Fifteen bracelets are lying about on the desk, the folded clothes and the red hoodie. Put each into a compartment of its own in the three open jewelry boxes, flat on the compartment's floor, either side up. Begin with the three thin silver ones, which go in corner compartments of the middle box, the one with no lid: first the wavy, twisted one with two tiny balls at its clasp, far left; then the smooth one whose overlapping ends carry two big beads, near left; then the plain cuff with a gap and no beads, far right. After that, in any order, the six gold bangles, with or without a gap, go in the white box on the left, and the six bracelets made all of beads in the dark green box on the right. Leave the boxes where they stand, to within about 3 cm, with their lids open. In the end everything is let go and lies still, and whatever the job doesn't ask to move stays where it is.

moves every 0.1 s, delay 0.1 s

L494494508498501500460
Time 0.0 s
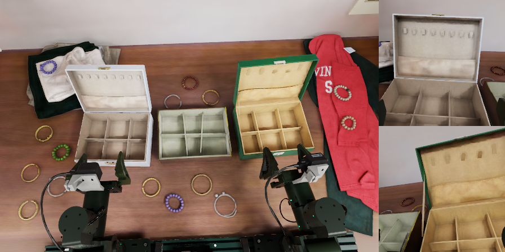C568 R558654297482507598597519517096 L440655291496512599600495505096

L488489516495503500460
L483483523492505500460
L486470526495509502477
L488461529497511503490
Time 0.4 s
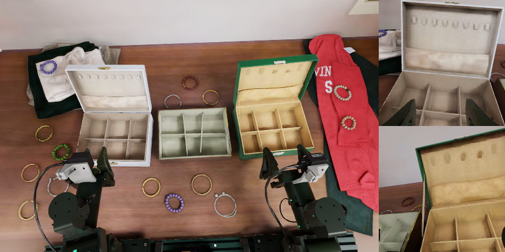C568 R558654297482507598597519517096 L433657296493522597599492509039

L489462529497512504500
L487461530498512504500
L486462530498511504500
L484464529497511505500
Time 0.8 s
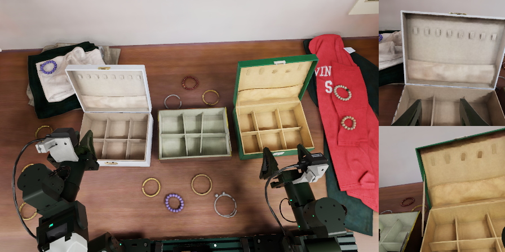C568 R558654297482507598597519517096 L427649306500532595600492502034

L482466529496510505500
L477467525494512506500
L474472520491513507500
L474483509490515509500
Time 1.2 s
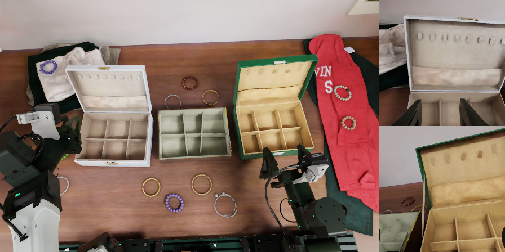C568 R558654297482507598597519517096 L420645313508546588599489497034

L476491500490517511500
L479500491490519512500
L480504486491519513500
L481508483493519513500
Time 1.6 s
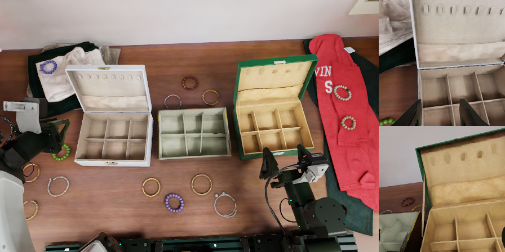C568 R558654297482507598597519517096 L413648310518566573598488487034

L481510482494518514500
L482513481494517514500
L481515480493516514500
L479517478492515514500
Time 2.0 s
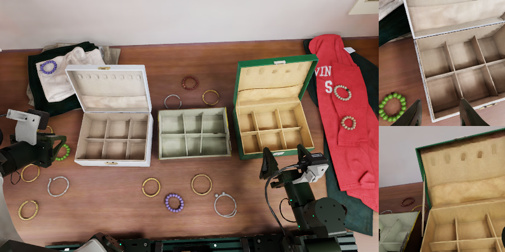C568 R558654297482507598597519517096 L409655301524577559596490474034

L478519477491514514500
L478520476490513514500
L477521475489513514500
L477523474488513514500
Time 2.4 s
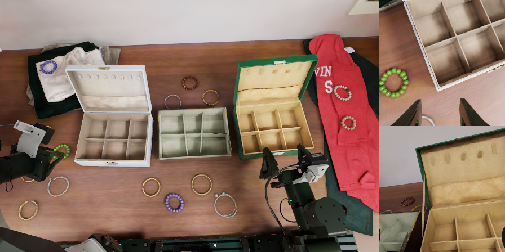C568 R558654297482507598597519517096 L405664291524586545593494463034

L478525473488513513500
L480527470487512512500
L482530467486512511500
L484532466485511511500
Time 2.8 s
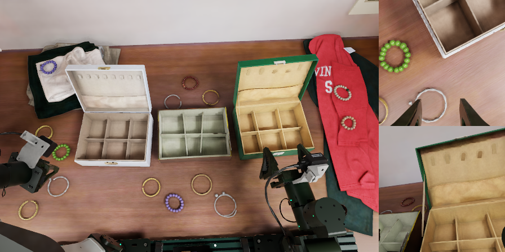C568 R558654297482507598597519517096 L399671283517594531588499453034

L483531469486511511500
L487522477490509508500
L490521482492507506500
L491520486494505505500
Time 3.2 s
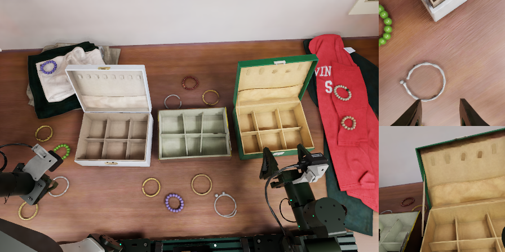C568 R558654297482507598597519517096 L395679274511598517584500445034

L493521487494504504500
L494518489495503503500
L496515493497502501500
L497513495
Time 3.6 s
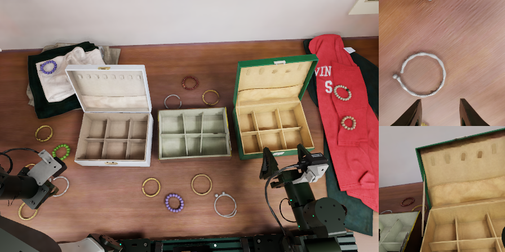C568 R558654297482507598597519517096 L394684271507599511581501442034

L498513497
L498512498
L498512498499501500500
L498512498
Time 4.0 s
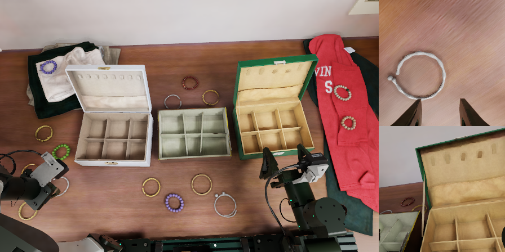C568 R558654297482507598597519517096 L393688271506599510581501442034

L499509498
L500506498
L499504499
L499504500
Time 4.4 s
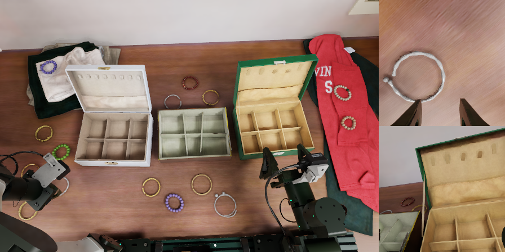C568 R558654297482507598597519517096 L393689270506599509581501441034

L498504500
L499504499
L499503499
L499503499
L499503499
L499503500
L499503499
L499503499
L499503499
L499503500
L502510500
L504516501
L507520501
L508520501
L506518501
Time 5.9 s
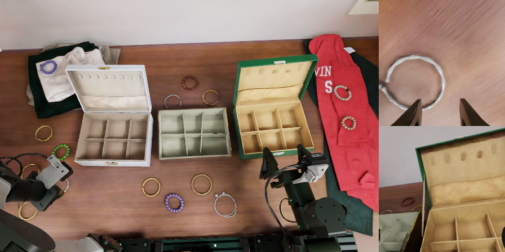C568 R558654297482507598597519517096 L394694270505599510581502441034

L505516502
L504514502
L504514502
L504513501
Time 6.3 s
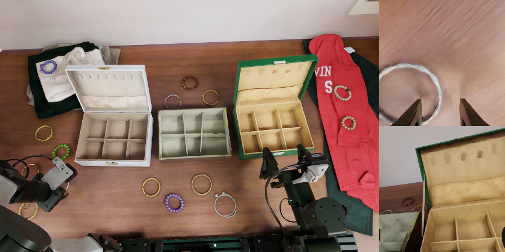C568 R558654297482507598597519517096 L394699270505599510581501441034

L505513501499500497500
L505510500499500497500
L505510500
L503507500499500498466
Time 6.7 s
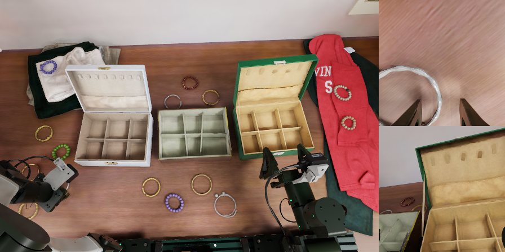C568 R558654297482507598597519517096 L394700270505599510581502441034

L501505499500500499466
L501504499500500499490
L502504499
L502503500
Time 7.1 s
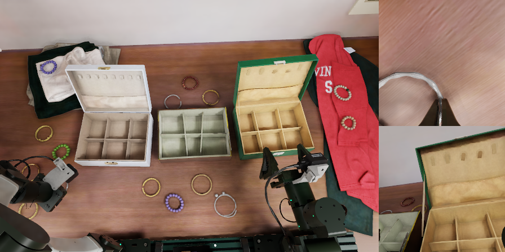C568 R558654297482507598597519517096 L394700270505599510581502441004

L502502500
L502493499
L502484499
L499470499
L492457504503500503496
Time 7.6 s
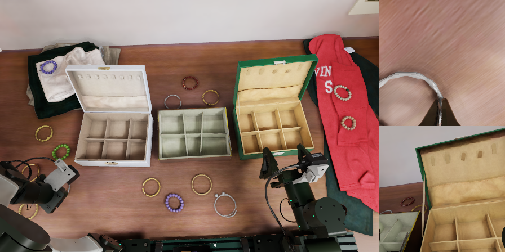C568 R558654297482507598597519517096 L397699268510599507581496441004

L491450511505500506496
L497450512505499506496
L511460515504499504496
L521467519503498503496
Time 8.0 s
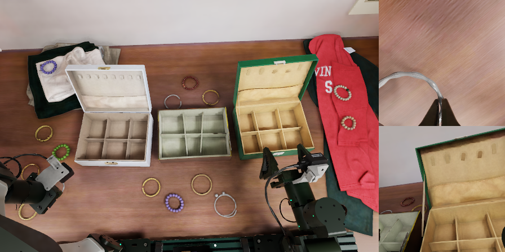C568 R558654297482507598597519517096 L399686268510599507581496441004

L529474521503497502496
L531477521503495502496
L534479519502493501496
L538482517501493499496
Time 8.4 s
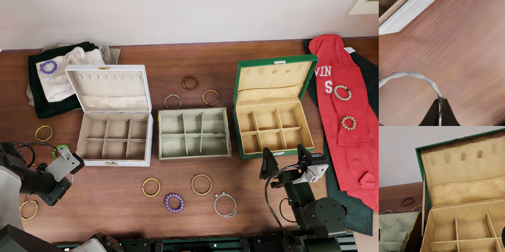C568 R558654297482507598597519517096 L409679273508599507580498440004

L539484515501492499496
L539484515501492499497
L539484515501491498496
L539485515500491498497
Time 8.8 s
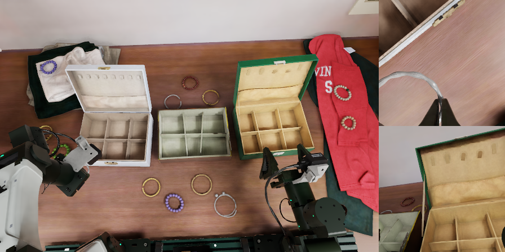C568 R558654297482507598597519517096 L422675278509599506581497441004

L538484519501491498496
L538483523502491499497
L536482528504491499496
L536484528503491498497
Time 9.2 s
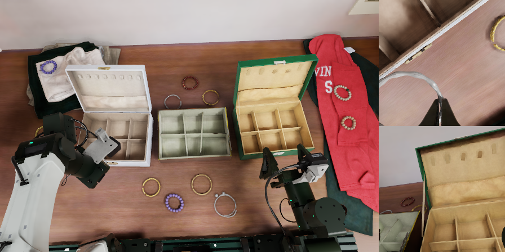C568 R558654297482507598597519517096 L436673282510599505582494443004

L536487528501491498497
L536489530501492497496
L536490532501492497496
L535490534502492497497
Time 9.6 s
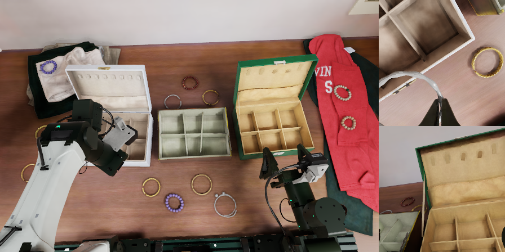C568 R558654297482507598597519517096 L447671289511599503584493446004

L536491536502493497497
L536492536502493497497
L537493537502494497497
L537493537502494497497
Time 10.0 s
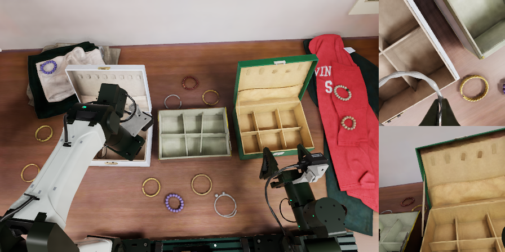C568 R558654297482507598597519517096 L458671298512599503586491449004

L537493537503494497496
L538493536503495497497
L538493535502495497497
L538493536502495496497
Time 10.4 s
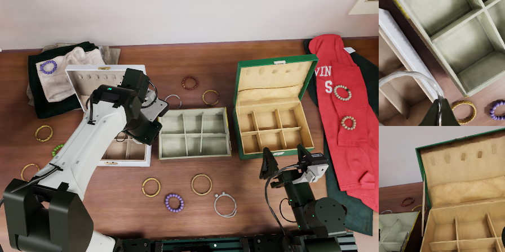C568 R558654297482507598597519517096 L469671309512599503587491452004

L537494534501495496497
L535495529500496497497
L528495521500497497497
L524499517501497497497
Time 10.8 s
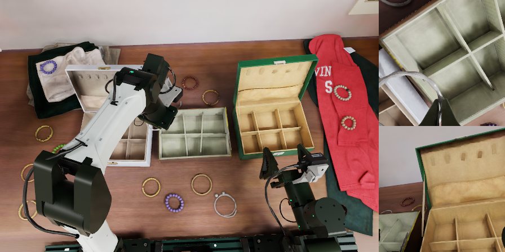C568 R558654297482507598597519517096 L479671319513599504588490454004

L521502516501497497497
L520504515501498497497
L518504514501498497497
L515503511502499497497
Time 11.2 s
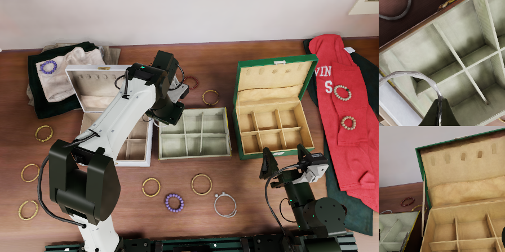C568 R558654297482507598597519517096 L483674322513599503589489456004

L513502510502499497497
L511503507502500497497
L510505506501500497497
L510507504
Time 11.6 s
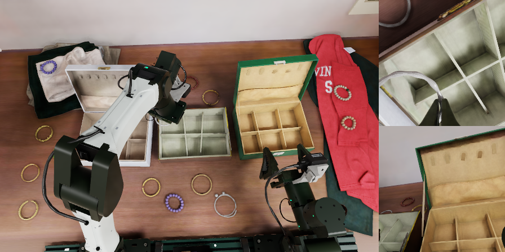C568 R558654297482507598597519517096 L484675324514599504590489457004

L509510502
L508509500
L507507498
L507505498
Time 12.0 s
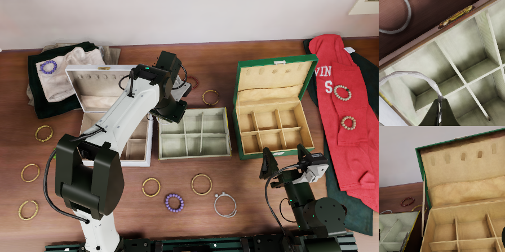C568 R558654297482507598597519517096 L485677325515599506589489457004

L507504499
L508504499
L508505499
L507504499
L507504499
L508504499
L507504499
L507504499
L507504499
L508504499
L511509496
L513513493
L512516491
L510515491
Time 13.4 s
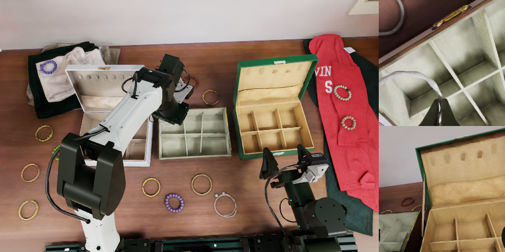C568 R558654297482507598597519517096 L487680324515599505589489456004

L505513495
L501512498
L499511500
L497512501
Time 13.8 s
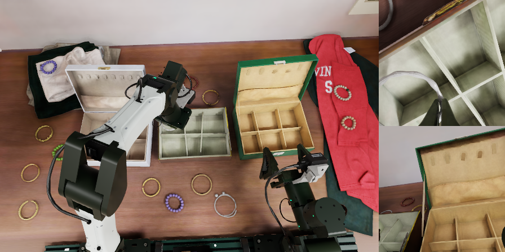C568 R558654297482507598597519517096 L488684323515599505589488456004

L498513500
L498514500
L498514500
L498514500
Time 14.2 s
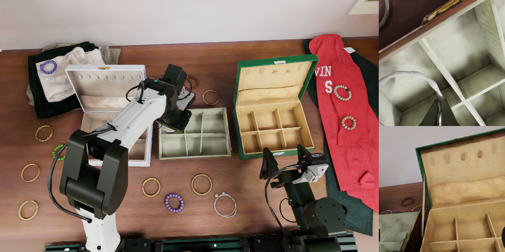C568 R558654297482507598597519517096 L488687323515599505589488456004

L499515500
L499515500
L499516499
L499515499
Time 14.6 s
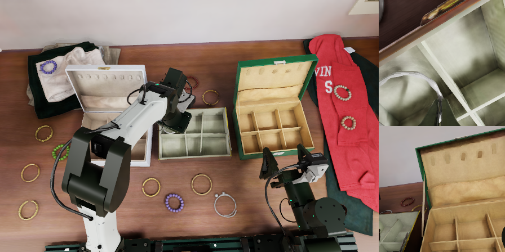C568 R558654297482507598597519517096 L488691323516599505589488456004

L499512499
L500511499
L500511499
L500511498
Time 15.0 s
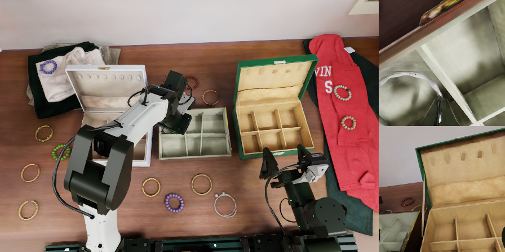C568 R558654297482507598597519517096 L488694323516599505589488456004

L500511498
L500512498
L501512498
L501509498
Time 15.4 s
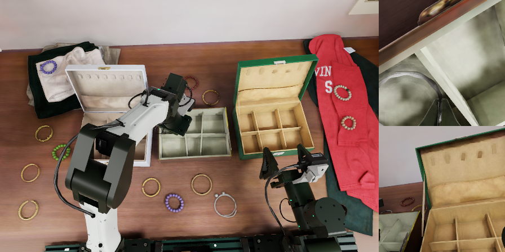C568 R558654297482507598597519517096 L488697323516599506589488456004

L500508497
L500507497
L500507497
L500507497
L500508497
L500508497
L500507497
L500507497
L500507497
L500507497
L500507497
L500507497
R501502502494497498460 L501505498498500500514
R503503504489493496460 L501503500498500500510
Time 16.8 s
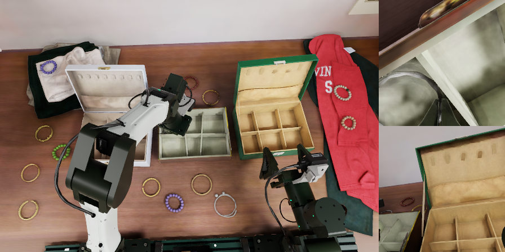C568 R558655297482508598597519516085 L488697323516599506589489456005

R502502505484489494460 L501500501499500499506
R496494504485484493477 L504497502
R492491504485480492489 L504487503
R493491505486479491500 L505477504
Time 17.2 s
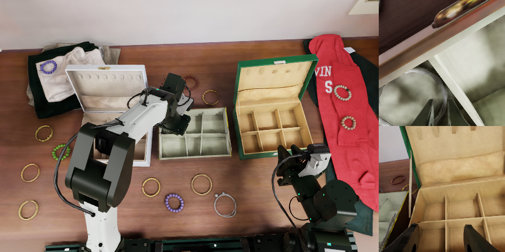C568 R562660299479531593597518516034 L487697323515599506590489457014

R494490507487479490500 L505462506
R495490508488480489500 L506452508502500498500
R498489509488481488500 L511447504505497498500
R501490510489483488500 L516443500508495498500
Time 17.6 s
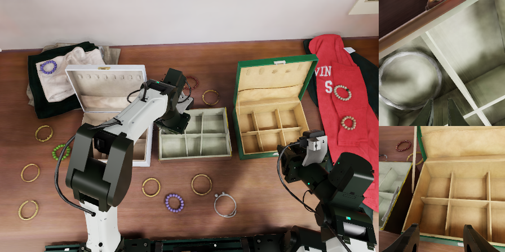C568 R561662299468555577595516528034 L486691321513599499590487458014

R504490511489484487500 L523448489508491498500
R506492511489484487500 L528453483509487499500
R508493513489485485500 L527463476508484501500
R509495513489486484500 L523473470506481502500
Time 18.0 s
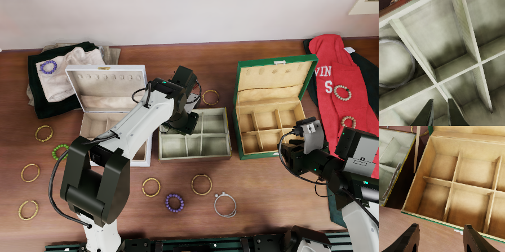C568 R562663300463573557591515539034 L494681315514599502592487463014

R510495513489487483500 L521479470505480503520
R510497513488487483500 L520479472506479502520
R511499514487487483500 L521480472506479502509
R511500513487488483500 L521480472506478502500
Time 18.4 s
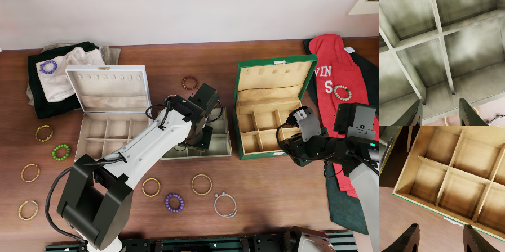C568 R564664302468587537587511548034 L503679303510599504597491477033

R512500513488488482500 L521483472506478502500
R512500513487488481500 L520485471506478502500
R512501513487489481500 L519488470505478502500
R513502514487489481500 L518489470505478502500
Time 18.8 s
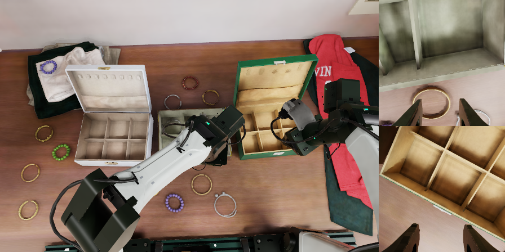C568 R567665305480596517582507557034 L512679292505600506600495493033

R513502512488490482500 L518491471505477502500
R512501512490491483500 L518494471505478502500
R509499509494494488500 L519497472505478502500
R507498507498497492500 L520500472504478502500
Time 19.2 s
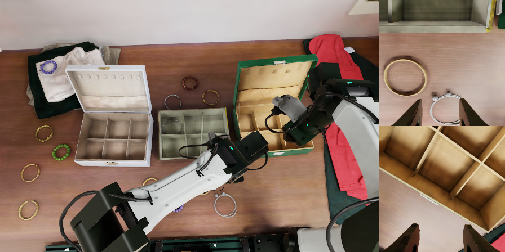C568 R569666307495600501576503564034 L520679280502600508599497510033

R505497506500498496500 L521503473504478503500
R502498505 L523501476504479501500
R500498505 L520496487505483499500
R500498504 L517497492505486499500
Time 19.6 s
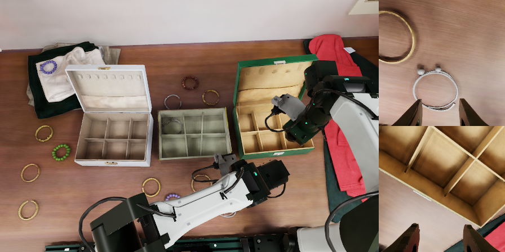C568 R571666307499600500576500565034 L526684268496600507596502526033

R500498505 L514499495505488499500
R500498505 L514502494505490500500
R500498505 L513500495504492500500
R499498504 L511499500505494499500
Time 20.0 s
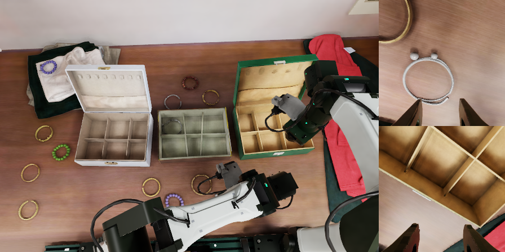C568 R571666308500600500576500565034 L529687264493600506593504536033

R499499504 L510498504505496498500
R499499503 L507499505505498498500
R499499503 L507501505505499498500
R499499503 L504502504504499499500
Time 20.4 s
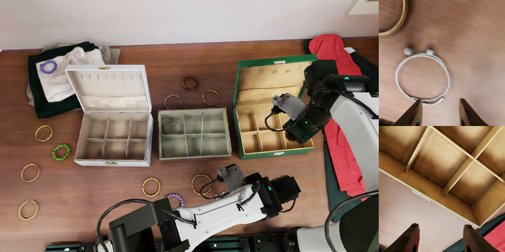C568 R571666308500600500576500566034 L531689263494600507592503540033

R499499503 L501505503504499501500
R499499503 L499504503503499501500
R500499503 L499502503503499501500
R500500502 L500499503503500501500
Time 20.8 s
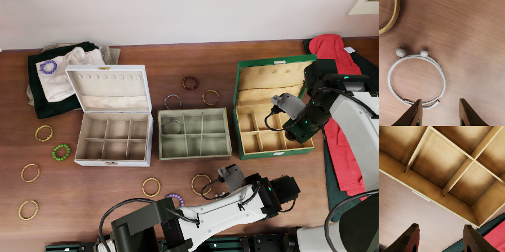C568 R571666308500600500575500566034 L531691263494600507591502541033

L500498503504500501500
L500498503504500501500
L501497503504500500500
L501497503504500500500
L500497503503500501500
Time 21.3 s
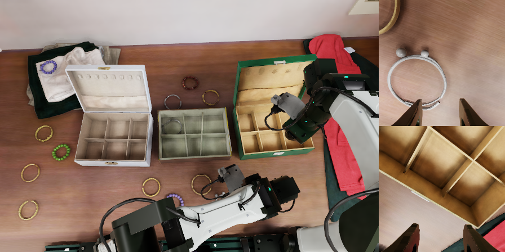C568 R571666308500600500575500566034 L531691263494600507591502541033

L500496503503500501500
L500496503503500501500
L501496503504500500500
L501496503504500500500
L500496503503500501500
L500496503503500501500
L501498502501500499500
L501499502498500498500
L501501502495500497500
L502502501492500496500
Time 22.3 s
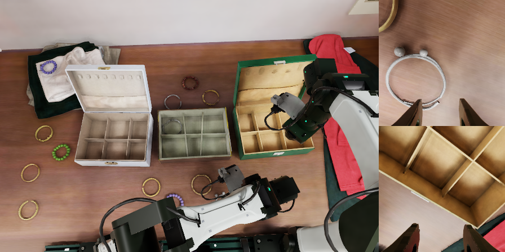C568 R571666309500600500575500566034 L532691263495600506591502541033

L500506503493500497500
L498512502494501498500
L497515501496501499500
L496516501
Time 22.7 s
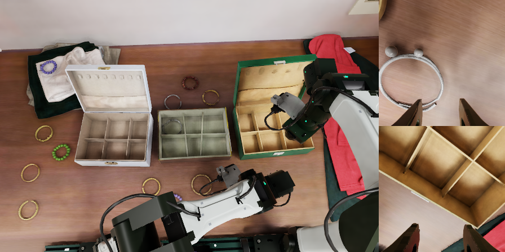C568 R571666309500600500575500566034 L532694263499600499591502541033

L497514503
L498513504
L498512504
L497512504
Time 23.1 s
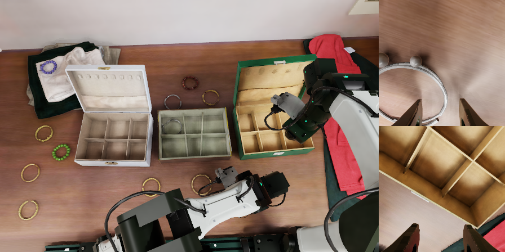C568 R571666309500600500575500566034 L532700262499600497591502541033

L496513504500501502500
L494516503500501503500
L494516503500500503500
L494516503500500503500
L495511503500500502467
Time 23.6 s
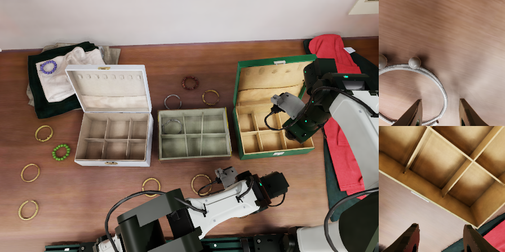C568 R571666309500600500575500566034 L532700262499600497591502540033

L497506504500500501467
L495506503500500502490
L495506503
L495505504
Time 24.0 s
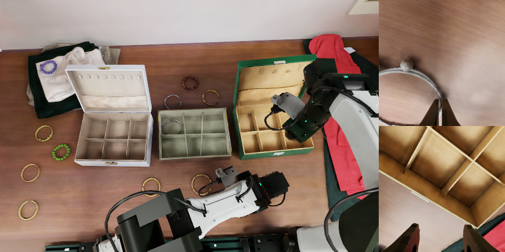C568 R571666309500600500575500566034 L532700263501600498592500540005

L495505504
L495497503
L495489503
L496475504
L500461505
L505449513503499495496
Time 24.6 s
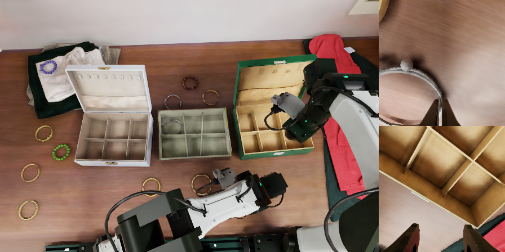C568 R571666309500600500575500566034 L528699261494600495591508540005

L507442519505498491496
L499445528507496490496
L492452534508494491496
L484462538508493493496
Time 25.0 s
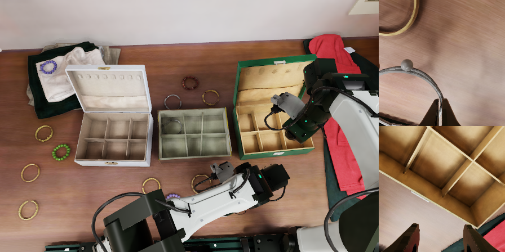C568 R571666309500600500575500566034 L527688265496600495590505544005

L478468539509493494496
L474473539509493495496
L471475538509493497496
L472476539510493497496
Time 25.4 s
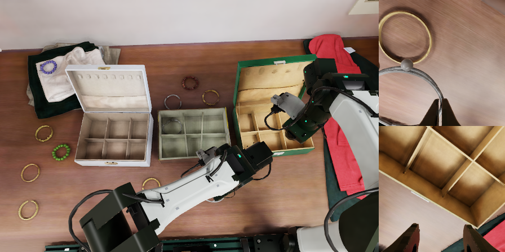C568 R571666309500600500575500566034 L520683275501600498585500553005

L472476539511493497496
L471476539511493497496
L471476539511493497496
L470476539511493498496
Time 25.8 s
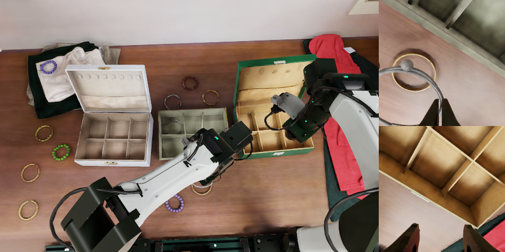C568 R571666309500600500575500566034 L511680286503600504579495561005

L470476538510493498496
L469476538511493499496
L469476538511493499496
L470475538511493499496
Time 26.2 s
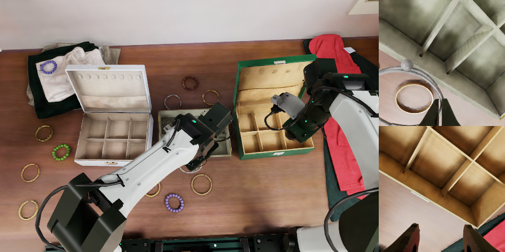C568 R571666309500600500575500566034 L502677297504600509573491568005

L472474536511493499496
L480474529511496499496
L485478527511497499496
L487481526511497499496
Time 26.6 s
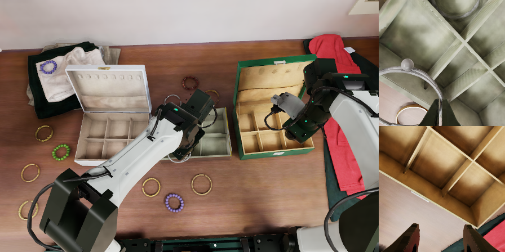C568 R571666309500600500575500566034 L494677304503599512568489573005

L486483525510497499496
L487485520508497500496
L490489514507498501496
L493493511506499501496
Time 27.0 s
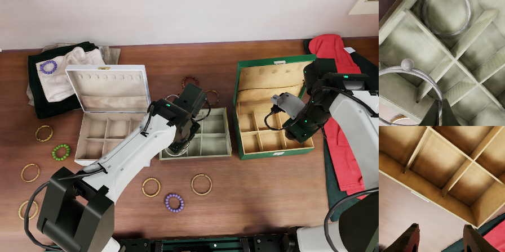C568 R571666309500600500575500566034 L492676309505599516565484574005

L493496508506500501496
L492499506504499502496
L491499506504499502496
L492498507504499502496
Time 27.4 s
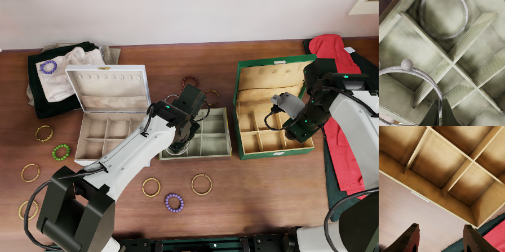C568 R571666309500600500575500566034 L492678310506598518565482574005

L491497506504499503496
L492495506504499503496
L493494506504499502496
L493493506504499502496
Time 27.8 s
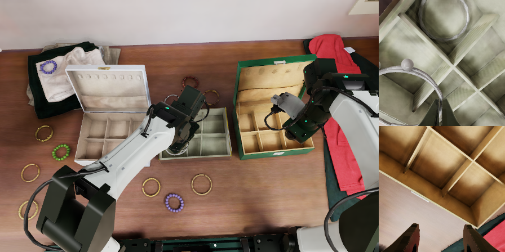C568 R571666309500600500575500566034 L492679310506598519564482574005

L493493506503499502496
L493493506503499502496
L493492506504499502496
L493492506504499502496
L493493506503499502496
L493492506503499502496
L493492506504499502496
L493492507504500502496
L493492506503499502496
L490498506503499502496
L488503507504499502496
L487507505503500502496
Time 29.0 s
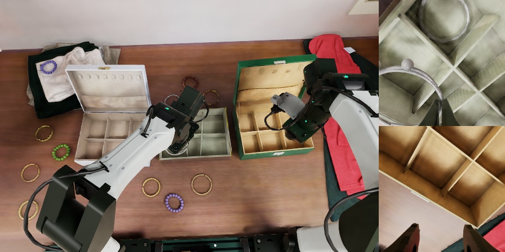C568 R571666309500600500575500566034 L491680311506598519564481574005

L487507504503500503496
L489505503503500502496
L491505503503500502496
L491505503502500502496
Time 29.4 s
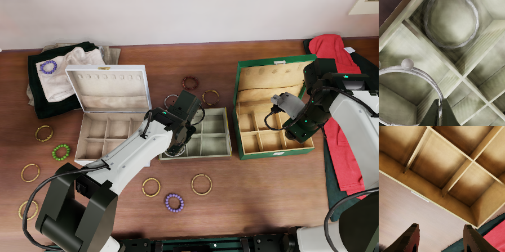C568 R571666309500600500575500566034 L490684310506598520564481574005

L492504504502500502496
L492505504502499502496
L493507504502499502496
L494508504502500502496
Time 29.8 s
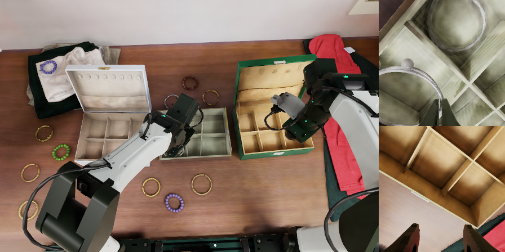C568 R571666309500600500575500566034 L489687310506598520564481574005

L494508504502500502496
L494508504502500503496
L495508503502499503496
L495508504502499502496
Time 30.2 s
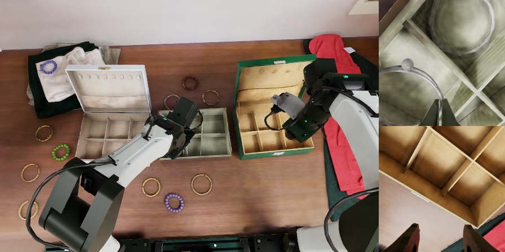C568 R571666309500600500575500566034 L489691310506598520564481574005

L495508503502499502496
L495504503502499503496
L496503503502499503496
L496504504502499502496
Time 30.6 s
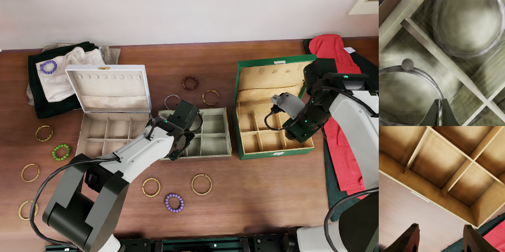C568 R571666309500600500575500566034 L489694310506598520564481574005

L496505504502499502496
L496505503502499503496
L497504503502499503496
L497506503502499502496
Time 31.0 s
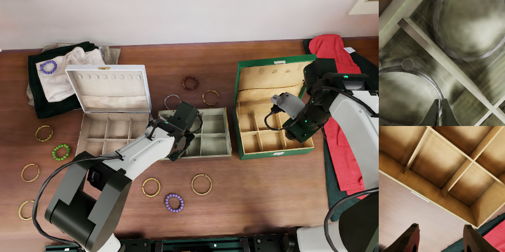C568 R571666309500600500575500566034 L489696310506598520564481574005

L496505504502499503496
L496505503502499503496
L496504503501499503496
L496504503501499503496
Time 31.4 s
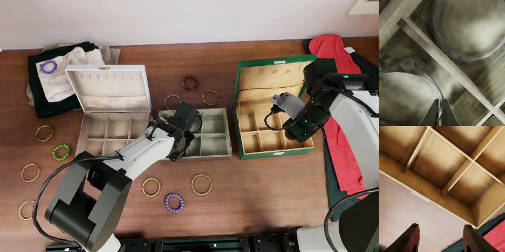C568 R571666309500600500575500566034 L489696310506598521564480574005

L496504503501499503496
L496504503501499503496
L496504503501499503496
L496504503502499503496
L496504503501499503496
L496504503501499503496
L496503503501499503496
L496503503501499503496
L496503503501499503496
L496503503501499503496
L498502503501499503514
L499500504502499503508
L500497505502499502500
L505493505
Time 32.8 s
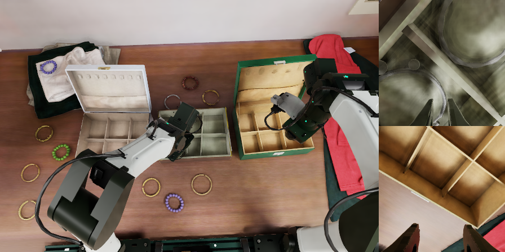C568 R571666309500600500575500566034 L488698310504598520564482574013

L506481507
L507471508
R489499505502498502500 L508457510503500499500
R478498510504496503500 L508446512505500498500
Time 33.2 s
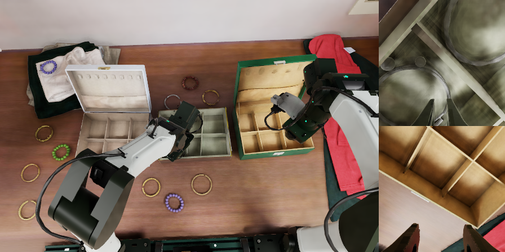C568 R570666309500600500575500567034 L487696309502599517564486575012

R467498515506494505500 L502440510507501497500
R462497520508494508500 L497436508508501496500
R460496521508495509500 L485444503507502496500
R459496521507495510500 L475454499506503497500
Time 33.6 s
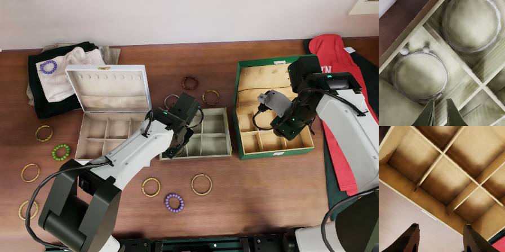C568 R561666313497600505568498573034 L486685308501599515565488575012

R458495521507495511500 L466464495505503498500
R458495520507495511500 L462473488503505499500
R458495520506494511500 L461480483501506499523
R457495520506494511500 L460482483500506499523
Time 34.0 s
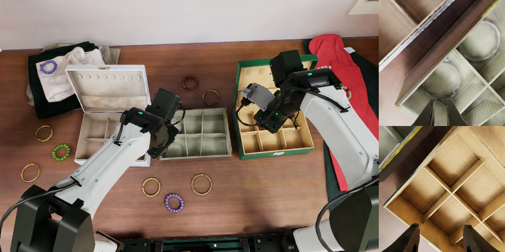C568 R548665319488599512562498579034 L475677305502599517565486575018

R457495520506494511500 L461483483500507499510
R457495519505494512500 L462485483501507499500
R457494519505494512500 L462487482501508499500
R457495519505494512500 L462488482501508500500
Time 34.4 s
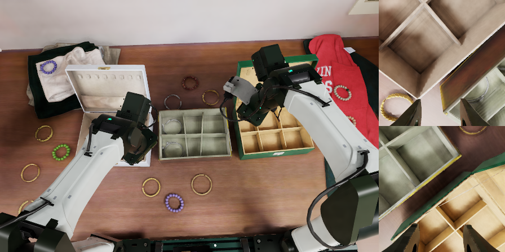C568 R535664326478596517555497584034 L461675300502599513567488574034

R457497520505494512500 L462490482501508500500
R458498520504494512500 L462491482501508500500
R460501521503494511500 L462493482501508500500
R460503521503494511500 L463494482501509500500
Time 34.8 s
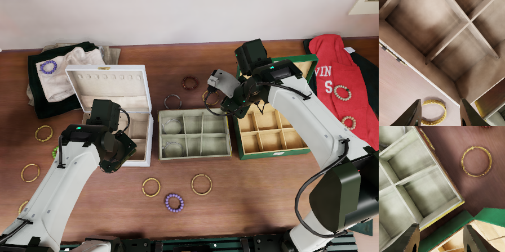C568 R522665333468592521548497588034 L448675294503599511568491572034

R461506522503494511500 L463495482501509501500
R462509522502494510500 L463495481501509501500
R464511523502495510500 L463495482501509501500
R465513524502495509500 L463496482501510501500
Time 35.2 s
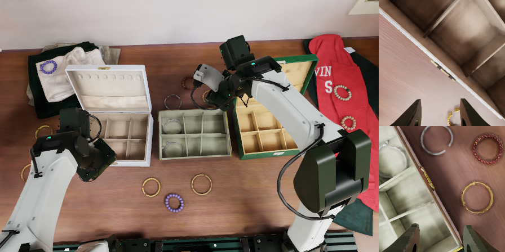C568 R511668341459589522542497591034 L434677288503600507570493571034

R467515523501495509500 L464496482501510501500
R468516524501495509500 L464497481500510501500
R469517524501495508500 L464498482500510501500
R469517524501495508500 L463499482500510501500
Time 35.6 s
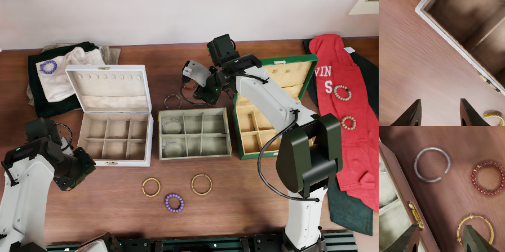C568 R500676350452585522538498593034 L419678281502600506573494568034

R469517523502494508500 L463500482499510501500
R469518523502494508500 L463499483499509502500
R472521520501495507500 L461497486500509502500
R474523517501495507500 L458494488501509503500
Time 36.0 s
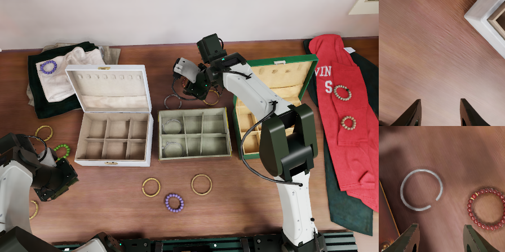C568 R492683357448583521535498594034 L410681274505600501575496566034

R478523511501496505500 L454492489501509504500
R482523507501497504500 L453492489501509505500
R487513503500498504500 L453493488501509506500
R492504502500499503500 L452493487500509506500
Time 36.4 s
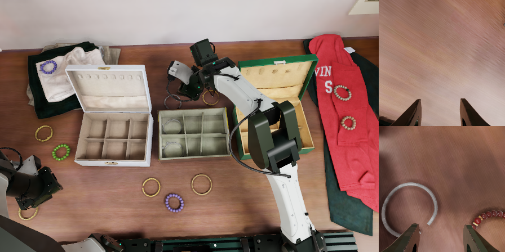C568 R487691361445581520532498595034 L398683269506600500577495563034

R494498502501499503500 L451493487500508506500
R495496503501499503500 L452492488500508506500
R495497502500499503500 L464491492500507506500
R495497502500499503500 L468494494500506506500
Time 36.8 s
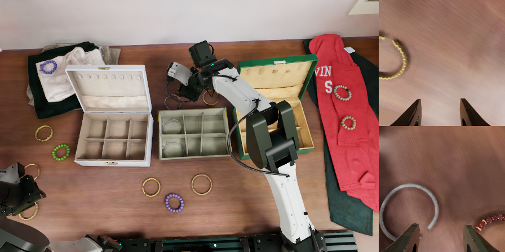C568 R486692361445581520532498595034 L385685264506600498580497560034

R496498501500499503500 L471497495500505506500
R496501499 L472498494500503506500
R497501499 L476496495500503505500
R497501499 L480496497501503505500
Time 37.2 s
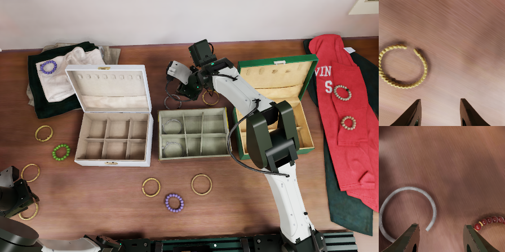C568 R486691362445581521532497595034 L380687262505600497582498557034

R497501499 L482497500501502505500
R497501499 L486498500501501505500
R497501499 L488498500501501504500
R497502499 L490499498501501504500
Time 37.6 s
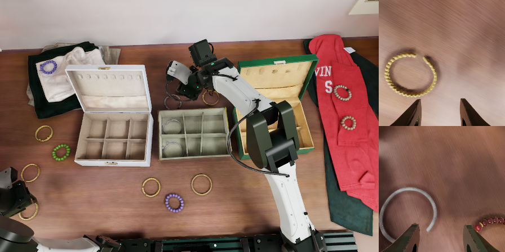C568 R486691362444580521532497595034 L377689262503600497583499556034

R498503499 L492501497
R500503499 L494501496
R500503499 L497499496
R500504499 L497497496
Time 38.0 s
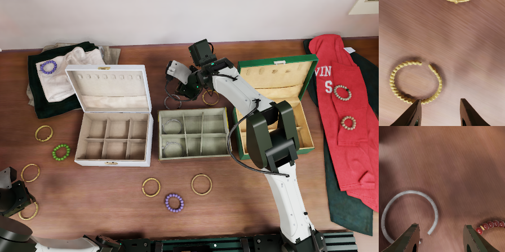C568 R485691362443579521531498595034 L375691262501600498583500556034

R500504499 L497496497
R501504499 L497496497
R501504499 L497496497
R501504499 L496496497
R501504499 L496495497
R501504499 L497496497
R501504499 L497496497
R501504499 L497496498
R501504499 L497495498
R501503499 L497495498
R501503499 L497495498
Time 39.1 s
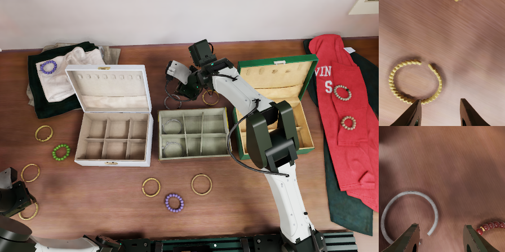C568 R485691362442579520531498595034 L375691262502600498583500555034

R501502499 L497495498
R501502499 L497496498
R501502499 L497496498
R501502499 L497496499
R501502499 L497496499
R501502499 L498496499
R501502499 L498496500
R501502499 L498496500
R501502499 L498496500
R501502499 L498496500
L498496500
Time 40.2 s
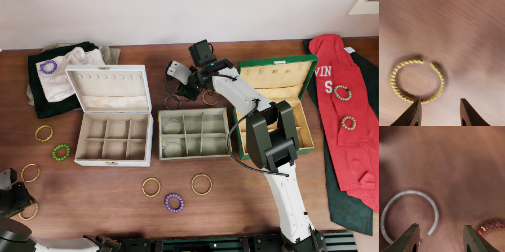C568 R485691361442579520531498595034 L375691261501600498583500555034

L498496500
L498496500
L498496500
R499501500500497501500 L498496500
R498502500501495502500 L498496501
R497503500502492504500 L499497501
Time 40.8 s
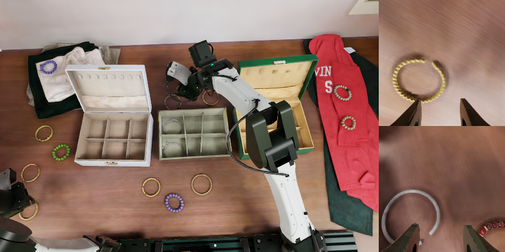C568 R485692361442579519530499595034 L375691261501600498583501555034

R496500501503490504500 L499498501
R495498502504489505500
R496496505504489505500
R494494506505490505500
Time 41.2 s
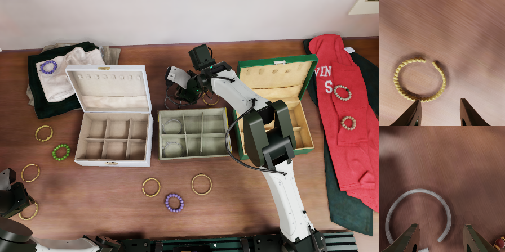C568 R483696359438577513523502597034 L375691261500600498583501555034

R491493507505491505500
R488497506505493504500
R488501505504495503500
R491503505504497502500
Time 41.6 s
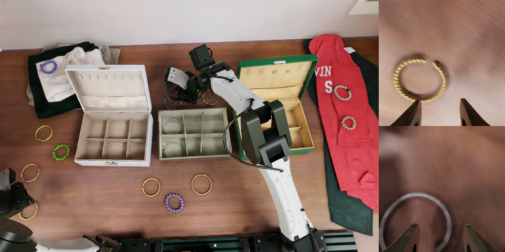C568 R481699359435575509517502599034 L375691261500600498583501555034

R493502507505498502500
R495505506504498501500
R496509503503498500500
R498514500501498499500
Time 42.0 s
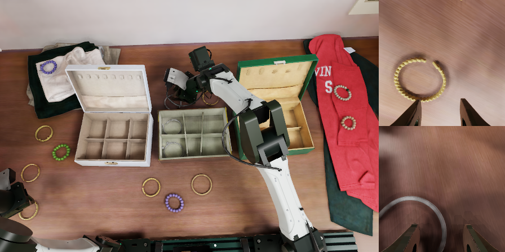C568 R480700361433573511516500599034 L375691261500600498583501555034

R500520497499499498500
R501525495498499497500
R502531493496499496500
R503531493496499495500
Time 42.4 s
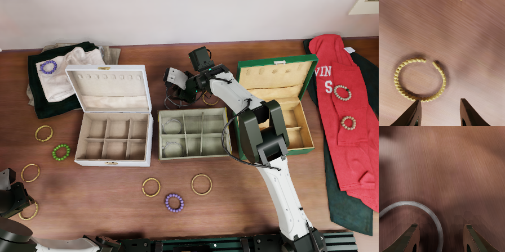C568 R479700362431572511515499599034 L375691261500600498583501555034

R503530493496499494500
R504530493496499494500
R505530493497500494500
R504523495498500494466
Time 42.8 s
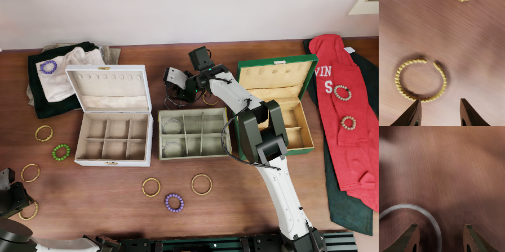C568 R478700362430571511514499599034 L374690261500600498583501555034

R505518494498500494466
R505512496499500494490
R505507498500501494500
R505507499501501494500
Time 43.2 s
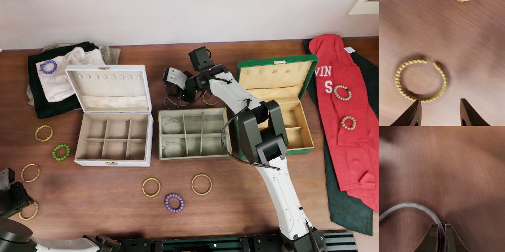C568 R478700362429570510514499599005 L374690261500600498583501555034

R504506499501501494496
R505506498501501494496
R505506499501501494496
R507498498500501494496
R509490497500501494496
R513476498501502494496
R516463500503504495496
R519450504505510495496
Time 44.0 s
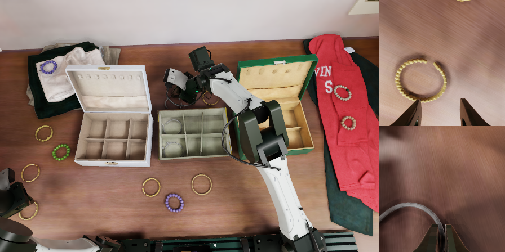C568 R480700359432573508514503599005 L374690261500600498583501555034

R519439507507516496496
R519432511508522496496
R520433512508525496496
R521440511506528495496
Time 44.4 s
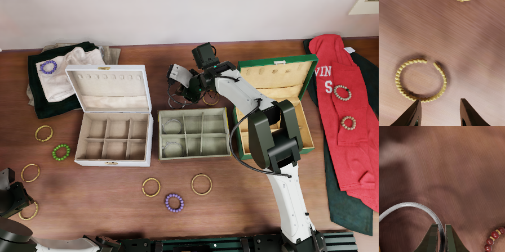C568 R485690358437576517528501596005 L374690261500600498583501555034

R523447510505529495496
R522449509505530495496
R520447508505529495496
R519445507505529495496
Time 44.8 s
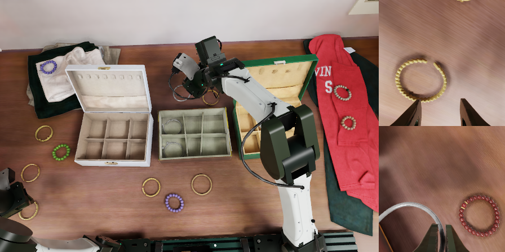C568 R492678361450579535555497584005 L374690261500600498583501555034

R521445505505530495496
R522447503506530495496
R523447502507530495496
R523450498507530496496
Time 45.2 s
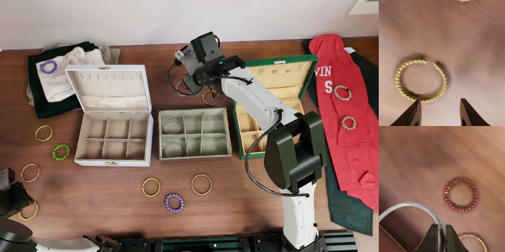C568 R497672360465583543572495569005 L374690261500600498583501555034

R524454495507531496496
R525460491506531496496
R527466487505531496496
R528473483505531495496
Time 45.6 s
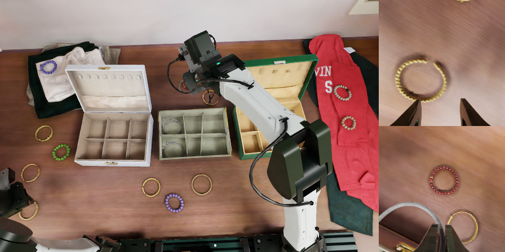C568 R502666356482585550588491547005 L374690261500600498583501555034

R529476481505531495496
R528479478505531496496
R528479477505531496496
R528481476506531497496
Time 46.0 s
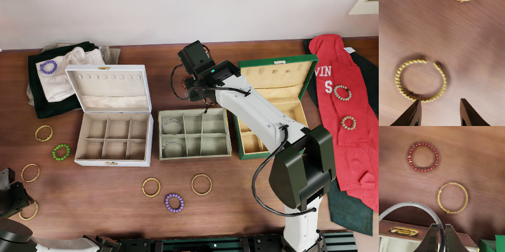C568 R509668348501587549596486523005 L374690261500600498583501555034

R528483476506531497496
R528484474506531497496
R527484475507531497496
R525485475507530497496
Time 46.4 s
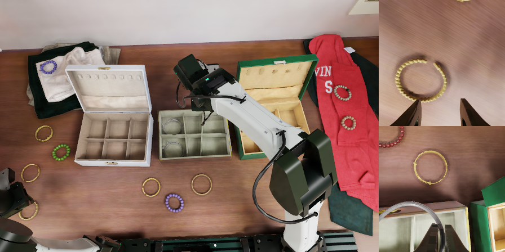C568 R516671338519589542598481496005 L374690261500600498583501555034

R524485477508529498496
R518482486509522499496
R514485491509517499496
R512487493509513499496
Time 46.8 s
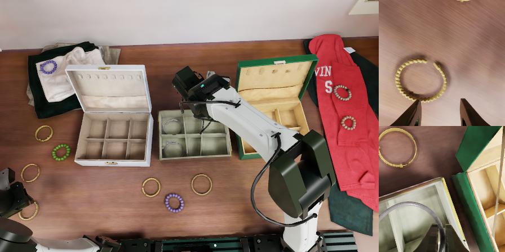C568 R521674330531589534593478472005 L374690261500600498583501555034

R512491492507511498496
R511489495507509498496
R508487499507506498496
R507488501507503497496
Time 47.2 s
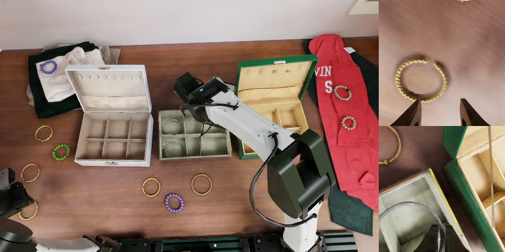C568 R523677327534589531590478462005 L374690261500600498583501555034

R506489502507501497496
R506490502506501497496
R504489504507500497496
R504490504507500497496
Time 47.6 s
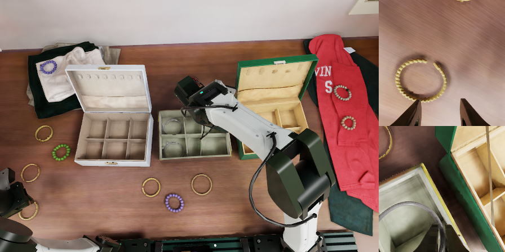C568 R524679325536589529589478460005 L374690261500600498583501555034

R504488504506500497496
R504486504506500497496
R503484505506500497496
R503484505506500497496
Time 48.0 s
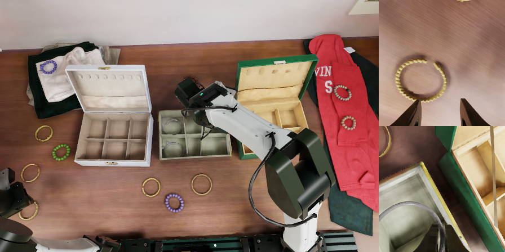C568 R524681325536589529589478459005 L374690261500600498583501555034

R503484505506500497496
R503484505506499497496
R503484505506499497496
R503484505506499497496
R503484505506499497496
R503484505506499497496
R503484505506499497496
R503485504506499498496
R502486504505500499496
R502489502503500500496
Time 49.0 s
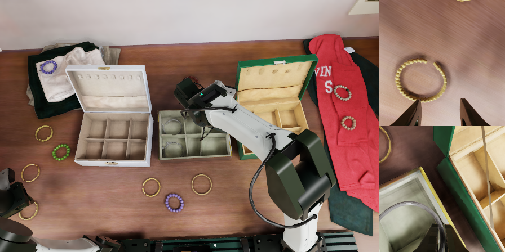C568 R525679326538587532588477459005 L374690261500600498583501555034

R501494502
R500494501
R500494501
R500494501
R500494501
R500494501
R500494501
R500495501
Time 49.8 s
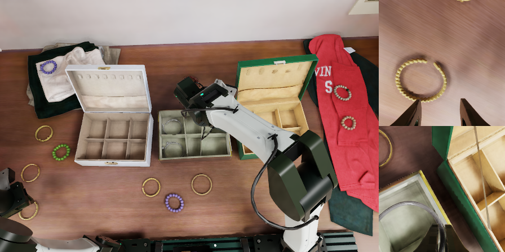C568 R525678326538586533588478459005 L374690261500600498583501555034

R500496501
R500498501
hold
hold
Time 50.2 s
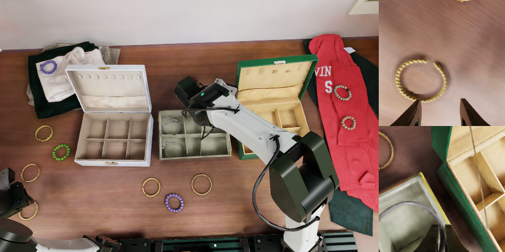C568 R525677326537586534588478458005 L374690261500600498583501555034

R499506501
R498512501
R500515501
R503519499
R506521499
R508521499498500498496
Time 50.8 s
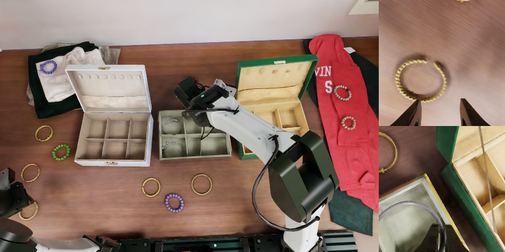C568 R524679327536586536589481458005 L374690261500600498583501555034

R509521499497500497496
R510521499497499497496
R508522500497499497496
R509523499496499497496
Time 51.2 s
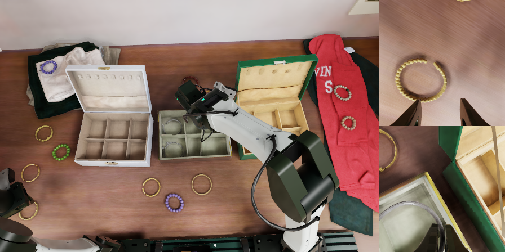C568 R525682327535586537589482458005 L374690261500600498583501555034

R507524499497500497496
R506526498496500497496
R505528497496500497496
R504531496495500496496
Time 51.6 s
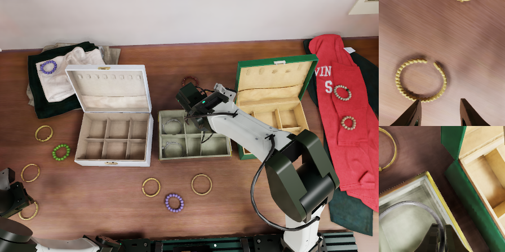C568 R524684328534586539589483458005 L374690261500600498583501555034

R505528495495500496496
R505528495495500496496
R504526496496500497496
R504527496496501497496
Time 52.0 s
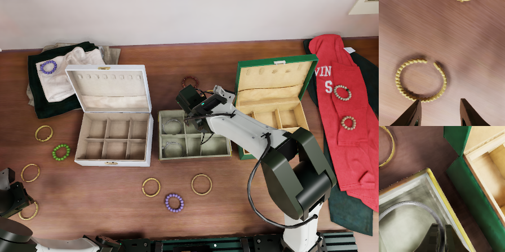C568 R524687328535586538589482458005 L374690261500600498583501555034

R505528495495501496496
R504528495495501497496
R503528495496501497496
R503524494496501497496
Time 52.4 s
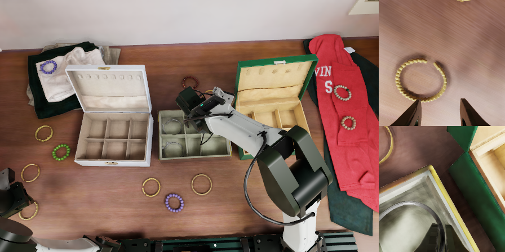C568 R524690328535586538589482458005 L374690261500600498583501555034

R504522494496501497496
R504520494496500497496
R504520494496500497496
R504520494496500497496
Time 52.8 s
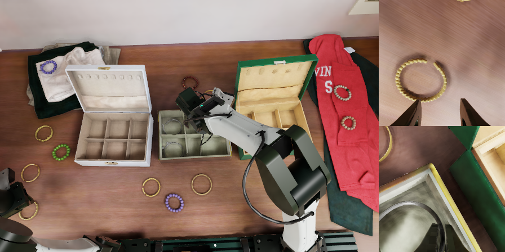C568 R524690328536586538589481458005 L374690261500600498583501555034

R503519495496500498496
R503519495496500497496
R503519495496500497496
R504519495496500497496
R504519495496500497496
R503519494496500497496
R503519494496500497496
R503519495496500497496
R504519495496500497496
R503519494496501497496
R503519494496503496496
R502519494496504495496
R501518496497504495496
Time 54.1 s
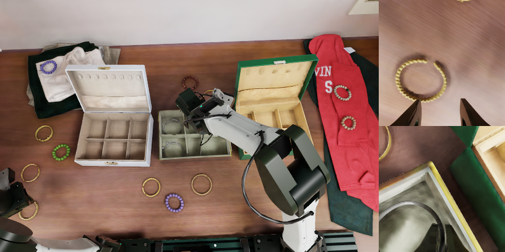C568 R525691327537585537588480457005 L374690261500600498583501555034

R498513499499504496496
R498510501500505497496
R498510501500505497496
R498511501499505496496
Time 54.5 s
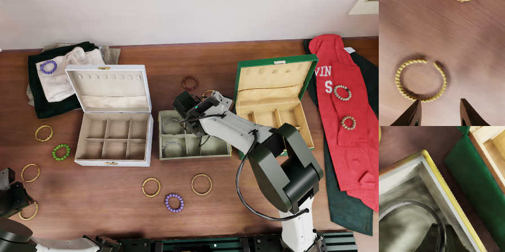C568 R525692326541584535586477455005 L374690261500600498583501555034

R498512501499505496496
R498512501499504496496
R498512501499504496496
R499511500499504496496
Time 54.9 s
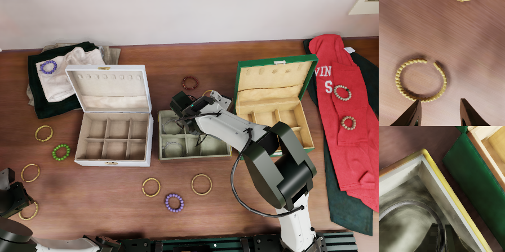C568 R524692326544583533584475451005 L374690261500600498583501555034

R499512501499504497496
R499512501499503498496
R499512501
R500512500
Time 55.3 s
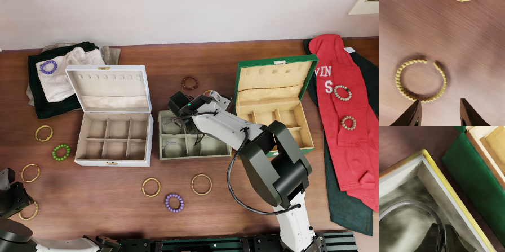C568 R524692326546582532582474449005 L374690261500600498583501555034

R500512500
R500512500
R500512500
R500512500
R500510499
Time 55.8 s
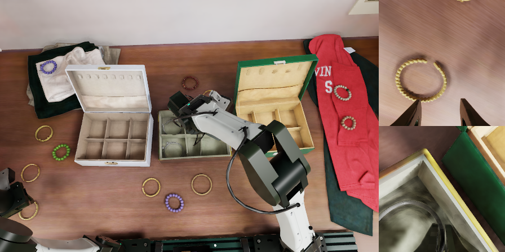C568 R524694326547582532582473449005 L374690261500600498583501555034

R500505500
R500504500
R500504500
R500504500
R500504500
R500504500
R500504499
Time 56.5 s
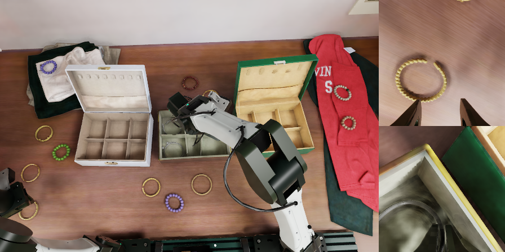C568 R524694326548582531581472449005 L374690261500600498583501555034

R500504499
R500504499
R500504499
R501504499
R499501501500500500514 L502507499
R497498503501500501507 L504515498
R496495505 L506521497
R494490507502500502500 L512526495498500497500
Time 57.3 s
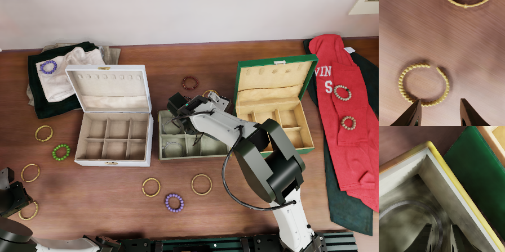C568 R523695327548582531581472448013 L373691261498600499583502555034

R495481506 L511525495498500497500
R498474504 L510526495498500496500
R498464502 L510527495498499495500
R498456502502500503500 L510528495497500495500
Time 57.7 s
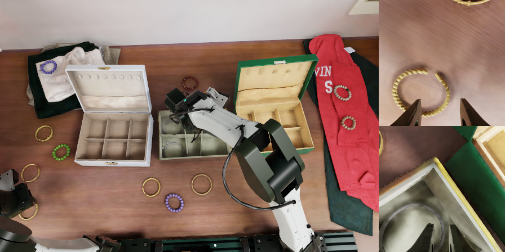C568 R523691328549582531581471449011 L374695261496600500583503555034

R493453494502501506500 L512526494497500494500
R489451486502501508500 L513525493497500493500
R482458476502502512500 L513520494497500494500
R477467468501503515500 L511517495498500495500
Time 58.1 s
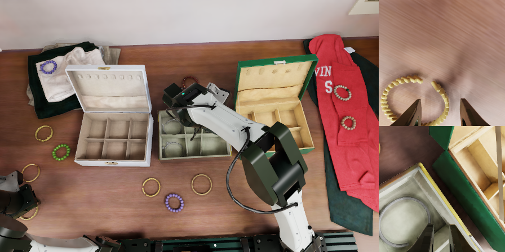C568 R522681325550582528580469449011 L374700261498600498583502555034

R477476462499504515500 L508510496498500497466
R480483457496505514500 L506506497499500498466
R483489453494505514528 L507506497499500498490
R483491452494505514528 L507506497
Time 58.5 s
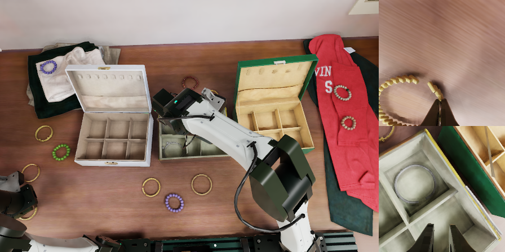C568 R514676315540588526583478448018 L375700261499600498583502555003

R483492452494505514514 L507505497
R483492452493505513500 L506504496
R484495452493505513500 L507496496
R484497451493505513500 L507487497
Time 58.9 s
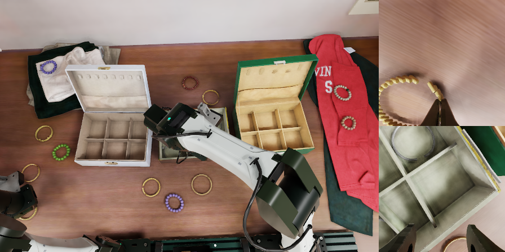C568 R507676300531593520583484447039 L375700261500600498583502555003

R484499452493505514500 L507473501500498500498
R483499453493505514500 L504463506501497502498
R483501454493505514500 L508461513502494503498
R483503454493504514500 L514466519502492503498
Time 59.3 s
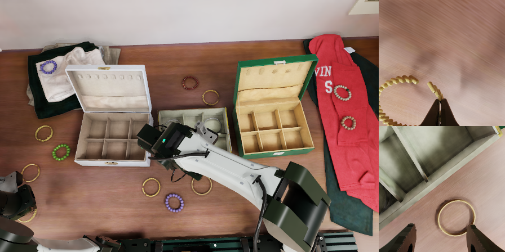C568 R502677288523596514583488446039 L379692260502600496582500557003

R483505453492504513500 L523474522501488502498
R484505453492504513500 L526478523501486502498
R484505454492504513500 L529481523501484502498
R486505454492504513500 L531484523501482501498
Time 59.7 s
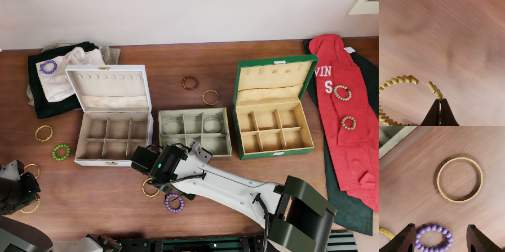C568 R495681275513599509583494445039 L387682267501600497578501562003

R487509458492503511500 L534488522501481500498
R490513462492503510500 L535491521500480499498
R495518473494503507500 L536493520500480499498
R500520481495502505500 L537495520500480499498
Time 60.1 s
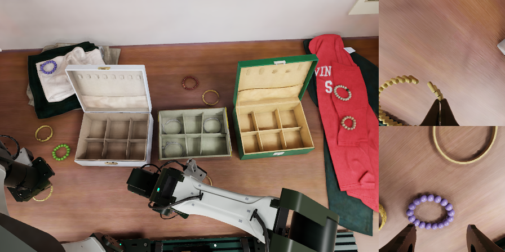C568 R490687264503600504583500444039 L398677275500600498569501572003

R503512488496502503500 L537495520500479499498
R505505490496501501500 L538496520500479499498
R504502492497500501500 L537497520500479499498
R504501492497500501500 L536497521500479499498
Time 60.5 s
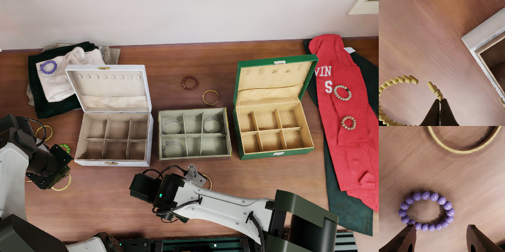C568 R489691262501600503581501442039 L410675283500600498558501582003

R504501492497499501500 L535496522500478499498
R504501492497499501500 L534495524501478500498
R505501492497499501500 L534496525500478499498
R505501492497499501500 L535499524499479499498
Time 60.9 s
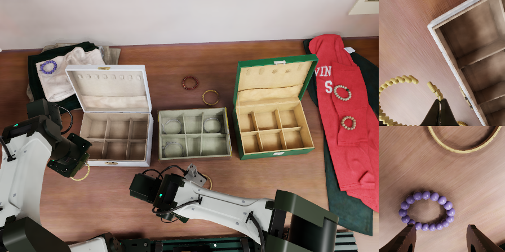C568 R489691262500600503581501442039 L422673290500600500544500590003

R504501492497499501500 L535501524498479499498
R503500492497499501500 L536502523498479499498
R503500492497499501500 L535501523498479499498
R503500493497499501500 L535501522498479499498
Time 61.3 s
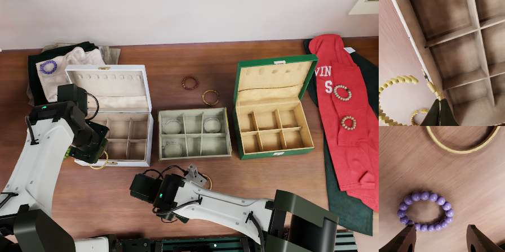C568 R489691262501600502581501442039 L435671299501600500530499595003

R503500493497499501500 L535501523498479499498
R503500493497499501500 L532502521498480499498
R503500493497499501500 L523504515497484499498
R503500493497499501500 L518510511497486499498
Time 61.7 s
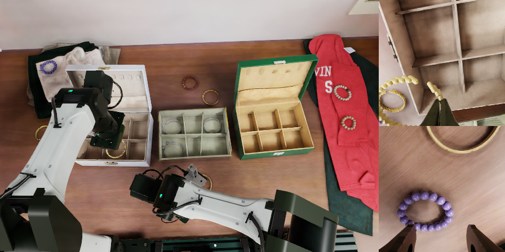C568 R489691262501600502581501442039 L446670307501600501514499599003

R504500494 L516514510497489500498
R502499496 L517516509497491500498
R500497498 L514514509498493500498
R499496499 L508514508499494500498
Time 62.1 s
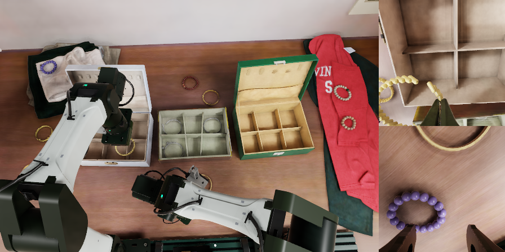C568 R491692260502600500581498442039 L451672309502600499505501600003

R499496499 L505514506499496500498
R499496499 L503516504
R499496500 L503517501
R499496500 L503519499497499500498
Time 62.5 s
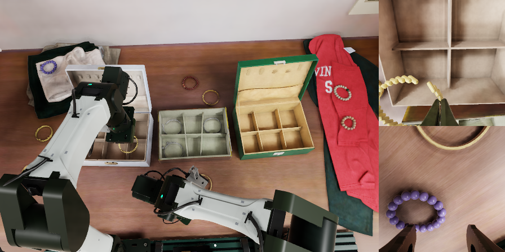C568 R490692260502600499581498442039 L452673311502600501501499600003

R499496500 L503521497496499500498
R499496500 L503521494495500500498
R499496500 L503519493494500500498
R499496500 L503517493495500500498
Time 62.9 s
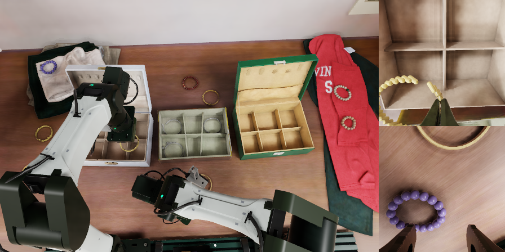C568 R490692260501600499581499442039 L452674312502600503500497600003

R499496500 L503516494495500500498
R499497500 L503516494495500500498
L502515493495500500498
L502515494495500500498
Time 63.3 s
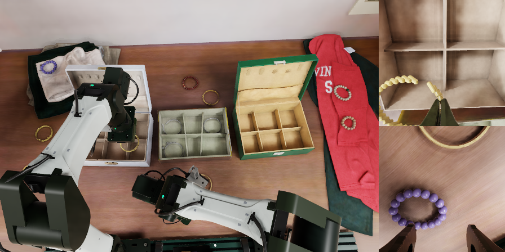C568 R490691260500600500582500442039 L452675312502600502500498600003

L502515494495500500498
L502515493495500500498
L502515493495500500498
L502515494495500500498
L502515494495500500498
L503515493495500500498
L505521491495500500498
L507527489495500500498
L508530488495500500498
L507529488495500500498
L505528489495499500498
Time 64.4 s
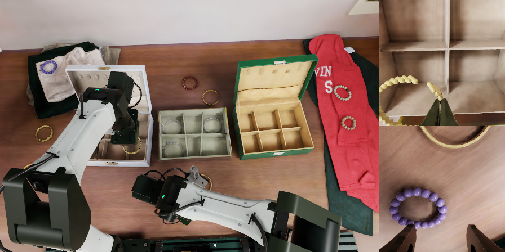C568 R490691260500600500582500442039 L453679311502600503501497600003

L504527489495499500498
L504527490494499500498
L504527490494500500498
L504527490495500500498
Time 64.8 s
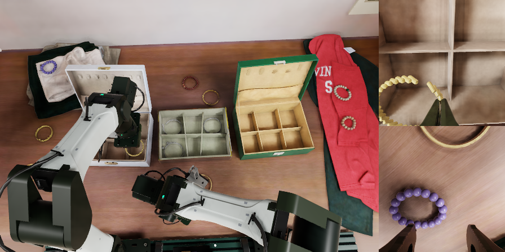C568 R490691260500600500582500442039 L454683311502600503500497600003

L504527489495500501498
L504527489494500501498
L503527490494500501498
L501527490495500501498
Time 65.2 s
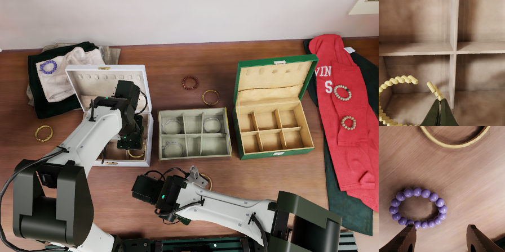C568 R490691260500600500582500442039 L455687311502600503500497600003

L500527490495500500498
L500527490494500501498
L500528490494500501498
L499524490495500501498
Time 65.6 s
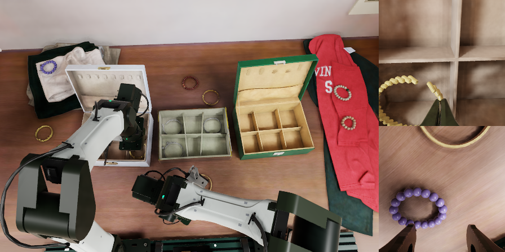C568 R490691260500600500582500442039 L455691311502600503500497600003

L499522489495500501498
L499522490495500500498
L499523490495500501498
L498524489494500501498
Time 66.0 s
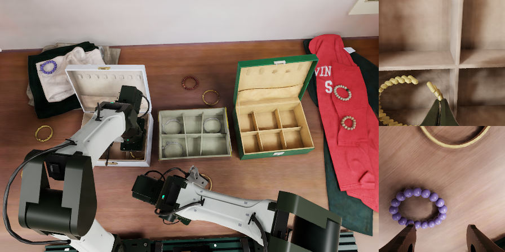C568 R490691260500600500582500442039 L455694311502600503500497600003

L498523489494500501498
L498523489495500500498
L498520489495500500498
L498518488494500501498
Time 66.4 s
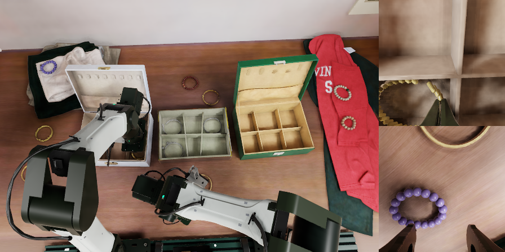C568 R490691260500600500582500442039 L455697312502600503500497600003

L499516489495500501498
L499515489495500500498
L499514490495500500498
L499514489495500500498
L499514489495500500498
L499514490495500500498
L499514489495500500498
L499514489495500500498
L499514489495500500498
L499514489495500500498
L499514489495500500498
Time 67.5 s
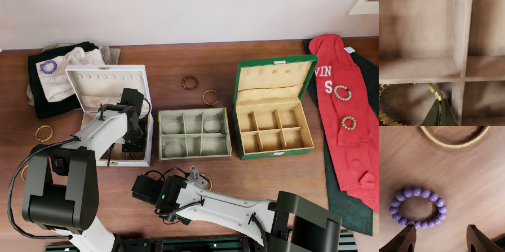C568 R490691260500600500582500442039 L455698311502600502500498600003

L500512491496500500498
L500507495
L500507495
L500507495
L500507495
L500507495
L500507495
L500507495
L500507495
L500507495
L500507495
R501508499 L500505497498500500514
R502516498 L500503499498500500510
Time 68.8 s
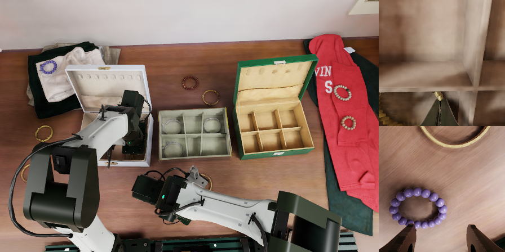C568 R490691260500600500582500442039 L455699310502600500500500600005

R503520497 L500500501498500500505
R504522496 L500498504
R503522497 L501487507
R505523497499501497500 L501478510
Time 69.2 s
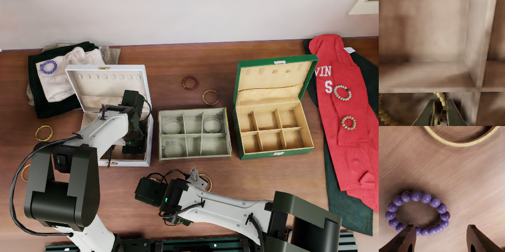C568 R489695260496600501582504443039 L455699309502600498500502600012

R505524498499501496500 L501464511
R505524498499501496500 L502453514504500500500
R506523498498501494500 L496447513506500500500
R509521497498501493500 L491443515509500499500
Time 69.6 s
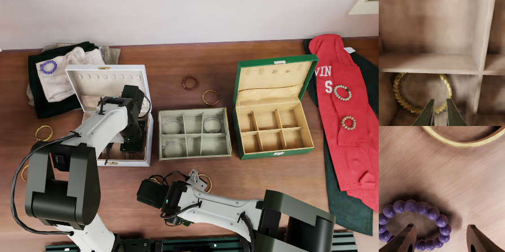C568 R489700260496600501582504443039 L455693308501600491500509600012

R508517498498501494500 L478449513510501499500
R507515498498501495500 L467458510509502499500
R505511498499501496460 L460469505507503500500
R504507499499501497460 L458474504507504500500
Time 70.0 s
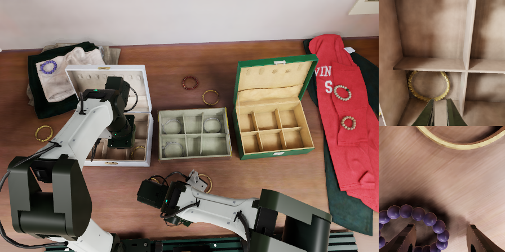C568 R490701259498600500582502443027 L447684308502600493499507600012

R502506501500501498486 L458476503507505500500
R502505501500501498488 L457477500506506500500
R502505501500501498488 L458477498506507501528
R502505501500501498488 L457477499506507501528
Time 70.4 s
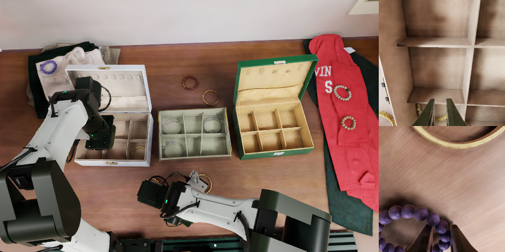C568 R490701259498600500582502443013 L433682307503600493499507600019

R502497501 L457477499506507501513
R502489501 L456477500506506502500
R502475504500502499490 L456477502507507502500
R499462508501503502490 L455479501506507502500
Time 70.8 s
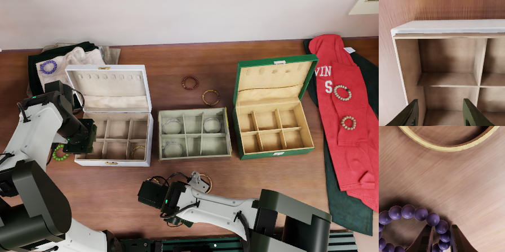C568 R492701258501600499582498443013 L420680304504600494502506600039

R499455517501506505490 L454482500505507502500
R502456524501508506490 L455487500504506502500
R510464530500510505490 L455493500503506502500
R513469531500510505490 L456497499503506502500
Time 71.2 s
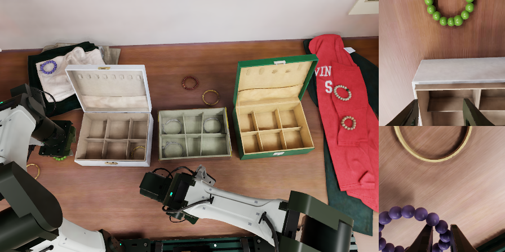C568 R496689262501600498579498439013 L405678302503600496504504600039

R515471532500510505490 L456500499503506502500
R515471532500509505490 L456503499503506502500
R515471532500509505490 L459508502504506503500
R516471532500509505490 L464513503504505503500
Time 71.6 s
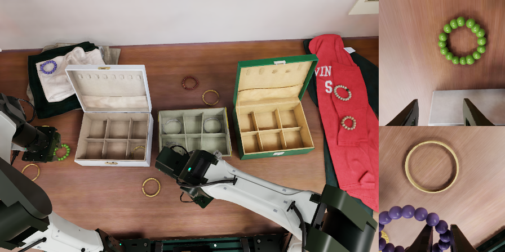C568 R503682271499600497570499429013 L393683299504600495506505600039

R516470532500509505490 L475515504503505503500
R516470533500509505490 L484517504502504502500
R516470533500509505490 L491509503502503502500
R517471533501509505490 L496503499
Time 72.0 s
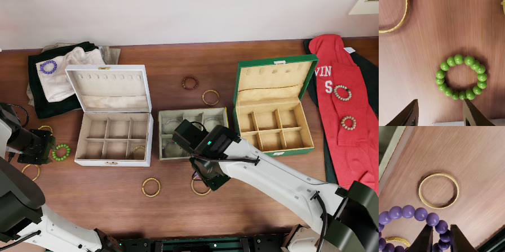C568 R511675280498600496561498421013 L386690300503600498510502599039

R518471532501509506490 L496497499
R519470532501509505490 L495495500
R519470532501509505490 L495495500
R518471533502509505490 L495495500
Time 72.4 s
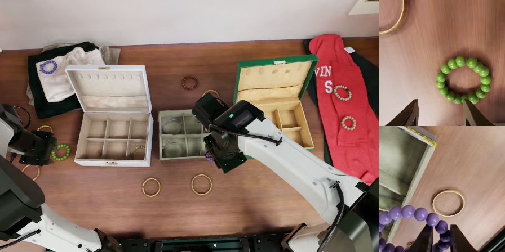C568 R518668290495600495551499414013 L386691299503600497511502599039

R519474533501509505490 L495495500
R521477533500509504490 L495495500
R522484534499509504490 L495495500
R522489534498510503490 L496495501
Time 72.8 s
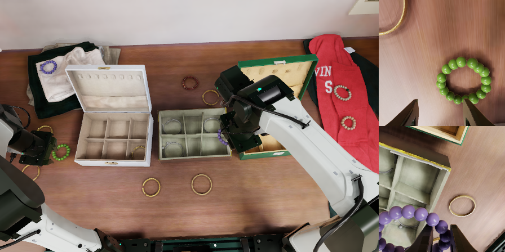C568 R526659300490599498540502408013 L386691299503600497511502599039

R523495535498510503490 L497495501
R524498536499510504490 L497495502
R524505534499510504490 L497495502
R524511533499510503490 L497495502
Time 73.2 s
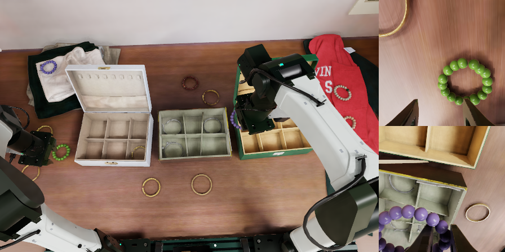C568 R534658310487599498528502404013 L386691299503600497511502599039

R521516532499509503490 L497495502
R521520533499509504490 L497495502
R516523528500507503490 L497495502
R512525522500505503490 L498495502
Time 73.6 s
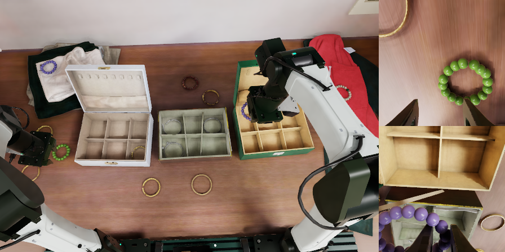C568 R542664319485599498517500401013 L386691299503600497511502599039

R506519512500503502490 L498495502
R504522504497502501490 L498495502
R503525501496501501490 L498495502
R503526501496501501490 L498495502
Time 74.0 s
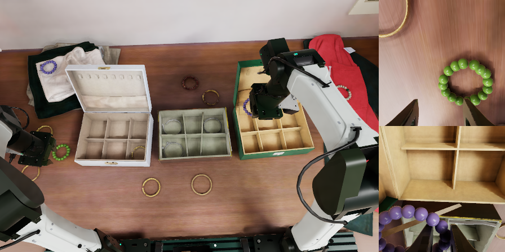C568 R544669324483599502514504401013 L386691299503600497511502599039

R504522500496501501490 L498495502
R504519500497501501490 L498496502
R503518500 L498496502
R503518500497501500490 L498496502
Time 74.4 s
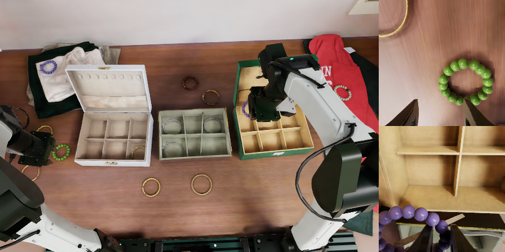C568 R544673324483599501513503401013 L386691299503600497511502599039

R503517500497501500490 L498496502
R503517500497501500490 L498496502
R503517499497501500490 L498496502
R503515499497501500490 L498497502
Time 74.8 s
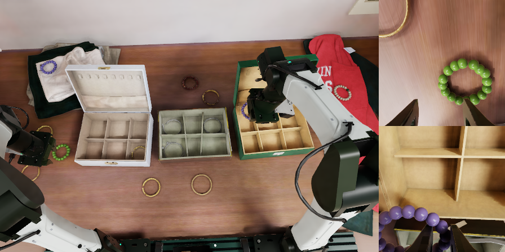C568 R544676324483599501513504401013 L385691299502600498511502599039

R503512499496501500490
R503510500497501500490
R503509500497501500490
R503508500497501500490
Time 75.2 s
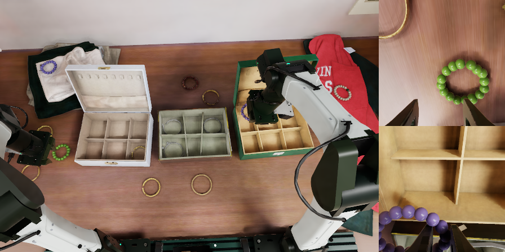C568 R544677324483599501513503401013 L385690299502600498511502599039

R503508500
R503508500
R503508500
R503508500497501500490
R503506500
R502503501
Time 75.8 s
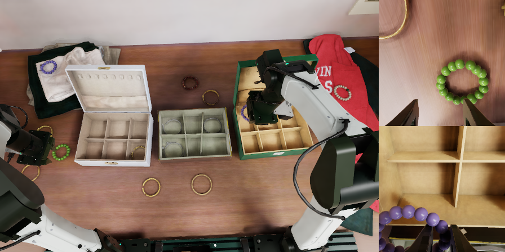C568 R544679324483599499513501401013 L385690300502600498511501599039

hold
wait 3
R500505500
R501511499
R501516497
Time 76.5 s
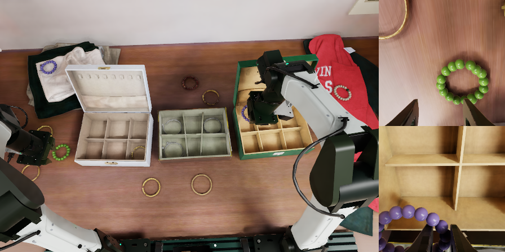C568 R544680324483599499512501401013 L385690299502600498511501599039

R502518494
R501517495
R500516496
R500516497
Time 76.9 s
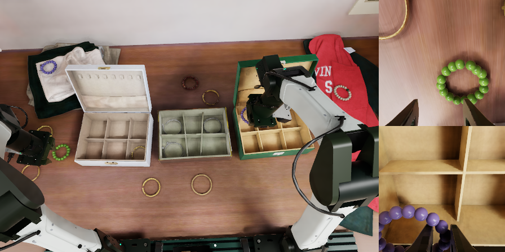C568 R545684324483599500512502401013 L385690299502600498511502599039

R500516497
R500515496
R500515496
R500515496
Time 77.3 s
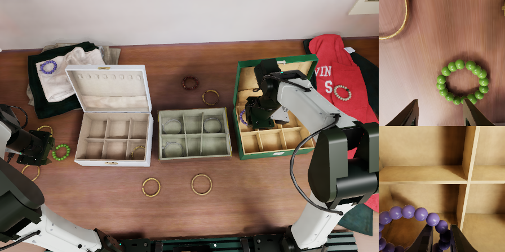C568 R545689324483599500512502401013 L385690299502600498511502599039

R500515496
R500515496
R500515496
R500516496
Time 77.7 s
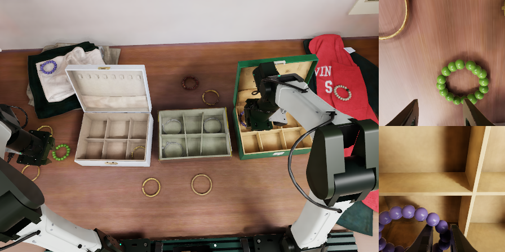C568 R544692324483599500512502401013 L385690299502600498511502599039

R500516495
R500512495
R500511495
R500510496
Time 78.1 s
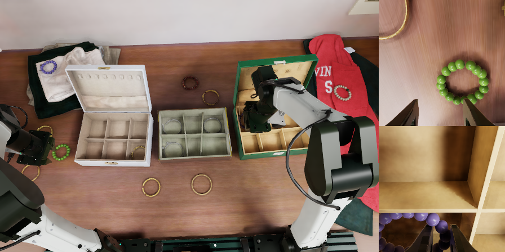C568 R544696324483599499512501401013 L385690299502600498511502599039

R500511496
R500512495
R500512496
R500512496
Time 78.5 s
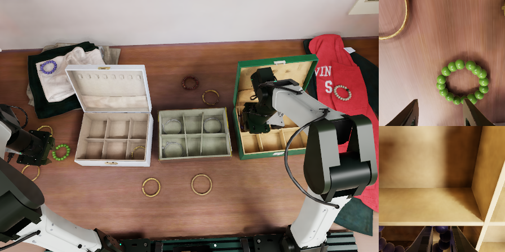C568 R544698324483599500512502401013 L385690299502600498511502599039

R500509495
R501508495
R501508495
R501508495
R500508495
R501508495
R501508495
R501508495
R500508495
R501508495
R501508495
R501508495
R501508495
R500505497499499500514 L503506500
R500503499499499500505 L506512500
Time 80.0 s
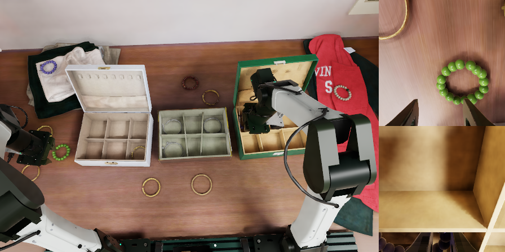C568 R544699324483598500512502401015 L385690300501600499511501599039

R500501501 L509519498
R500497502 L515525493497500497500
R499487506 L515525492496500496500
R498477508 L514525493496499497500
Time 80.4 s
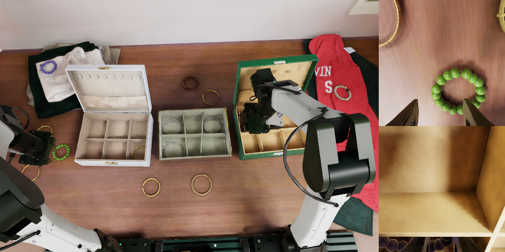C568 R544700324483598499513501401018 L384693301499600501511499599039

R498463509 L513526494496500497500
R498454510503500500500 L515528492495500496500
R505450509505500500500 L515529491494500495500
R511446511507500500500 L515531490493500494500
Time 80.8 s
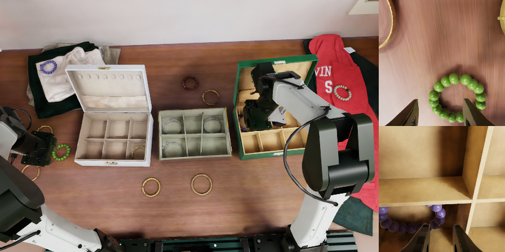C568 R545693324483598493513495401018 L384695301498600503510497599039

R524451511508500499500 L516532489493500494500
R532458511508500499500 L517531488492500494500
R539467508507499498500 L517527489493500494500
R541472506507499497500 L516524490494500494500
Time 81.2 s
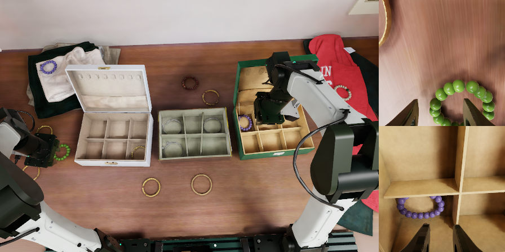C568 R552684325483598494510495401018 L384699301499600502510499599039

R542472505507498496523 L512516490495500496460
R543472505507497495523 L508511490497500497460
R544472506508497494511 L508510491497500497486
R545472506508497494500 L510510492496501497490
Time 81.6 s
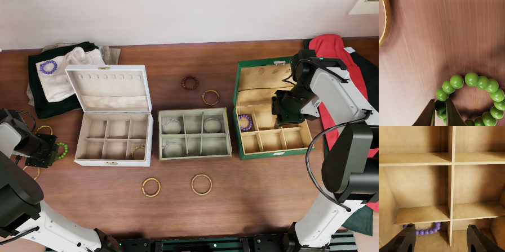C568 R566681324484598494509496400040 L384699300499600501510499599011

R546473504507497494500 L510509492497501497490
R546475504507497493500 L510509492497501497490
R546478504506497493500 L510500492497501497490
R546481503505497493500 L510492492497501497490
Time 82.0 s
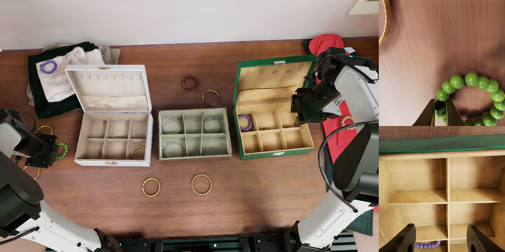C568 R580678325486599497508498400040 L384699300499600501510499599011

R547484503504497493500 L509478494497501497490
R546490501502497493500 L505466498
R546495501501497494500 L504458502502502501490
R546498500500497494500 L508457501502503502490
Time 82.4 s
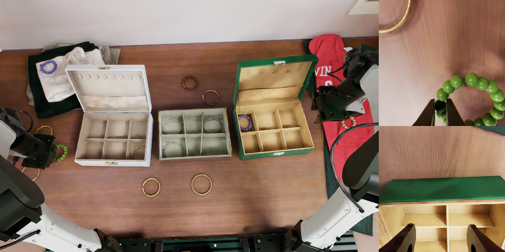C568 R595676325489599500507501400040 L387692298503600497510503599011

R546499500501497494500 L518463496501506501490
R546499500501497494500 L524469494501508500490
R546499500501497493500 L533475492500511500490
R546499501500497493500 L539480488499513499490
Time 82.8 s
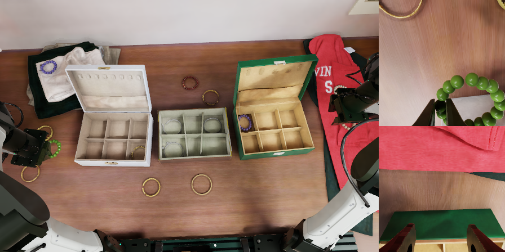C568 R609678324492600501507501400040 L390678296500600500514500599011

R546499501500497493500 L544488483497514498490
R546499500500498494500 L545493481497514497490
R542504499500498494500 L546497480496514497490
R539509499500498494500 L546500480496514497490
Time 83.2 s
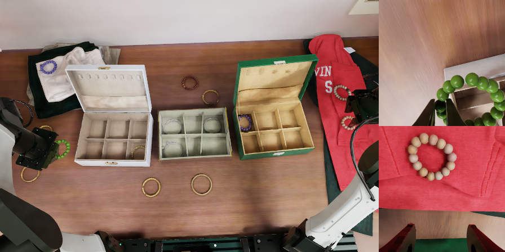C568 R625681324495600501506501400040 L403670292499600501528499596011

R526515500499497495500 L547504480496515497490
R518519503500497495500 L547508479496515497490
R510511503500498496500 L547511478496514497490
R504505498499499497500 L546513477496514498490
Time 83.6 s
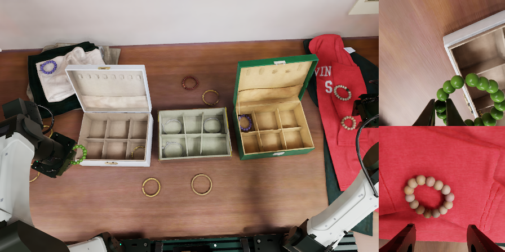C568 R631686325497600502508502400040 L415669288499600502541499591011

R502502496 L546515477495514498490
R502501496 L545517477495513498490
R503499497 L543519478495511498490
R503499497 L542520478496510498490
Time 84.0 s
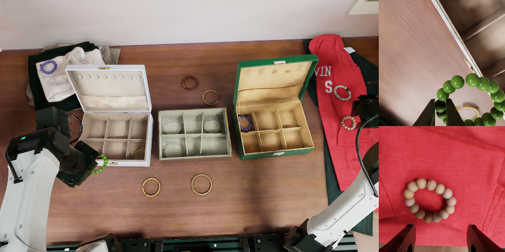C568 R631687325497600502508502400040 L431671282500600501557500582011

R503499497 L541520479496510499490
R503499497 L541520478496510499490
R503498497 L540520478496509499490
R502498498 L539521478496508499490
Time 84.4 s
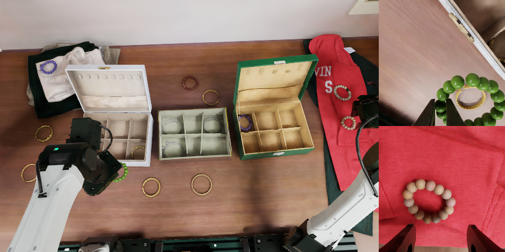C568 R631687325498600501508501400040 L443674277500600501568499573011

R502498499 L538521477496508499490
R501498499 L538521476495508500490
R501498499 L538520476495508500490
R501498499 L537520476495508500490
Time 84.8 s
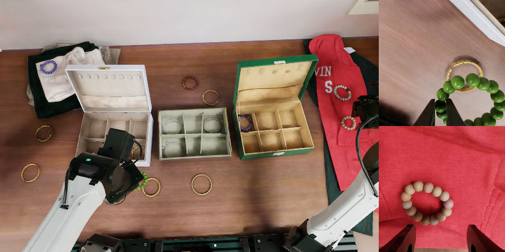C568 R631688324499600501508501400040 L456678273501600502578499563011

R501497500 L536521475495507501490
R501497500 L535522474495507501490
R501497500 L534523474494507502490
R500497500 L532523473493507503490
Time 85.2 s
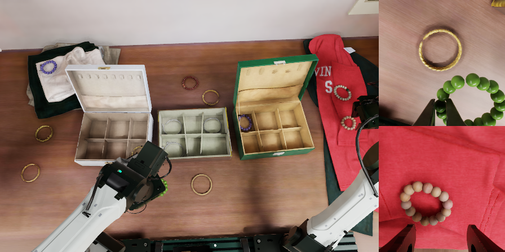C568 R631688324499600500508500400040 L470681268503600503586496551011

R500497500 L530526474493507504490
R500497500 L527527476494506504490
R500497500 L515522480495503504490
R500497500 L505526484495500504490
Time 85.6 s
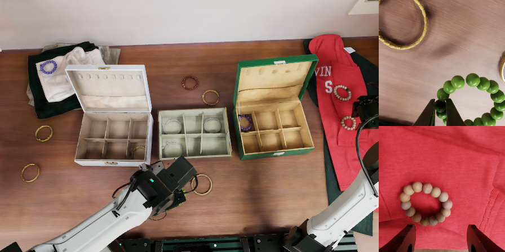C568 R632688324499600500508500400040 L482686264503600502591497541011

R500497500 L499530487496499504490
R500497500 L495532485494500505490
R500497500 L491530484494500506490
R500497501 L492526486495500505490
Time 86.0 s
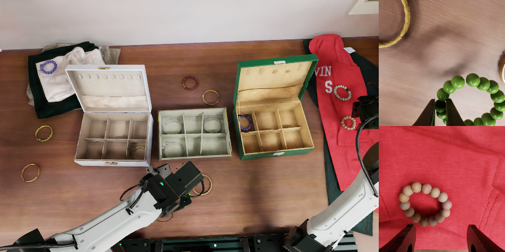C568 R632688324499600500508500400040 L485692263504600502591496541011

R500497501 L491524486495500505490
R500497501 L491522487495500505490
R500497501 L490521487495500505490
R500497501 L490521487495501505490
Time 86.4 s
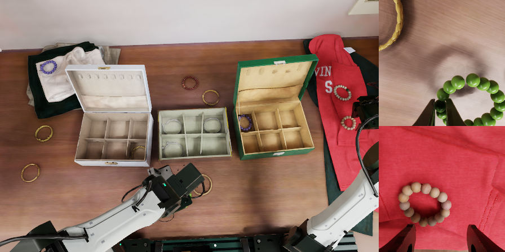C568 R632688324499600500508500400040 L486695263504600502591496541011

R500497501 L490521486495501505490
R500497501 L490520486495501505490
R500497501 L490517486495500505490
R500497501 L490515486495500505490
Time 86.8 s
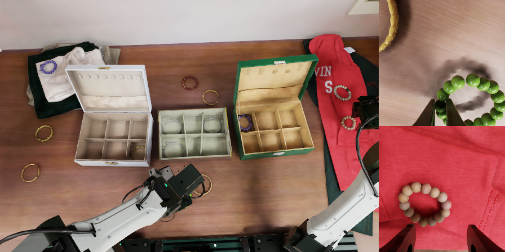C568 R632688324499600500508500400040 L486698263504600502591496541011

R500497501 L490513486495501505490
R500497501 L490513486495501505490
R500497501 L490513486495501505490
R500498501 L490513486495501505490
R501498500 L490513486495501505490
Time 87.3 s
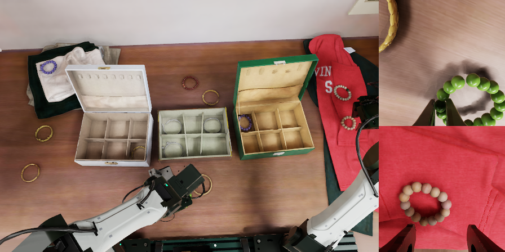C568 R632687324499600500508500400040 L486698263503600502591496541011

R501499500 L490513487495501505490
L492510489496500504490
L492510489496500503490
L492510489496500503490
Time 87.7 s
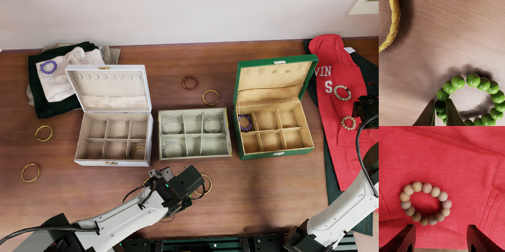C568 R632687324500600500508500400040 L485699263502600501591497540011

L492510489496500503490
L492510489496500503490
L492510489496500503490
L492510489496500503490
L492510489495500503490
L492510489495500503490
L492510489496500503490
R501507499 L494507492496500503514
R501514497 L496505494495500503514
R501520494 L498502497496500503511
R500524490 L504496502497500501500
R500522491 L505488503
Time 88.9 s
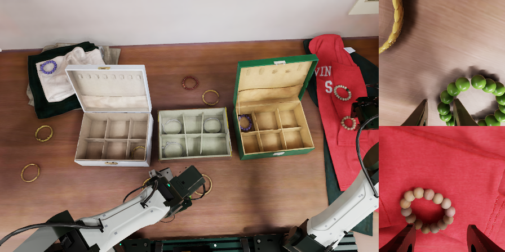C568 R632690324501600502509502400040 L484700262500600500591500541023

R500520492 L509479506
R499520493 L504471507500496498500
R499520494 L498465508501492497500
R499521493497500503500 L490464510502485496500
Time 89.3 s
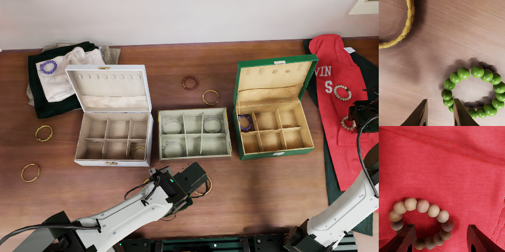C568 R632694324501600503509502400040 L484695262496600496591505541023

R498522492496500503500 L485466513502479496500
R498525491495500504500 L481471513502476496500
R496528491494500504500 L481475512502475496500
R496528490494501504500 L480481512502475497500
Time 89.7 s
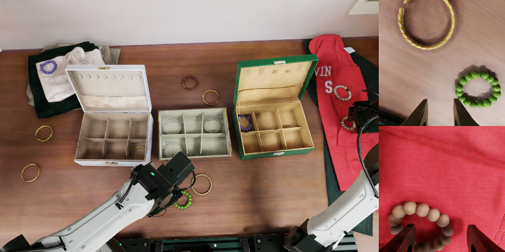C568 R633695324501600503509503400040 L477685264497600497581504559023

R496527490495501504500 L480485511502475497500
R497519492496501503460 L479492511501475497510
R498512494497501502460 L477496510501475497510
R497511494498501503485 L478507507500477498505
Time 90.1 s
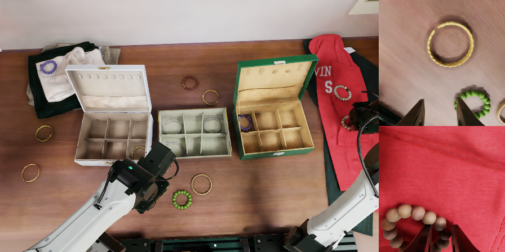C568 R633696324502600502509502400013 L468682269500600499560501580033

R497511494498501503488 L479516503499480499500
R497510494498501503488 L486523499499486499500
R497510494498501503488 L492525497498491499500
R497501494498501503490 L496518495497495500500
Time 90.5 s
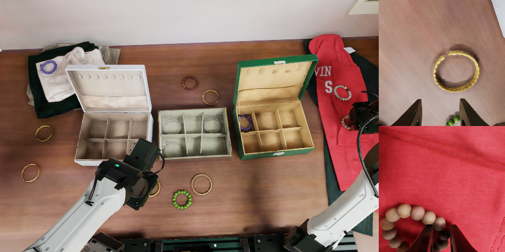C568 R633696324502600502509502400013 L464687271501600501548499588033

R497492494498501503490 L496511494497496500500
R494479497 L498505497498497499500
R492466501 L498503497498497499500
R483463508503500499490 L498503497498498499500
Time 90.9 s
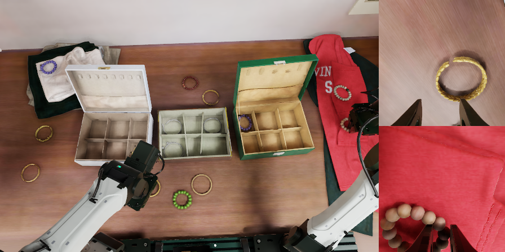C568 R631694321498600498509498400013 L463690270500600499546500589033

R474466511504500498490 L498503497
R462477511 L499503497
R456487507 L499503497
R454495501498502503490 L499503497
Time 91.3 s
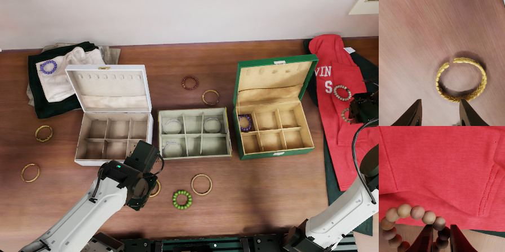C568 R624682325502600503512503401013 L463690270500600499546500589033

R455498500497503503490 L499503497
R454496500497503503490 L499503497
R454495500498503502490 L499503497
R454494500498503502490 L499502497
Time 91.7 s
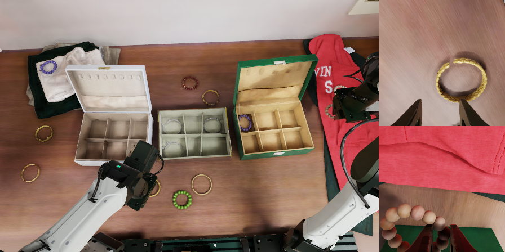C568 R609679326501600503514503401013 L463690270500600499545501589033

R455495500498503502490 L500502498
R456495499497504502490
R459497498497504502490
R470499497497504501490
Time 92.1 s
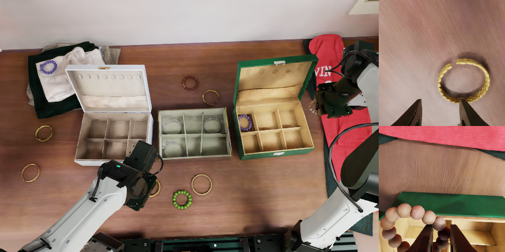C568 R595675328501600503515503401013 L463690270501600498545501589033

R475505497497504501490
R478510496497504501490
R479512496497503501490
R483511495497503501490
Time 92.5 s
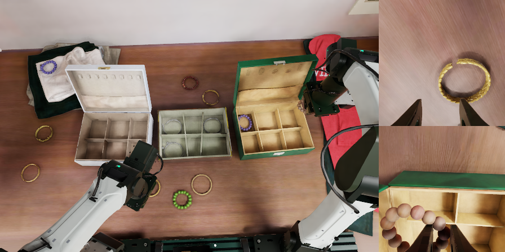C568 R587674328500600502515502401013 L463690270501600498545501589033

R490511498498503501490
R494512498499503501490
R495514497
R495515496
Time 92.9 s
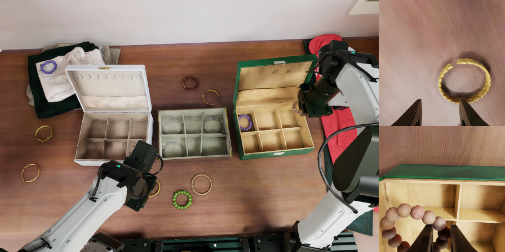C568 R584677329500600502514502401013 L463690270501600498545501589033

R494514496
R494514497
R494512497
R495509497
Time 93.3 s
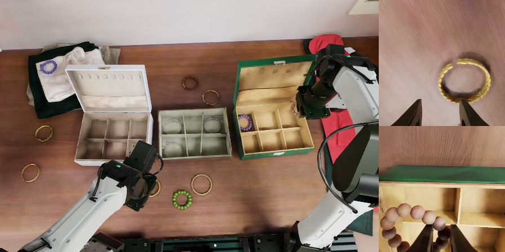C568 R584679328500600502513502401013 L463690270501600498545501589033

R496508497
R496508497
R496508497
R496508497
R496508497
R496507497
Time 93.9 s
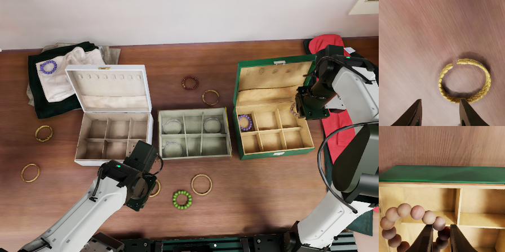C568 R584680328500600502513502401013 L463690270501600498545501589033

R497505499
R497505499
R497504499
R497504499
R497504499
R498504499
R498504499
R498504499
R498504499
R498504499
R498504499
R495510500
R492515500
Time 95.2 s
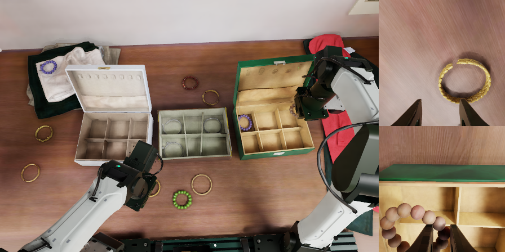C568 R583681328500600502512502401013 L463690270501600498545501589033

R493517499
R495518499
R498518499
R498519498
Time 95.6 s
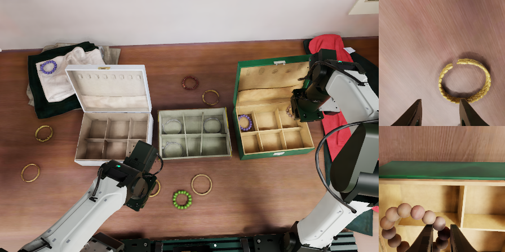C568 R582684329500600503512503401013 L463690270501600498545501589033

R498520497496500501490
R498521497496500501490
R498522498497500501490
R498521497497500501490
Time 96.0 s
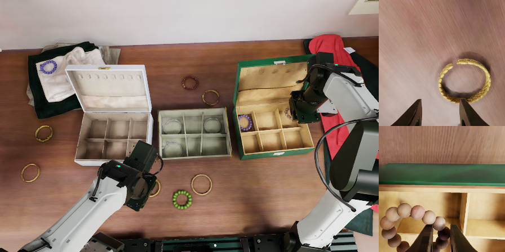C568 R582687329500600503512503401013 L463690270501600498545501589033

R498521497496500501490
R498521497496500501490
R499521497497500501490
R499522497497500501490
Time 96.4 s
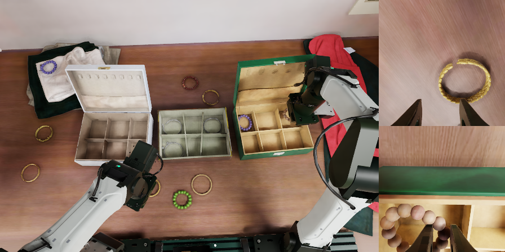C568 R582691329500600503512503401013 L463690270501600498545501589033

R499521497497500501490
R499522497497500501490
R499518496496500501490
R499517496496500501490
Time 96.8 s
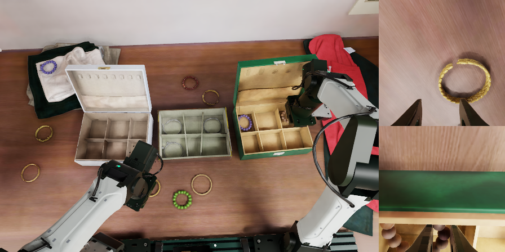C568 R582694329500600503512503401013 L463690270501600498545501589033

R500517496497500501490
R500517497
R500518496497500501490
R500519496497500501490
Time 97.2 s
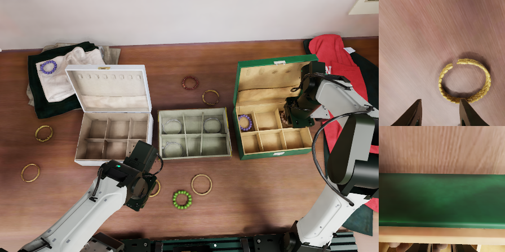C568 R582697329500600503512503401013 L463690270501600498545501589033

R500518496496500501490
R500515495496500501490
R500512496497500501490
R500510497
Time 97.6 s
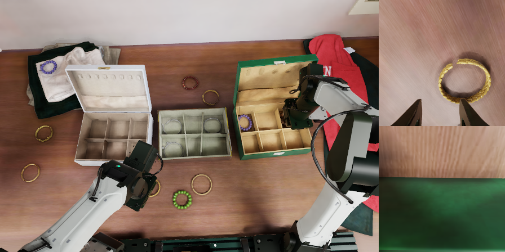C568 R582699329500600502512502401013 L463690270501600498545501589033

R500510497
R500509497
R500509497
R500509497
R500509497
R500509497
R500508497
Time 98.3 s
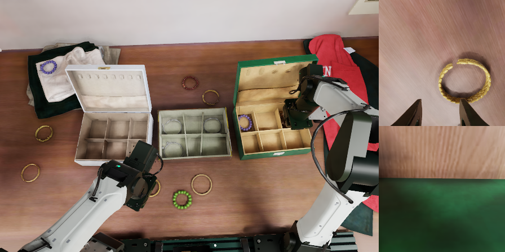C568 R582700329500600502512502401013 L463690270501600498545501589033

R500508497
R500508497
R500508497
R500508497
R500508497
R500507497
R499507497
R499507497
R500507497
R500505499498499500514 L501506498
R500503500498499500510 L502512496
R500500502498499500507 L502517493
R501498502 L503518492
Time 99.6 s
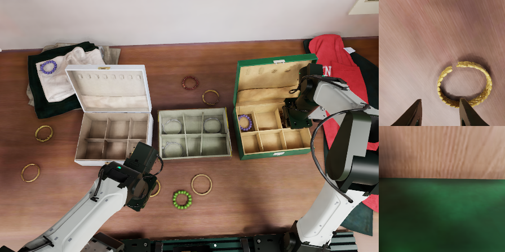C568 R581700330500600503512503401023 L463693270501600499544500590034

R502489504 L503516494
R502479506 L503513495
R502466507 L502512496
R503454511504500499500 L502512497
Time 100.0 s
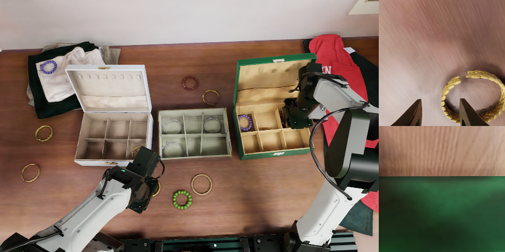C568 R581699328499600497512497401023 L463698269501600499543501590034

R505447511506498498500 L502511496
R506442510507496497500 L502511496498501501500
R513439507509490495500 L501510495
R519438505511484493500 L501509495
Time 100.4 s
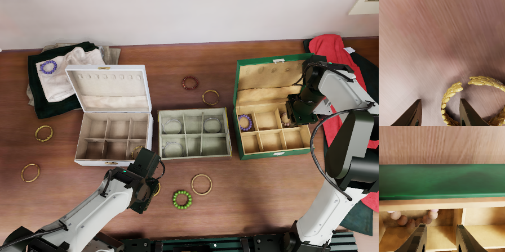C568 R581690327498600492514493401023 L463700269501600499543501590034

R526447507511479490500 L501507497499501501466
R534456510511476488500 L500506498500501500466
R540465517510475488500 L500504498500502500489
R542469522510474487500 L500504496
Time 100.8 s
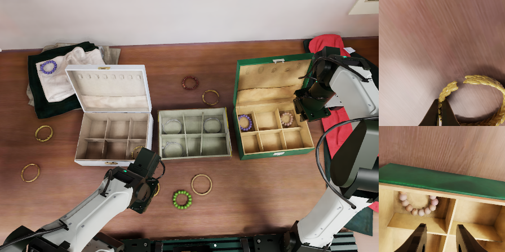C568 R588681328504600498534496406023 L463700269501600498543501590005

R543473529510473487516 L500504496
R541480530509473487516 L500503497
R540486530507474488508 L500496497
R540490529506475489500 L500489496
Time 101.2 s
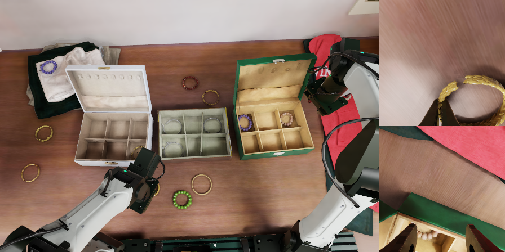C568 R598679335511599508553501415038 L463700269501600498543501590005

R540489531506476489500 L501476498
R539488531507476489500 L503463503
R538487532507477490500 L507454514505501498496
R537486531507477490500 L507452518506501497496
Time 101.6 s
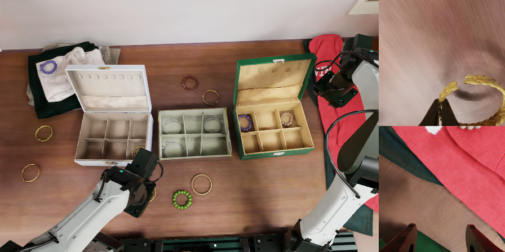C568 R609681344515598516570501429038 L461694265499600493543507590005

R537487532508477491500 L505455523506499498496
R535487532509476492500 L502458527505497498496
R531493531508478494500 L500463535505495498496
R526498528508481495500 L498468538504494499496
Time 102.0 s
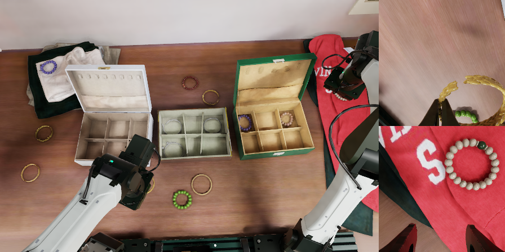C568 R621683353518595524583499444038 L462681271500600496539503592005

R517503523506486496500 L496476540502493499496
R511505517505490497500 L495480541502492500496
R507496513505494498500 L494484542502492500496
R506488509505496498500 L494486542502492500496
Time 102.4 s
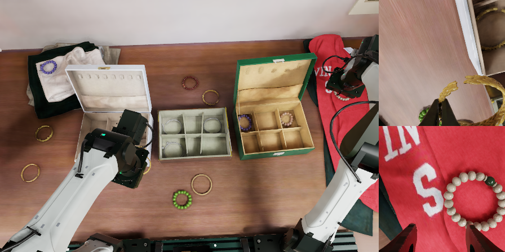C568 R625690359516594529589498455038 L460675284501600497529502596005

R506484507504497498500 L494488543502491500496
R506484506504498498500 L494490543502490500496
R505484506504499499500 L493491543501489500496
R505484506504499499500 L493492543501489500496
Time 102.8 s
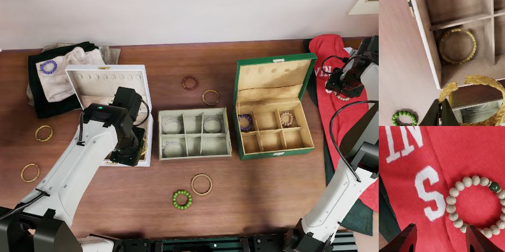C568 R625691359516594529590498457038 L458673297501600497520502598005

R506484506504499499500 L493492544502489500496
R506484506504499499500 L494493540502489500496
R506484506504499498500 L496493530502491500496
R506483506504499498500 L497498523501493500496
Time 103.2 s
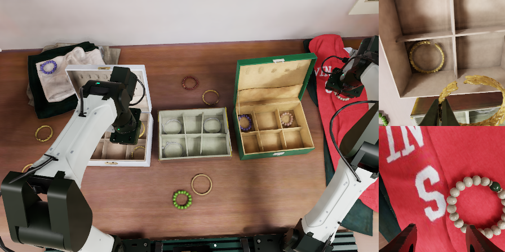C568 R625691359515594530590499457038 L455673310502600498508502600005

R506483506504499498500 L498502519501494500496
R506483506504499498500 L497504518501495500496
R506483506504499498500 L498503516501496500496
R506483506504499498500 L499502514502497500496
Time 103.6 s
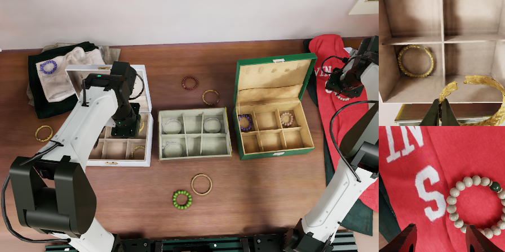C568 R625691359515594530590499457038 L454675314502600496503504600005

R505484505504500498500 L500502512503498500496
R503487504503500499500 L500503510503499500496
R502489503 L500504507
R502489503 L500507504
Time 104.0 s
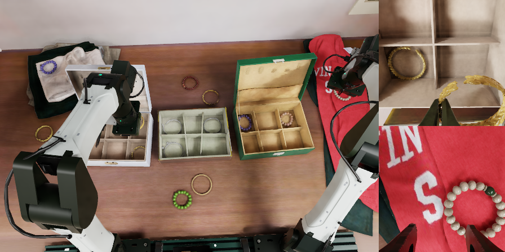C568 R626689360516594531591499458038 L454676317502600498501502600005

R501490502 L499509502
R500492501 L499508500
R500492501 L499506499
R500492501 L499503499
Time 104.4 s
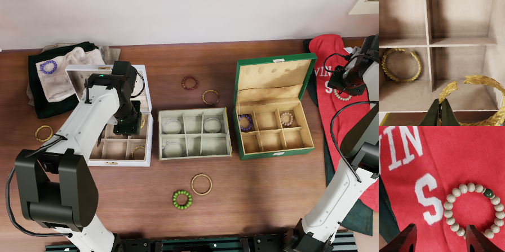C568 R626689361516593532591499458038 L454678318502600499501501600005

R500492501 L499503500
R500492501 L499503500
R500492501 L499502500
R501492501 L500502500
R501492501 L500502500
R501492501 L500503500
R501492501 L499502500
R501492501 L500502500
R501492501 L500502500
R501492501 L500502500
R501492501 L498509500
R501492501 L497515500
R501492501 L498518498
R501493501 L500517497
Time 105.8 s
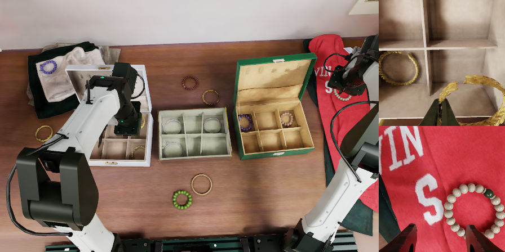C568 R626689361516593532591499458038 L454681318502600500501500600005

R500494500 L502514498
R500494500 L504513498
R500494500 L505513498
R500494500 L506513498
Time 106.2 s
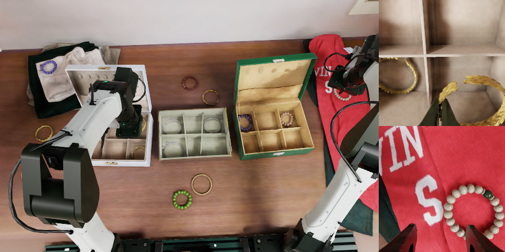C568 R627688361516593532591499458038 L454685318502600499500501600005

R500494500 L506514498
R500494500 L507514498
R500494500 L507514498
R500494500 L507513498
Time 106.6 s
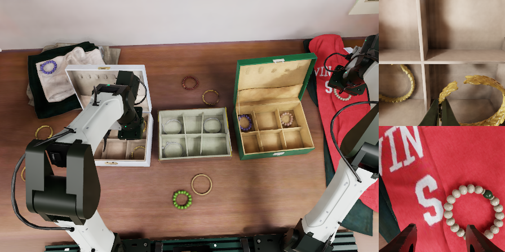C568 R627688361516593532591499458038 L454689318502600499499501600005

R500494500 L505513498
R500495500 L504514498
R500497500 L503514497
L502515497
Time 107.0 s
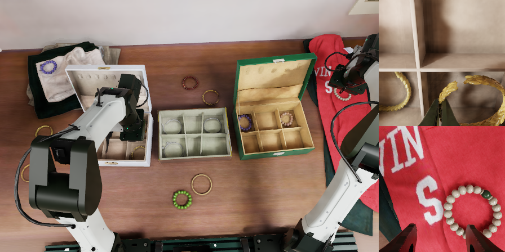C568 R627687361516593533591499458038 L454693318502600499499501600005

L502510498
L502509498
L502509499
L501510499
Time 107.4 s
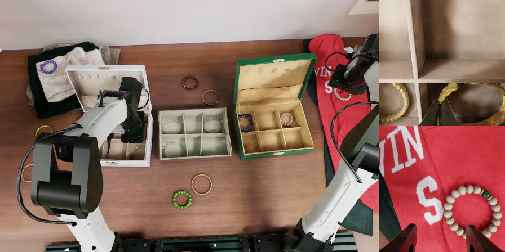C568 R627687361516593533591499458038 L454696318502600499499501600005

L501511498
L501511498
L500510498
L500507498
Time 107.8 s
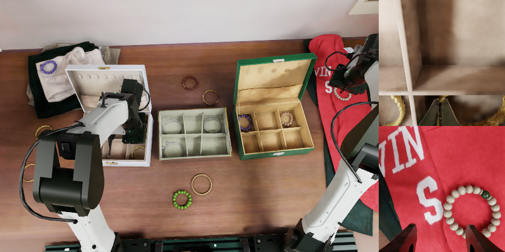C568 R627687361517593533591499458038 L454699318502600499499501600005

L500504498
L500504498
L500504498
L500504498
L500504498
L500504498
L500504498
L500504498
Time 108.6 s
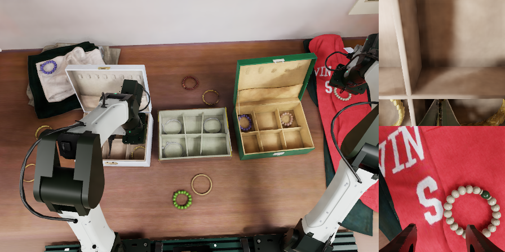C568 R627687361517593533591499458038 L454699318502600499499501600005

L500504498
L500504498
L500504498
L500504498
R503508500 L500502499499500500514
R505515501 L500500501499500500508
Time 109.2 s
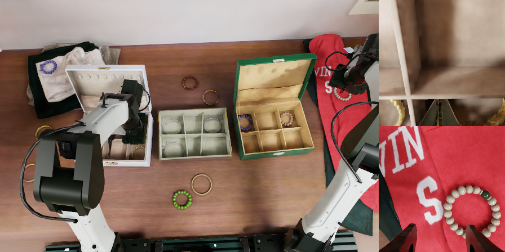C568 R627687361517593533591499458038 L454699318502600499500501600006

R507521502 L500498502
R505528500 L500497501
R502534498497500502500 L501487504
R499540496495500502500 L501477505
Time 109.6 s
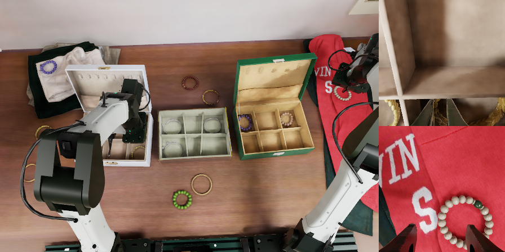C568 R629686363519591537590499457038 L454699319502600499500501600012

R497543495494499503500 L501463506
R497545495494499503500 L501453508
R496548493493500503500 L504445509505501500500
R495549492492500504500 L506439510507503500500
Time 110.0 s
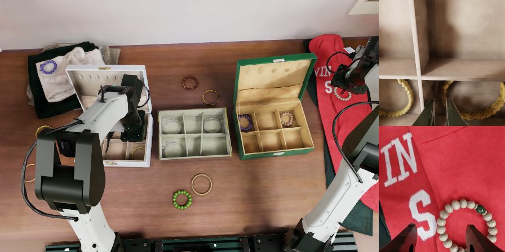C568 R630689363519591537591499458038 L454694317501600492501508600012

R495549491491500504500 L515439505509508500500
R495549491491500504500 L522443502510512501500
R496542492493500503500 L531453493509518502500
R496535493494500503500 L534460490509521503500
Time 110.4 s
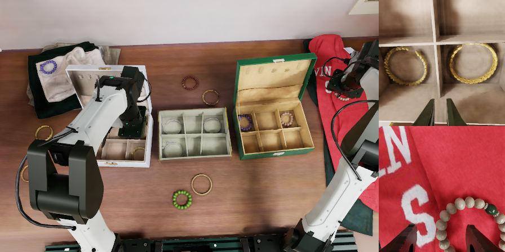C568 R629695362517592534591499458038 L458682315500600492508508599012

R496531493495500502500 L534466486509522504500
R496531493494500503500 L532472481507522505500
R497525494495500502462 L531479477506523505520
R497518495496500502462 L530482476506523505520
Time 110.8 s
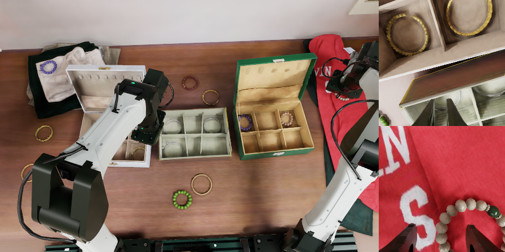C568 R630696362517592534591499458026 L470677309496600497532504595017

R496514496497500502486 L531483477507523504510
R497509497498500501492 L531483478507523504500
R497509497498500501492 L532484480508522503500
R497509497498500501492 L532485480509522503500
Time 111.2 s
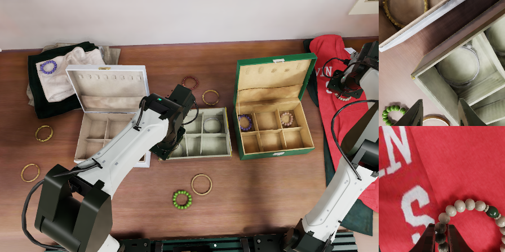C568 R630696362517592534591499458009 L481677300491600499555506583032

R497508497 L532486480509522502500
R497507497 L532487480509522502500
R496499496 L532488481509522502500
R495491495 L532489481509522501500
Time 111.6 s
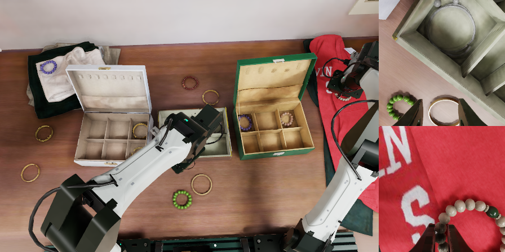C568 R630696362517592534591499458009 L492678291488599505574506567032

R492478492498501501492 L533492481509522501500
R491466492500502501492 L532494481509522501500
R485461489502504501492 L531498481508521501500
R479464485503507502492 L530502481508521501500
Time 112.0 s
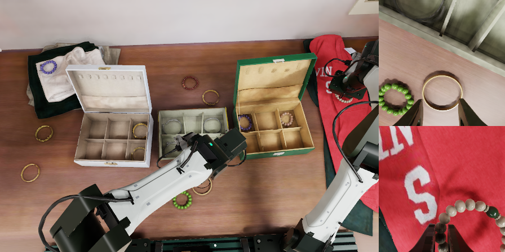C568 R628690358515594531590499457009 L504680284490599513588503547032

R471477478502510504492 L526510484507518501500
R464489476500511505492 L521517487506516502500
R463495476500511506492 L511521494504511503500
R465495477500512505492 L505520499503507502500
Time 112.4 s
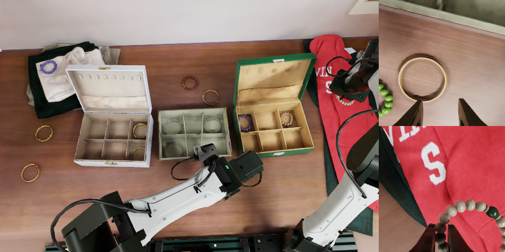C568 R619681350514594531587503451009 L513686278493598520596501529032

R467492477501513505492 L501510501503503501500
R467491478502513505492 L501500501503502501500
R467491477502513505492 L502494502503501500500
R468492477502513505492 L503493502503501500500
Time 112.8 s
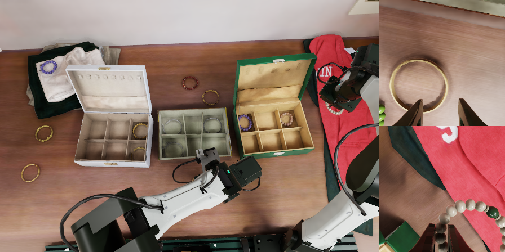C568 R608678341512595530582508443009 L513692278492598520597502526032

R468493477502513505492 L504493502503501500500
R468493477501513505492 L504493502503501500500
R468494476501514504492 L504492502503501499500
R468494475501514504492 L504491502503501499500
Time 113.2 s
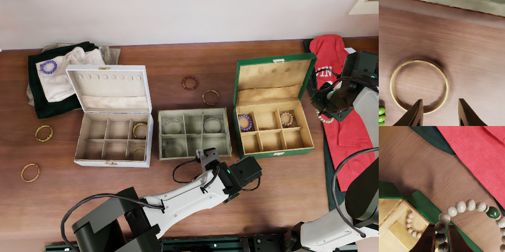C568 R597674332510594531575514435009 L512692278492598520597503525032

R469495473500514504492 L504491502503501499500
R472496475500513504492 L504491502503501499500
R481499481499511503492 L504491502503501499500
R485506484498510502492 L504491502503501499500
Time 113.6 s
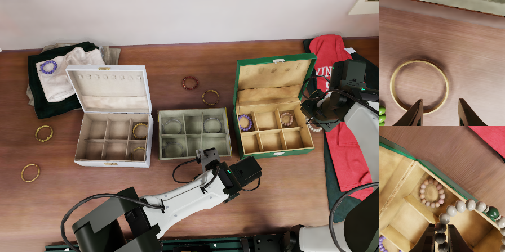C568 R586670325508594533568520429009 L512692278492598520597503525032

R487512486498509501492 L504491502503500499500
R487514486498508501492 L504492502
R491511491499507500492 L504492502
R496511495499506499492 L504492502
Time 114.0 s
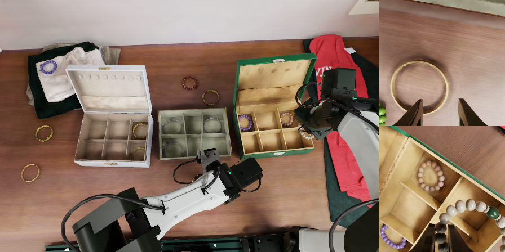C568 R581671320506595532562521425009 L513692278491597521597503524032

R499512498499504498492 L504492502
R500514499499503498492 L504492502
R500514499499503498492 L504492502
R500514498498502498492 L505493502502500497500
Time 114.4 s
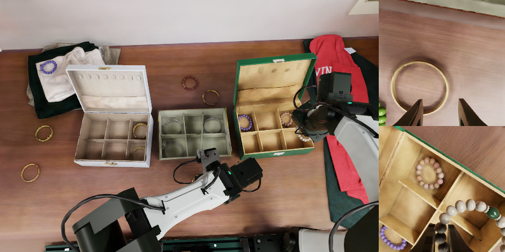C568 R581674319507594533560523423009 L513692278491597522597503524032

R500514498498502498492 L505493502
R500512499498502498492 L503494501
R500510499498502498492 L503494501
R500508500498502498492 L503494501
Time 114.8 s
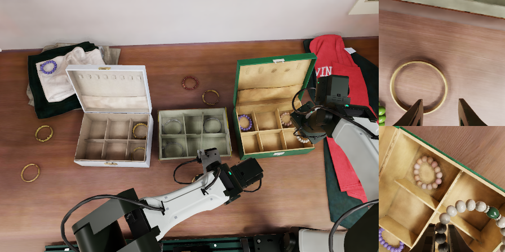C568 R580675319506594533560523423009 L513691278491597522597503524032

R500508500498502498492 L503495501
R500508499498502498492 L502495501
R501508499498502498492 L502495501
R501508499498501498492 L502495501
R501508500498501498492 L502495501
R501508500498501498492 L502495501
R501508500498501498492 L502496501
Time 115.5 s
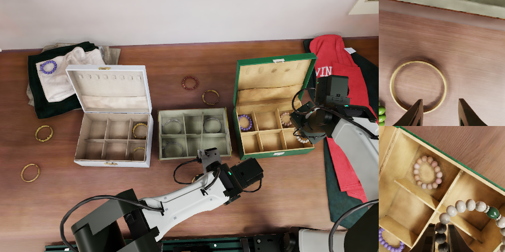C568 R580676319506594533559523423009 L513691278492597523597502524032

R501508500498501498492 L501498501
R501508500498501498492
R500508499498501498492
R500508499498501498492
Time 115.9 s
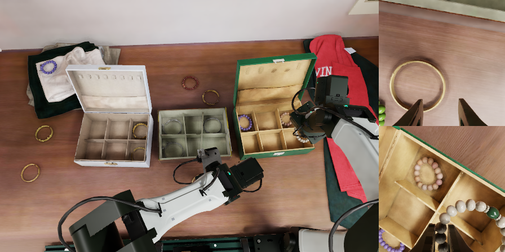C568 R580676319507594533560523423009 L513690278493597523597502524032

R500506498
R501505499
R501505499
R500505499
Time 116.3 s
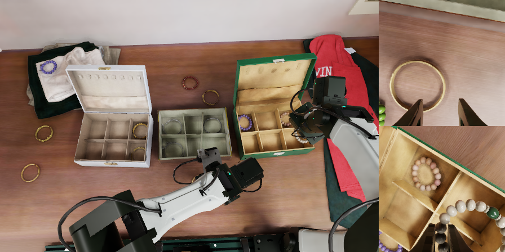C568 R580676319509594533560522423009 L513690278493597523597502524032

R503510499
R506515498
R507519497
R506520496497500500492
R506518496
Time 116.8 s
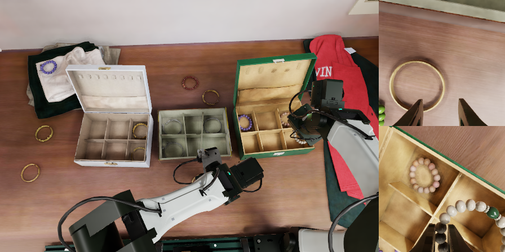C568 R581680319509594534559522423009 L513690278493597523597501524032

R505517496
R504516497
R504517497
R503517497
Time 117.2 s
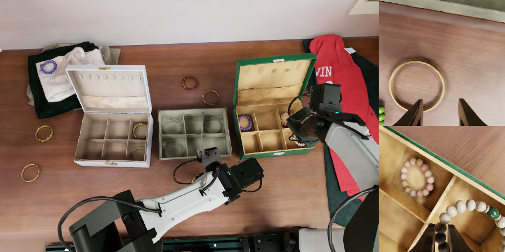C568 R582684319509594533559522422009 L513690278493597523597501524032

R503517496
R503516497
R503516497
R502516498
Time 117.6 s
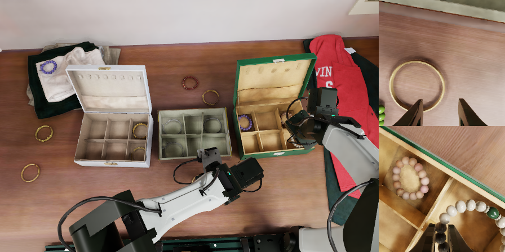C568 R582688318509594533559522422009 L513690278493597523597501524032

R501517497
R500517498
R499517497
R499513498
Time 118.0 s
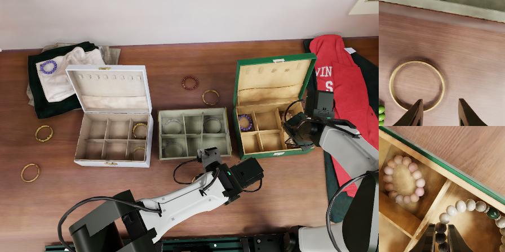C568 R582692319509594533559522422009 L513690278493597523597501524032

R499512497
R500512499
R500512498
R499513497
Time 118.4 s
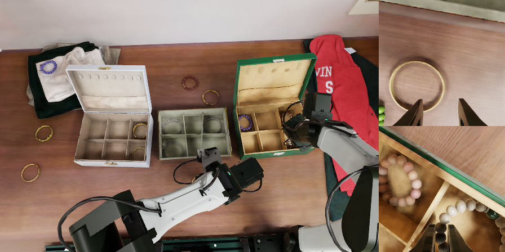C568 R582694319509594533559522422009 L513690278493597523597501524032

R499513498
R499513498
R499510498
R499508497
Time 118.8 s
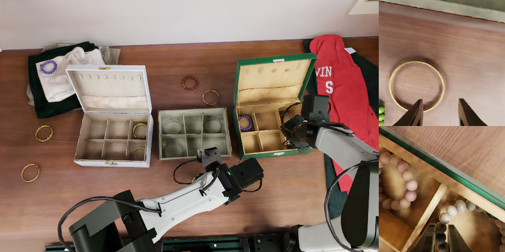C568 R582696319509594533559522422009 L513690278493597523597501524032

R499508497
R499508497
R499508497
R499508497
R499508497
R499507497
R499507497
R499507497
R499507497
R498507497
R499507497
R499505499498500501514 L500508499
R500503501498500501510 L500516498
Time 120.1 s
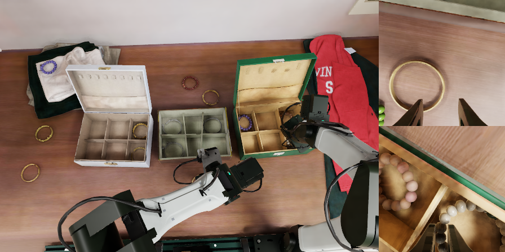C568 R582697319510594533559521422010 L514690278494597523597500524032

R500500503498500501507 L496522497
R501495505 L490528493497500505500
R501484508 L489530493497500506500
R502473510 L489532493496500506500
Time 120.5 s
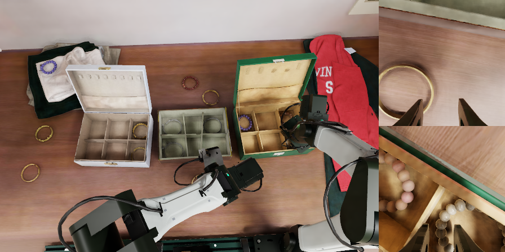C568 R582698318510595531559519422019 L516692280498597526597495524032

R502460512 L489532492496500506500
R502449514505500500500 L489531492496500506500
R496442515507497499500 L487530491496500508500
R489440516509494499500 L485529490495500509500
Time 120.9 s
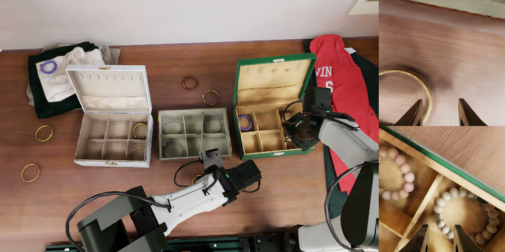C568 R581691317509597524559515421019 L516697280498597526597496524032

R476449514508488498500 L486524491495500508500
R468457512508484496500 L488520492496500507500
R463465510507480495500 L490513493497500504468
R462468509507479495500 L492507494498500503468
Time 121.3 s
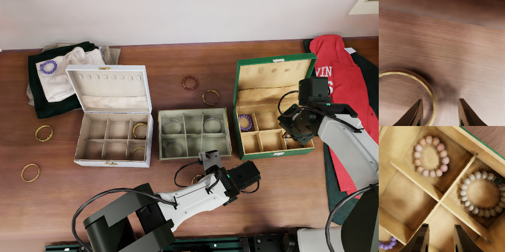C568 R573680319507596529569516429019 L515699279495597524597499524020

R462469509507479495518 L492507494498500503491
R462468508507478494518 L492507494498500503500
R462468508508478495508 L492506494498500503500
R462468508509478495500 L492506494498500503500
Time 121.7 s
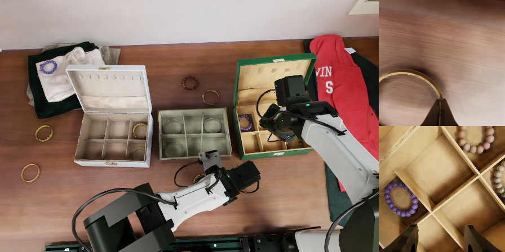C568 R559677319503595531584514448036 L515700279495597524597499524003

R461468508509478495500 L493498493498500503498
R460468508509478495500 L493490493498500503498
R460469510509478496500 L495476492
R461472512508477496500 L501464494
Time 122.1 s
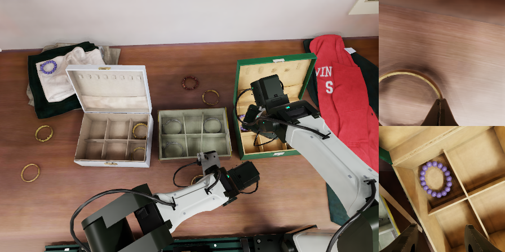C568 R545673320499593536595513470036 L513698278492597523597502525003

R461478516508476496500 L502457498501503498498
R462485519507475496500 L499457502501506497498
R463492524507475496500 L486466506500513499498
R462492528508474497500 L478473511500520500498
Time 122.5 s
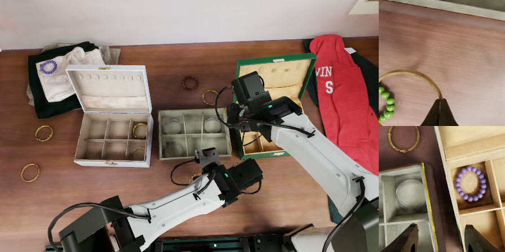C568 R533670324493591540599510494036 L512685277495597524597500522003

R462494531508473498500 L467482515499524501498
R462496532508472499500 L459491513497528504498
R464498534507472499500 L459497511496531505498
R464499534507472500500 L463497511496533504498
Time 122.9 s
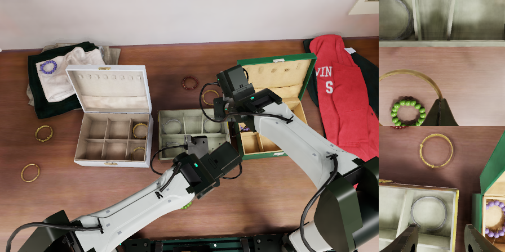C568 R523673333487589543598505518036 L502675283501596527600497505003

R465500535507473501500 L465497510496534503498
R466500535507473501500 L466496510497534502498
R468501536507473502500 L466497509496535502498
R469501537507473502500 L467498508496536502498
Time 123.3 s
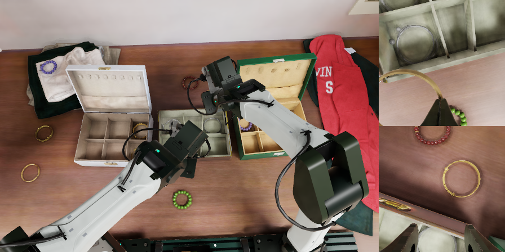C568 R513678344478588542591503542036 L489671290507596526598499479003

R468501536507473503500 L467500507495536502498
R471500538508474503500 L469500508496537501498
R471500538508474504500 L471498510497537499498
R471501538508474504500 L474495514498537498498
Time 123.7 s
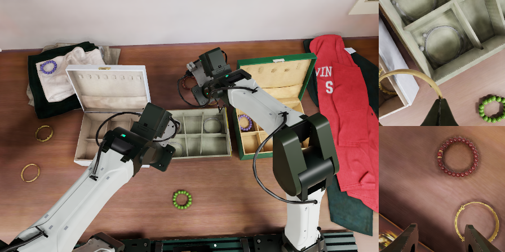C568 R504683354468586539578501563036 L474670294510597520589501454003

R474505534507476504500 L475494516498537497498
R476510528505479504500 L475498517498537497498
R482513520504485503500 L475502517497536497498
R485514514503489503500 L475502517498536496498
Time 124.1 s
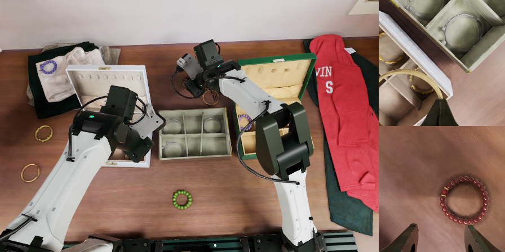C568 R496689365459584536564498577036 L462667300515598515572500430003

R490504510502493504500 L474503518498536496498
R492493509503495504500 L473503519499535495498
R494486508503497504500 L473503520499535495498
R495484508504497504500 L473504519499534495498
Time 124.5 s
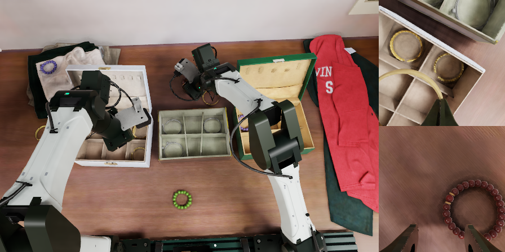C568 R494696366457584533560499580036 L450667306518598506549497413003

R495485508503497504500 L473505520500534495498
R495485507503497504500 L474506518499532495498
R495486507503498504500 L483506513500525495498
R496487506502498504500 L487511511498521495498
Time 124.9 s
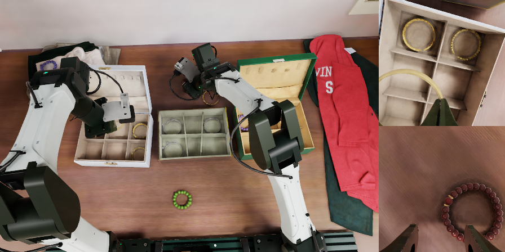C568 R494695366457584534559498580036 L439667312519598500522495403003

R496487506502498504500 L490514508496517495498
R496487506502498504500 L489518508496514495498
R496487506502498504500 L491518504496511496498
R496487506502498504500 L495516502496508496498
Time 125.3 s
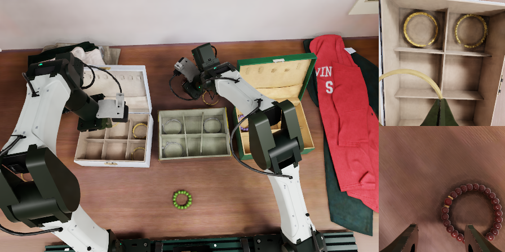C568 R494695366457584534559498580036 L435669315520598495506494400003

R496487506502498504500 L498515501495505496498
R497488505502498503500 L500516500495503496498
R499493504 L500517499494502496498
R501497502 L499517499494502496498
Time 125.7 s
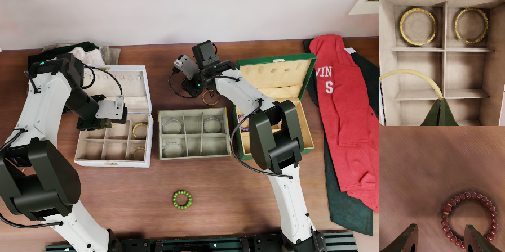C568 R492692367454582535558498581036 L434671316520598493501492400003

R501498501 L499517499494501496498
L500514499495501496498
L500511499496501497498
L500509499497500497498
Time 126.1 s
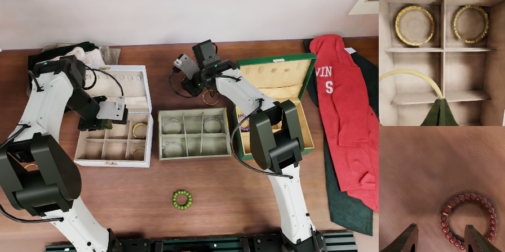C568 R492692368454582535558498582036 L434674316521597490501490401003

L500509499497500497498
L501509499497500496498
L501509499497500496498
L501509499497500496498
L501509499497500496498
L501509499497500496498
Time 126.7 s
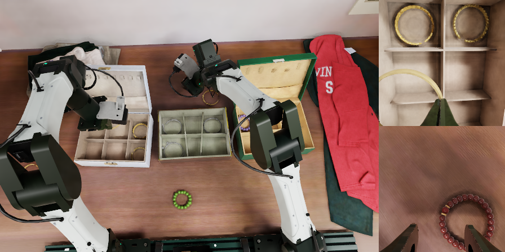C568 R493692368453581535558498582036 L434674316520597490500489401003

L502507499497500496498
L503504500498500497498
L503500500
L503499501
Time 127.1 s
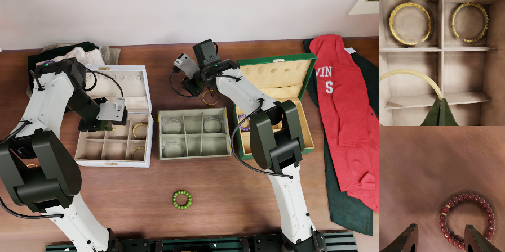C568 R493692368454581535558498582036 L433676316522597487500487401003

L503499500
L503499500
L503499500
L503499500
L503499500
L502499501
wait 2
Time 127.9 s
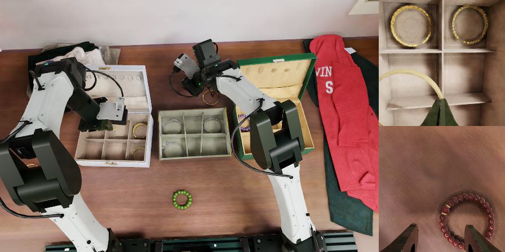C568 R493692368454582535558498582036 L434676316523597487500487401003

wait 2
L501507498
L501513497
L501517496
L502519493
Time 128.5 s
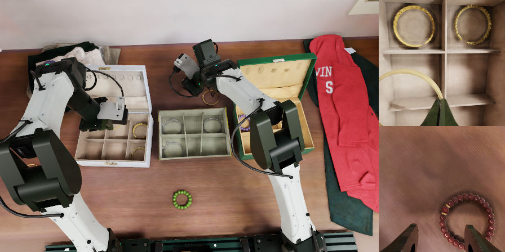C568 R493692368454582535558498582036 L434677316523597488500488401003

L502518493
L502519494
L501519494
L501519494
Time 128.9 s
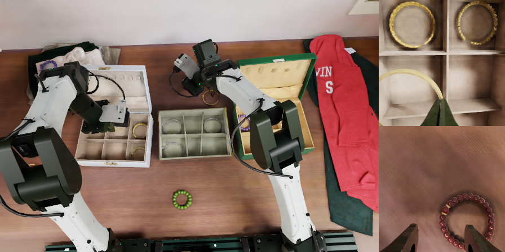C568 R493692368454582535558498582036 L434681316523597488500488401003

L502519493
L502518494
L502518493
L502518493
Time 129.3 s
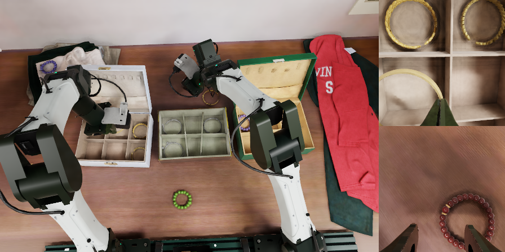C568 R493692368454582535558498582036 L434686317523597488500488401003

L502518493
L501518493
L501519493
L502519493
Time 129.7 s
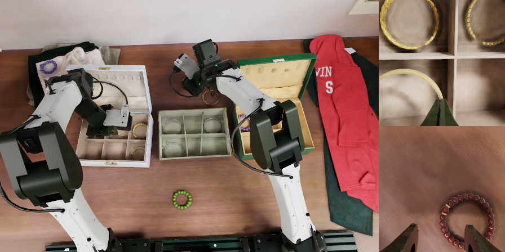C568 R493692368454582535558498582036 L434689317523597488500488401003

L502515493
L501514492
L501514493
L501514493
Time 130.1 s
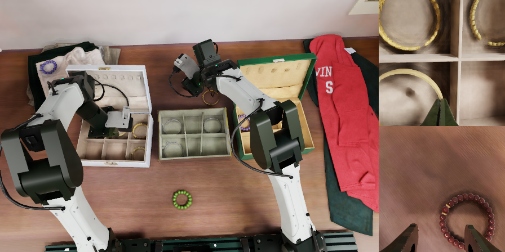C568 R493692368454582535558498582036 L434693317523597488500488401003

L502515492
L501515492
L501515492
L501512492
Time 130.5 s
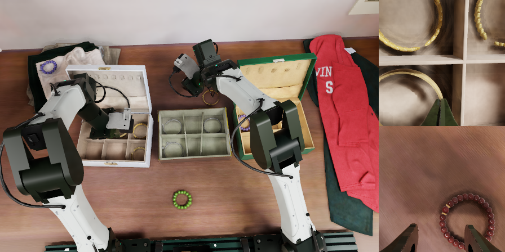C568 R493692368454582535558498582036 L434695317523597488500488401003

L501509492
L501507493
L501507493
L501505494
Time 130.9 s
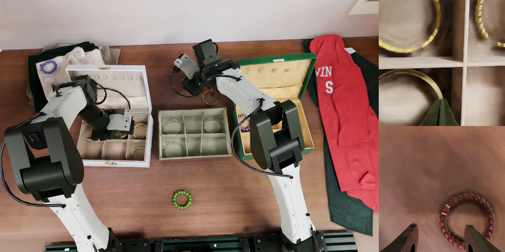C568 R493692368454582535558498582036 L434697316523596488500487401003

L501504495
L501504495
L501504495
L501504495
L501504495
L501504495
L501504495
L501503495
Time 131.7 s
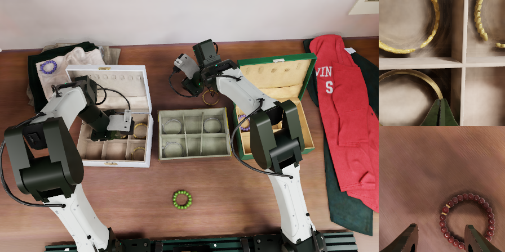C568 R493692368454582535558498582036 L434697316524596488500487401003

L501503495
L500503496
R495506501 L500501497499500501514
R491512501 L500499499499501501507
R489518501 L499497502
R490523501 L499495502
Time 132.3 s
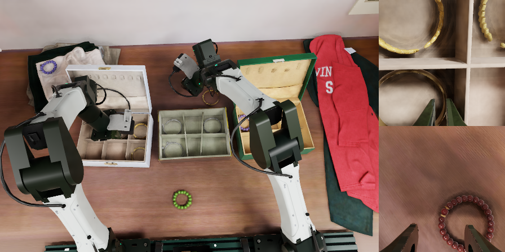C568 R492693368453581535558498582036 L434697317524596489500488401009

R492522500 L498485506
R492518500 L498475508
R493517499 L498464508
R494519498 L498457509503500502500
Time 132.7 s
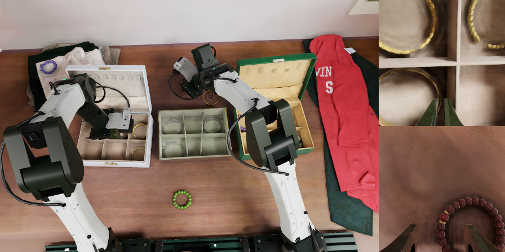C568 R492698369453581535558498582036 L434694316525596484500484401008

R495522495498501499500 L493452507504499503500
R497526492496501498500 L487448507506498504500
R498529490495501498500 L474452504508496505500
R498532489495501497500 L463459501509494507500
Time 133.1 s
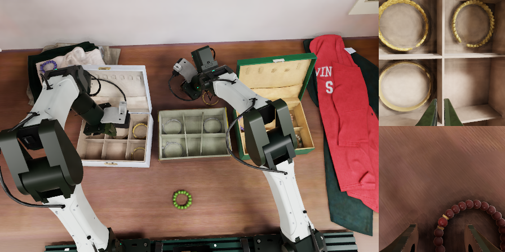C568 R491700370453581536558498582036 L433684315526595482501481402008

R498532489495501497500 L456470495508493508500
R499531488494501497500 L454475492507493509500
R499531488494501497500 L454478490506493509500
R499531488494500497500 L455481488505493509500
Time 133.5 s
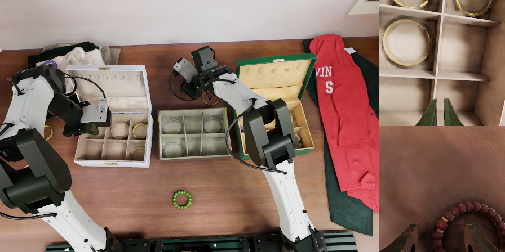C568 R491700371452580536558498581036 L420678313524596489512486402008

R501525491496500497464 L455483487505493509525
R502518493497500498464 L455484486504493509525
R505513496498501497488 L455486485504493510512
R507508499499501497493 L455488485503493510500
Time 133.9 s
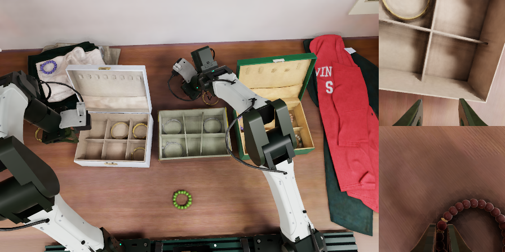C568 R490700370451580535557499582008 L405676308520598494524489404032

R506507498499501497493 L455489485503493510500
R504507497499501497493 L455490485503493510500
R504507497499501497493 L455492486503493510500
R504506497499501497493 L455494486502493510500
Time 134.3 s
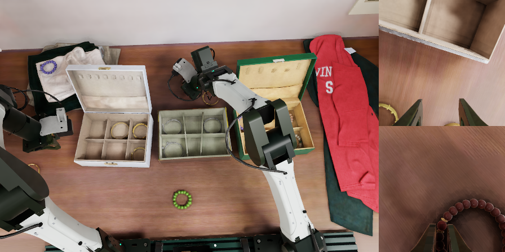C568 R490700370451580535557499582008 L393677304515599497533492406032

R505499495499501497493 L455497486501493509500
R507491494499501497493 L454499487500493509500
R509478492499501497493 L453502489500492509500
R511464492 L452505489500492509500
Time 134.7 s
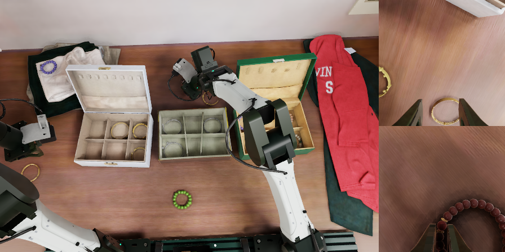C568 R491700369452581534557500582008 L380678299510600500542495410032

R512452493 L453505488499492509500
R513443493504500499493 L452505488499492509500
R515443488504498499493 L456509489499493509500
R516450481503496498493 L460514490499494508500
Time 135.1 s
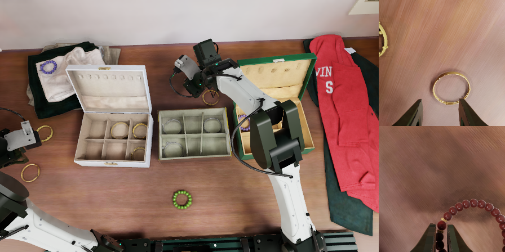C568 R494690366453583531557501582008 L366682294504600501551498414032

R517459474502494497493 L472518493498496506500
R517464470501492497493 L481521496498498505500
R516465468500491497493 L489512498498499504500
R516464468501490498493 L496506496497500502500
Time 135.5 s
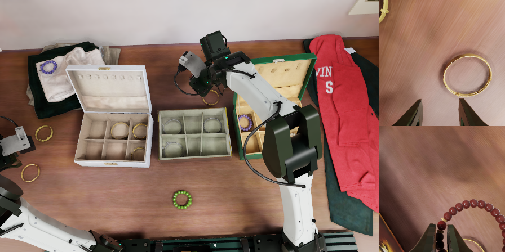C568 R499679358455585528553500585008 L358689293499600502555502417032

R515464468501490498493 L497503495497500501500
R516464467501490498493 L497502496497500501500
R515465467501490498493 L497502496497500501500
R515466466501490498493 L497501496497499502500
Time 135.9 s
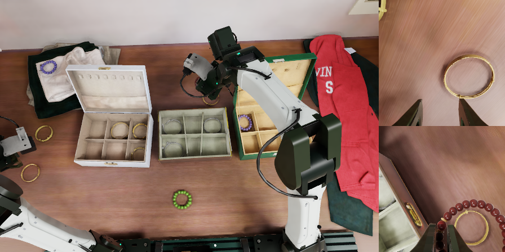C568 R505668347456587521544501590008 L358690293499600501555501417032

R515467466501490497493 L497500496498500502500
R516468466502490497493 L497500496
R519471467502490497493 L497500496
R522473467501489497493 L497499496
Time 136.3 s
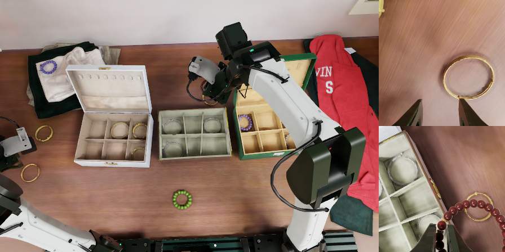C568 R509659339457589516537500593008 L358690293500600501555501417032

R528480470501488496493 L497499496
R532485473501487496493 L497499497
R536493478501486496493 L497499497
R538499481501485496493 L497499497
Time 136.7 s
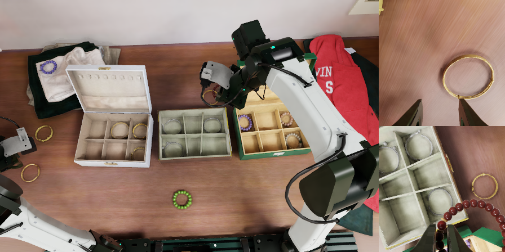C568 R520653330461592510526501597008 L358690293499600501555501417032

R539506485501485495493 L497499497
R538509487502485495493 L497499497
R538512489502485495493 L498499498
R538513490502485495493 L499499499
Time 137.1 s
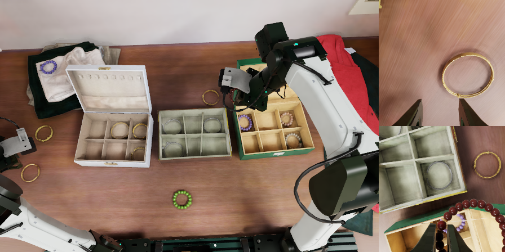C568 R531656329464593506516500599008 L358690292499600500555501417032

R539514492502486495493
R539517493501486494493
R540520493501486494493
R539523493500486493493
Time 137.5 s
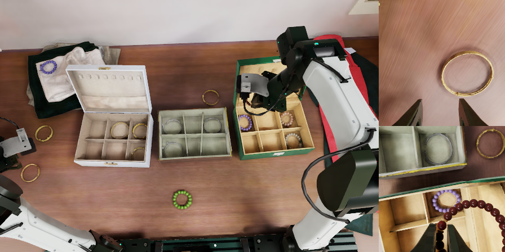C568 R544660329466594504506498600008 L358690292498600499555501417032

R539527493498487493493
R536528494498487493493
R526526492497490494493
R519526492497491495493
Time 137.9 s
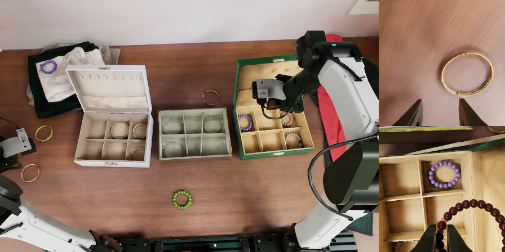C568 R556664329471596502496496600008 L358690292498600499555500417032

R514526492497493496493
R513527494497495497493
R511524493497496497493
R508522493497497497493
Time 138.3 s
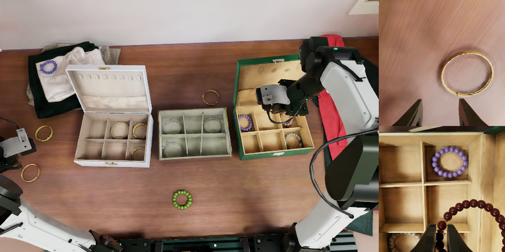C568 R560669328473596500490497599008 L358690292498600499555500417032

R505520493497498497493
R504520493496498498493
R504520493496499498493
R504521493497499498493
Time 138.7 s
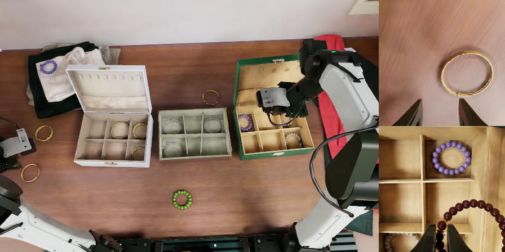C568 R561673329473596500488497599008 L358690292498600499555500417032

R504520492497499498493
R503516491496499498493
R503513492496499498493
R503511493497500498493
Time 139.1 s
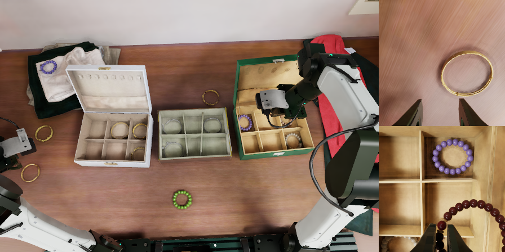C568 R561675328474596500488497599008 L358690292498600499555500417032

R503511493497500498493
R503511493497500498493
R503511493497500498493
R503511493497500498493
R503511492497500498493
R502508494
R502504497
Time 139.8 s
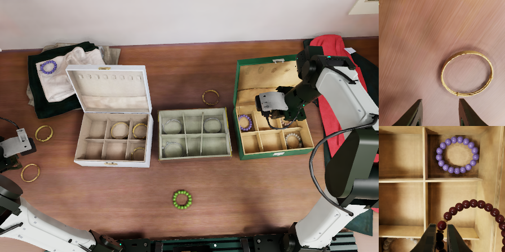C568 R561677327475597498487499599008 L358690292498600499555500417032

R501503498
R501503498
R501503498
R501502498
R501503498
R500502498
R500502498
R500502499
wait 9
R500506498
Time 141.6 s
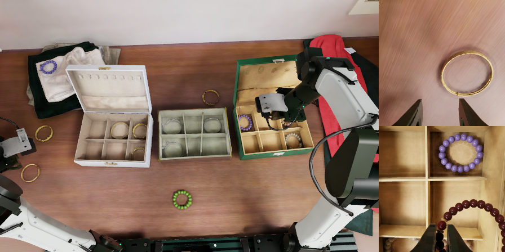C568 R562678327475597498487499599008 L358690292498600499555500417032

R500512497
R500514496
R500512497
R500511498
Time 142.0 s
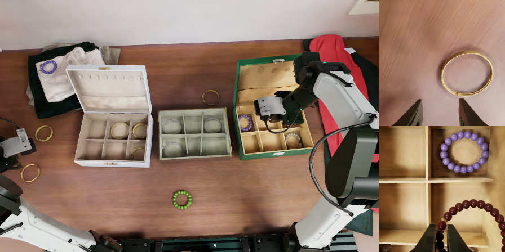C568 R562682326475597498487499599008 L358690292498600499555500417032

R500511499
R500511499
R500511499
R500511499
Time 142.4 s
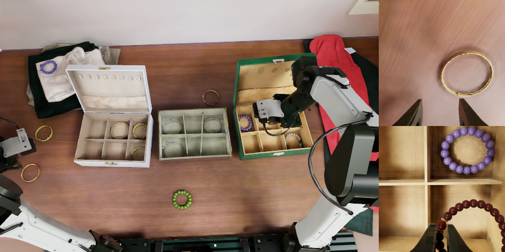C568 R562686326476597498487499599008 L358690292498600499555500417032

R500511499
R500510499
R500510499
R501510500
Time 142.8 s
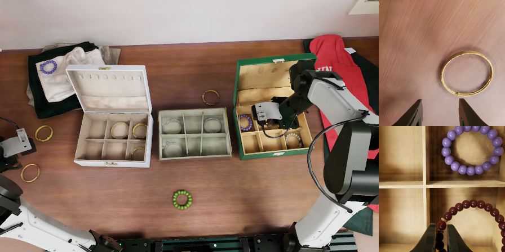C568 R562690326476597498487499599008 L358690292498600499555501417032

R501511500
R500512500
R501512499
R501507499
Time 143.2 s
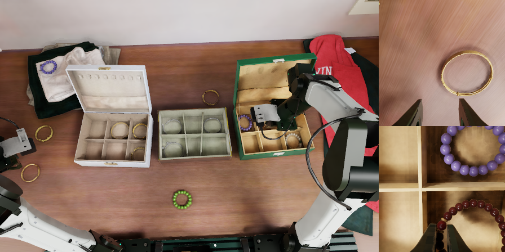C568 R562693326476597498487499599008 L358690292498600499555501417032

R501506499
R501506501
R500507500
R501508499
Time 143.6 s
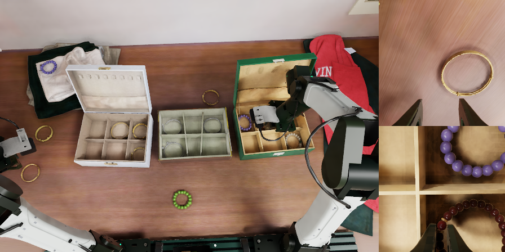C568 R561696326476597498487499599008 L358690292498600499555501417032

R501508499
R501508499
R501507498
R501507497
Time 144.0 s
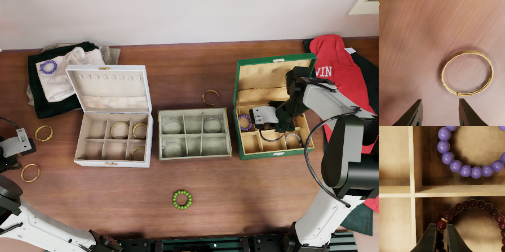C568 R561697327475597499487498599008 L358690292498600499555501417032

R501507497
R501507496
R501507497
R501507497
R501507497
R501507496
R501507496
R501507496
R501507496
R501507496
R501507496
R501505498498500500514 L502506501
R501503500498500500508 L505513502
R500500502498500500505 L507518502
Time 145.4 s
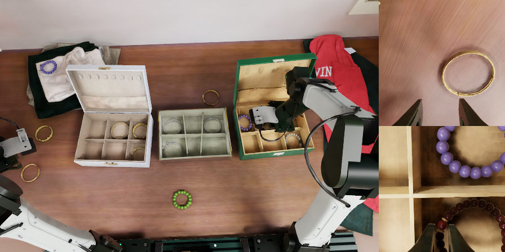C568 R561698327475597499487498599014 L357691292497600500555501417032

R500494505 L509520502
R500482507 L507518503
R500473509 L507517502
R500461510 L505518501
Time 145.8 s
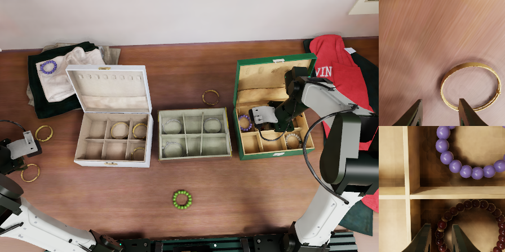C568 R561698326475597496487501599016 L358696292497600501555502417032

R500453512504500500500 L504520501
R495448509505500499500 L505520500498499497500
R491444506507500499500 L506522499497499496500
R483449499508501499500 L508525497496499495500
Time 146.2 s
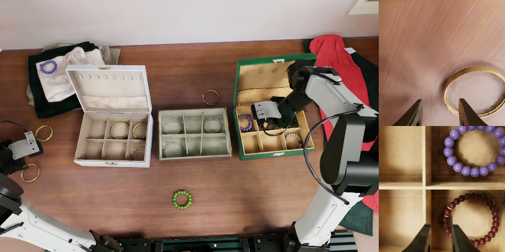C568 R561689325475596491487506599016 L358697293495600502555504417032

R473455493509501499500 L509528496495500494500
R466466485507502499500 L510527496495500494500
R465476477504503499500 L509524497496500495500
R467482476502504498500 L504515497497500497467
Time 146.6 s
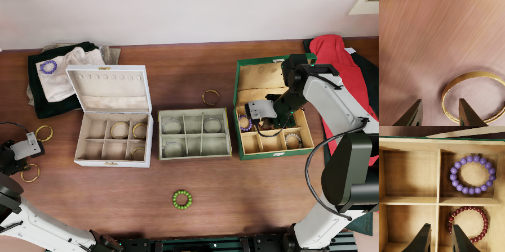C568 R553680321476597495485502599016 L358699293496600501556502417032

R467483477503504498500 L500508496499500498467
R467482477504504499525 L500507496499500498491
R467482477504505499525 L501507497
R467483477504505499511 L502506498
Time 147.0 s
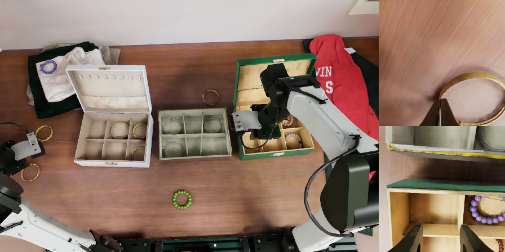C568 R542679312479598494485503599034 L359699292497600500556502417004

R467485477503505499500 L502506498
R468487477503505500500 L502498498
R468488477503506500500 L502490498
R468489476503506500500 L503476500499501499497
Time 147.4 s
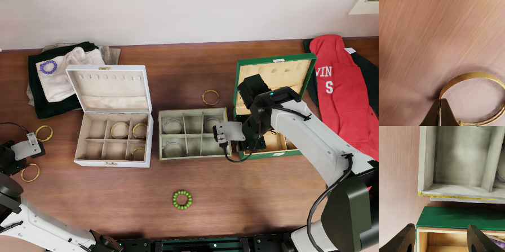C568 R531678304481598495485503599040 L359699292498600500556501417004

R467490476503506500500 L502463504501502501497
R468492477503506500500 L506456511503505503497
R468493477503506500500 L513457514503507504497
R468494477503506500500 L523465517502510503497
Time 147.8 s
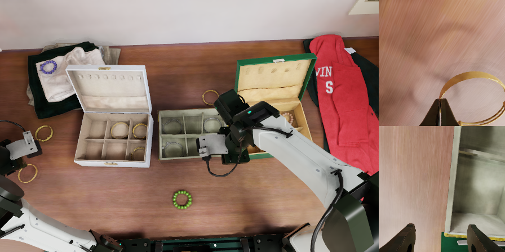C568 R520679296484599495485502599040 L363690291500600498555499416004

R468494477503506500500 L530473517501512501497
R468495477503506501500 L534478513500513500497
R468497477503506501500 L537483510499513499497
R469499476502506500500 L538485510499513499497
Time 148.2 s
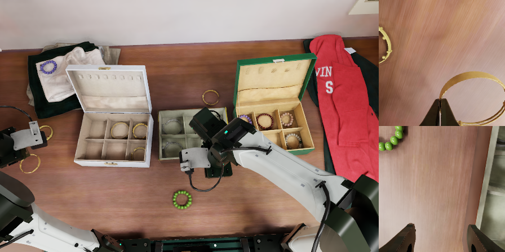C568 R509681287485599497486501599040 L372680296497600501545502411004

R469500476501506500500 L539486510499513499497
R469503477500506499500 L540488510498513499497
R468504477500506499500 L540489510498513499497
R469507482501506500500 L540492510498513499497
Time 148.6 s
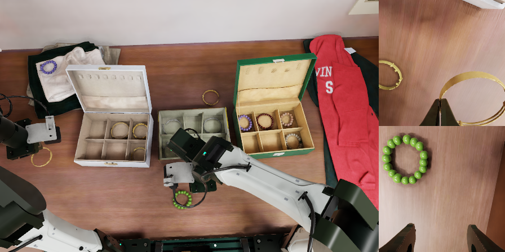C568 R500684278488599497487502599040 L384674301496600502532503405004

R468509486503506502500 L541494509498513499497
R476511494503505503500 L541497509498513499497
R484514497502504502500 L541498509498513499497
R494509499501504501500 L541500509498512499497
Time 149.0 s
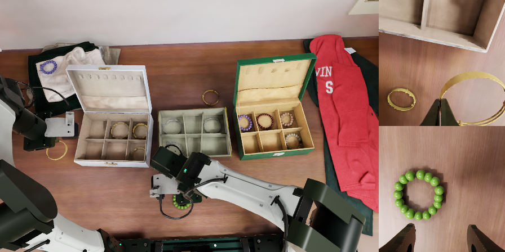C568 R492689274487599499489500599040 L397671305497600502518503402004

R499504498 L538501508498511499497
R498498498 L528502504498508499497
R496496499 L522507503498506499497
R496496499 L518510502498504499497
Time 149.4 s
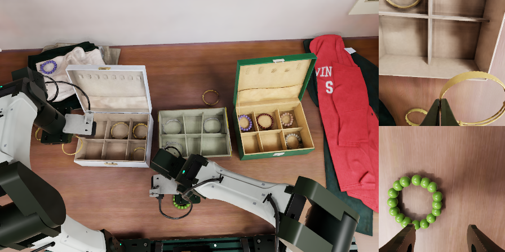C568 R492692274487599499491500600040 L408671308497600502505503400004

R497496499 L517512502498504499497
R497496499 L513510503499503500497
R497495499 L509511502
R497496498 L505511501
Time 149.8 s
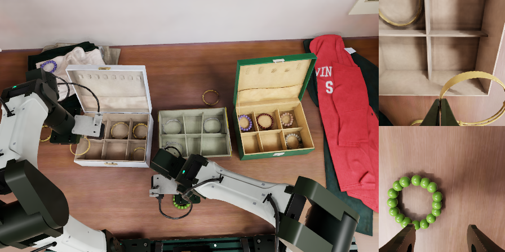C568 R492692274487599499491500600040 L413673309498600502500502400004

R497496499 L503511500
R497496499 L503512500
R496495499 L503512500
R496495499 L503513500
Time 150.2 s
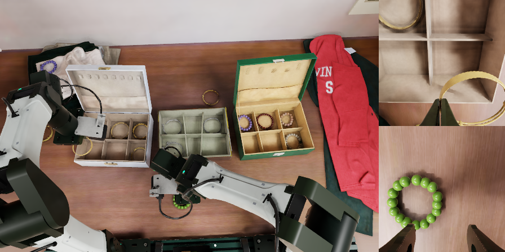C568 R492692274488599499491500600040 L414676309497600502500502400004

R496495499 L503510500
R496495499 L503508499
R496495499 L503507499
R497495499 L502507499
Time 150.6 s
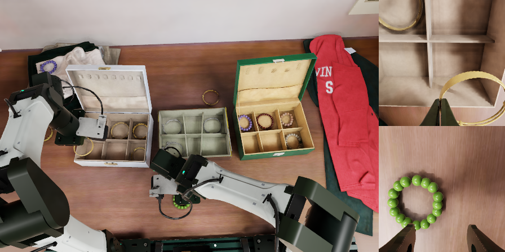C568 R491692273488599499491500600040 L414677309497600503500503400004

R497495500 L502507500
R497496501 L502506500
R498496501 L502506500
R498495501 L502506500
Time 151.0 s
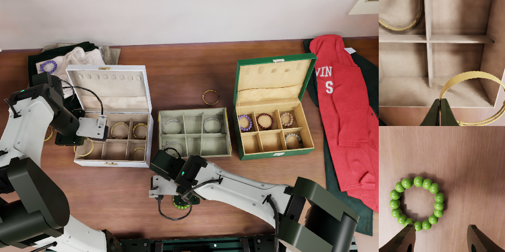C568 R491692273488599499492500600040 L414677309497600503500503400004

R498496501 L502506500
R497496501 L502506500
R498496501 L502506500
R497495501 L501506500
R498495501 L501506499
R497495501 L500505499
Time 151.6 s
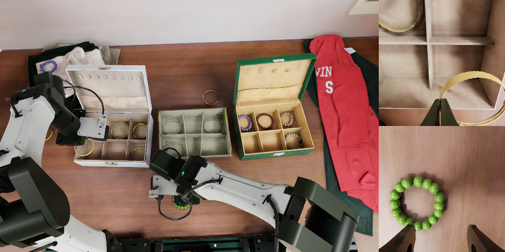C568 R491692273488599499492500600040 L414677309497600502500502400004

R497495501 L500503500
R497495501 L500503500
R497495501 L500503500
R497495501 L500503500
R498496501 L500502500
R498496502 L500502500
R498496502
R498496502
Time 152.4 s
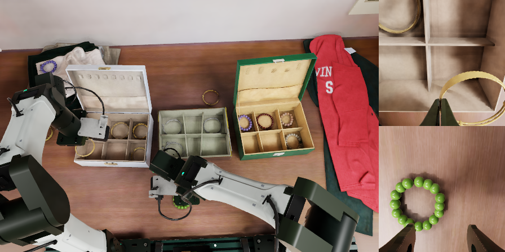C568 R491692273488599499492500600040 L414678309498600501501501400004

R498496502
R498496501 L500508500
R498496501 L499514499
R498496502 L499517497
R498496502 L499516495
R498496501 L497514495
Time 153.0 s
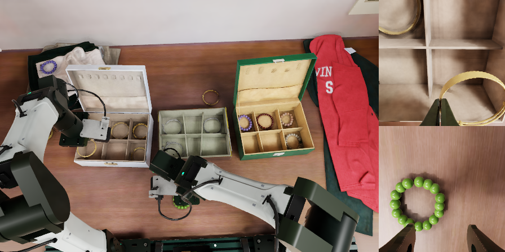C568 R491692273488599499492500600040 L414682310497600502501502400004

R498496501 L496513495
R498496501 L495513495
R498496501 L495513495
R498496501 L494513495
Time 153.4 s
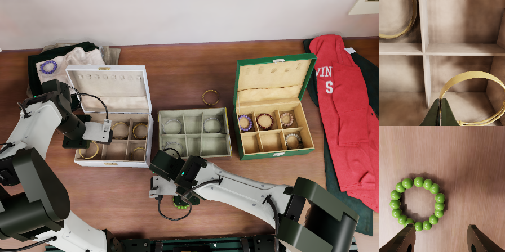C568 R491692273488599499492500600040 L414686310497600502500502400004

R498496502 L493513495
R498496501 L493512495
R498496501 L493512495
R498497501 L495513495
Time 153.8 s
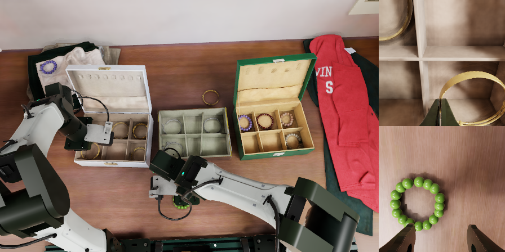C568 R491692273487599499492500600040 L414690310497600502500502400004

R498497501 L496514495
R498497501 L497514495
R498497501 L498514496
R498497501 L498509496
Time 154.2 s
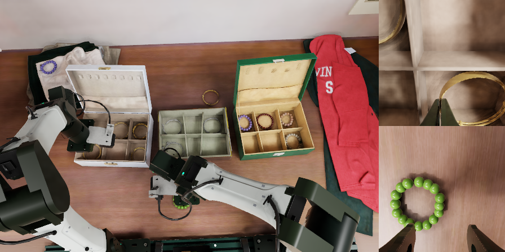C568 R491692273487599499492500600040 L414695309497600502500502400004

R498497501 L499508496
R498497501 L499508497
R498498501 L499509497
L500510497
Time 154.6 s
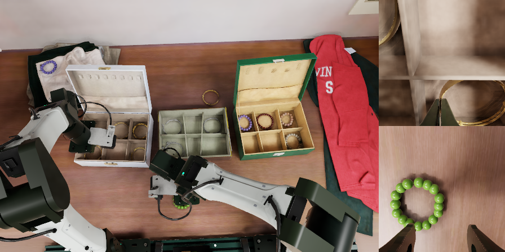C568 R491692273487599499492499600040 L414697309497600502500502400004

L500510497
L500510497
L500507496
L500507496
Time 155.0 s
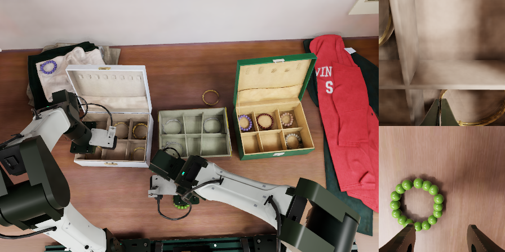C568 R491691273487599500492499600040 L414699309497600502500502400004

L500507496
L500507496
L500507496
L500507496
L500507496
L500507496
L500507496
L500507496
L500507496
L500507496
L500507496
R499508498 L499505498498500499514
R497515497 L499502500498500499510
R498522495 L499499502499500499506
R504529493498500496500 L498494507
R511535492496500493500 L497485509
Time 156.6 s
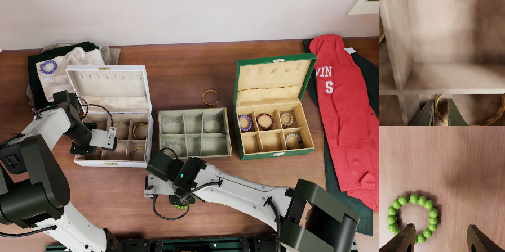C568 R486691274481598503492496600040 L414699309498600500500500400013

R515536492496500493500 L496475512
R515534492496500493500 L496463512
R514532492497500494500 L497455510503500501500
R516532492496500493500 L495449510505497500500
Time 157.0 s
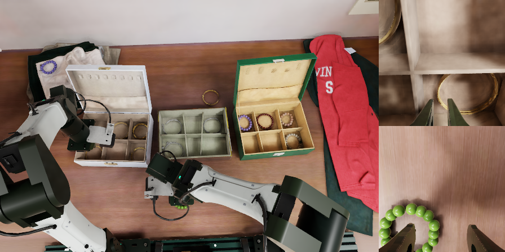C568 R486697274482598502492496600040 L414694309499600496500496400013

R518531491495500491500 L494444512507494499500
R517527491495500491500 L490450514508486496500
R516522492496500493500 L490459514509481493500
R512513494498500496460 L487469513508476491500
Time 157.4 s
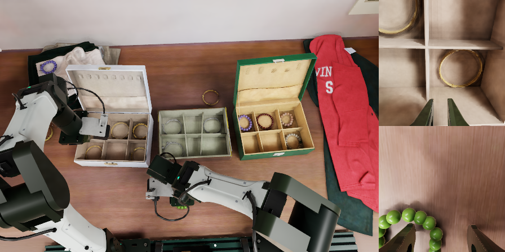C568 R487701273484599501491498600040 L413682311501600496506496400013

R510508495498500497460 L487474512508474490500
R511507495498500497483 L488478515508474489500
R511507495498500497483 L488483515507474488500
R511507495498500497483 L487485518507474487526
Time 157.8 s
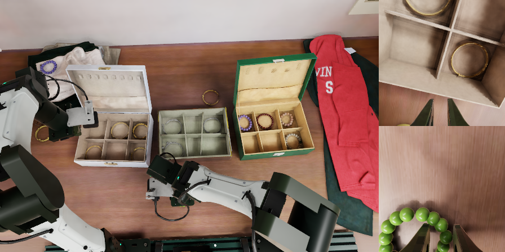C568 R487701273484599501492498600018 L409676313508600503530500405013

R511506495498500497490 L486486520507473487526
R511498495498500497490 L485484523508473487512
R511490495498500497490 L484483524508473487500
R511476498 L483483525509474488500
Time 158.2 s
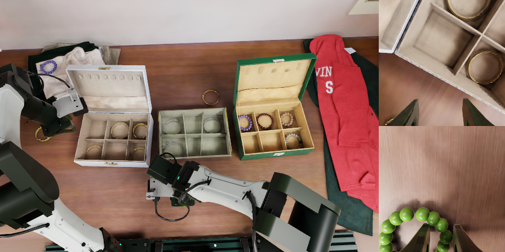C568 R488700273486599500491499600018 L404673319516598512553502415039

R509466502 L482484526509474488500
R510462510 L481483527509474488500
R513463516502499503490 L479483530511473489500
R522469521501499502490 L477482532512473490500
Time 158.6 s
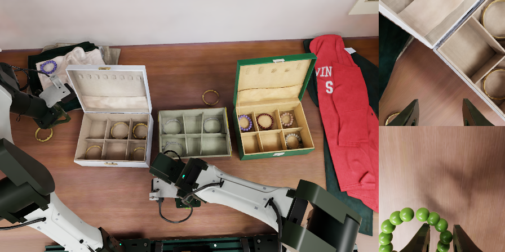C568 R493690272488599499492500600018 L399671326520595523573501431039

R525474522501498502490 L477482531511473490500
R527479523501497502490 L477482531511473490500
R528481522501496502490 L476482530512474491500
R530484521500495502490 L476482529512474491500
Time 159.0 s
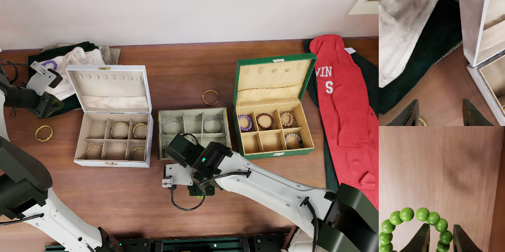C568 R502682279488599501495499600015 L392668336517591538588503453039

R531486520499494502488 L475481528512474491500
R532488520499494502488 L475481528512473492500
R532489520499494502488 L474482527512473493500
R531490520499494502490 L474482526511473493500
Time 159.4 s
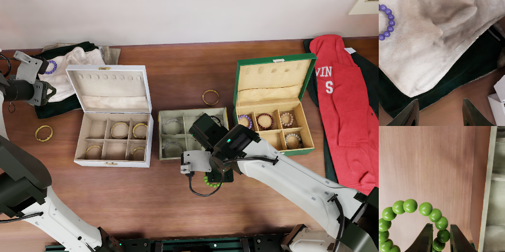C568 R514678287488599501495498600013 L386664347509585553597504477039

R530489520499494502490 L473485525510473494500
R529489521500493503490 L472487525510473495500
R530488522500493503490 L472485526510473497500
R530489521500493503490 L472484526510473498500
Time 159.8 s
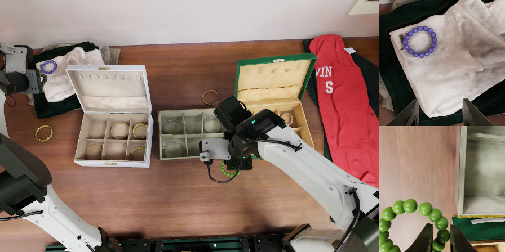C568 R526675294490599500494499600013 L378662355496577563600502503039

R530490522500494503490 L473483528511474500500
R530492521500494503490 L475488528510475500500
R531494522499494503490 L475493526509477501500
R531498522498493502490 L478500521506482501500
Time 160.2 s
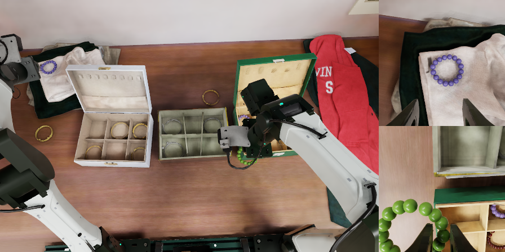C568 R538671301489599502494497600013 L371660365480570568596501527039

R531502522498493502490 L482505516504487501500
R531505521497493502490 L485506513503491501500
R532506521497494502490 L487506512503494502500
R531508521498494502490 L489505512503496502500
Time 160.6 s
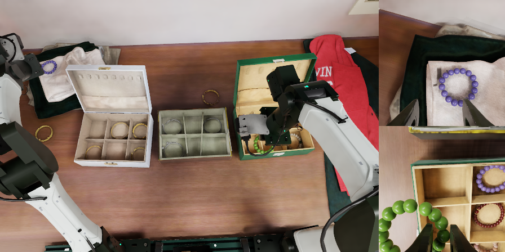C568 R550669309489599502493497600013 L367665370472569567592500539039

R529510519498494503490 L491504512503498502500
R520510513497494503490 L493500510503499502500
R514514510497495503490 L495494507503499502500
R510517508497495503490 L496489506503499502500
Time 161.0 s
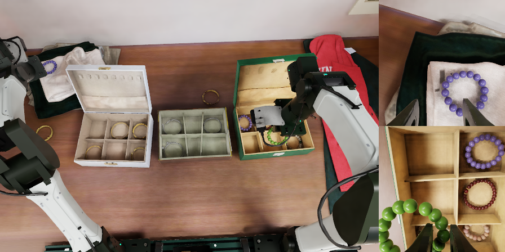C568 R560671315490599502491497600013 L365670372471569566591499541039

R509518508498497503490 L496487506503499502500
R508516507498497503490 L496487505503499502500
R504516505498498503490 L496488505503499502500
R501517503498498503490 L496490504503500502500
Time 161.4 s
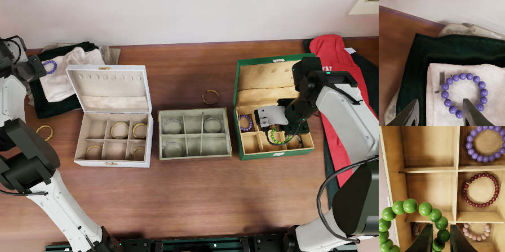C568 R563674316490599501489498599013 L365670372471569567591499541039

R500518502497498503490 L496490504502500502500
R500520498496498503490 L496491504502500502500
R500523496495499503490 L496491504502500502500
R500523495495499503490 L497491503
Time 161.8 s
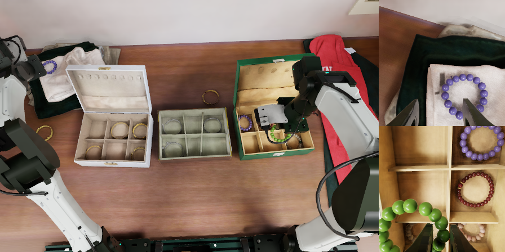C568 R564675319490599503488496599013 L365669372471568567591499541039

R500521493494499503490 L497491503
R500518493495499503490 L497491503
R499516493495499503490 L497491503
R499515493495499503490 L497491503
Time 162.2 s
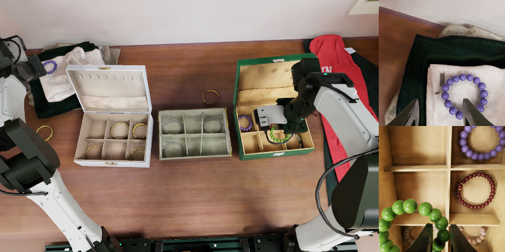C568 R564677319490599503488496599013 L365669372471568567591499541039

R499514493495499503490 L497491503
R499515493495499503490 L497493503
R499514493495499503490 L498495502
R499514493495499503490 L498498501
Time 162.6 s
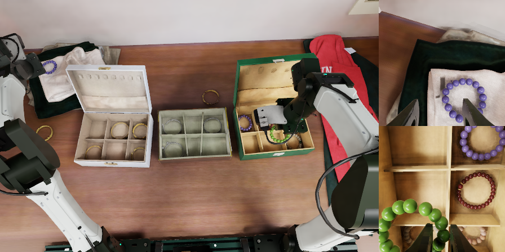C568 R564677319490599503488496599013 L365667373470567568591499541039

R499515493495499503490
R499515493495499503490
R499514493495499503490
R499514493495499503490 L499502500
R499514493495499503490
R499514493495499503490
R499514493495499503490
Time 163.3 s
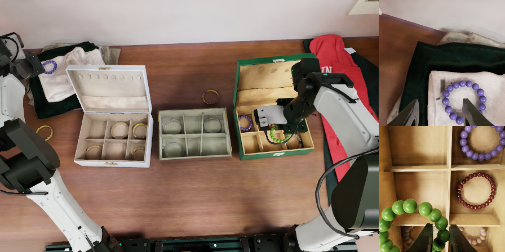C568 R564677319489599502488496599013 L365667373470567568591499541039

R499512495496499503490
R499508497498499502490
R499504499
hold
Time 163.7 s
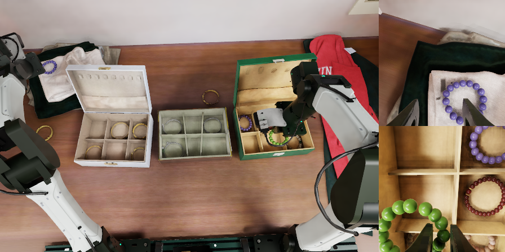C568 R564680317487599499487499599013 L365667373470567568591499541039

hold
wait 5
R501507499
R502513498
R502515496
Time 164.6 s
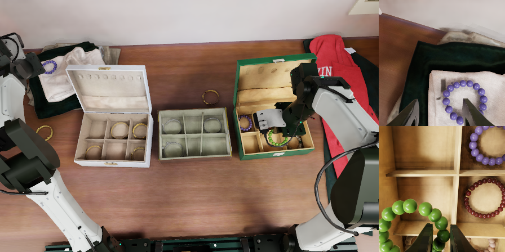C568 R563682317487599500487499599013 L365667373470567568591500541039

R501515496
R500513497
R500513498
R500512498
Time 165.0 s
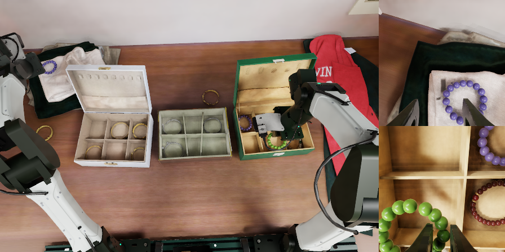C568 R564687316487599499487499599013 L365667373470567568591500541039

R500512498
R500512498
R500512498
R500513498
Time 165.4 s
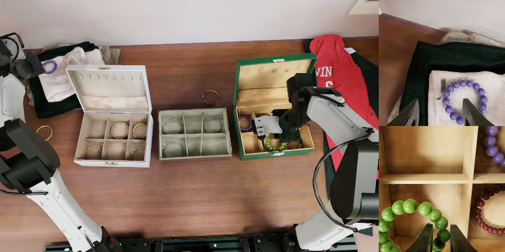C568 R564691316487599499487499599013 L365667373470567568591500541039

R500513499
R500513499
R500513499
R500508499
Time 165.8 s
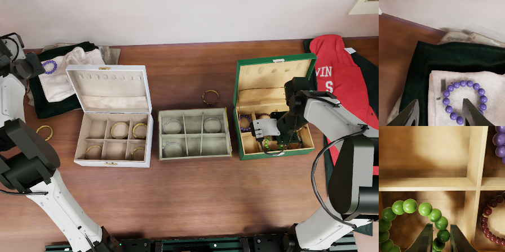C568 R564695316487599499487499599013 L365667373470567568591500541039

R500507499
R500507500
R500509499
R500509498
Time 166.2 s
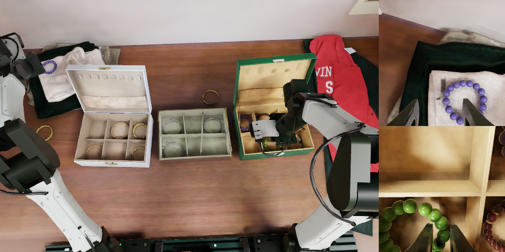C568 R564698316487599499487499599013 L365667373470567568591500541039

R500509499
R501509500
R501509499
R500509499
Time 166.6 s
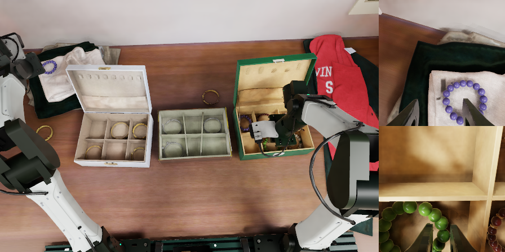C568 R564699316486599499487499599013 L365667373470567568591500541039

R501509499
R501509499
R500509499
R501509499
R501508499
R501508499
R501509499
R501509499
R501509499
R501508499
R501508499
R500506500498500498514 L500506502
R500504502498500498510 L500513504
R500502504499500498507 L500519506
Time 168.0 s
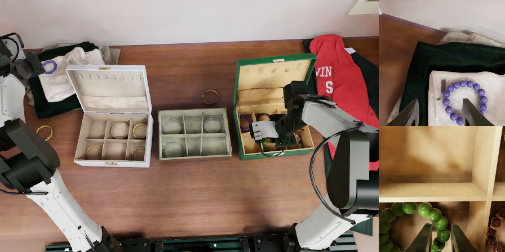C568 R564699316486599499487499599019 L364668374469566568591500541039

R501498505 L501523506
R501491507 L502523505
R501484510 L503521505
R501474512 L504518504
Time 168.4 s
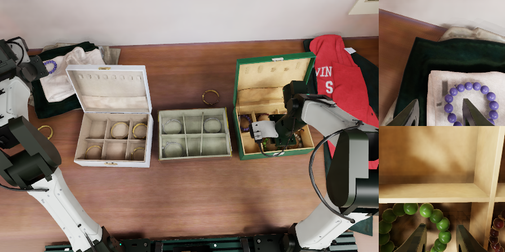C568 R564699316485599498487500599023 L363674375469566568591500541039

R501466513 L505519503
R502460510503501498500 L506520501
R502455508505501498500 L506523499
R503452503507502497500 L507527497497500498500
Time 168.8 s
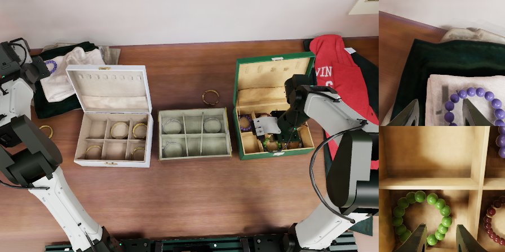C568 R564693315485599493487505599023 L362676377468564570591500541039

R504452498507502496500 L508531496496500497500
R505457490507504494500 L508536494494500496500
R507462486506505493500 L509537494494500496500
R509468478505506493500 L509535494494500496500
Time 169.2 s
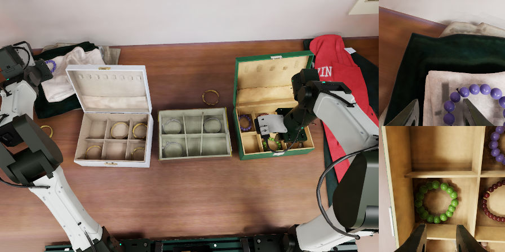C568 R564681312487599497488501599023 L362680377468565569591500541039

R509475469502506492500 L509540493493500495500
R509479466501506492500 L510539492492500495500
R509479467501506492500 L510538492492500495500
R509479467501506492517 L510538492493500495500
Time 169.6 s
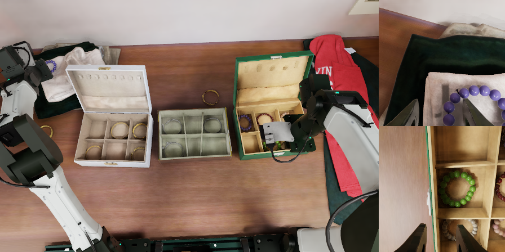C568 R566674303491600499492500600023 L362680377468564570591501541039

R509480467501506492517 L509537492493500495500
R509482470502506492508 L509530493494500496461
R509483473502506492500 L509522494495500497461
R507488482501505494500 L507516493495499497486
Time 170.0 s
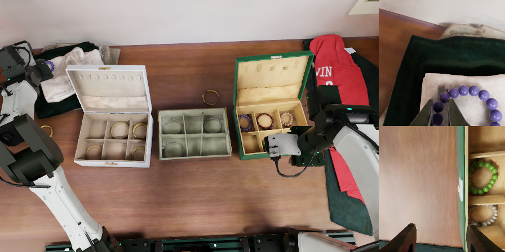C568 R568668293496600500497500600039 L362680378468564570591501541014

R505493490501503495500 L507510494496500497487
R504496495500502496500 L508509494497500497488
R503496496500502496500 L508507495497500497488
R503496496500502496500 L508507494497500497490
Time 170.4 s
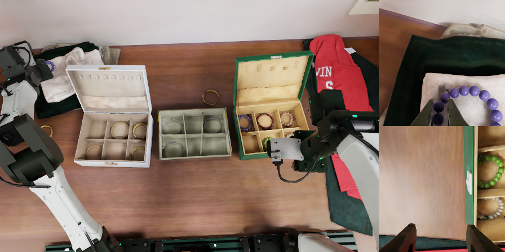C568 R569667290498600500499500600039 L362680378468564570591501541013

R503496497500501497500 L508506495497500497490
R502496496500501497500 L508501495498500498490
R502496496500501497500 L507495495
R502496497500501497500 L507484495500500499490
R502496497501501497500 L507473495502500500490
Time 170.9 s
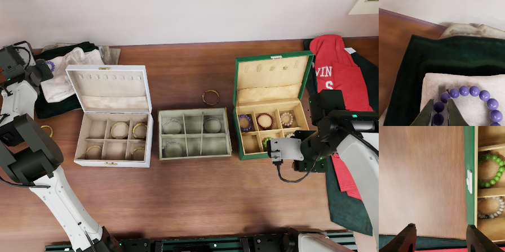C568 R569667290498600500500500600039 L362680378468564570591501541013

R502496497500501497500 L507458495504500501490
R502496496500501497500 L507445495506500503490
R502496497500501497500 L507443497507500503490
R502496497500501497500 L511442489507500503490
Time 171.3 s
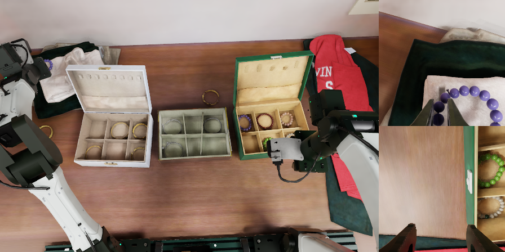C568 R569667290498600500500500600039 L363674377467563571591501541013

R502496497500501497500 L515446481505501502490
R502496497500501497500 L516450479505501502490
R502496497500501497500 L521456475505503502490
R502496498 L527465468503505501490
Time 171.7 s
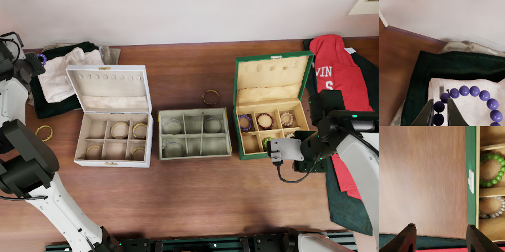C568 R569667289499600499500501600039 L365663373466560573591501541013

R502496500 L530474465502507500490
R501496500 L532478465502509500490
R500497500 L534480465502511500490
R500497501 L534483465502511500490
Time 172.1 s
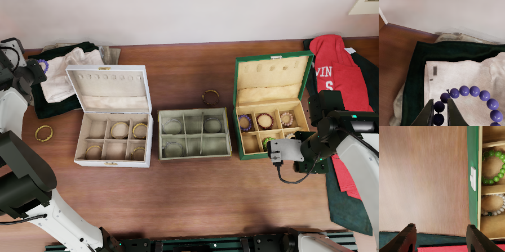C568 R569667289500600499501501600039 L373659362469560574593502537013

R500497501 L535483465503512500490
R500497501 L535484464503512500490
R500497501 L534486464502512500490
R500497501 L533486463502512500490
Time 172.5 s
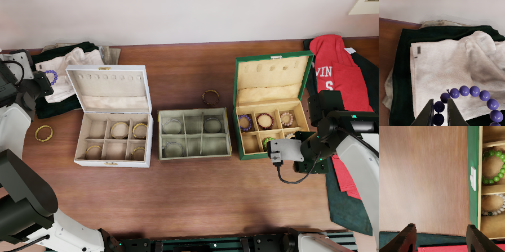C568 R569667289500600499501501600039 L383658352477560576596501528013

R500497501 L532487462503512500490
R500498501 L531489462503512500490
R500498501 L532490462502512500490
R500498501 L534492463502512500490
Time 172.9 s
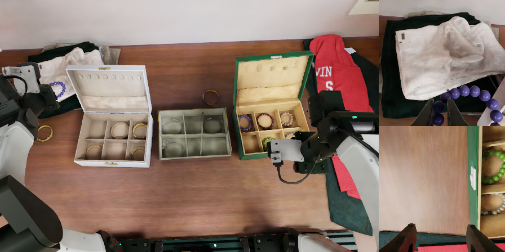C568 R569666289501600500501500600039 L393656340486560579599501516013

R500498501 L534494464502512500490
R500499501 L537497465501513500490
R500499502 L539501466500514499490
R500499502 L540502467501514499490
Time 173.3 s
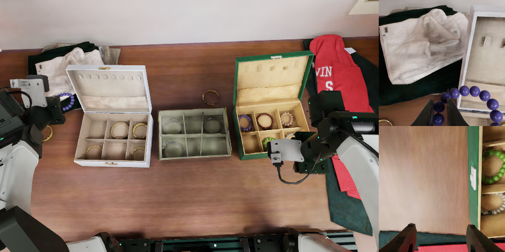C568 R569666289501600500501500600039 L402655331493560580600502507013

L543503470501515499490
R500499502 L547504472501516499490
L547505474500516499490
L551507476500517499490
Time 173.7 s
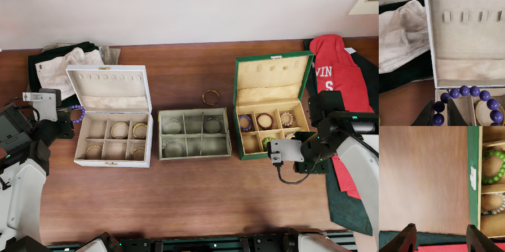C568 R569666289501600500501500600039 L412656323502561579600502496013

L551508477500517499490
L550509478500516498490
L550510478500516498490
L550511478500516498490
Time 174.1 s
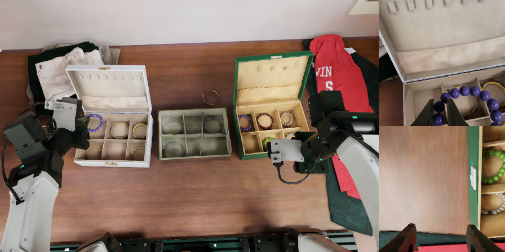C568 R569666289501600500501500600039 L427659317515561577598502479013

L549512478500516498490
L549512477499516498490
L549512477499516498490
L547512477499515498490
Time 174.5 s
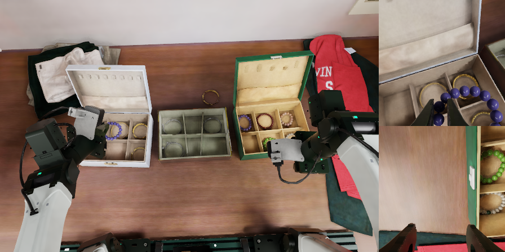C568 R569666289501600500501500600039 L441662312527562574593502464013

L547513477499515498490
L547513476499515498490
L545513477499514498490
L543512478499514498490
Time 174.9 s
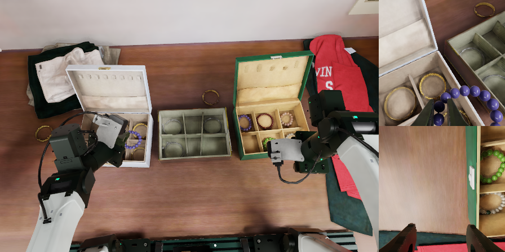C568 R569666289501600500501500600039 L453665307537563568587502451013

L542513478499513499490
L540513478498512499490
L539514478498511499490
L538514479498511499490
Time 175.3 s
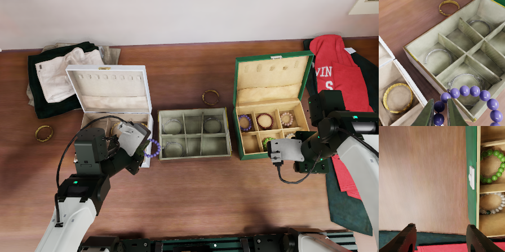C568 R569666289501600500501500600039 L468667303548563561578502437013

L537515478497510499490
L537516478497510499490
L537519478496510499490
L535520477495510500490
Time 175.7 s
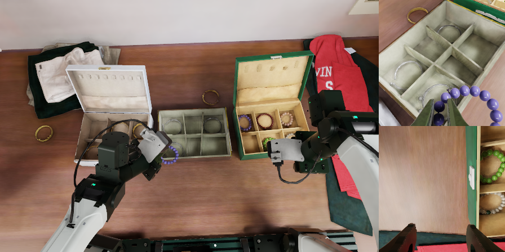C568 R569666289501600500501500600039 L481669298556562555567503426013

L534520477495510500490
L535519477495510500490
L534519477495510501490
L534519477495510501490
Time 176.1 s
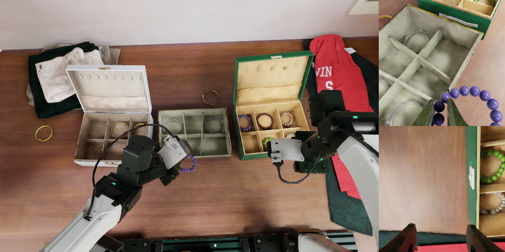C568 R569666289501600500501500600039 L496674292564564543554502416013

L534516479497510501490
L534513481497510500490
L535511483498510500490
L538508485499510499490
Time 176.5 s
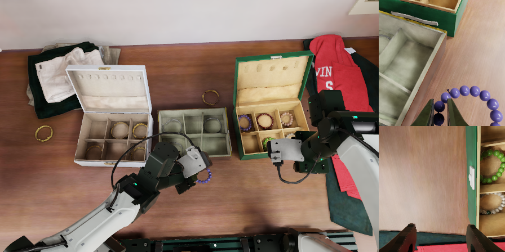C568 R569666289501600500501500600039 L506680287567566533544501410013

L529503489499507499490
L523507491499506499490
L522511492499505499490
L518519492499505499490
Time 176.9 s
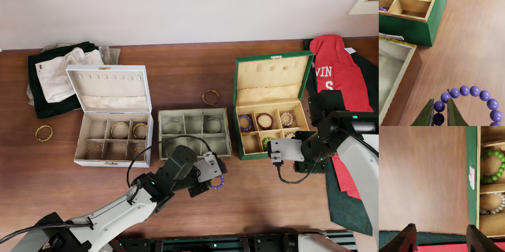C568 R569666289501600500501500600039 L516683284570567527535501406013

L512524493499503499490
L505525495
L499527491497501501490
L495526489496501502490
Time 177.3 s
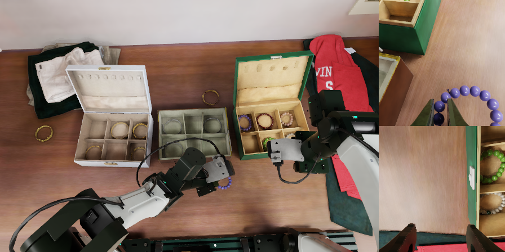C568 R569666289501600500501500600039 L522690285572564526531503405013

L493523488496500502490
L494520489496500501490
L494517489496500501490
L494515488496500502490
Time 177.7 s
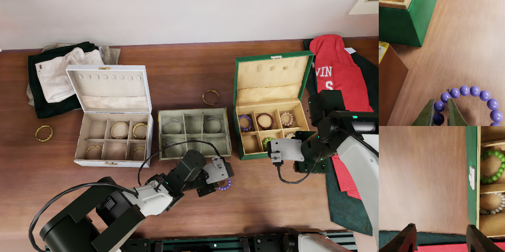C568 R569666289501600500501500600039 L522695285572565525531502405013

L494514488497501501490
L494514489497500501490
L493516489496500502490
L493514488496500502490
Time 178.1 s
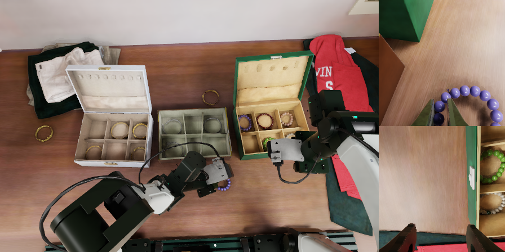C568 R569666289501600500501500600039 L522698284572565525531502405013

L494509489497500501490
L493509489497500502490
L492509488496500502490
L492509488496500502490
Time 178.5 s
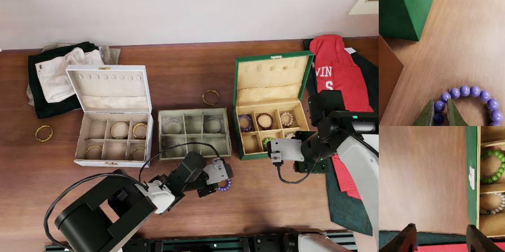C568 R569666289501600500501500600039 L522699285572564526531502405013

L492509488496500502490
L492509488496500502490
L492509488496500502490
L493509489496501502490
L493509490497501503490
L494508490497501503490
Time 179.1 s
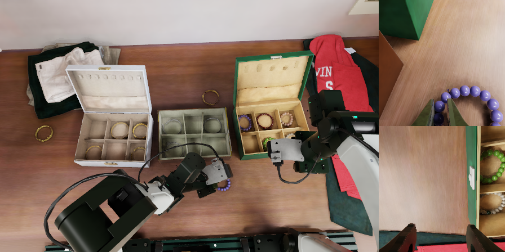C568 R569666289501600500501500600039 L522699284573564526532502405013

L494508490497501503490
L494508490497501503490
L494508490497501503490
L494508490497501503490
L495507492498501502490
L495507494
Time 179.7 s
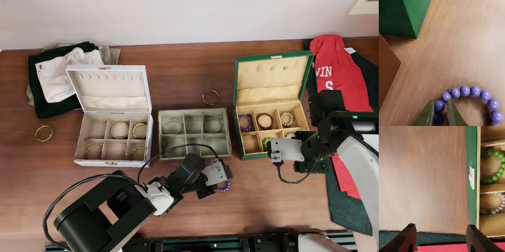C568 R569666289501600500501500600039 L522699284573564525532501405013

L495507494498501502490
L495508494498501502490
L495508494498501502490
L495508494498501503490
L495508494498501503490
L496507495498501502490
L496507495498501502490
L496507495498501502490
L496507495498501502490
L497504497498501502514
L499502498498501502512
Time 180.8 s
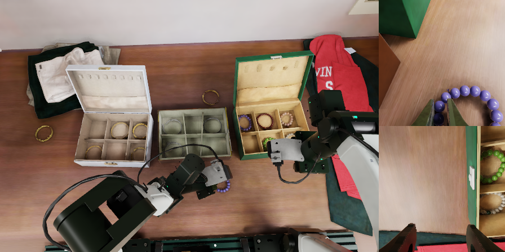C568 R569666289501600500501500600039 L522699283573564525532501405014

L501499500498501502508
L504494504
L506484506
L508474507
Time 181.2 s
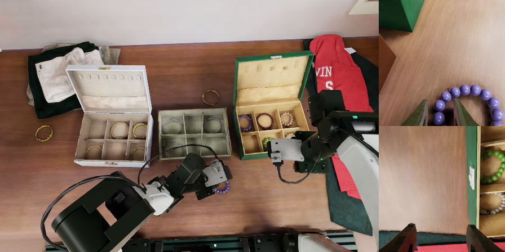C568 R569666289501600500501500600039 L521700282571567523532499405024

L508460507503500497500
L511448511505500495500
L516434516508500492500
L520425522510500490500
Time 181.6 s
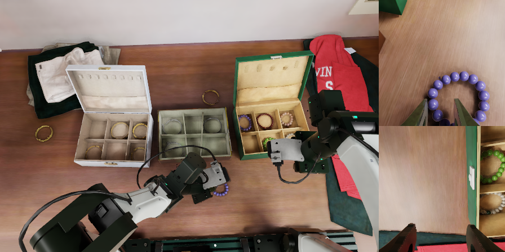C568 R569666289501600500501500600039 L517697278565574517531494405024

L518427530510498490500
L515432537509497492500
L510444547509495494500
L506452557509493495500
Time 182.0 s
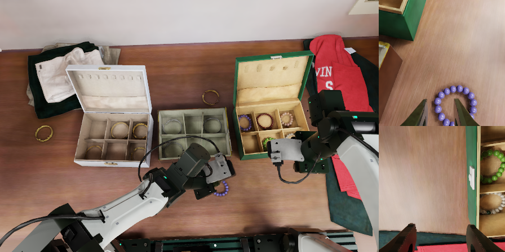C568 R569666289501600500501500600039 L519684281564575517532494406024

L503460561509493497500
L501470561507493499500
L499475560506493500508
L498475561507492500508
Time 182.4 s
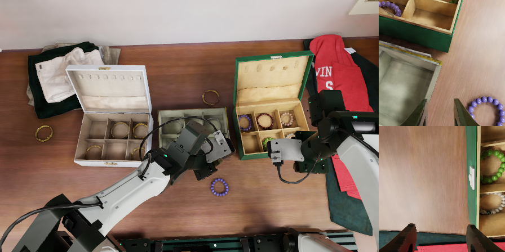C568 R569666289501600500501500600039 L518680295560577521539495408025

L498474563507492500500
L497474563507492500500
L496475564507492500500
L495475564507492500500
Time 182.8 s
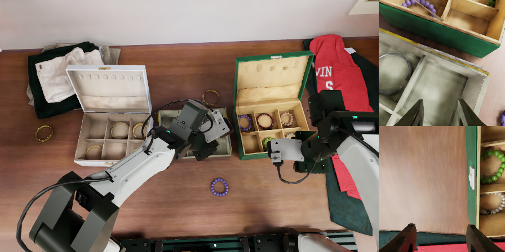C568 R569666289501600500501500600039 L515679308554581523547494412031

L495475564507492501500
L494476564507492501500
L493477564507491501500
L492479564507491501500
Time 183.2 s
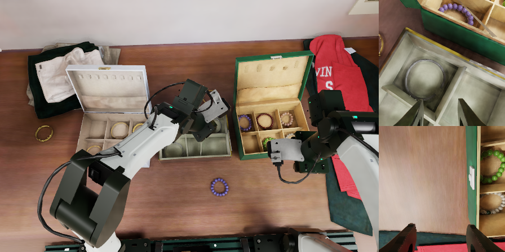C568 R569666289501600500501500600039 L514679322548584525553495416031

L491482563506491502500
L490484563506491502500
L490487563506491502500
L489489562506491501500
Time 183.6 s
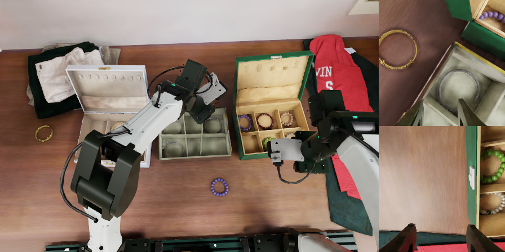C568 R569666289501600500501500600039 L511681336541588525560496420031

L489493561506491501500
L488495557506491501500
L490491546506493500500
L492492540506494499500
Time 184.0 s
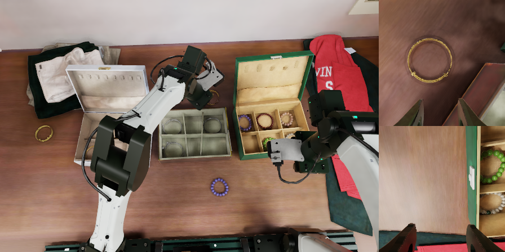C568 R569666289501600500501500600039 L509686348535590525564497424031

L495491537507494499500
L495492536507494499500
L494493532506494499500
L494492529506495498500
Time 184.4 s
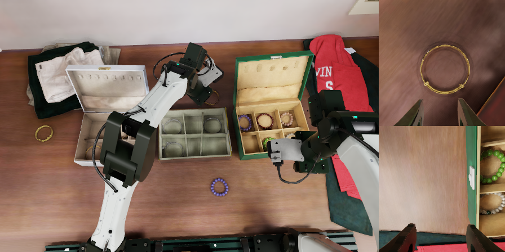C568 R569666289501600500501500600039 L509689353532591526566498425031

L494490527507495497500
L495489525507496497500
L495489525507496497500
L496490525508496497500
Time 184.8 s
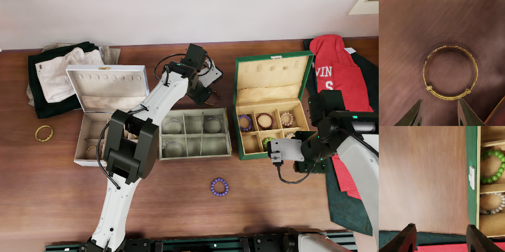C568 R569666289501600500501500600039 L509693354531592525567497426031

L497490527508496497500
L496487525507496497500
L496486523507496497500
L495483523507496497500
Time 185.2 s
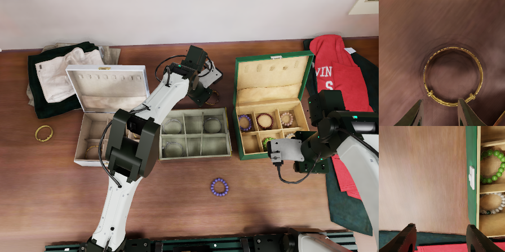C568 R569666289501600500501500600039 L509695355531592525567497426031

L495480523508496497500
L496480523508497497500
L495481523508497497500
L496480523508497497500
L496481523508497497500
L496480523508497497500
L495480523508497497500
L496480523508497497500
L496480523508497497500
L496480523508497497500
L495480523508497497500
L500500500500500500500
L500500500500500500500
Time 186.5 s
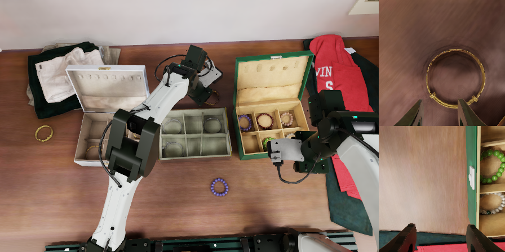C568 R569666289501600500501500600039 L509695356531591526568498426031

hold
L499498503
L499498503
L499495507502499499500
L499493510504498498500
L499490514505498498500
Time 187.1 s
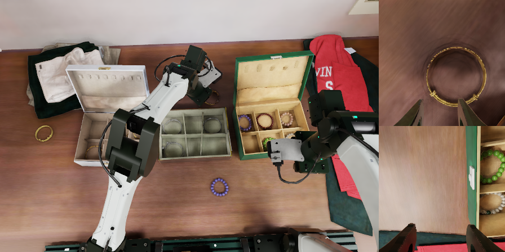C568 R569666289501600500501500600039 L509695356531591526568498426031

L498488516505498498500
L496486517506497498500
L496483521507497497500
L496484519506497497500
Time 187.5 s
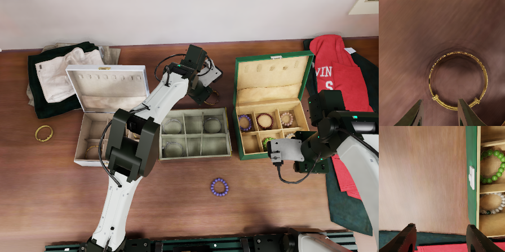C568 R569666289501600500501500600039 L509694357532591528568499426031

L496485517505497498500
L497487515505497498500
L498488514505498498500
L497489512504498498500
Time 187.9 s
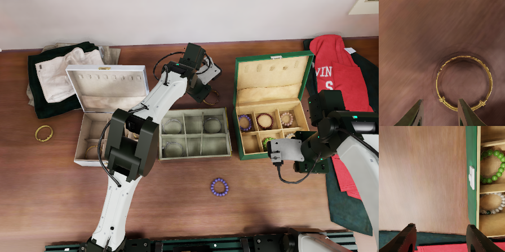C568 R569666289501600500501500600039 L509693359532590529568499427031

L497490512504498498500
L497490512504498498500
L497490511503498499500
L497490511503498499500
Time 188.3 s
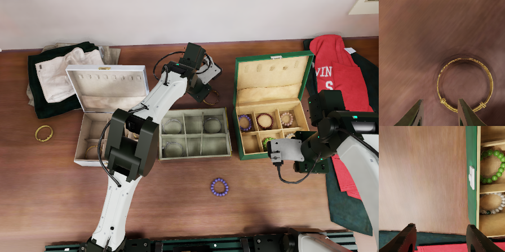C568 R569666289501600500501500600039 L509693359533590530568500427031

L497490511503498499500
L497491511503498498500
L497491511503498499500
L497491510503498499500
L497491511503498499500
L497491510503498499500
L497491511503498499500
L497491510503498499500
L497491510503498498500
R490504496501499502500 L501497511503498499500
R480508493501499503500 L505504511503498499500
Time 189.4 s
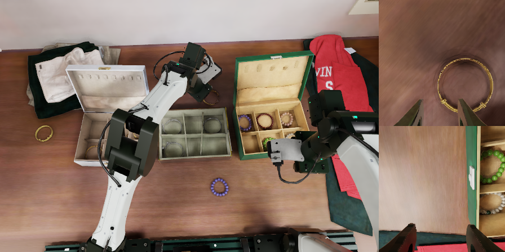C568 R569666289501600500500500600039 L509693359532590530568500427031

R471513487500499505500 L507509511503498499500
R466515483499500507500 L509511510503498498500
R463516482499501508500 L507508510503498498500
R462517482499502509500 L506507507503499499500
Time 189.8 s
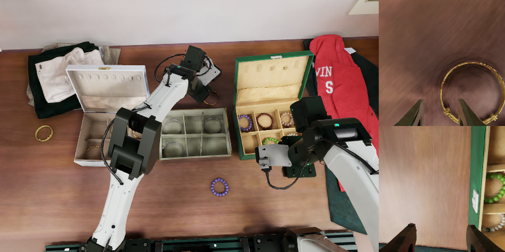C568 R560669287498600501495499600039 L509698361532589531570500428031

R462517482498503509500 L505508505
R463517481497503509500 L504510504
R463516481497503509500 L503515500500500500500
R464516480497503509500 L502519497498500501500
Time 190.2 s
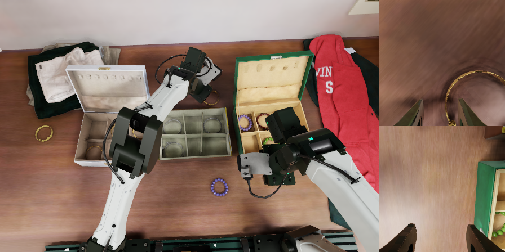C568 R548674283491600502492498600039 L510699363533588534570501429031

R464516480497503509500 L501522495497500501500
R464516480497503509500 L501527494496500502500
R465517479496503508500 L500527494496500502500
R466517479495503508500 L500527493496500502500
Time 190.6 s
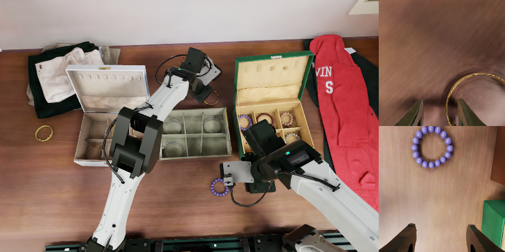C568 R535678279483598502490496599039 L510700363533588534570501429031

R471522480495503507500 L500527493496500502500
R476528482494503505500 L500527493495500502500
R486532484493503502500 L498521495496500502469
R493532486494503501500 L497515497497500501469
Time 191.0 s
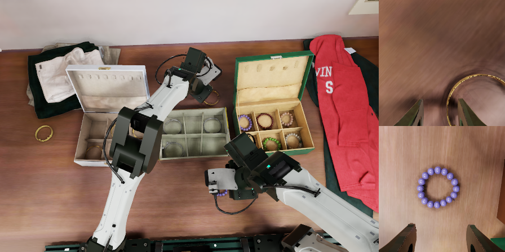C568 R524684277475597503489494599039 L510700363534588534570501428020

R499522488495503500500 L495511499498500501491
R502513489495502500500 L493506501499499501500
R502508492496502500500 L495506500
R502507492496501500500 L496506500
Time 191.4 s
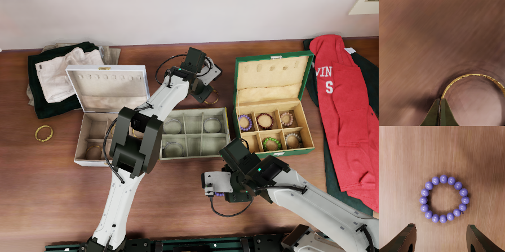C568 R523689275475597502491496599039 L511700363534588534570501428003

R502507492496501500500 L496505500
R502506492497501501500 L496504500
R502506493497501501500 L494496498
R502506492497501501500 L493488497
R502505493497501501500 L491473495
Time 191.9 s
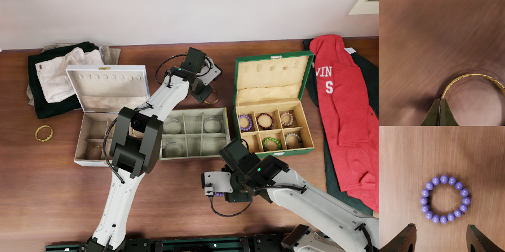C568 R523690275475597501491497600039 L511700363534588534570501428003

R502505493497501500500 L490459495
R502505493497501500500 L490446498
R502505493497501500500 L491433504506500498498
R502505493497501500500 L490423506509500497498
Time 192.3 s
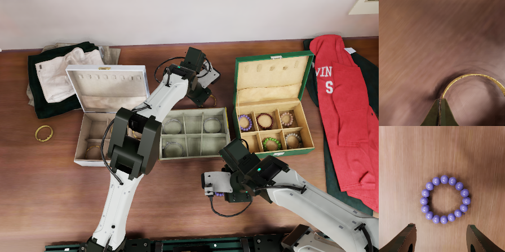C568 R523690275475597501491497600039 L508698356530592524570496428003

R502505493497501500500 L493431512512501496498
R502505493 L492430510512501496498
R501504495 L484441497509503497498
R500502498 L477448486508505498498
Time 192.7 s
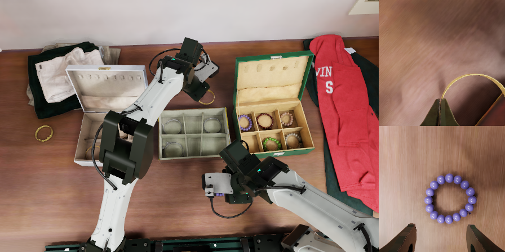C568 R523691274476597499492499600039 L505686355531591527569498428003

L472457479507507498498
L472464478507509498498
L472471476507511498498
L472474475507512498498
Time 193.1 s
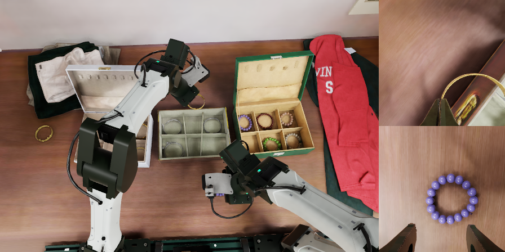C568 R523691274476597499492499600039 L494680345530592525565499424003

L471474477507513497498
L471473479507513497498
L470473481508514498498
L469475481508515498498
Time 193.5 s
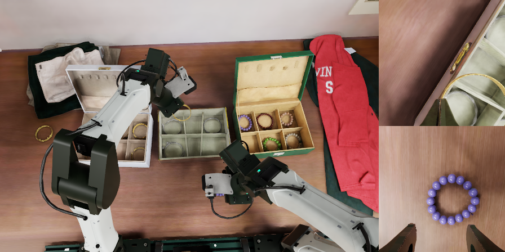C568 R523691273475597499492499600039 L485679337532592522558499419003

L468476480507516498498
L467477480506516499498
L467478481507517499498
L467479483508518499498
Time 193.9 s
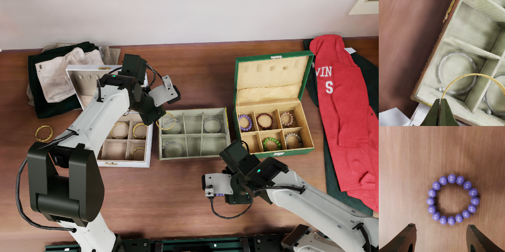C568 R523691273475597499492499600039 L472677329533593517548499412003

L466479483508518499498
L466480484508518499498
L466480485509519499498
L466480485509519499498
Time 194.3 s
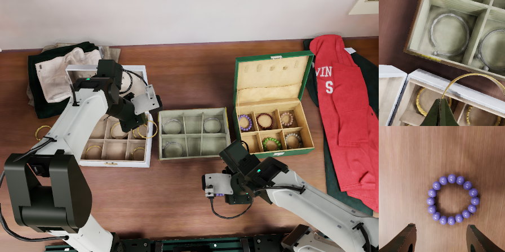C568 R523691273475597499492499600039 L460676322534593512535499406003

L465481485509519499498
L465482486509519499498
L465482486510519500498
L468482489510518500498
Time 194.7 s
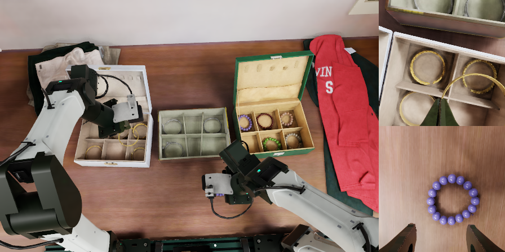C568 R523691273475597499492499600039 L447675316535594506521499402003

L478482494511515500498
L482487497511513500498
L484490498510511500498
L485493497508509500498
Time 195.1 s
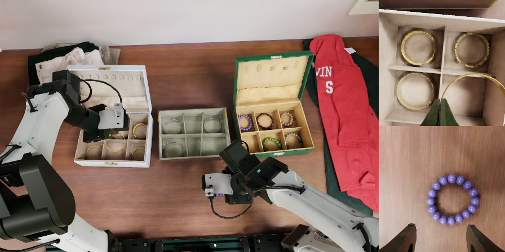C568 R523691273475597499492499600039 L438675312535593505508502400003

L488495496506507500498
L493497497505505500498
L496499499504503500498
L497501500504502500498
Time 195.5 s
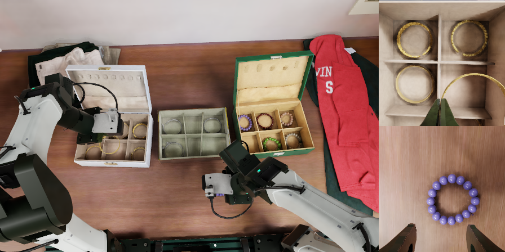C568 R523691273475597499492499600039 L435676311536593505502505400003

L496501502504501500498
L496502502504501500498
L496503502503500500498
L496501502
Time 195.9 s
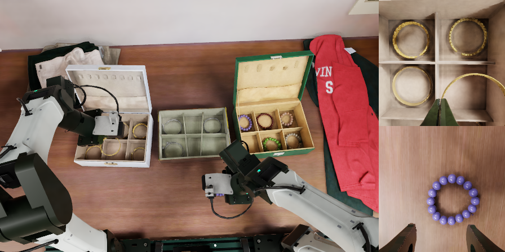C568 R523691273475597499492499600039 L435678310536593505500505400003

L496499502
L496498502
L497498502
L497498502
L497498502
L497498503
L496498503503500500498
L496498503
L497498502
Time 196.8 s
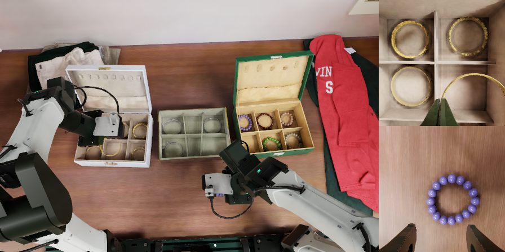C568 R523691273475597499492499600039 L435678310536593505500506400003

L497498502
L497497502
L497497503
L497497503
L495503501
L493509500
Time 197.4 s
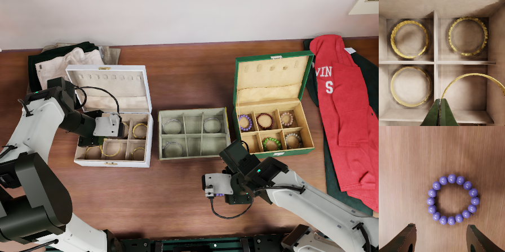C568 R523691273475597499492499600039 L435679310535593506500506400003

L493512498
L494512499
L496512500
L497511500
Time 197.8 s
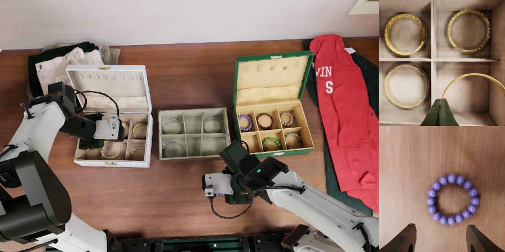C568 R523691273475597499492499600039 L434683310535593506500507400003

L497511500
L497511500
L497511500
L497511500
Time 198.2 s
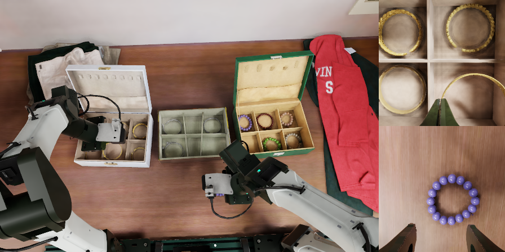C568 R523691273475597499492499600039 L434687309535593506500507400003

L497511501
L497511501
L497511501
L497511501
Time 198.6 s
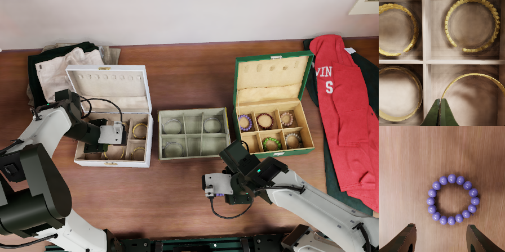C568 R523691273475597499492499600039 L434691309535593506500507400003

L497511501
L497511501
L497507501
L497507502
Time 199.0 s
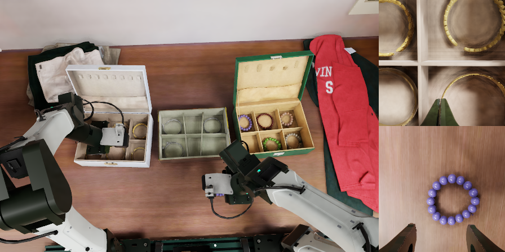C568 R523691273475597499492499600039 L434695309535593506500507400003

L497507502
L498507502
L498507501
L498507502
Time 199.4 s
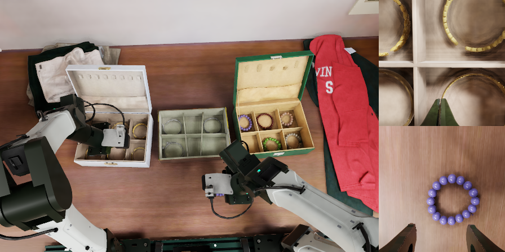C568 R523691273475597499492499600039 L434697309535593506500507400003

L498508502
L498508501
L498507501
L498507501
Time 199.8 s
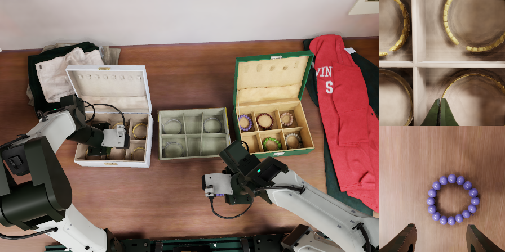C568 R523691273475597499492499600039 L434698309536593507500507400003

L498507501
L498507501
L498507501
L498507501
L498507501
L498507501
L499507501
L498507501
L498507501
L498507501
R497502496 L499505503501500499514
R494504493 L499503504501500499510
R492507491 L499500505501500499506
R493510491 L500497510
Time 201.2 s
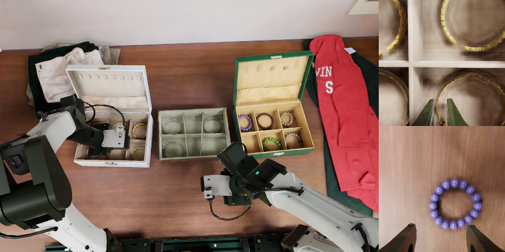C568 R522692272475597499490499600039 L434698309536593506501506400013

R495514493 L499487512
R497518494 L498475515503500500500
R500517497499503499500 L497462516504500500500
R502515497 L497454515505500501500
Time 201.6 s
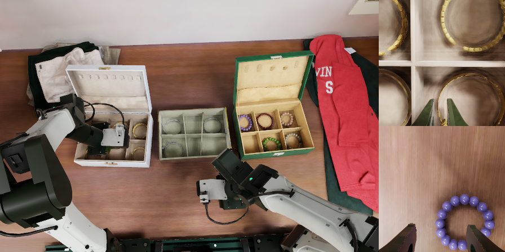C568 R519696270473596499490499599039 L434696309537593503501503400012

R502513499 L493448514507497502500
R502513499 L488443516509494503500
R502513499 L479451517509486504500
R503512498499501497500 L470462516507479504500
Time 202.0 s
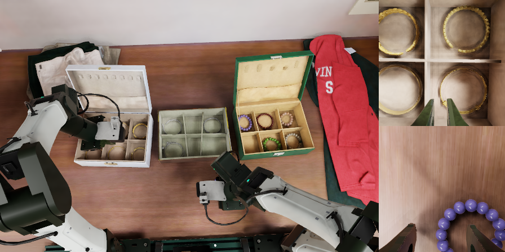C568 R519700270473596499491499600039 L434685309536593503503502400012

R503510498499501497500 L464472512504474504500
R504510497499501497500 L463477511503473504500
R503508498499501497461 L463477511503472505500
R503507498499501498461 L462477512504472505500
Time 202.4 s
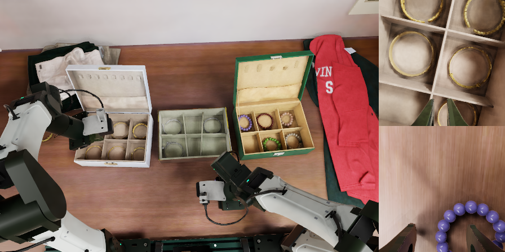C568 R518701270472596498490499600027 L425681310532594509526501403012

R506506501501502496486 L461476514504472505519
R508506500501502495490 L460476514504471505519
R508505500500502495490 L460477514504471505509
R507505499500502496490 L460479513503471505500
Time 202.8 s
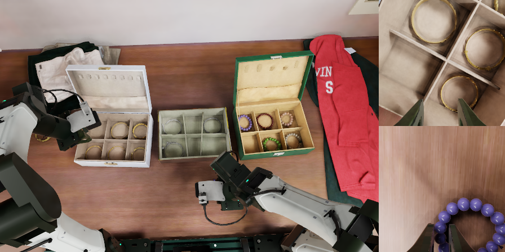C568 R518701270471596498490499599011 L415679311525596515551500414031

R508497500500502496490 L460481512503471505500
R509489500500502495490 L459484512502471505500
R509475501501502496490 L459488511501471504500
R504462507504502499490 L459491511500471503500
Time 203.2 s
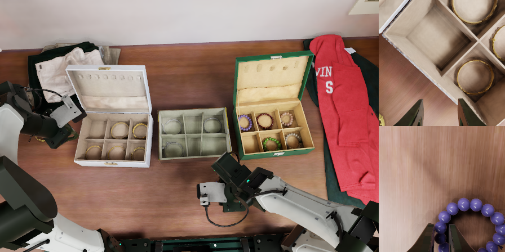C568 R521700267475597494490503599011 L404676313516597519572502431031

R497451517506501503490 L459495509500471502500
R498449521506501504490 L458496509500470502500
R504455526505500503490 L458496509500470502500
R508458529504499503490 L458496510500470503500
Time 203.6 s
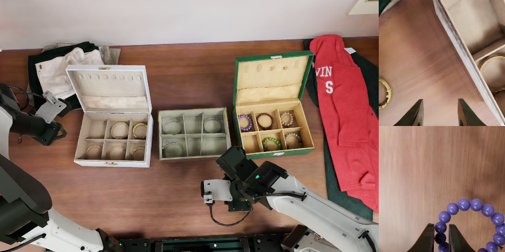C568 R523688269477597494492504600011 L394678314510598519588500453031

R511463533503498503490 L458497509500471503500
R513466534502496503490 L458498508500470502500
R514471535501495503490 L457498508500470502500
R515474535500494503490 L457499508499470502500
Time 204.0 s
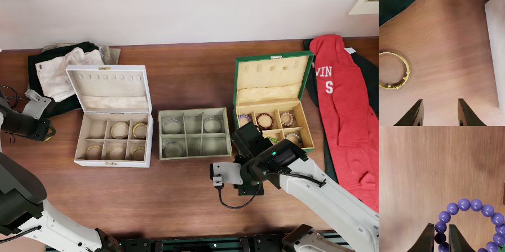C568 R529678278477597494495505600011 L384680315504598517598500479031

R516476536500494503490 L458499507499470502500
R517479536500494503490 L459500505499470501500
R518483537500494503490 L459500504499470501500
R519487537500494503490 L458500503499470501500
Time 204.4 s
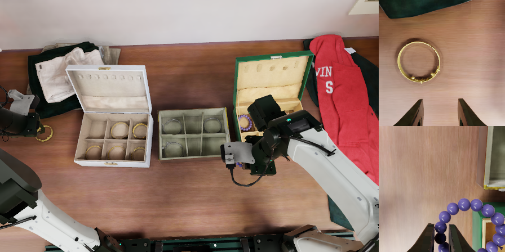C568 R536673288477597490493509599011 L373683317499599514600500507031

R520491537499494502490 L460505504499472501500
R519493534500495502490 L464508504500475501500
R513494526501495502490 L473507503500481501500
R510499520501496502490 L482507502501487501500
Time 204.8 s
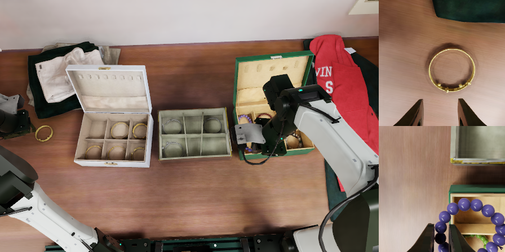C568 R544672300477596486491512599011 L363688318498600510594499533031

R508502517501497501490 L486505503502492502500
R508505516 L487505504502494503500
R506503515501498501490 L488506502502496503500
R504502513 L490505500501497502500
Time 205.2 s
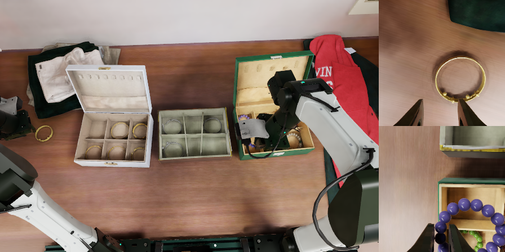C568 R546675302477596483489515598011 L362690319497599510593499538031

R502502511 L492503498500497501500
R501503510 L493502497
R501504508 L493501498
R502506505 L493500498
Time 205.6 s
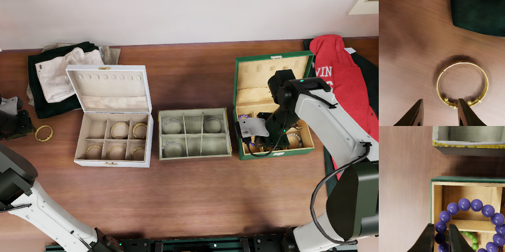C568 R547677304477596483487514598011 L362691320496599511592499539031

R502507503 L493499498
R502506501 L493499498
R502505499 L493499498
R502503499 L493499498
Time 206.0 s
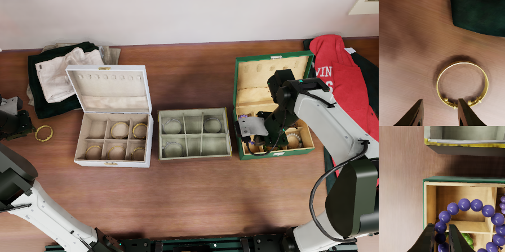C568 R547678306477596485487512598011 L362691320496599511592499539031

R502502499 L493499498
R502502499 L493499498
R502502499 L493499498
R502502499 L493499498
R502502500 L494499499
R502502500 L496498501
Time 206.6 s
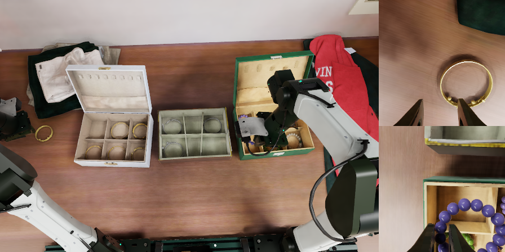C568 R547678305477596485487513598011 L361691319496599510592499540031

R502502500 L498498503
L498497503
L498497503
L498497503
L498497503
L498497503
L499497503
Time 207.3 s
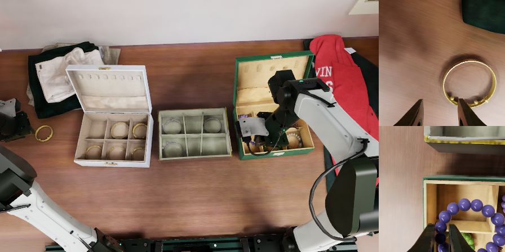C568 R547679305477596484487513598011 L360692319496599510591500541031

L499498503
L499498502
L499498502
R500506499 L499498502
R500512498 L499498502
R499514497 L500498502
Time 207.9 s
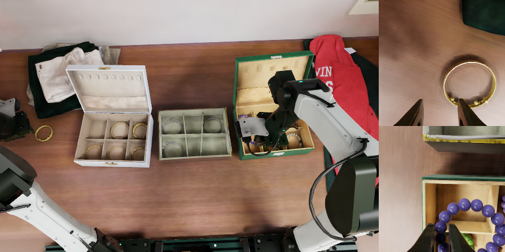C568 R547680306476596485487513598011 L360691319496599510591500541031

R498513497 L500499502
R497511499 L500499502
R496511499
R495511498
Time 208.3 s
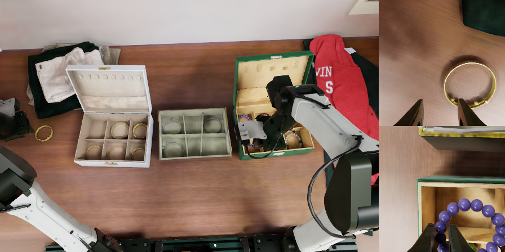C568 R547684305476596484487513598011 L360691319496599510591500541031

R494510498
R494510498
R493510498
R494510498
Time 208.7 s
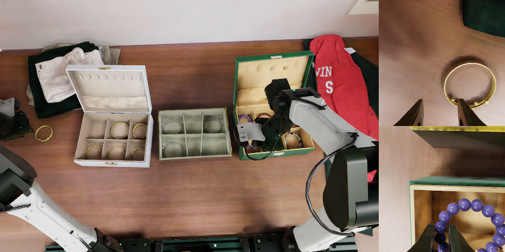C568 R547688305476596485487512598011 L360691319495599511591500541031

R494510498
R496510499
R497511499
R497511499
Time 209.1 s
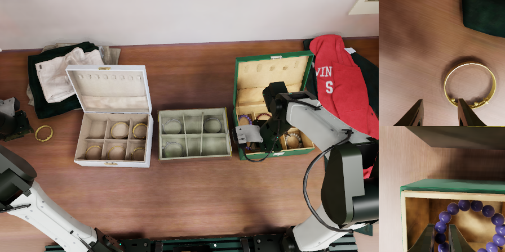C568 R547692305476596485487512598011 L360691319495599511591500541031

R498511499
R498507499
R499506500
R499507500
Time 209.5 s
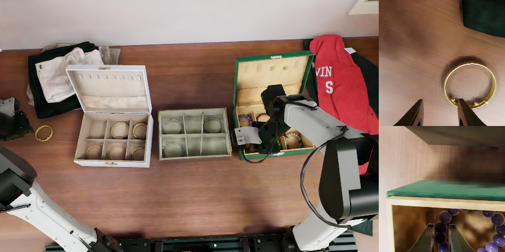C568 R547695305477596484487513598011 L360691319495599511591500541031

R499507500
R499508499
R499508500
R500507500
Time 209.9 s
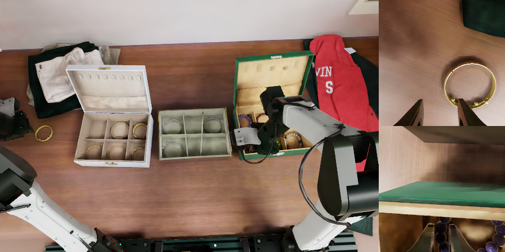C568 R547698305477596484487513598011 L360691319495599511591500541031

R500504499
R500503500
R500503499
R500503499
R500503499
R500503499
R500503499
R500503499
R500503499
R500502499
R500502499
R500502499
R500502499
R500501500499500500514 L503506500
R499499502499500500505 L506513501
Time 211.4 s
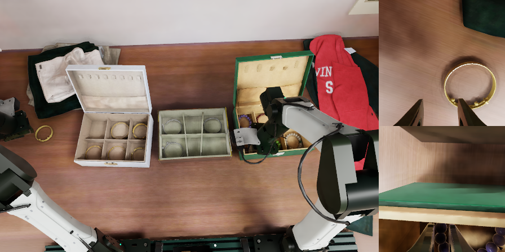C568 R546699306476596484487513598012 L359691319495599511591500541031

R499497504 L510520498
R499493506 L515526494497500497500
R498483507 L515523495497501497500
R498474509 L513521496497501498500
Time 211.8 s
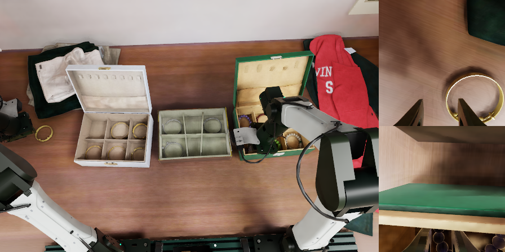C568 R546699306476596483487514598015 L359696320493599513591501542031

R497461513503500500500 L511520496497501498500
R497452514505500500500 L510522495497500497500
R502448512507503500500 L511523493496500496500
R507444510509505499500 L512523492496501496500
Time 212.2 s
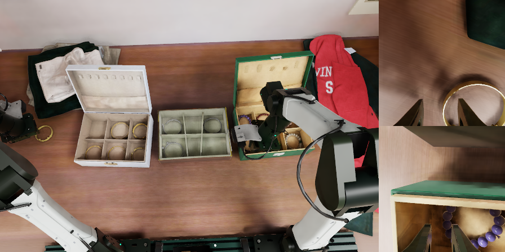C568 R547692305477595477487520597015 L360699321493599513591501542031

R517450506510510498500 L513522491495501496500
R528458502510515496500 L514526490495501495500
R536467497509518495500 L513525490495501495500
R539475489506519493500 L514525490495501495500
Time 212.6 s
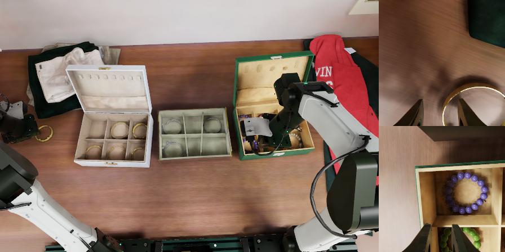C568 R552681306475596486497514599015 L360700321493599513591501542031

R540481484504520493500 L509517490496501497469
R540482483503520492500 L505509489497501498469
R541482483503520492540 L506509487496501497491
R500500500500500500540 L500500500500500500500
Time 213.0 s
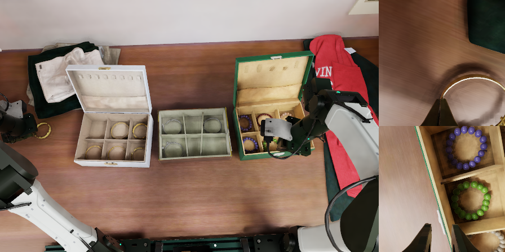C568 R565677301478597493518511598026 L359700322492599514591501542002

R500500500500500500540 L500500500
R497499500500499501540
R502492501503501500529
R501491501503500500510
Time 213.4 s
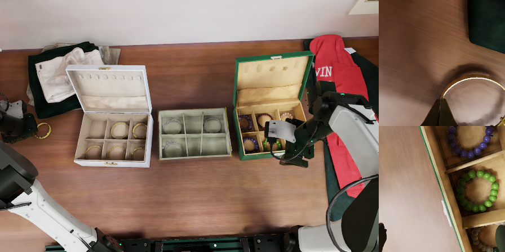C568 R566679300478597491521514597090 L359700322492599514591501542002

R500491501
R500491501503500500500
R500491502503500500500
R500491501503500500500 L501489499
R500491502503500500500 L501477499
R500491502503500500500 L501463500
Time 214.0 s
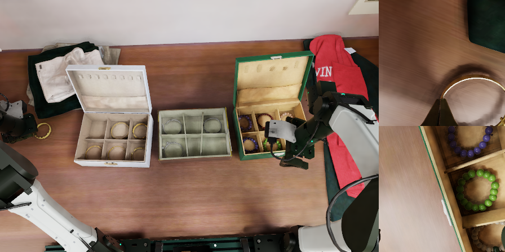C568 R566679300478597491521514597095 L360700321493599513591501542002

R500491502503500500500 L499452503502499502498
R500491502503500500500 L507449503503494503498
R500491502504500500500 L515447502503488503498
R500492503504500500500 L527451501503482503498
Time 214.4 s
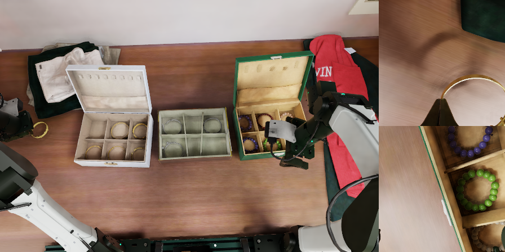C568 R566679300478597491521514597095 L361692320495599510590500544002

R500492502503500500500 L537460501502478502498
R500493502 L544472497501475501498
R500493502503500500500 L543479495501472500498
R500493503503500500500 L542481493501471500498
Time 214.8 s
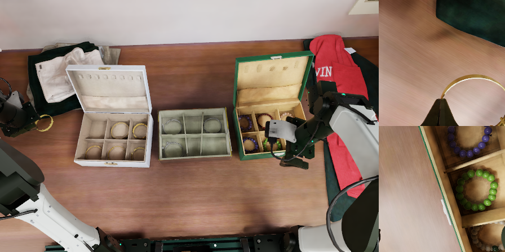C568 R566679300478597491521513597095 L373683321492599509580501560002

R500493503503500500500 L540479494501470501498
R500493503503500500500 L540478494502470501498
R500493502503500500500 L541479494502469501498
R500493503503500500500 L541480492501469501498
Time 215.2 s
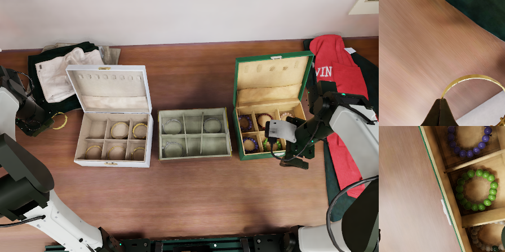C568 R566678300478597491521513597095 L386680321490599506562502579002

R500494502 L541481490501469501498
R500494502 L541482490501469501498
R500494502 L541481489501469500498
R500494502 L540482489501469500498
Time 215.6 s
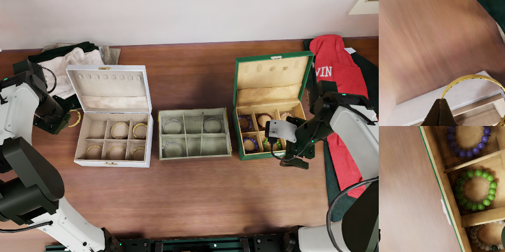C568 R566678300478597492521513597095 L400677321489599502539502592002

R500494502 L536484490501471501498
R500494502 L527486490501477501498
R501495502 L521493490501481501498
R501497502 L516497490501484501498
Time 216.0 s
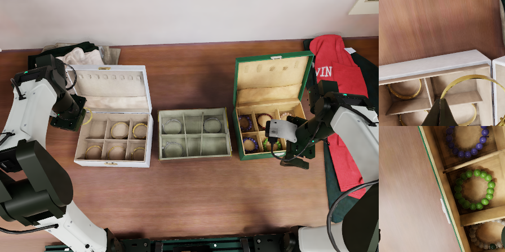C568 R566677300478597493521511597095 L412675321489599500516502599002

R501498502 L515499489500486501498
R500498502 L512498491501489501498
R500498502 L507498493501493502498
R500498502 L504499494501496502498
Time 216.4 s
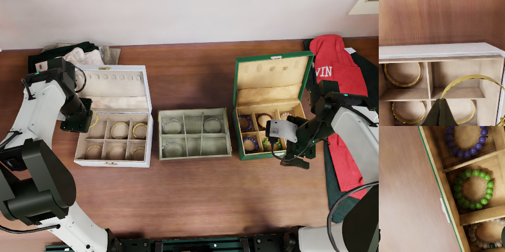C568 R567677300478597493521511597095 L416677320490599497503503600002

R500498502 L503499494501497502498
R500498502 L502501494
R500498502 L502502494
R500498502 L502501494
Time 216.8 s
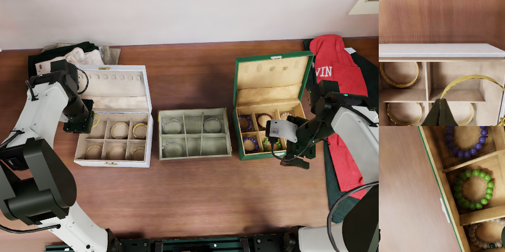C568 R567677300478597494521511597095 L416679320490599498500502600002

L502499493
L502497493
L502496494
L502495494
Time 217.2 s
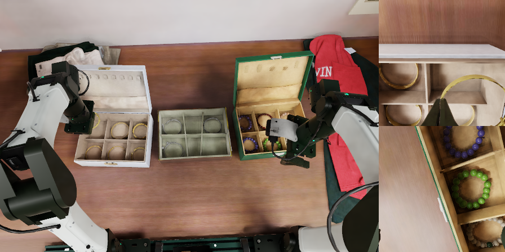C568 R567677301478597494521510597095 L416680320490599498500502600002

L502495494
L502495494
L502495494
L502495494
L502495494
L501494496
L500494498
L500496499
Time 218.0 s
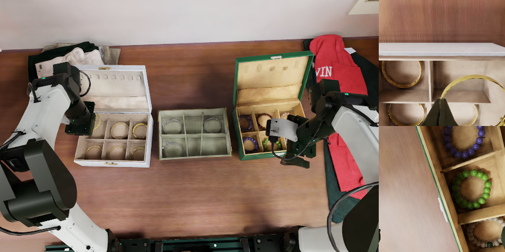C568 R567677301478597494521510597095 L417680319489599497500503600002

L500498498
L500498498
L501499498
L501498499
L500498499
L500498499
L500498499
L500498499
L500498499
L500498499
L501505498
L502511497
L500515498
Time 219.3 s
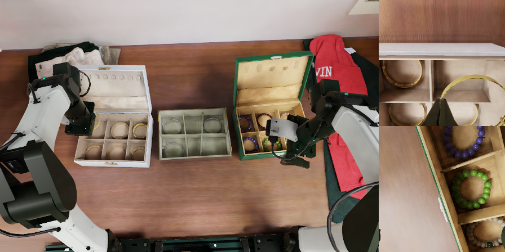C568 R567677301478597494521510597095 L417681318488599498500502600002

L499514498
L497513499
L496515499
L495516499
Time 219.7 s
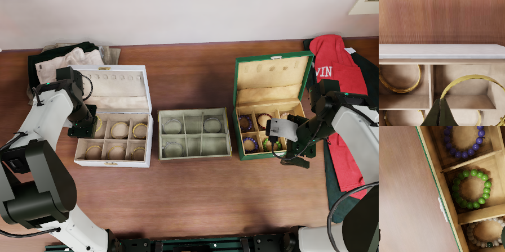C568 R567677301478597494521510597095 L417684318488599499500501600002

L495518497
L495520496
L494521496497500499499
L494522496497500499498
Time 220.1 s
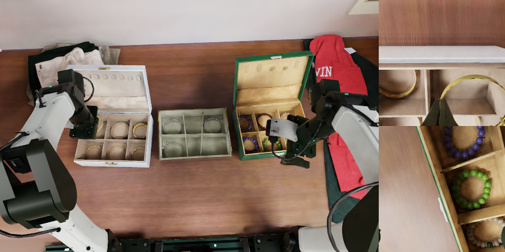C568 R567677301478597494521510597095 L417686319488599501500499600002

L494524495496501499499
L496526494495501499499
L497527494495500499499
L498527495495500499498
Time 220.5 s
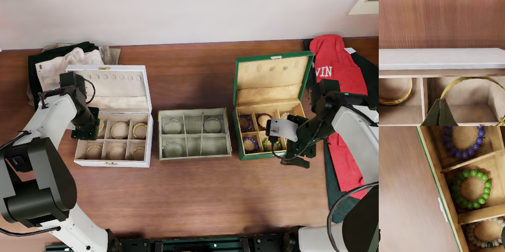C568 R567677301478597494521510597095 L417689319487599502500498600002

L499527495495500499499
L499523495496500499499
L500522495496500499498
L500521496496500499499
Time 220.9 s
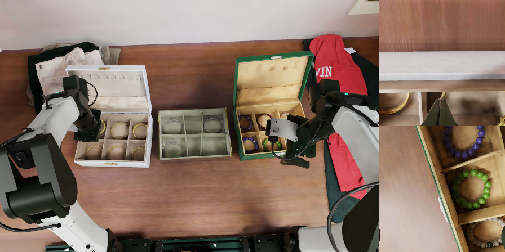C568 R567677301478597494521510597095 L417693319487599502500498600002

L500522496495500499499
L500523495495500499499
L501523495496500499498
L502523495496500499499
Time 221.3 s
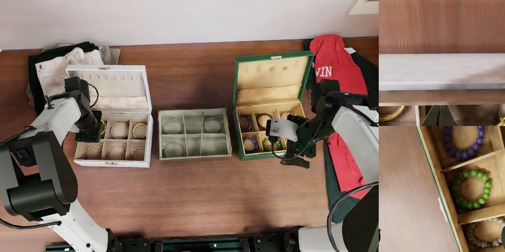C568 R567677301478597494521510597095 L416695319487599502500498600002

L501520495495500499498
L501518495495500499498
L501515496496500499498
L501513496497500499499
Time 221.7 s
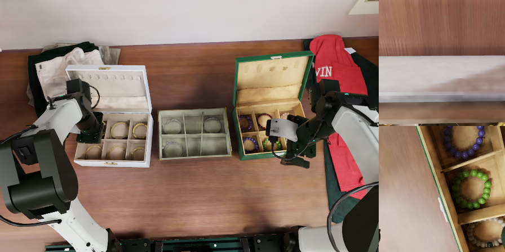C568 R567677301478597494521510597095 L417697319487599501500499600002

L501514496497500499499
L501514496496500499498
L501513496496500499498
L501512497497500499499
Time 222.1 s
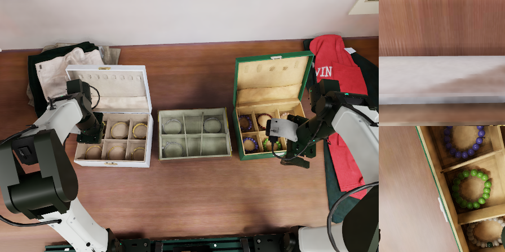C568 R567677301478597494521510597095 L417698319487599501500499600002

L501512497497500499499
L501513496496500499499
L501513496496500499498
L501512496496500499498
L501512497497500499499
L501512497497500499499
L501513496496500499499
L501512496496500499499
L501510498496500499514
L500507500497500499508
L500504502497500499500
L499502503497500499500
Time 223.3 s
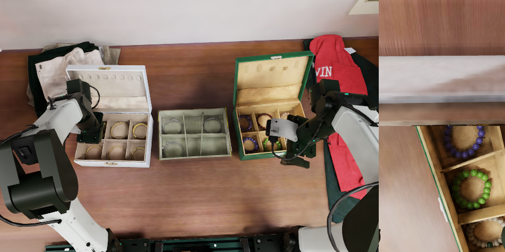C568 R567677301478597494521510597095 L417698319487599501500499600011

L498493507
L498485509
L498475509
L498468508
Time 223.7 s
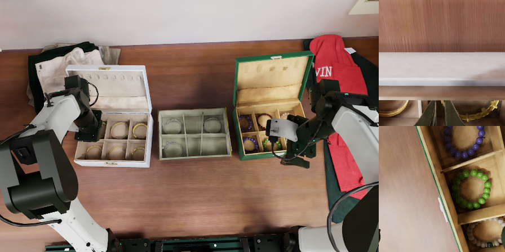C568 R567677301478597494521510597095 L417693319488599498500502600009

L496463504
L494458503504500500500
L489461493504500499500
L486467485504500498500
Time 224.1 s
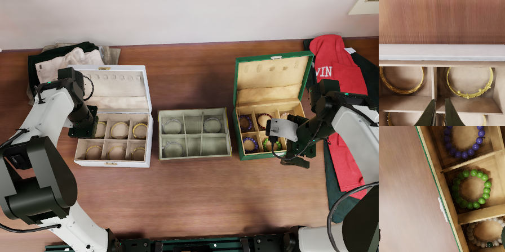C568 R567677301478597494521510597095 L417683317489599496500505600009

L482476475503500497500
L482485468501501496500
L485493462499502495500
L486495462498503494500
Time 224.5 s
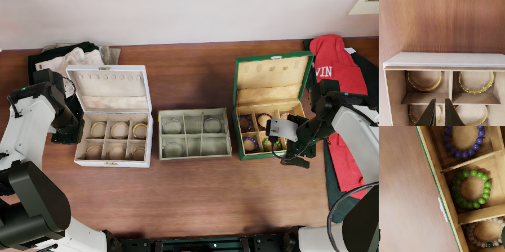C568 R567677301478597494521510597095 L411674309488599500498500600009

L487494462499503493540
L487493464500503493540
L488493464500503494540
L488493464500504494540
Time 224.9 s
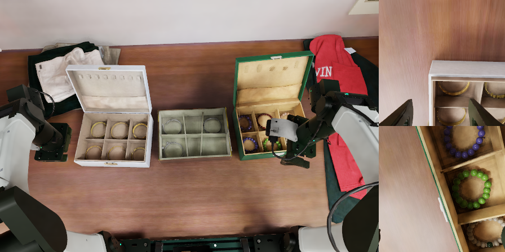C568 R567677301478597494521510597095 L406671296492600499497501600055

L488494463499504493534
L488494465500504493515
L493497477500504494500
L495498481501504495500
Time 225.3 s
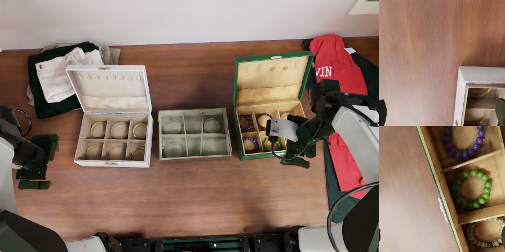C568 R567677301478597494521510597095 L401668284495600498497502600095

L496499482500504495500
L495499480500503495500
L495499484500503495500
L497499486501503495500
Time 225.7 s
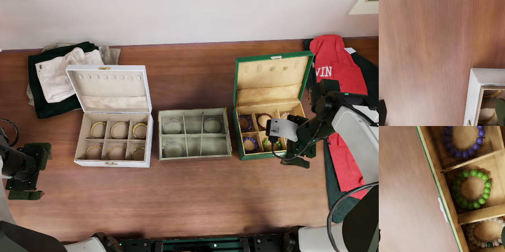C568 R567677301478597494521510597095 L398666278497600498498502600095

L498500489501502496500
L499500490501502496500
L500500491501502496500
L499501491500502495500
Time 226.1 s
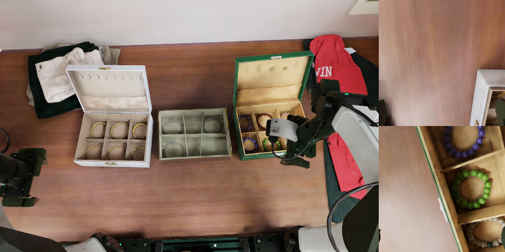C568 R567677301478597494521510597095 L397665275497600498499502600095

L499501491501502495500
L499501493501501496500
L500501497501501497500
L502501499501501497500
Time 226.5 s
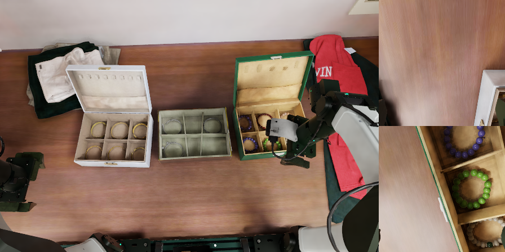C568 R567677301478597494521510597095 L396665272499600497500503600095

L502502499501501496500
L502502499501501496500
L502502499501501497500
L501502499501500497500
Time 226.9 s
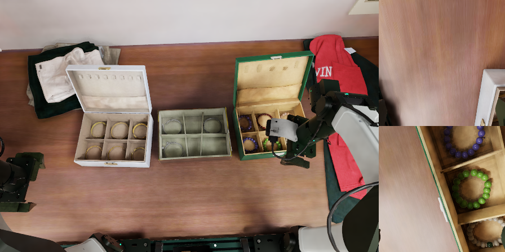C568 R567677301478597494521510597095 L396665272499600497500503600095

L501502499501500497500
L502502499501500497500
L502502499501500497500
L502502499501500496500
L502502499501500496500
L501502499501500497500
L501502499501500497500
L501502499501500497500
L502502499501500496500
L502502499501500496500
L501502500501500497500
L501502500
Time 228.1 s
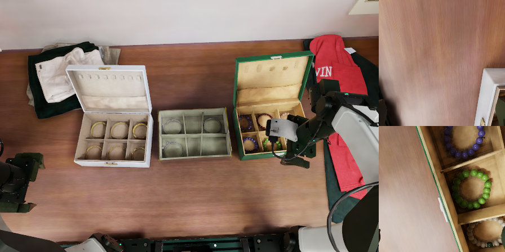C568 R567677301478597494521510597095 L396664272499600498500502600095

L501502500
L501502500
L501502500
L501502500
L501502500
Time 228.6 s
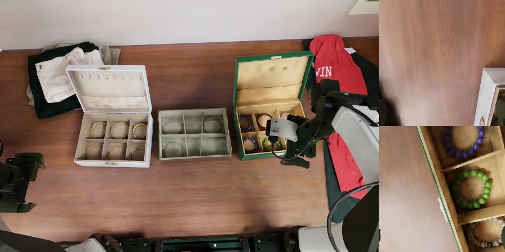C568 R567677301478597494521511597095 L396664272500600498500502600095

done
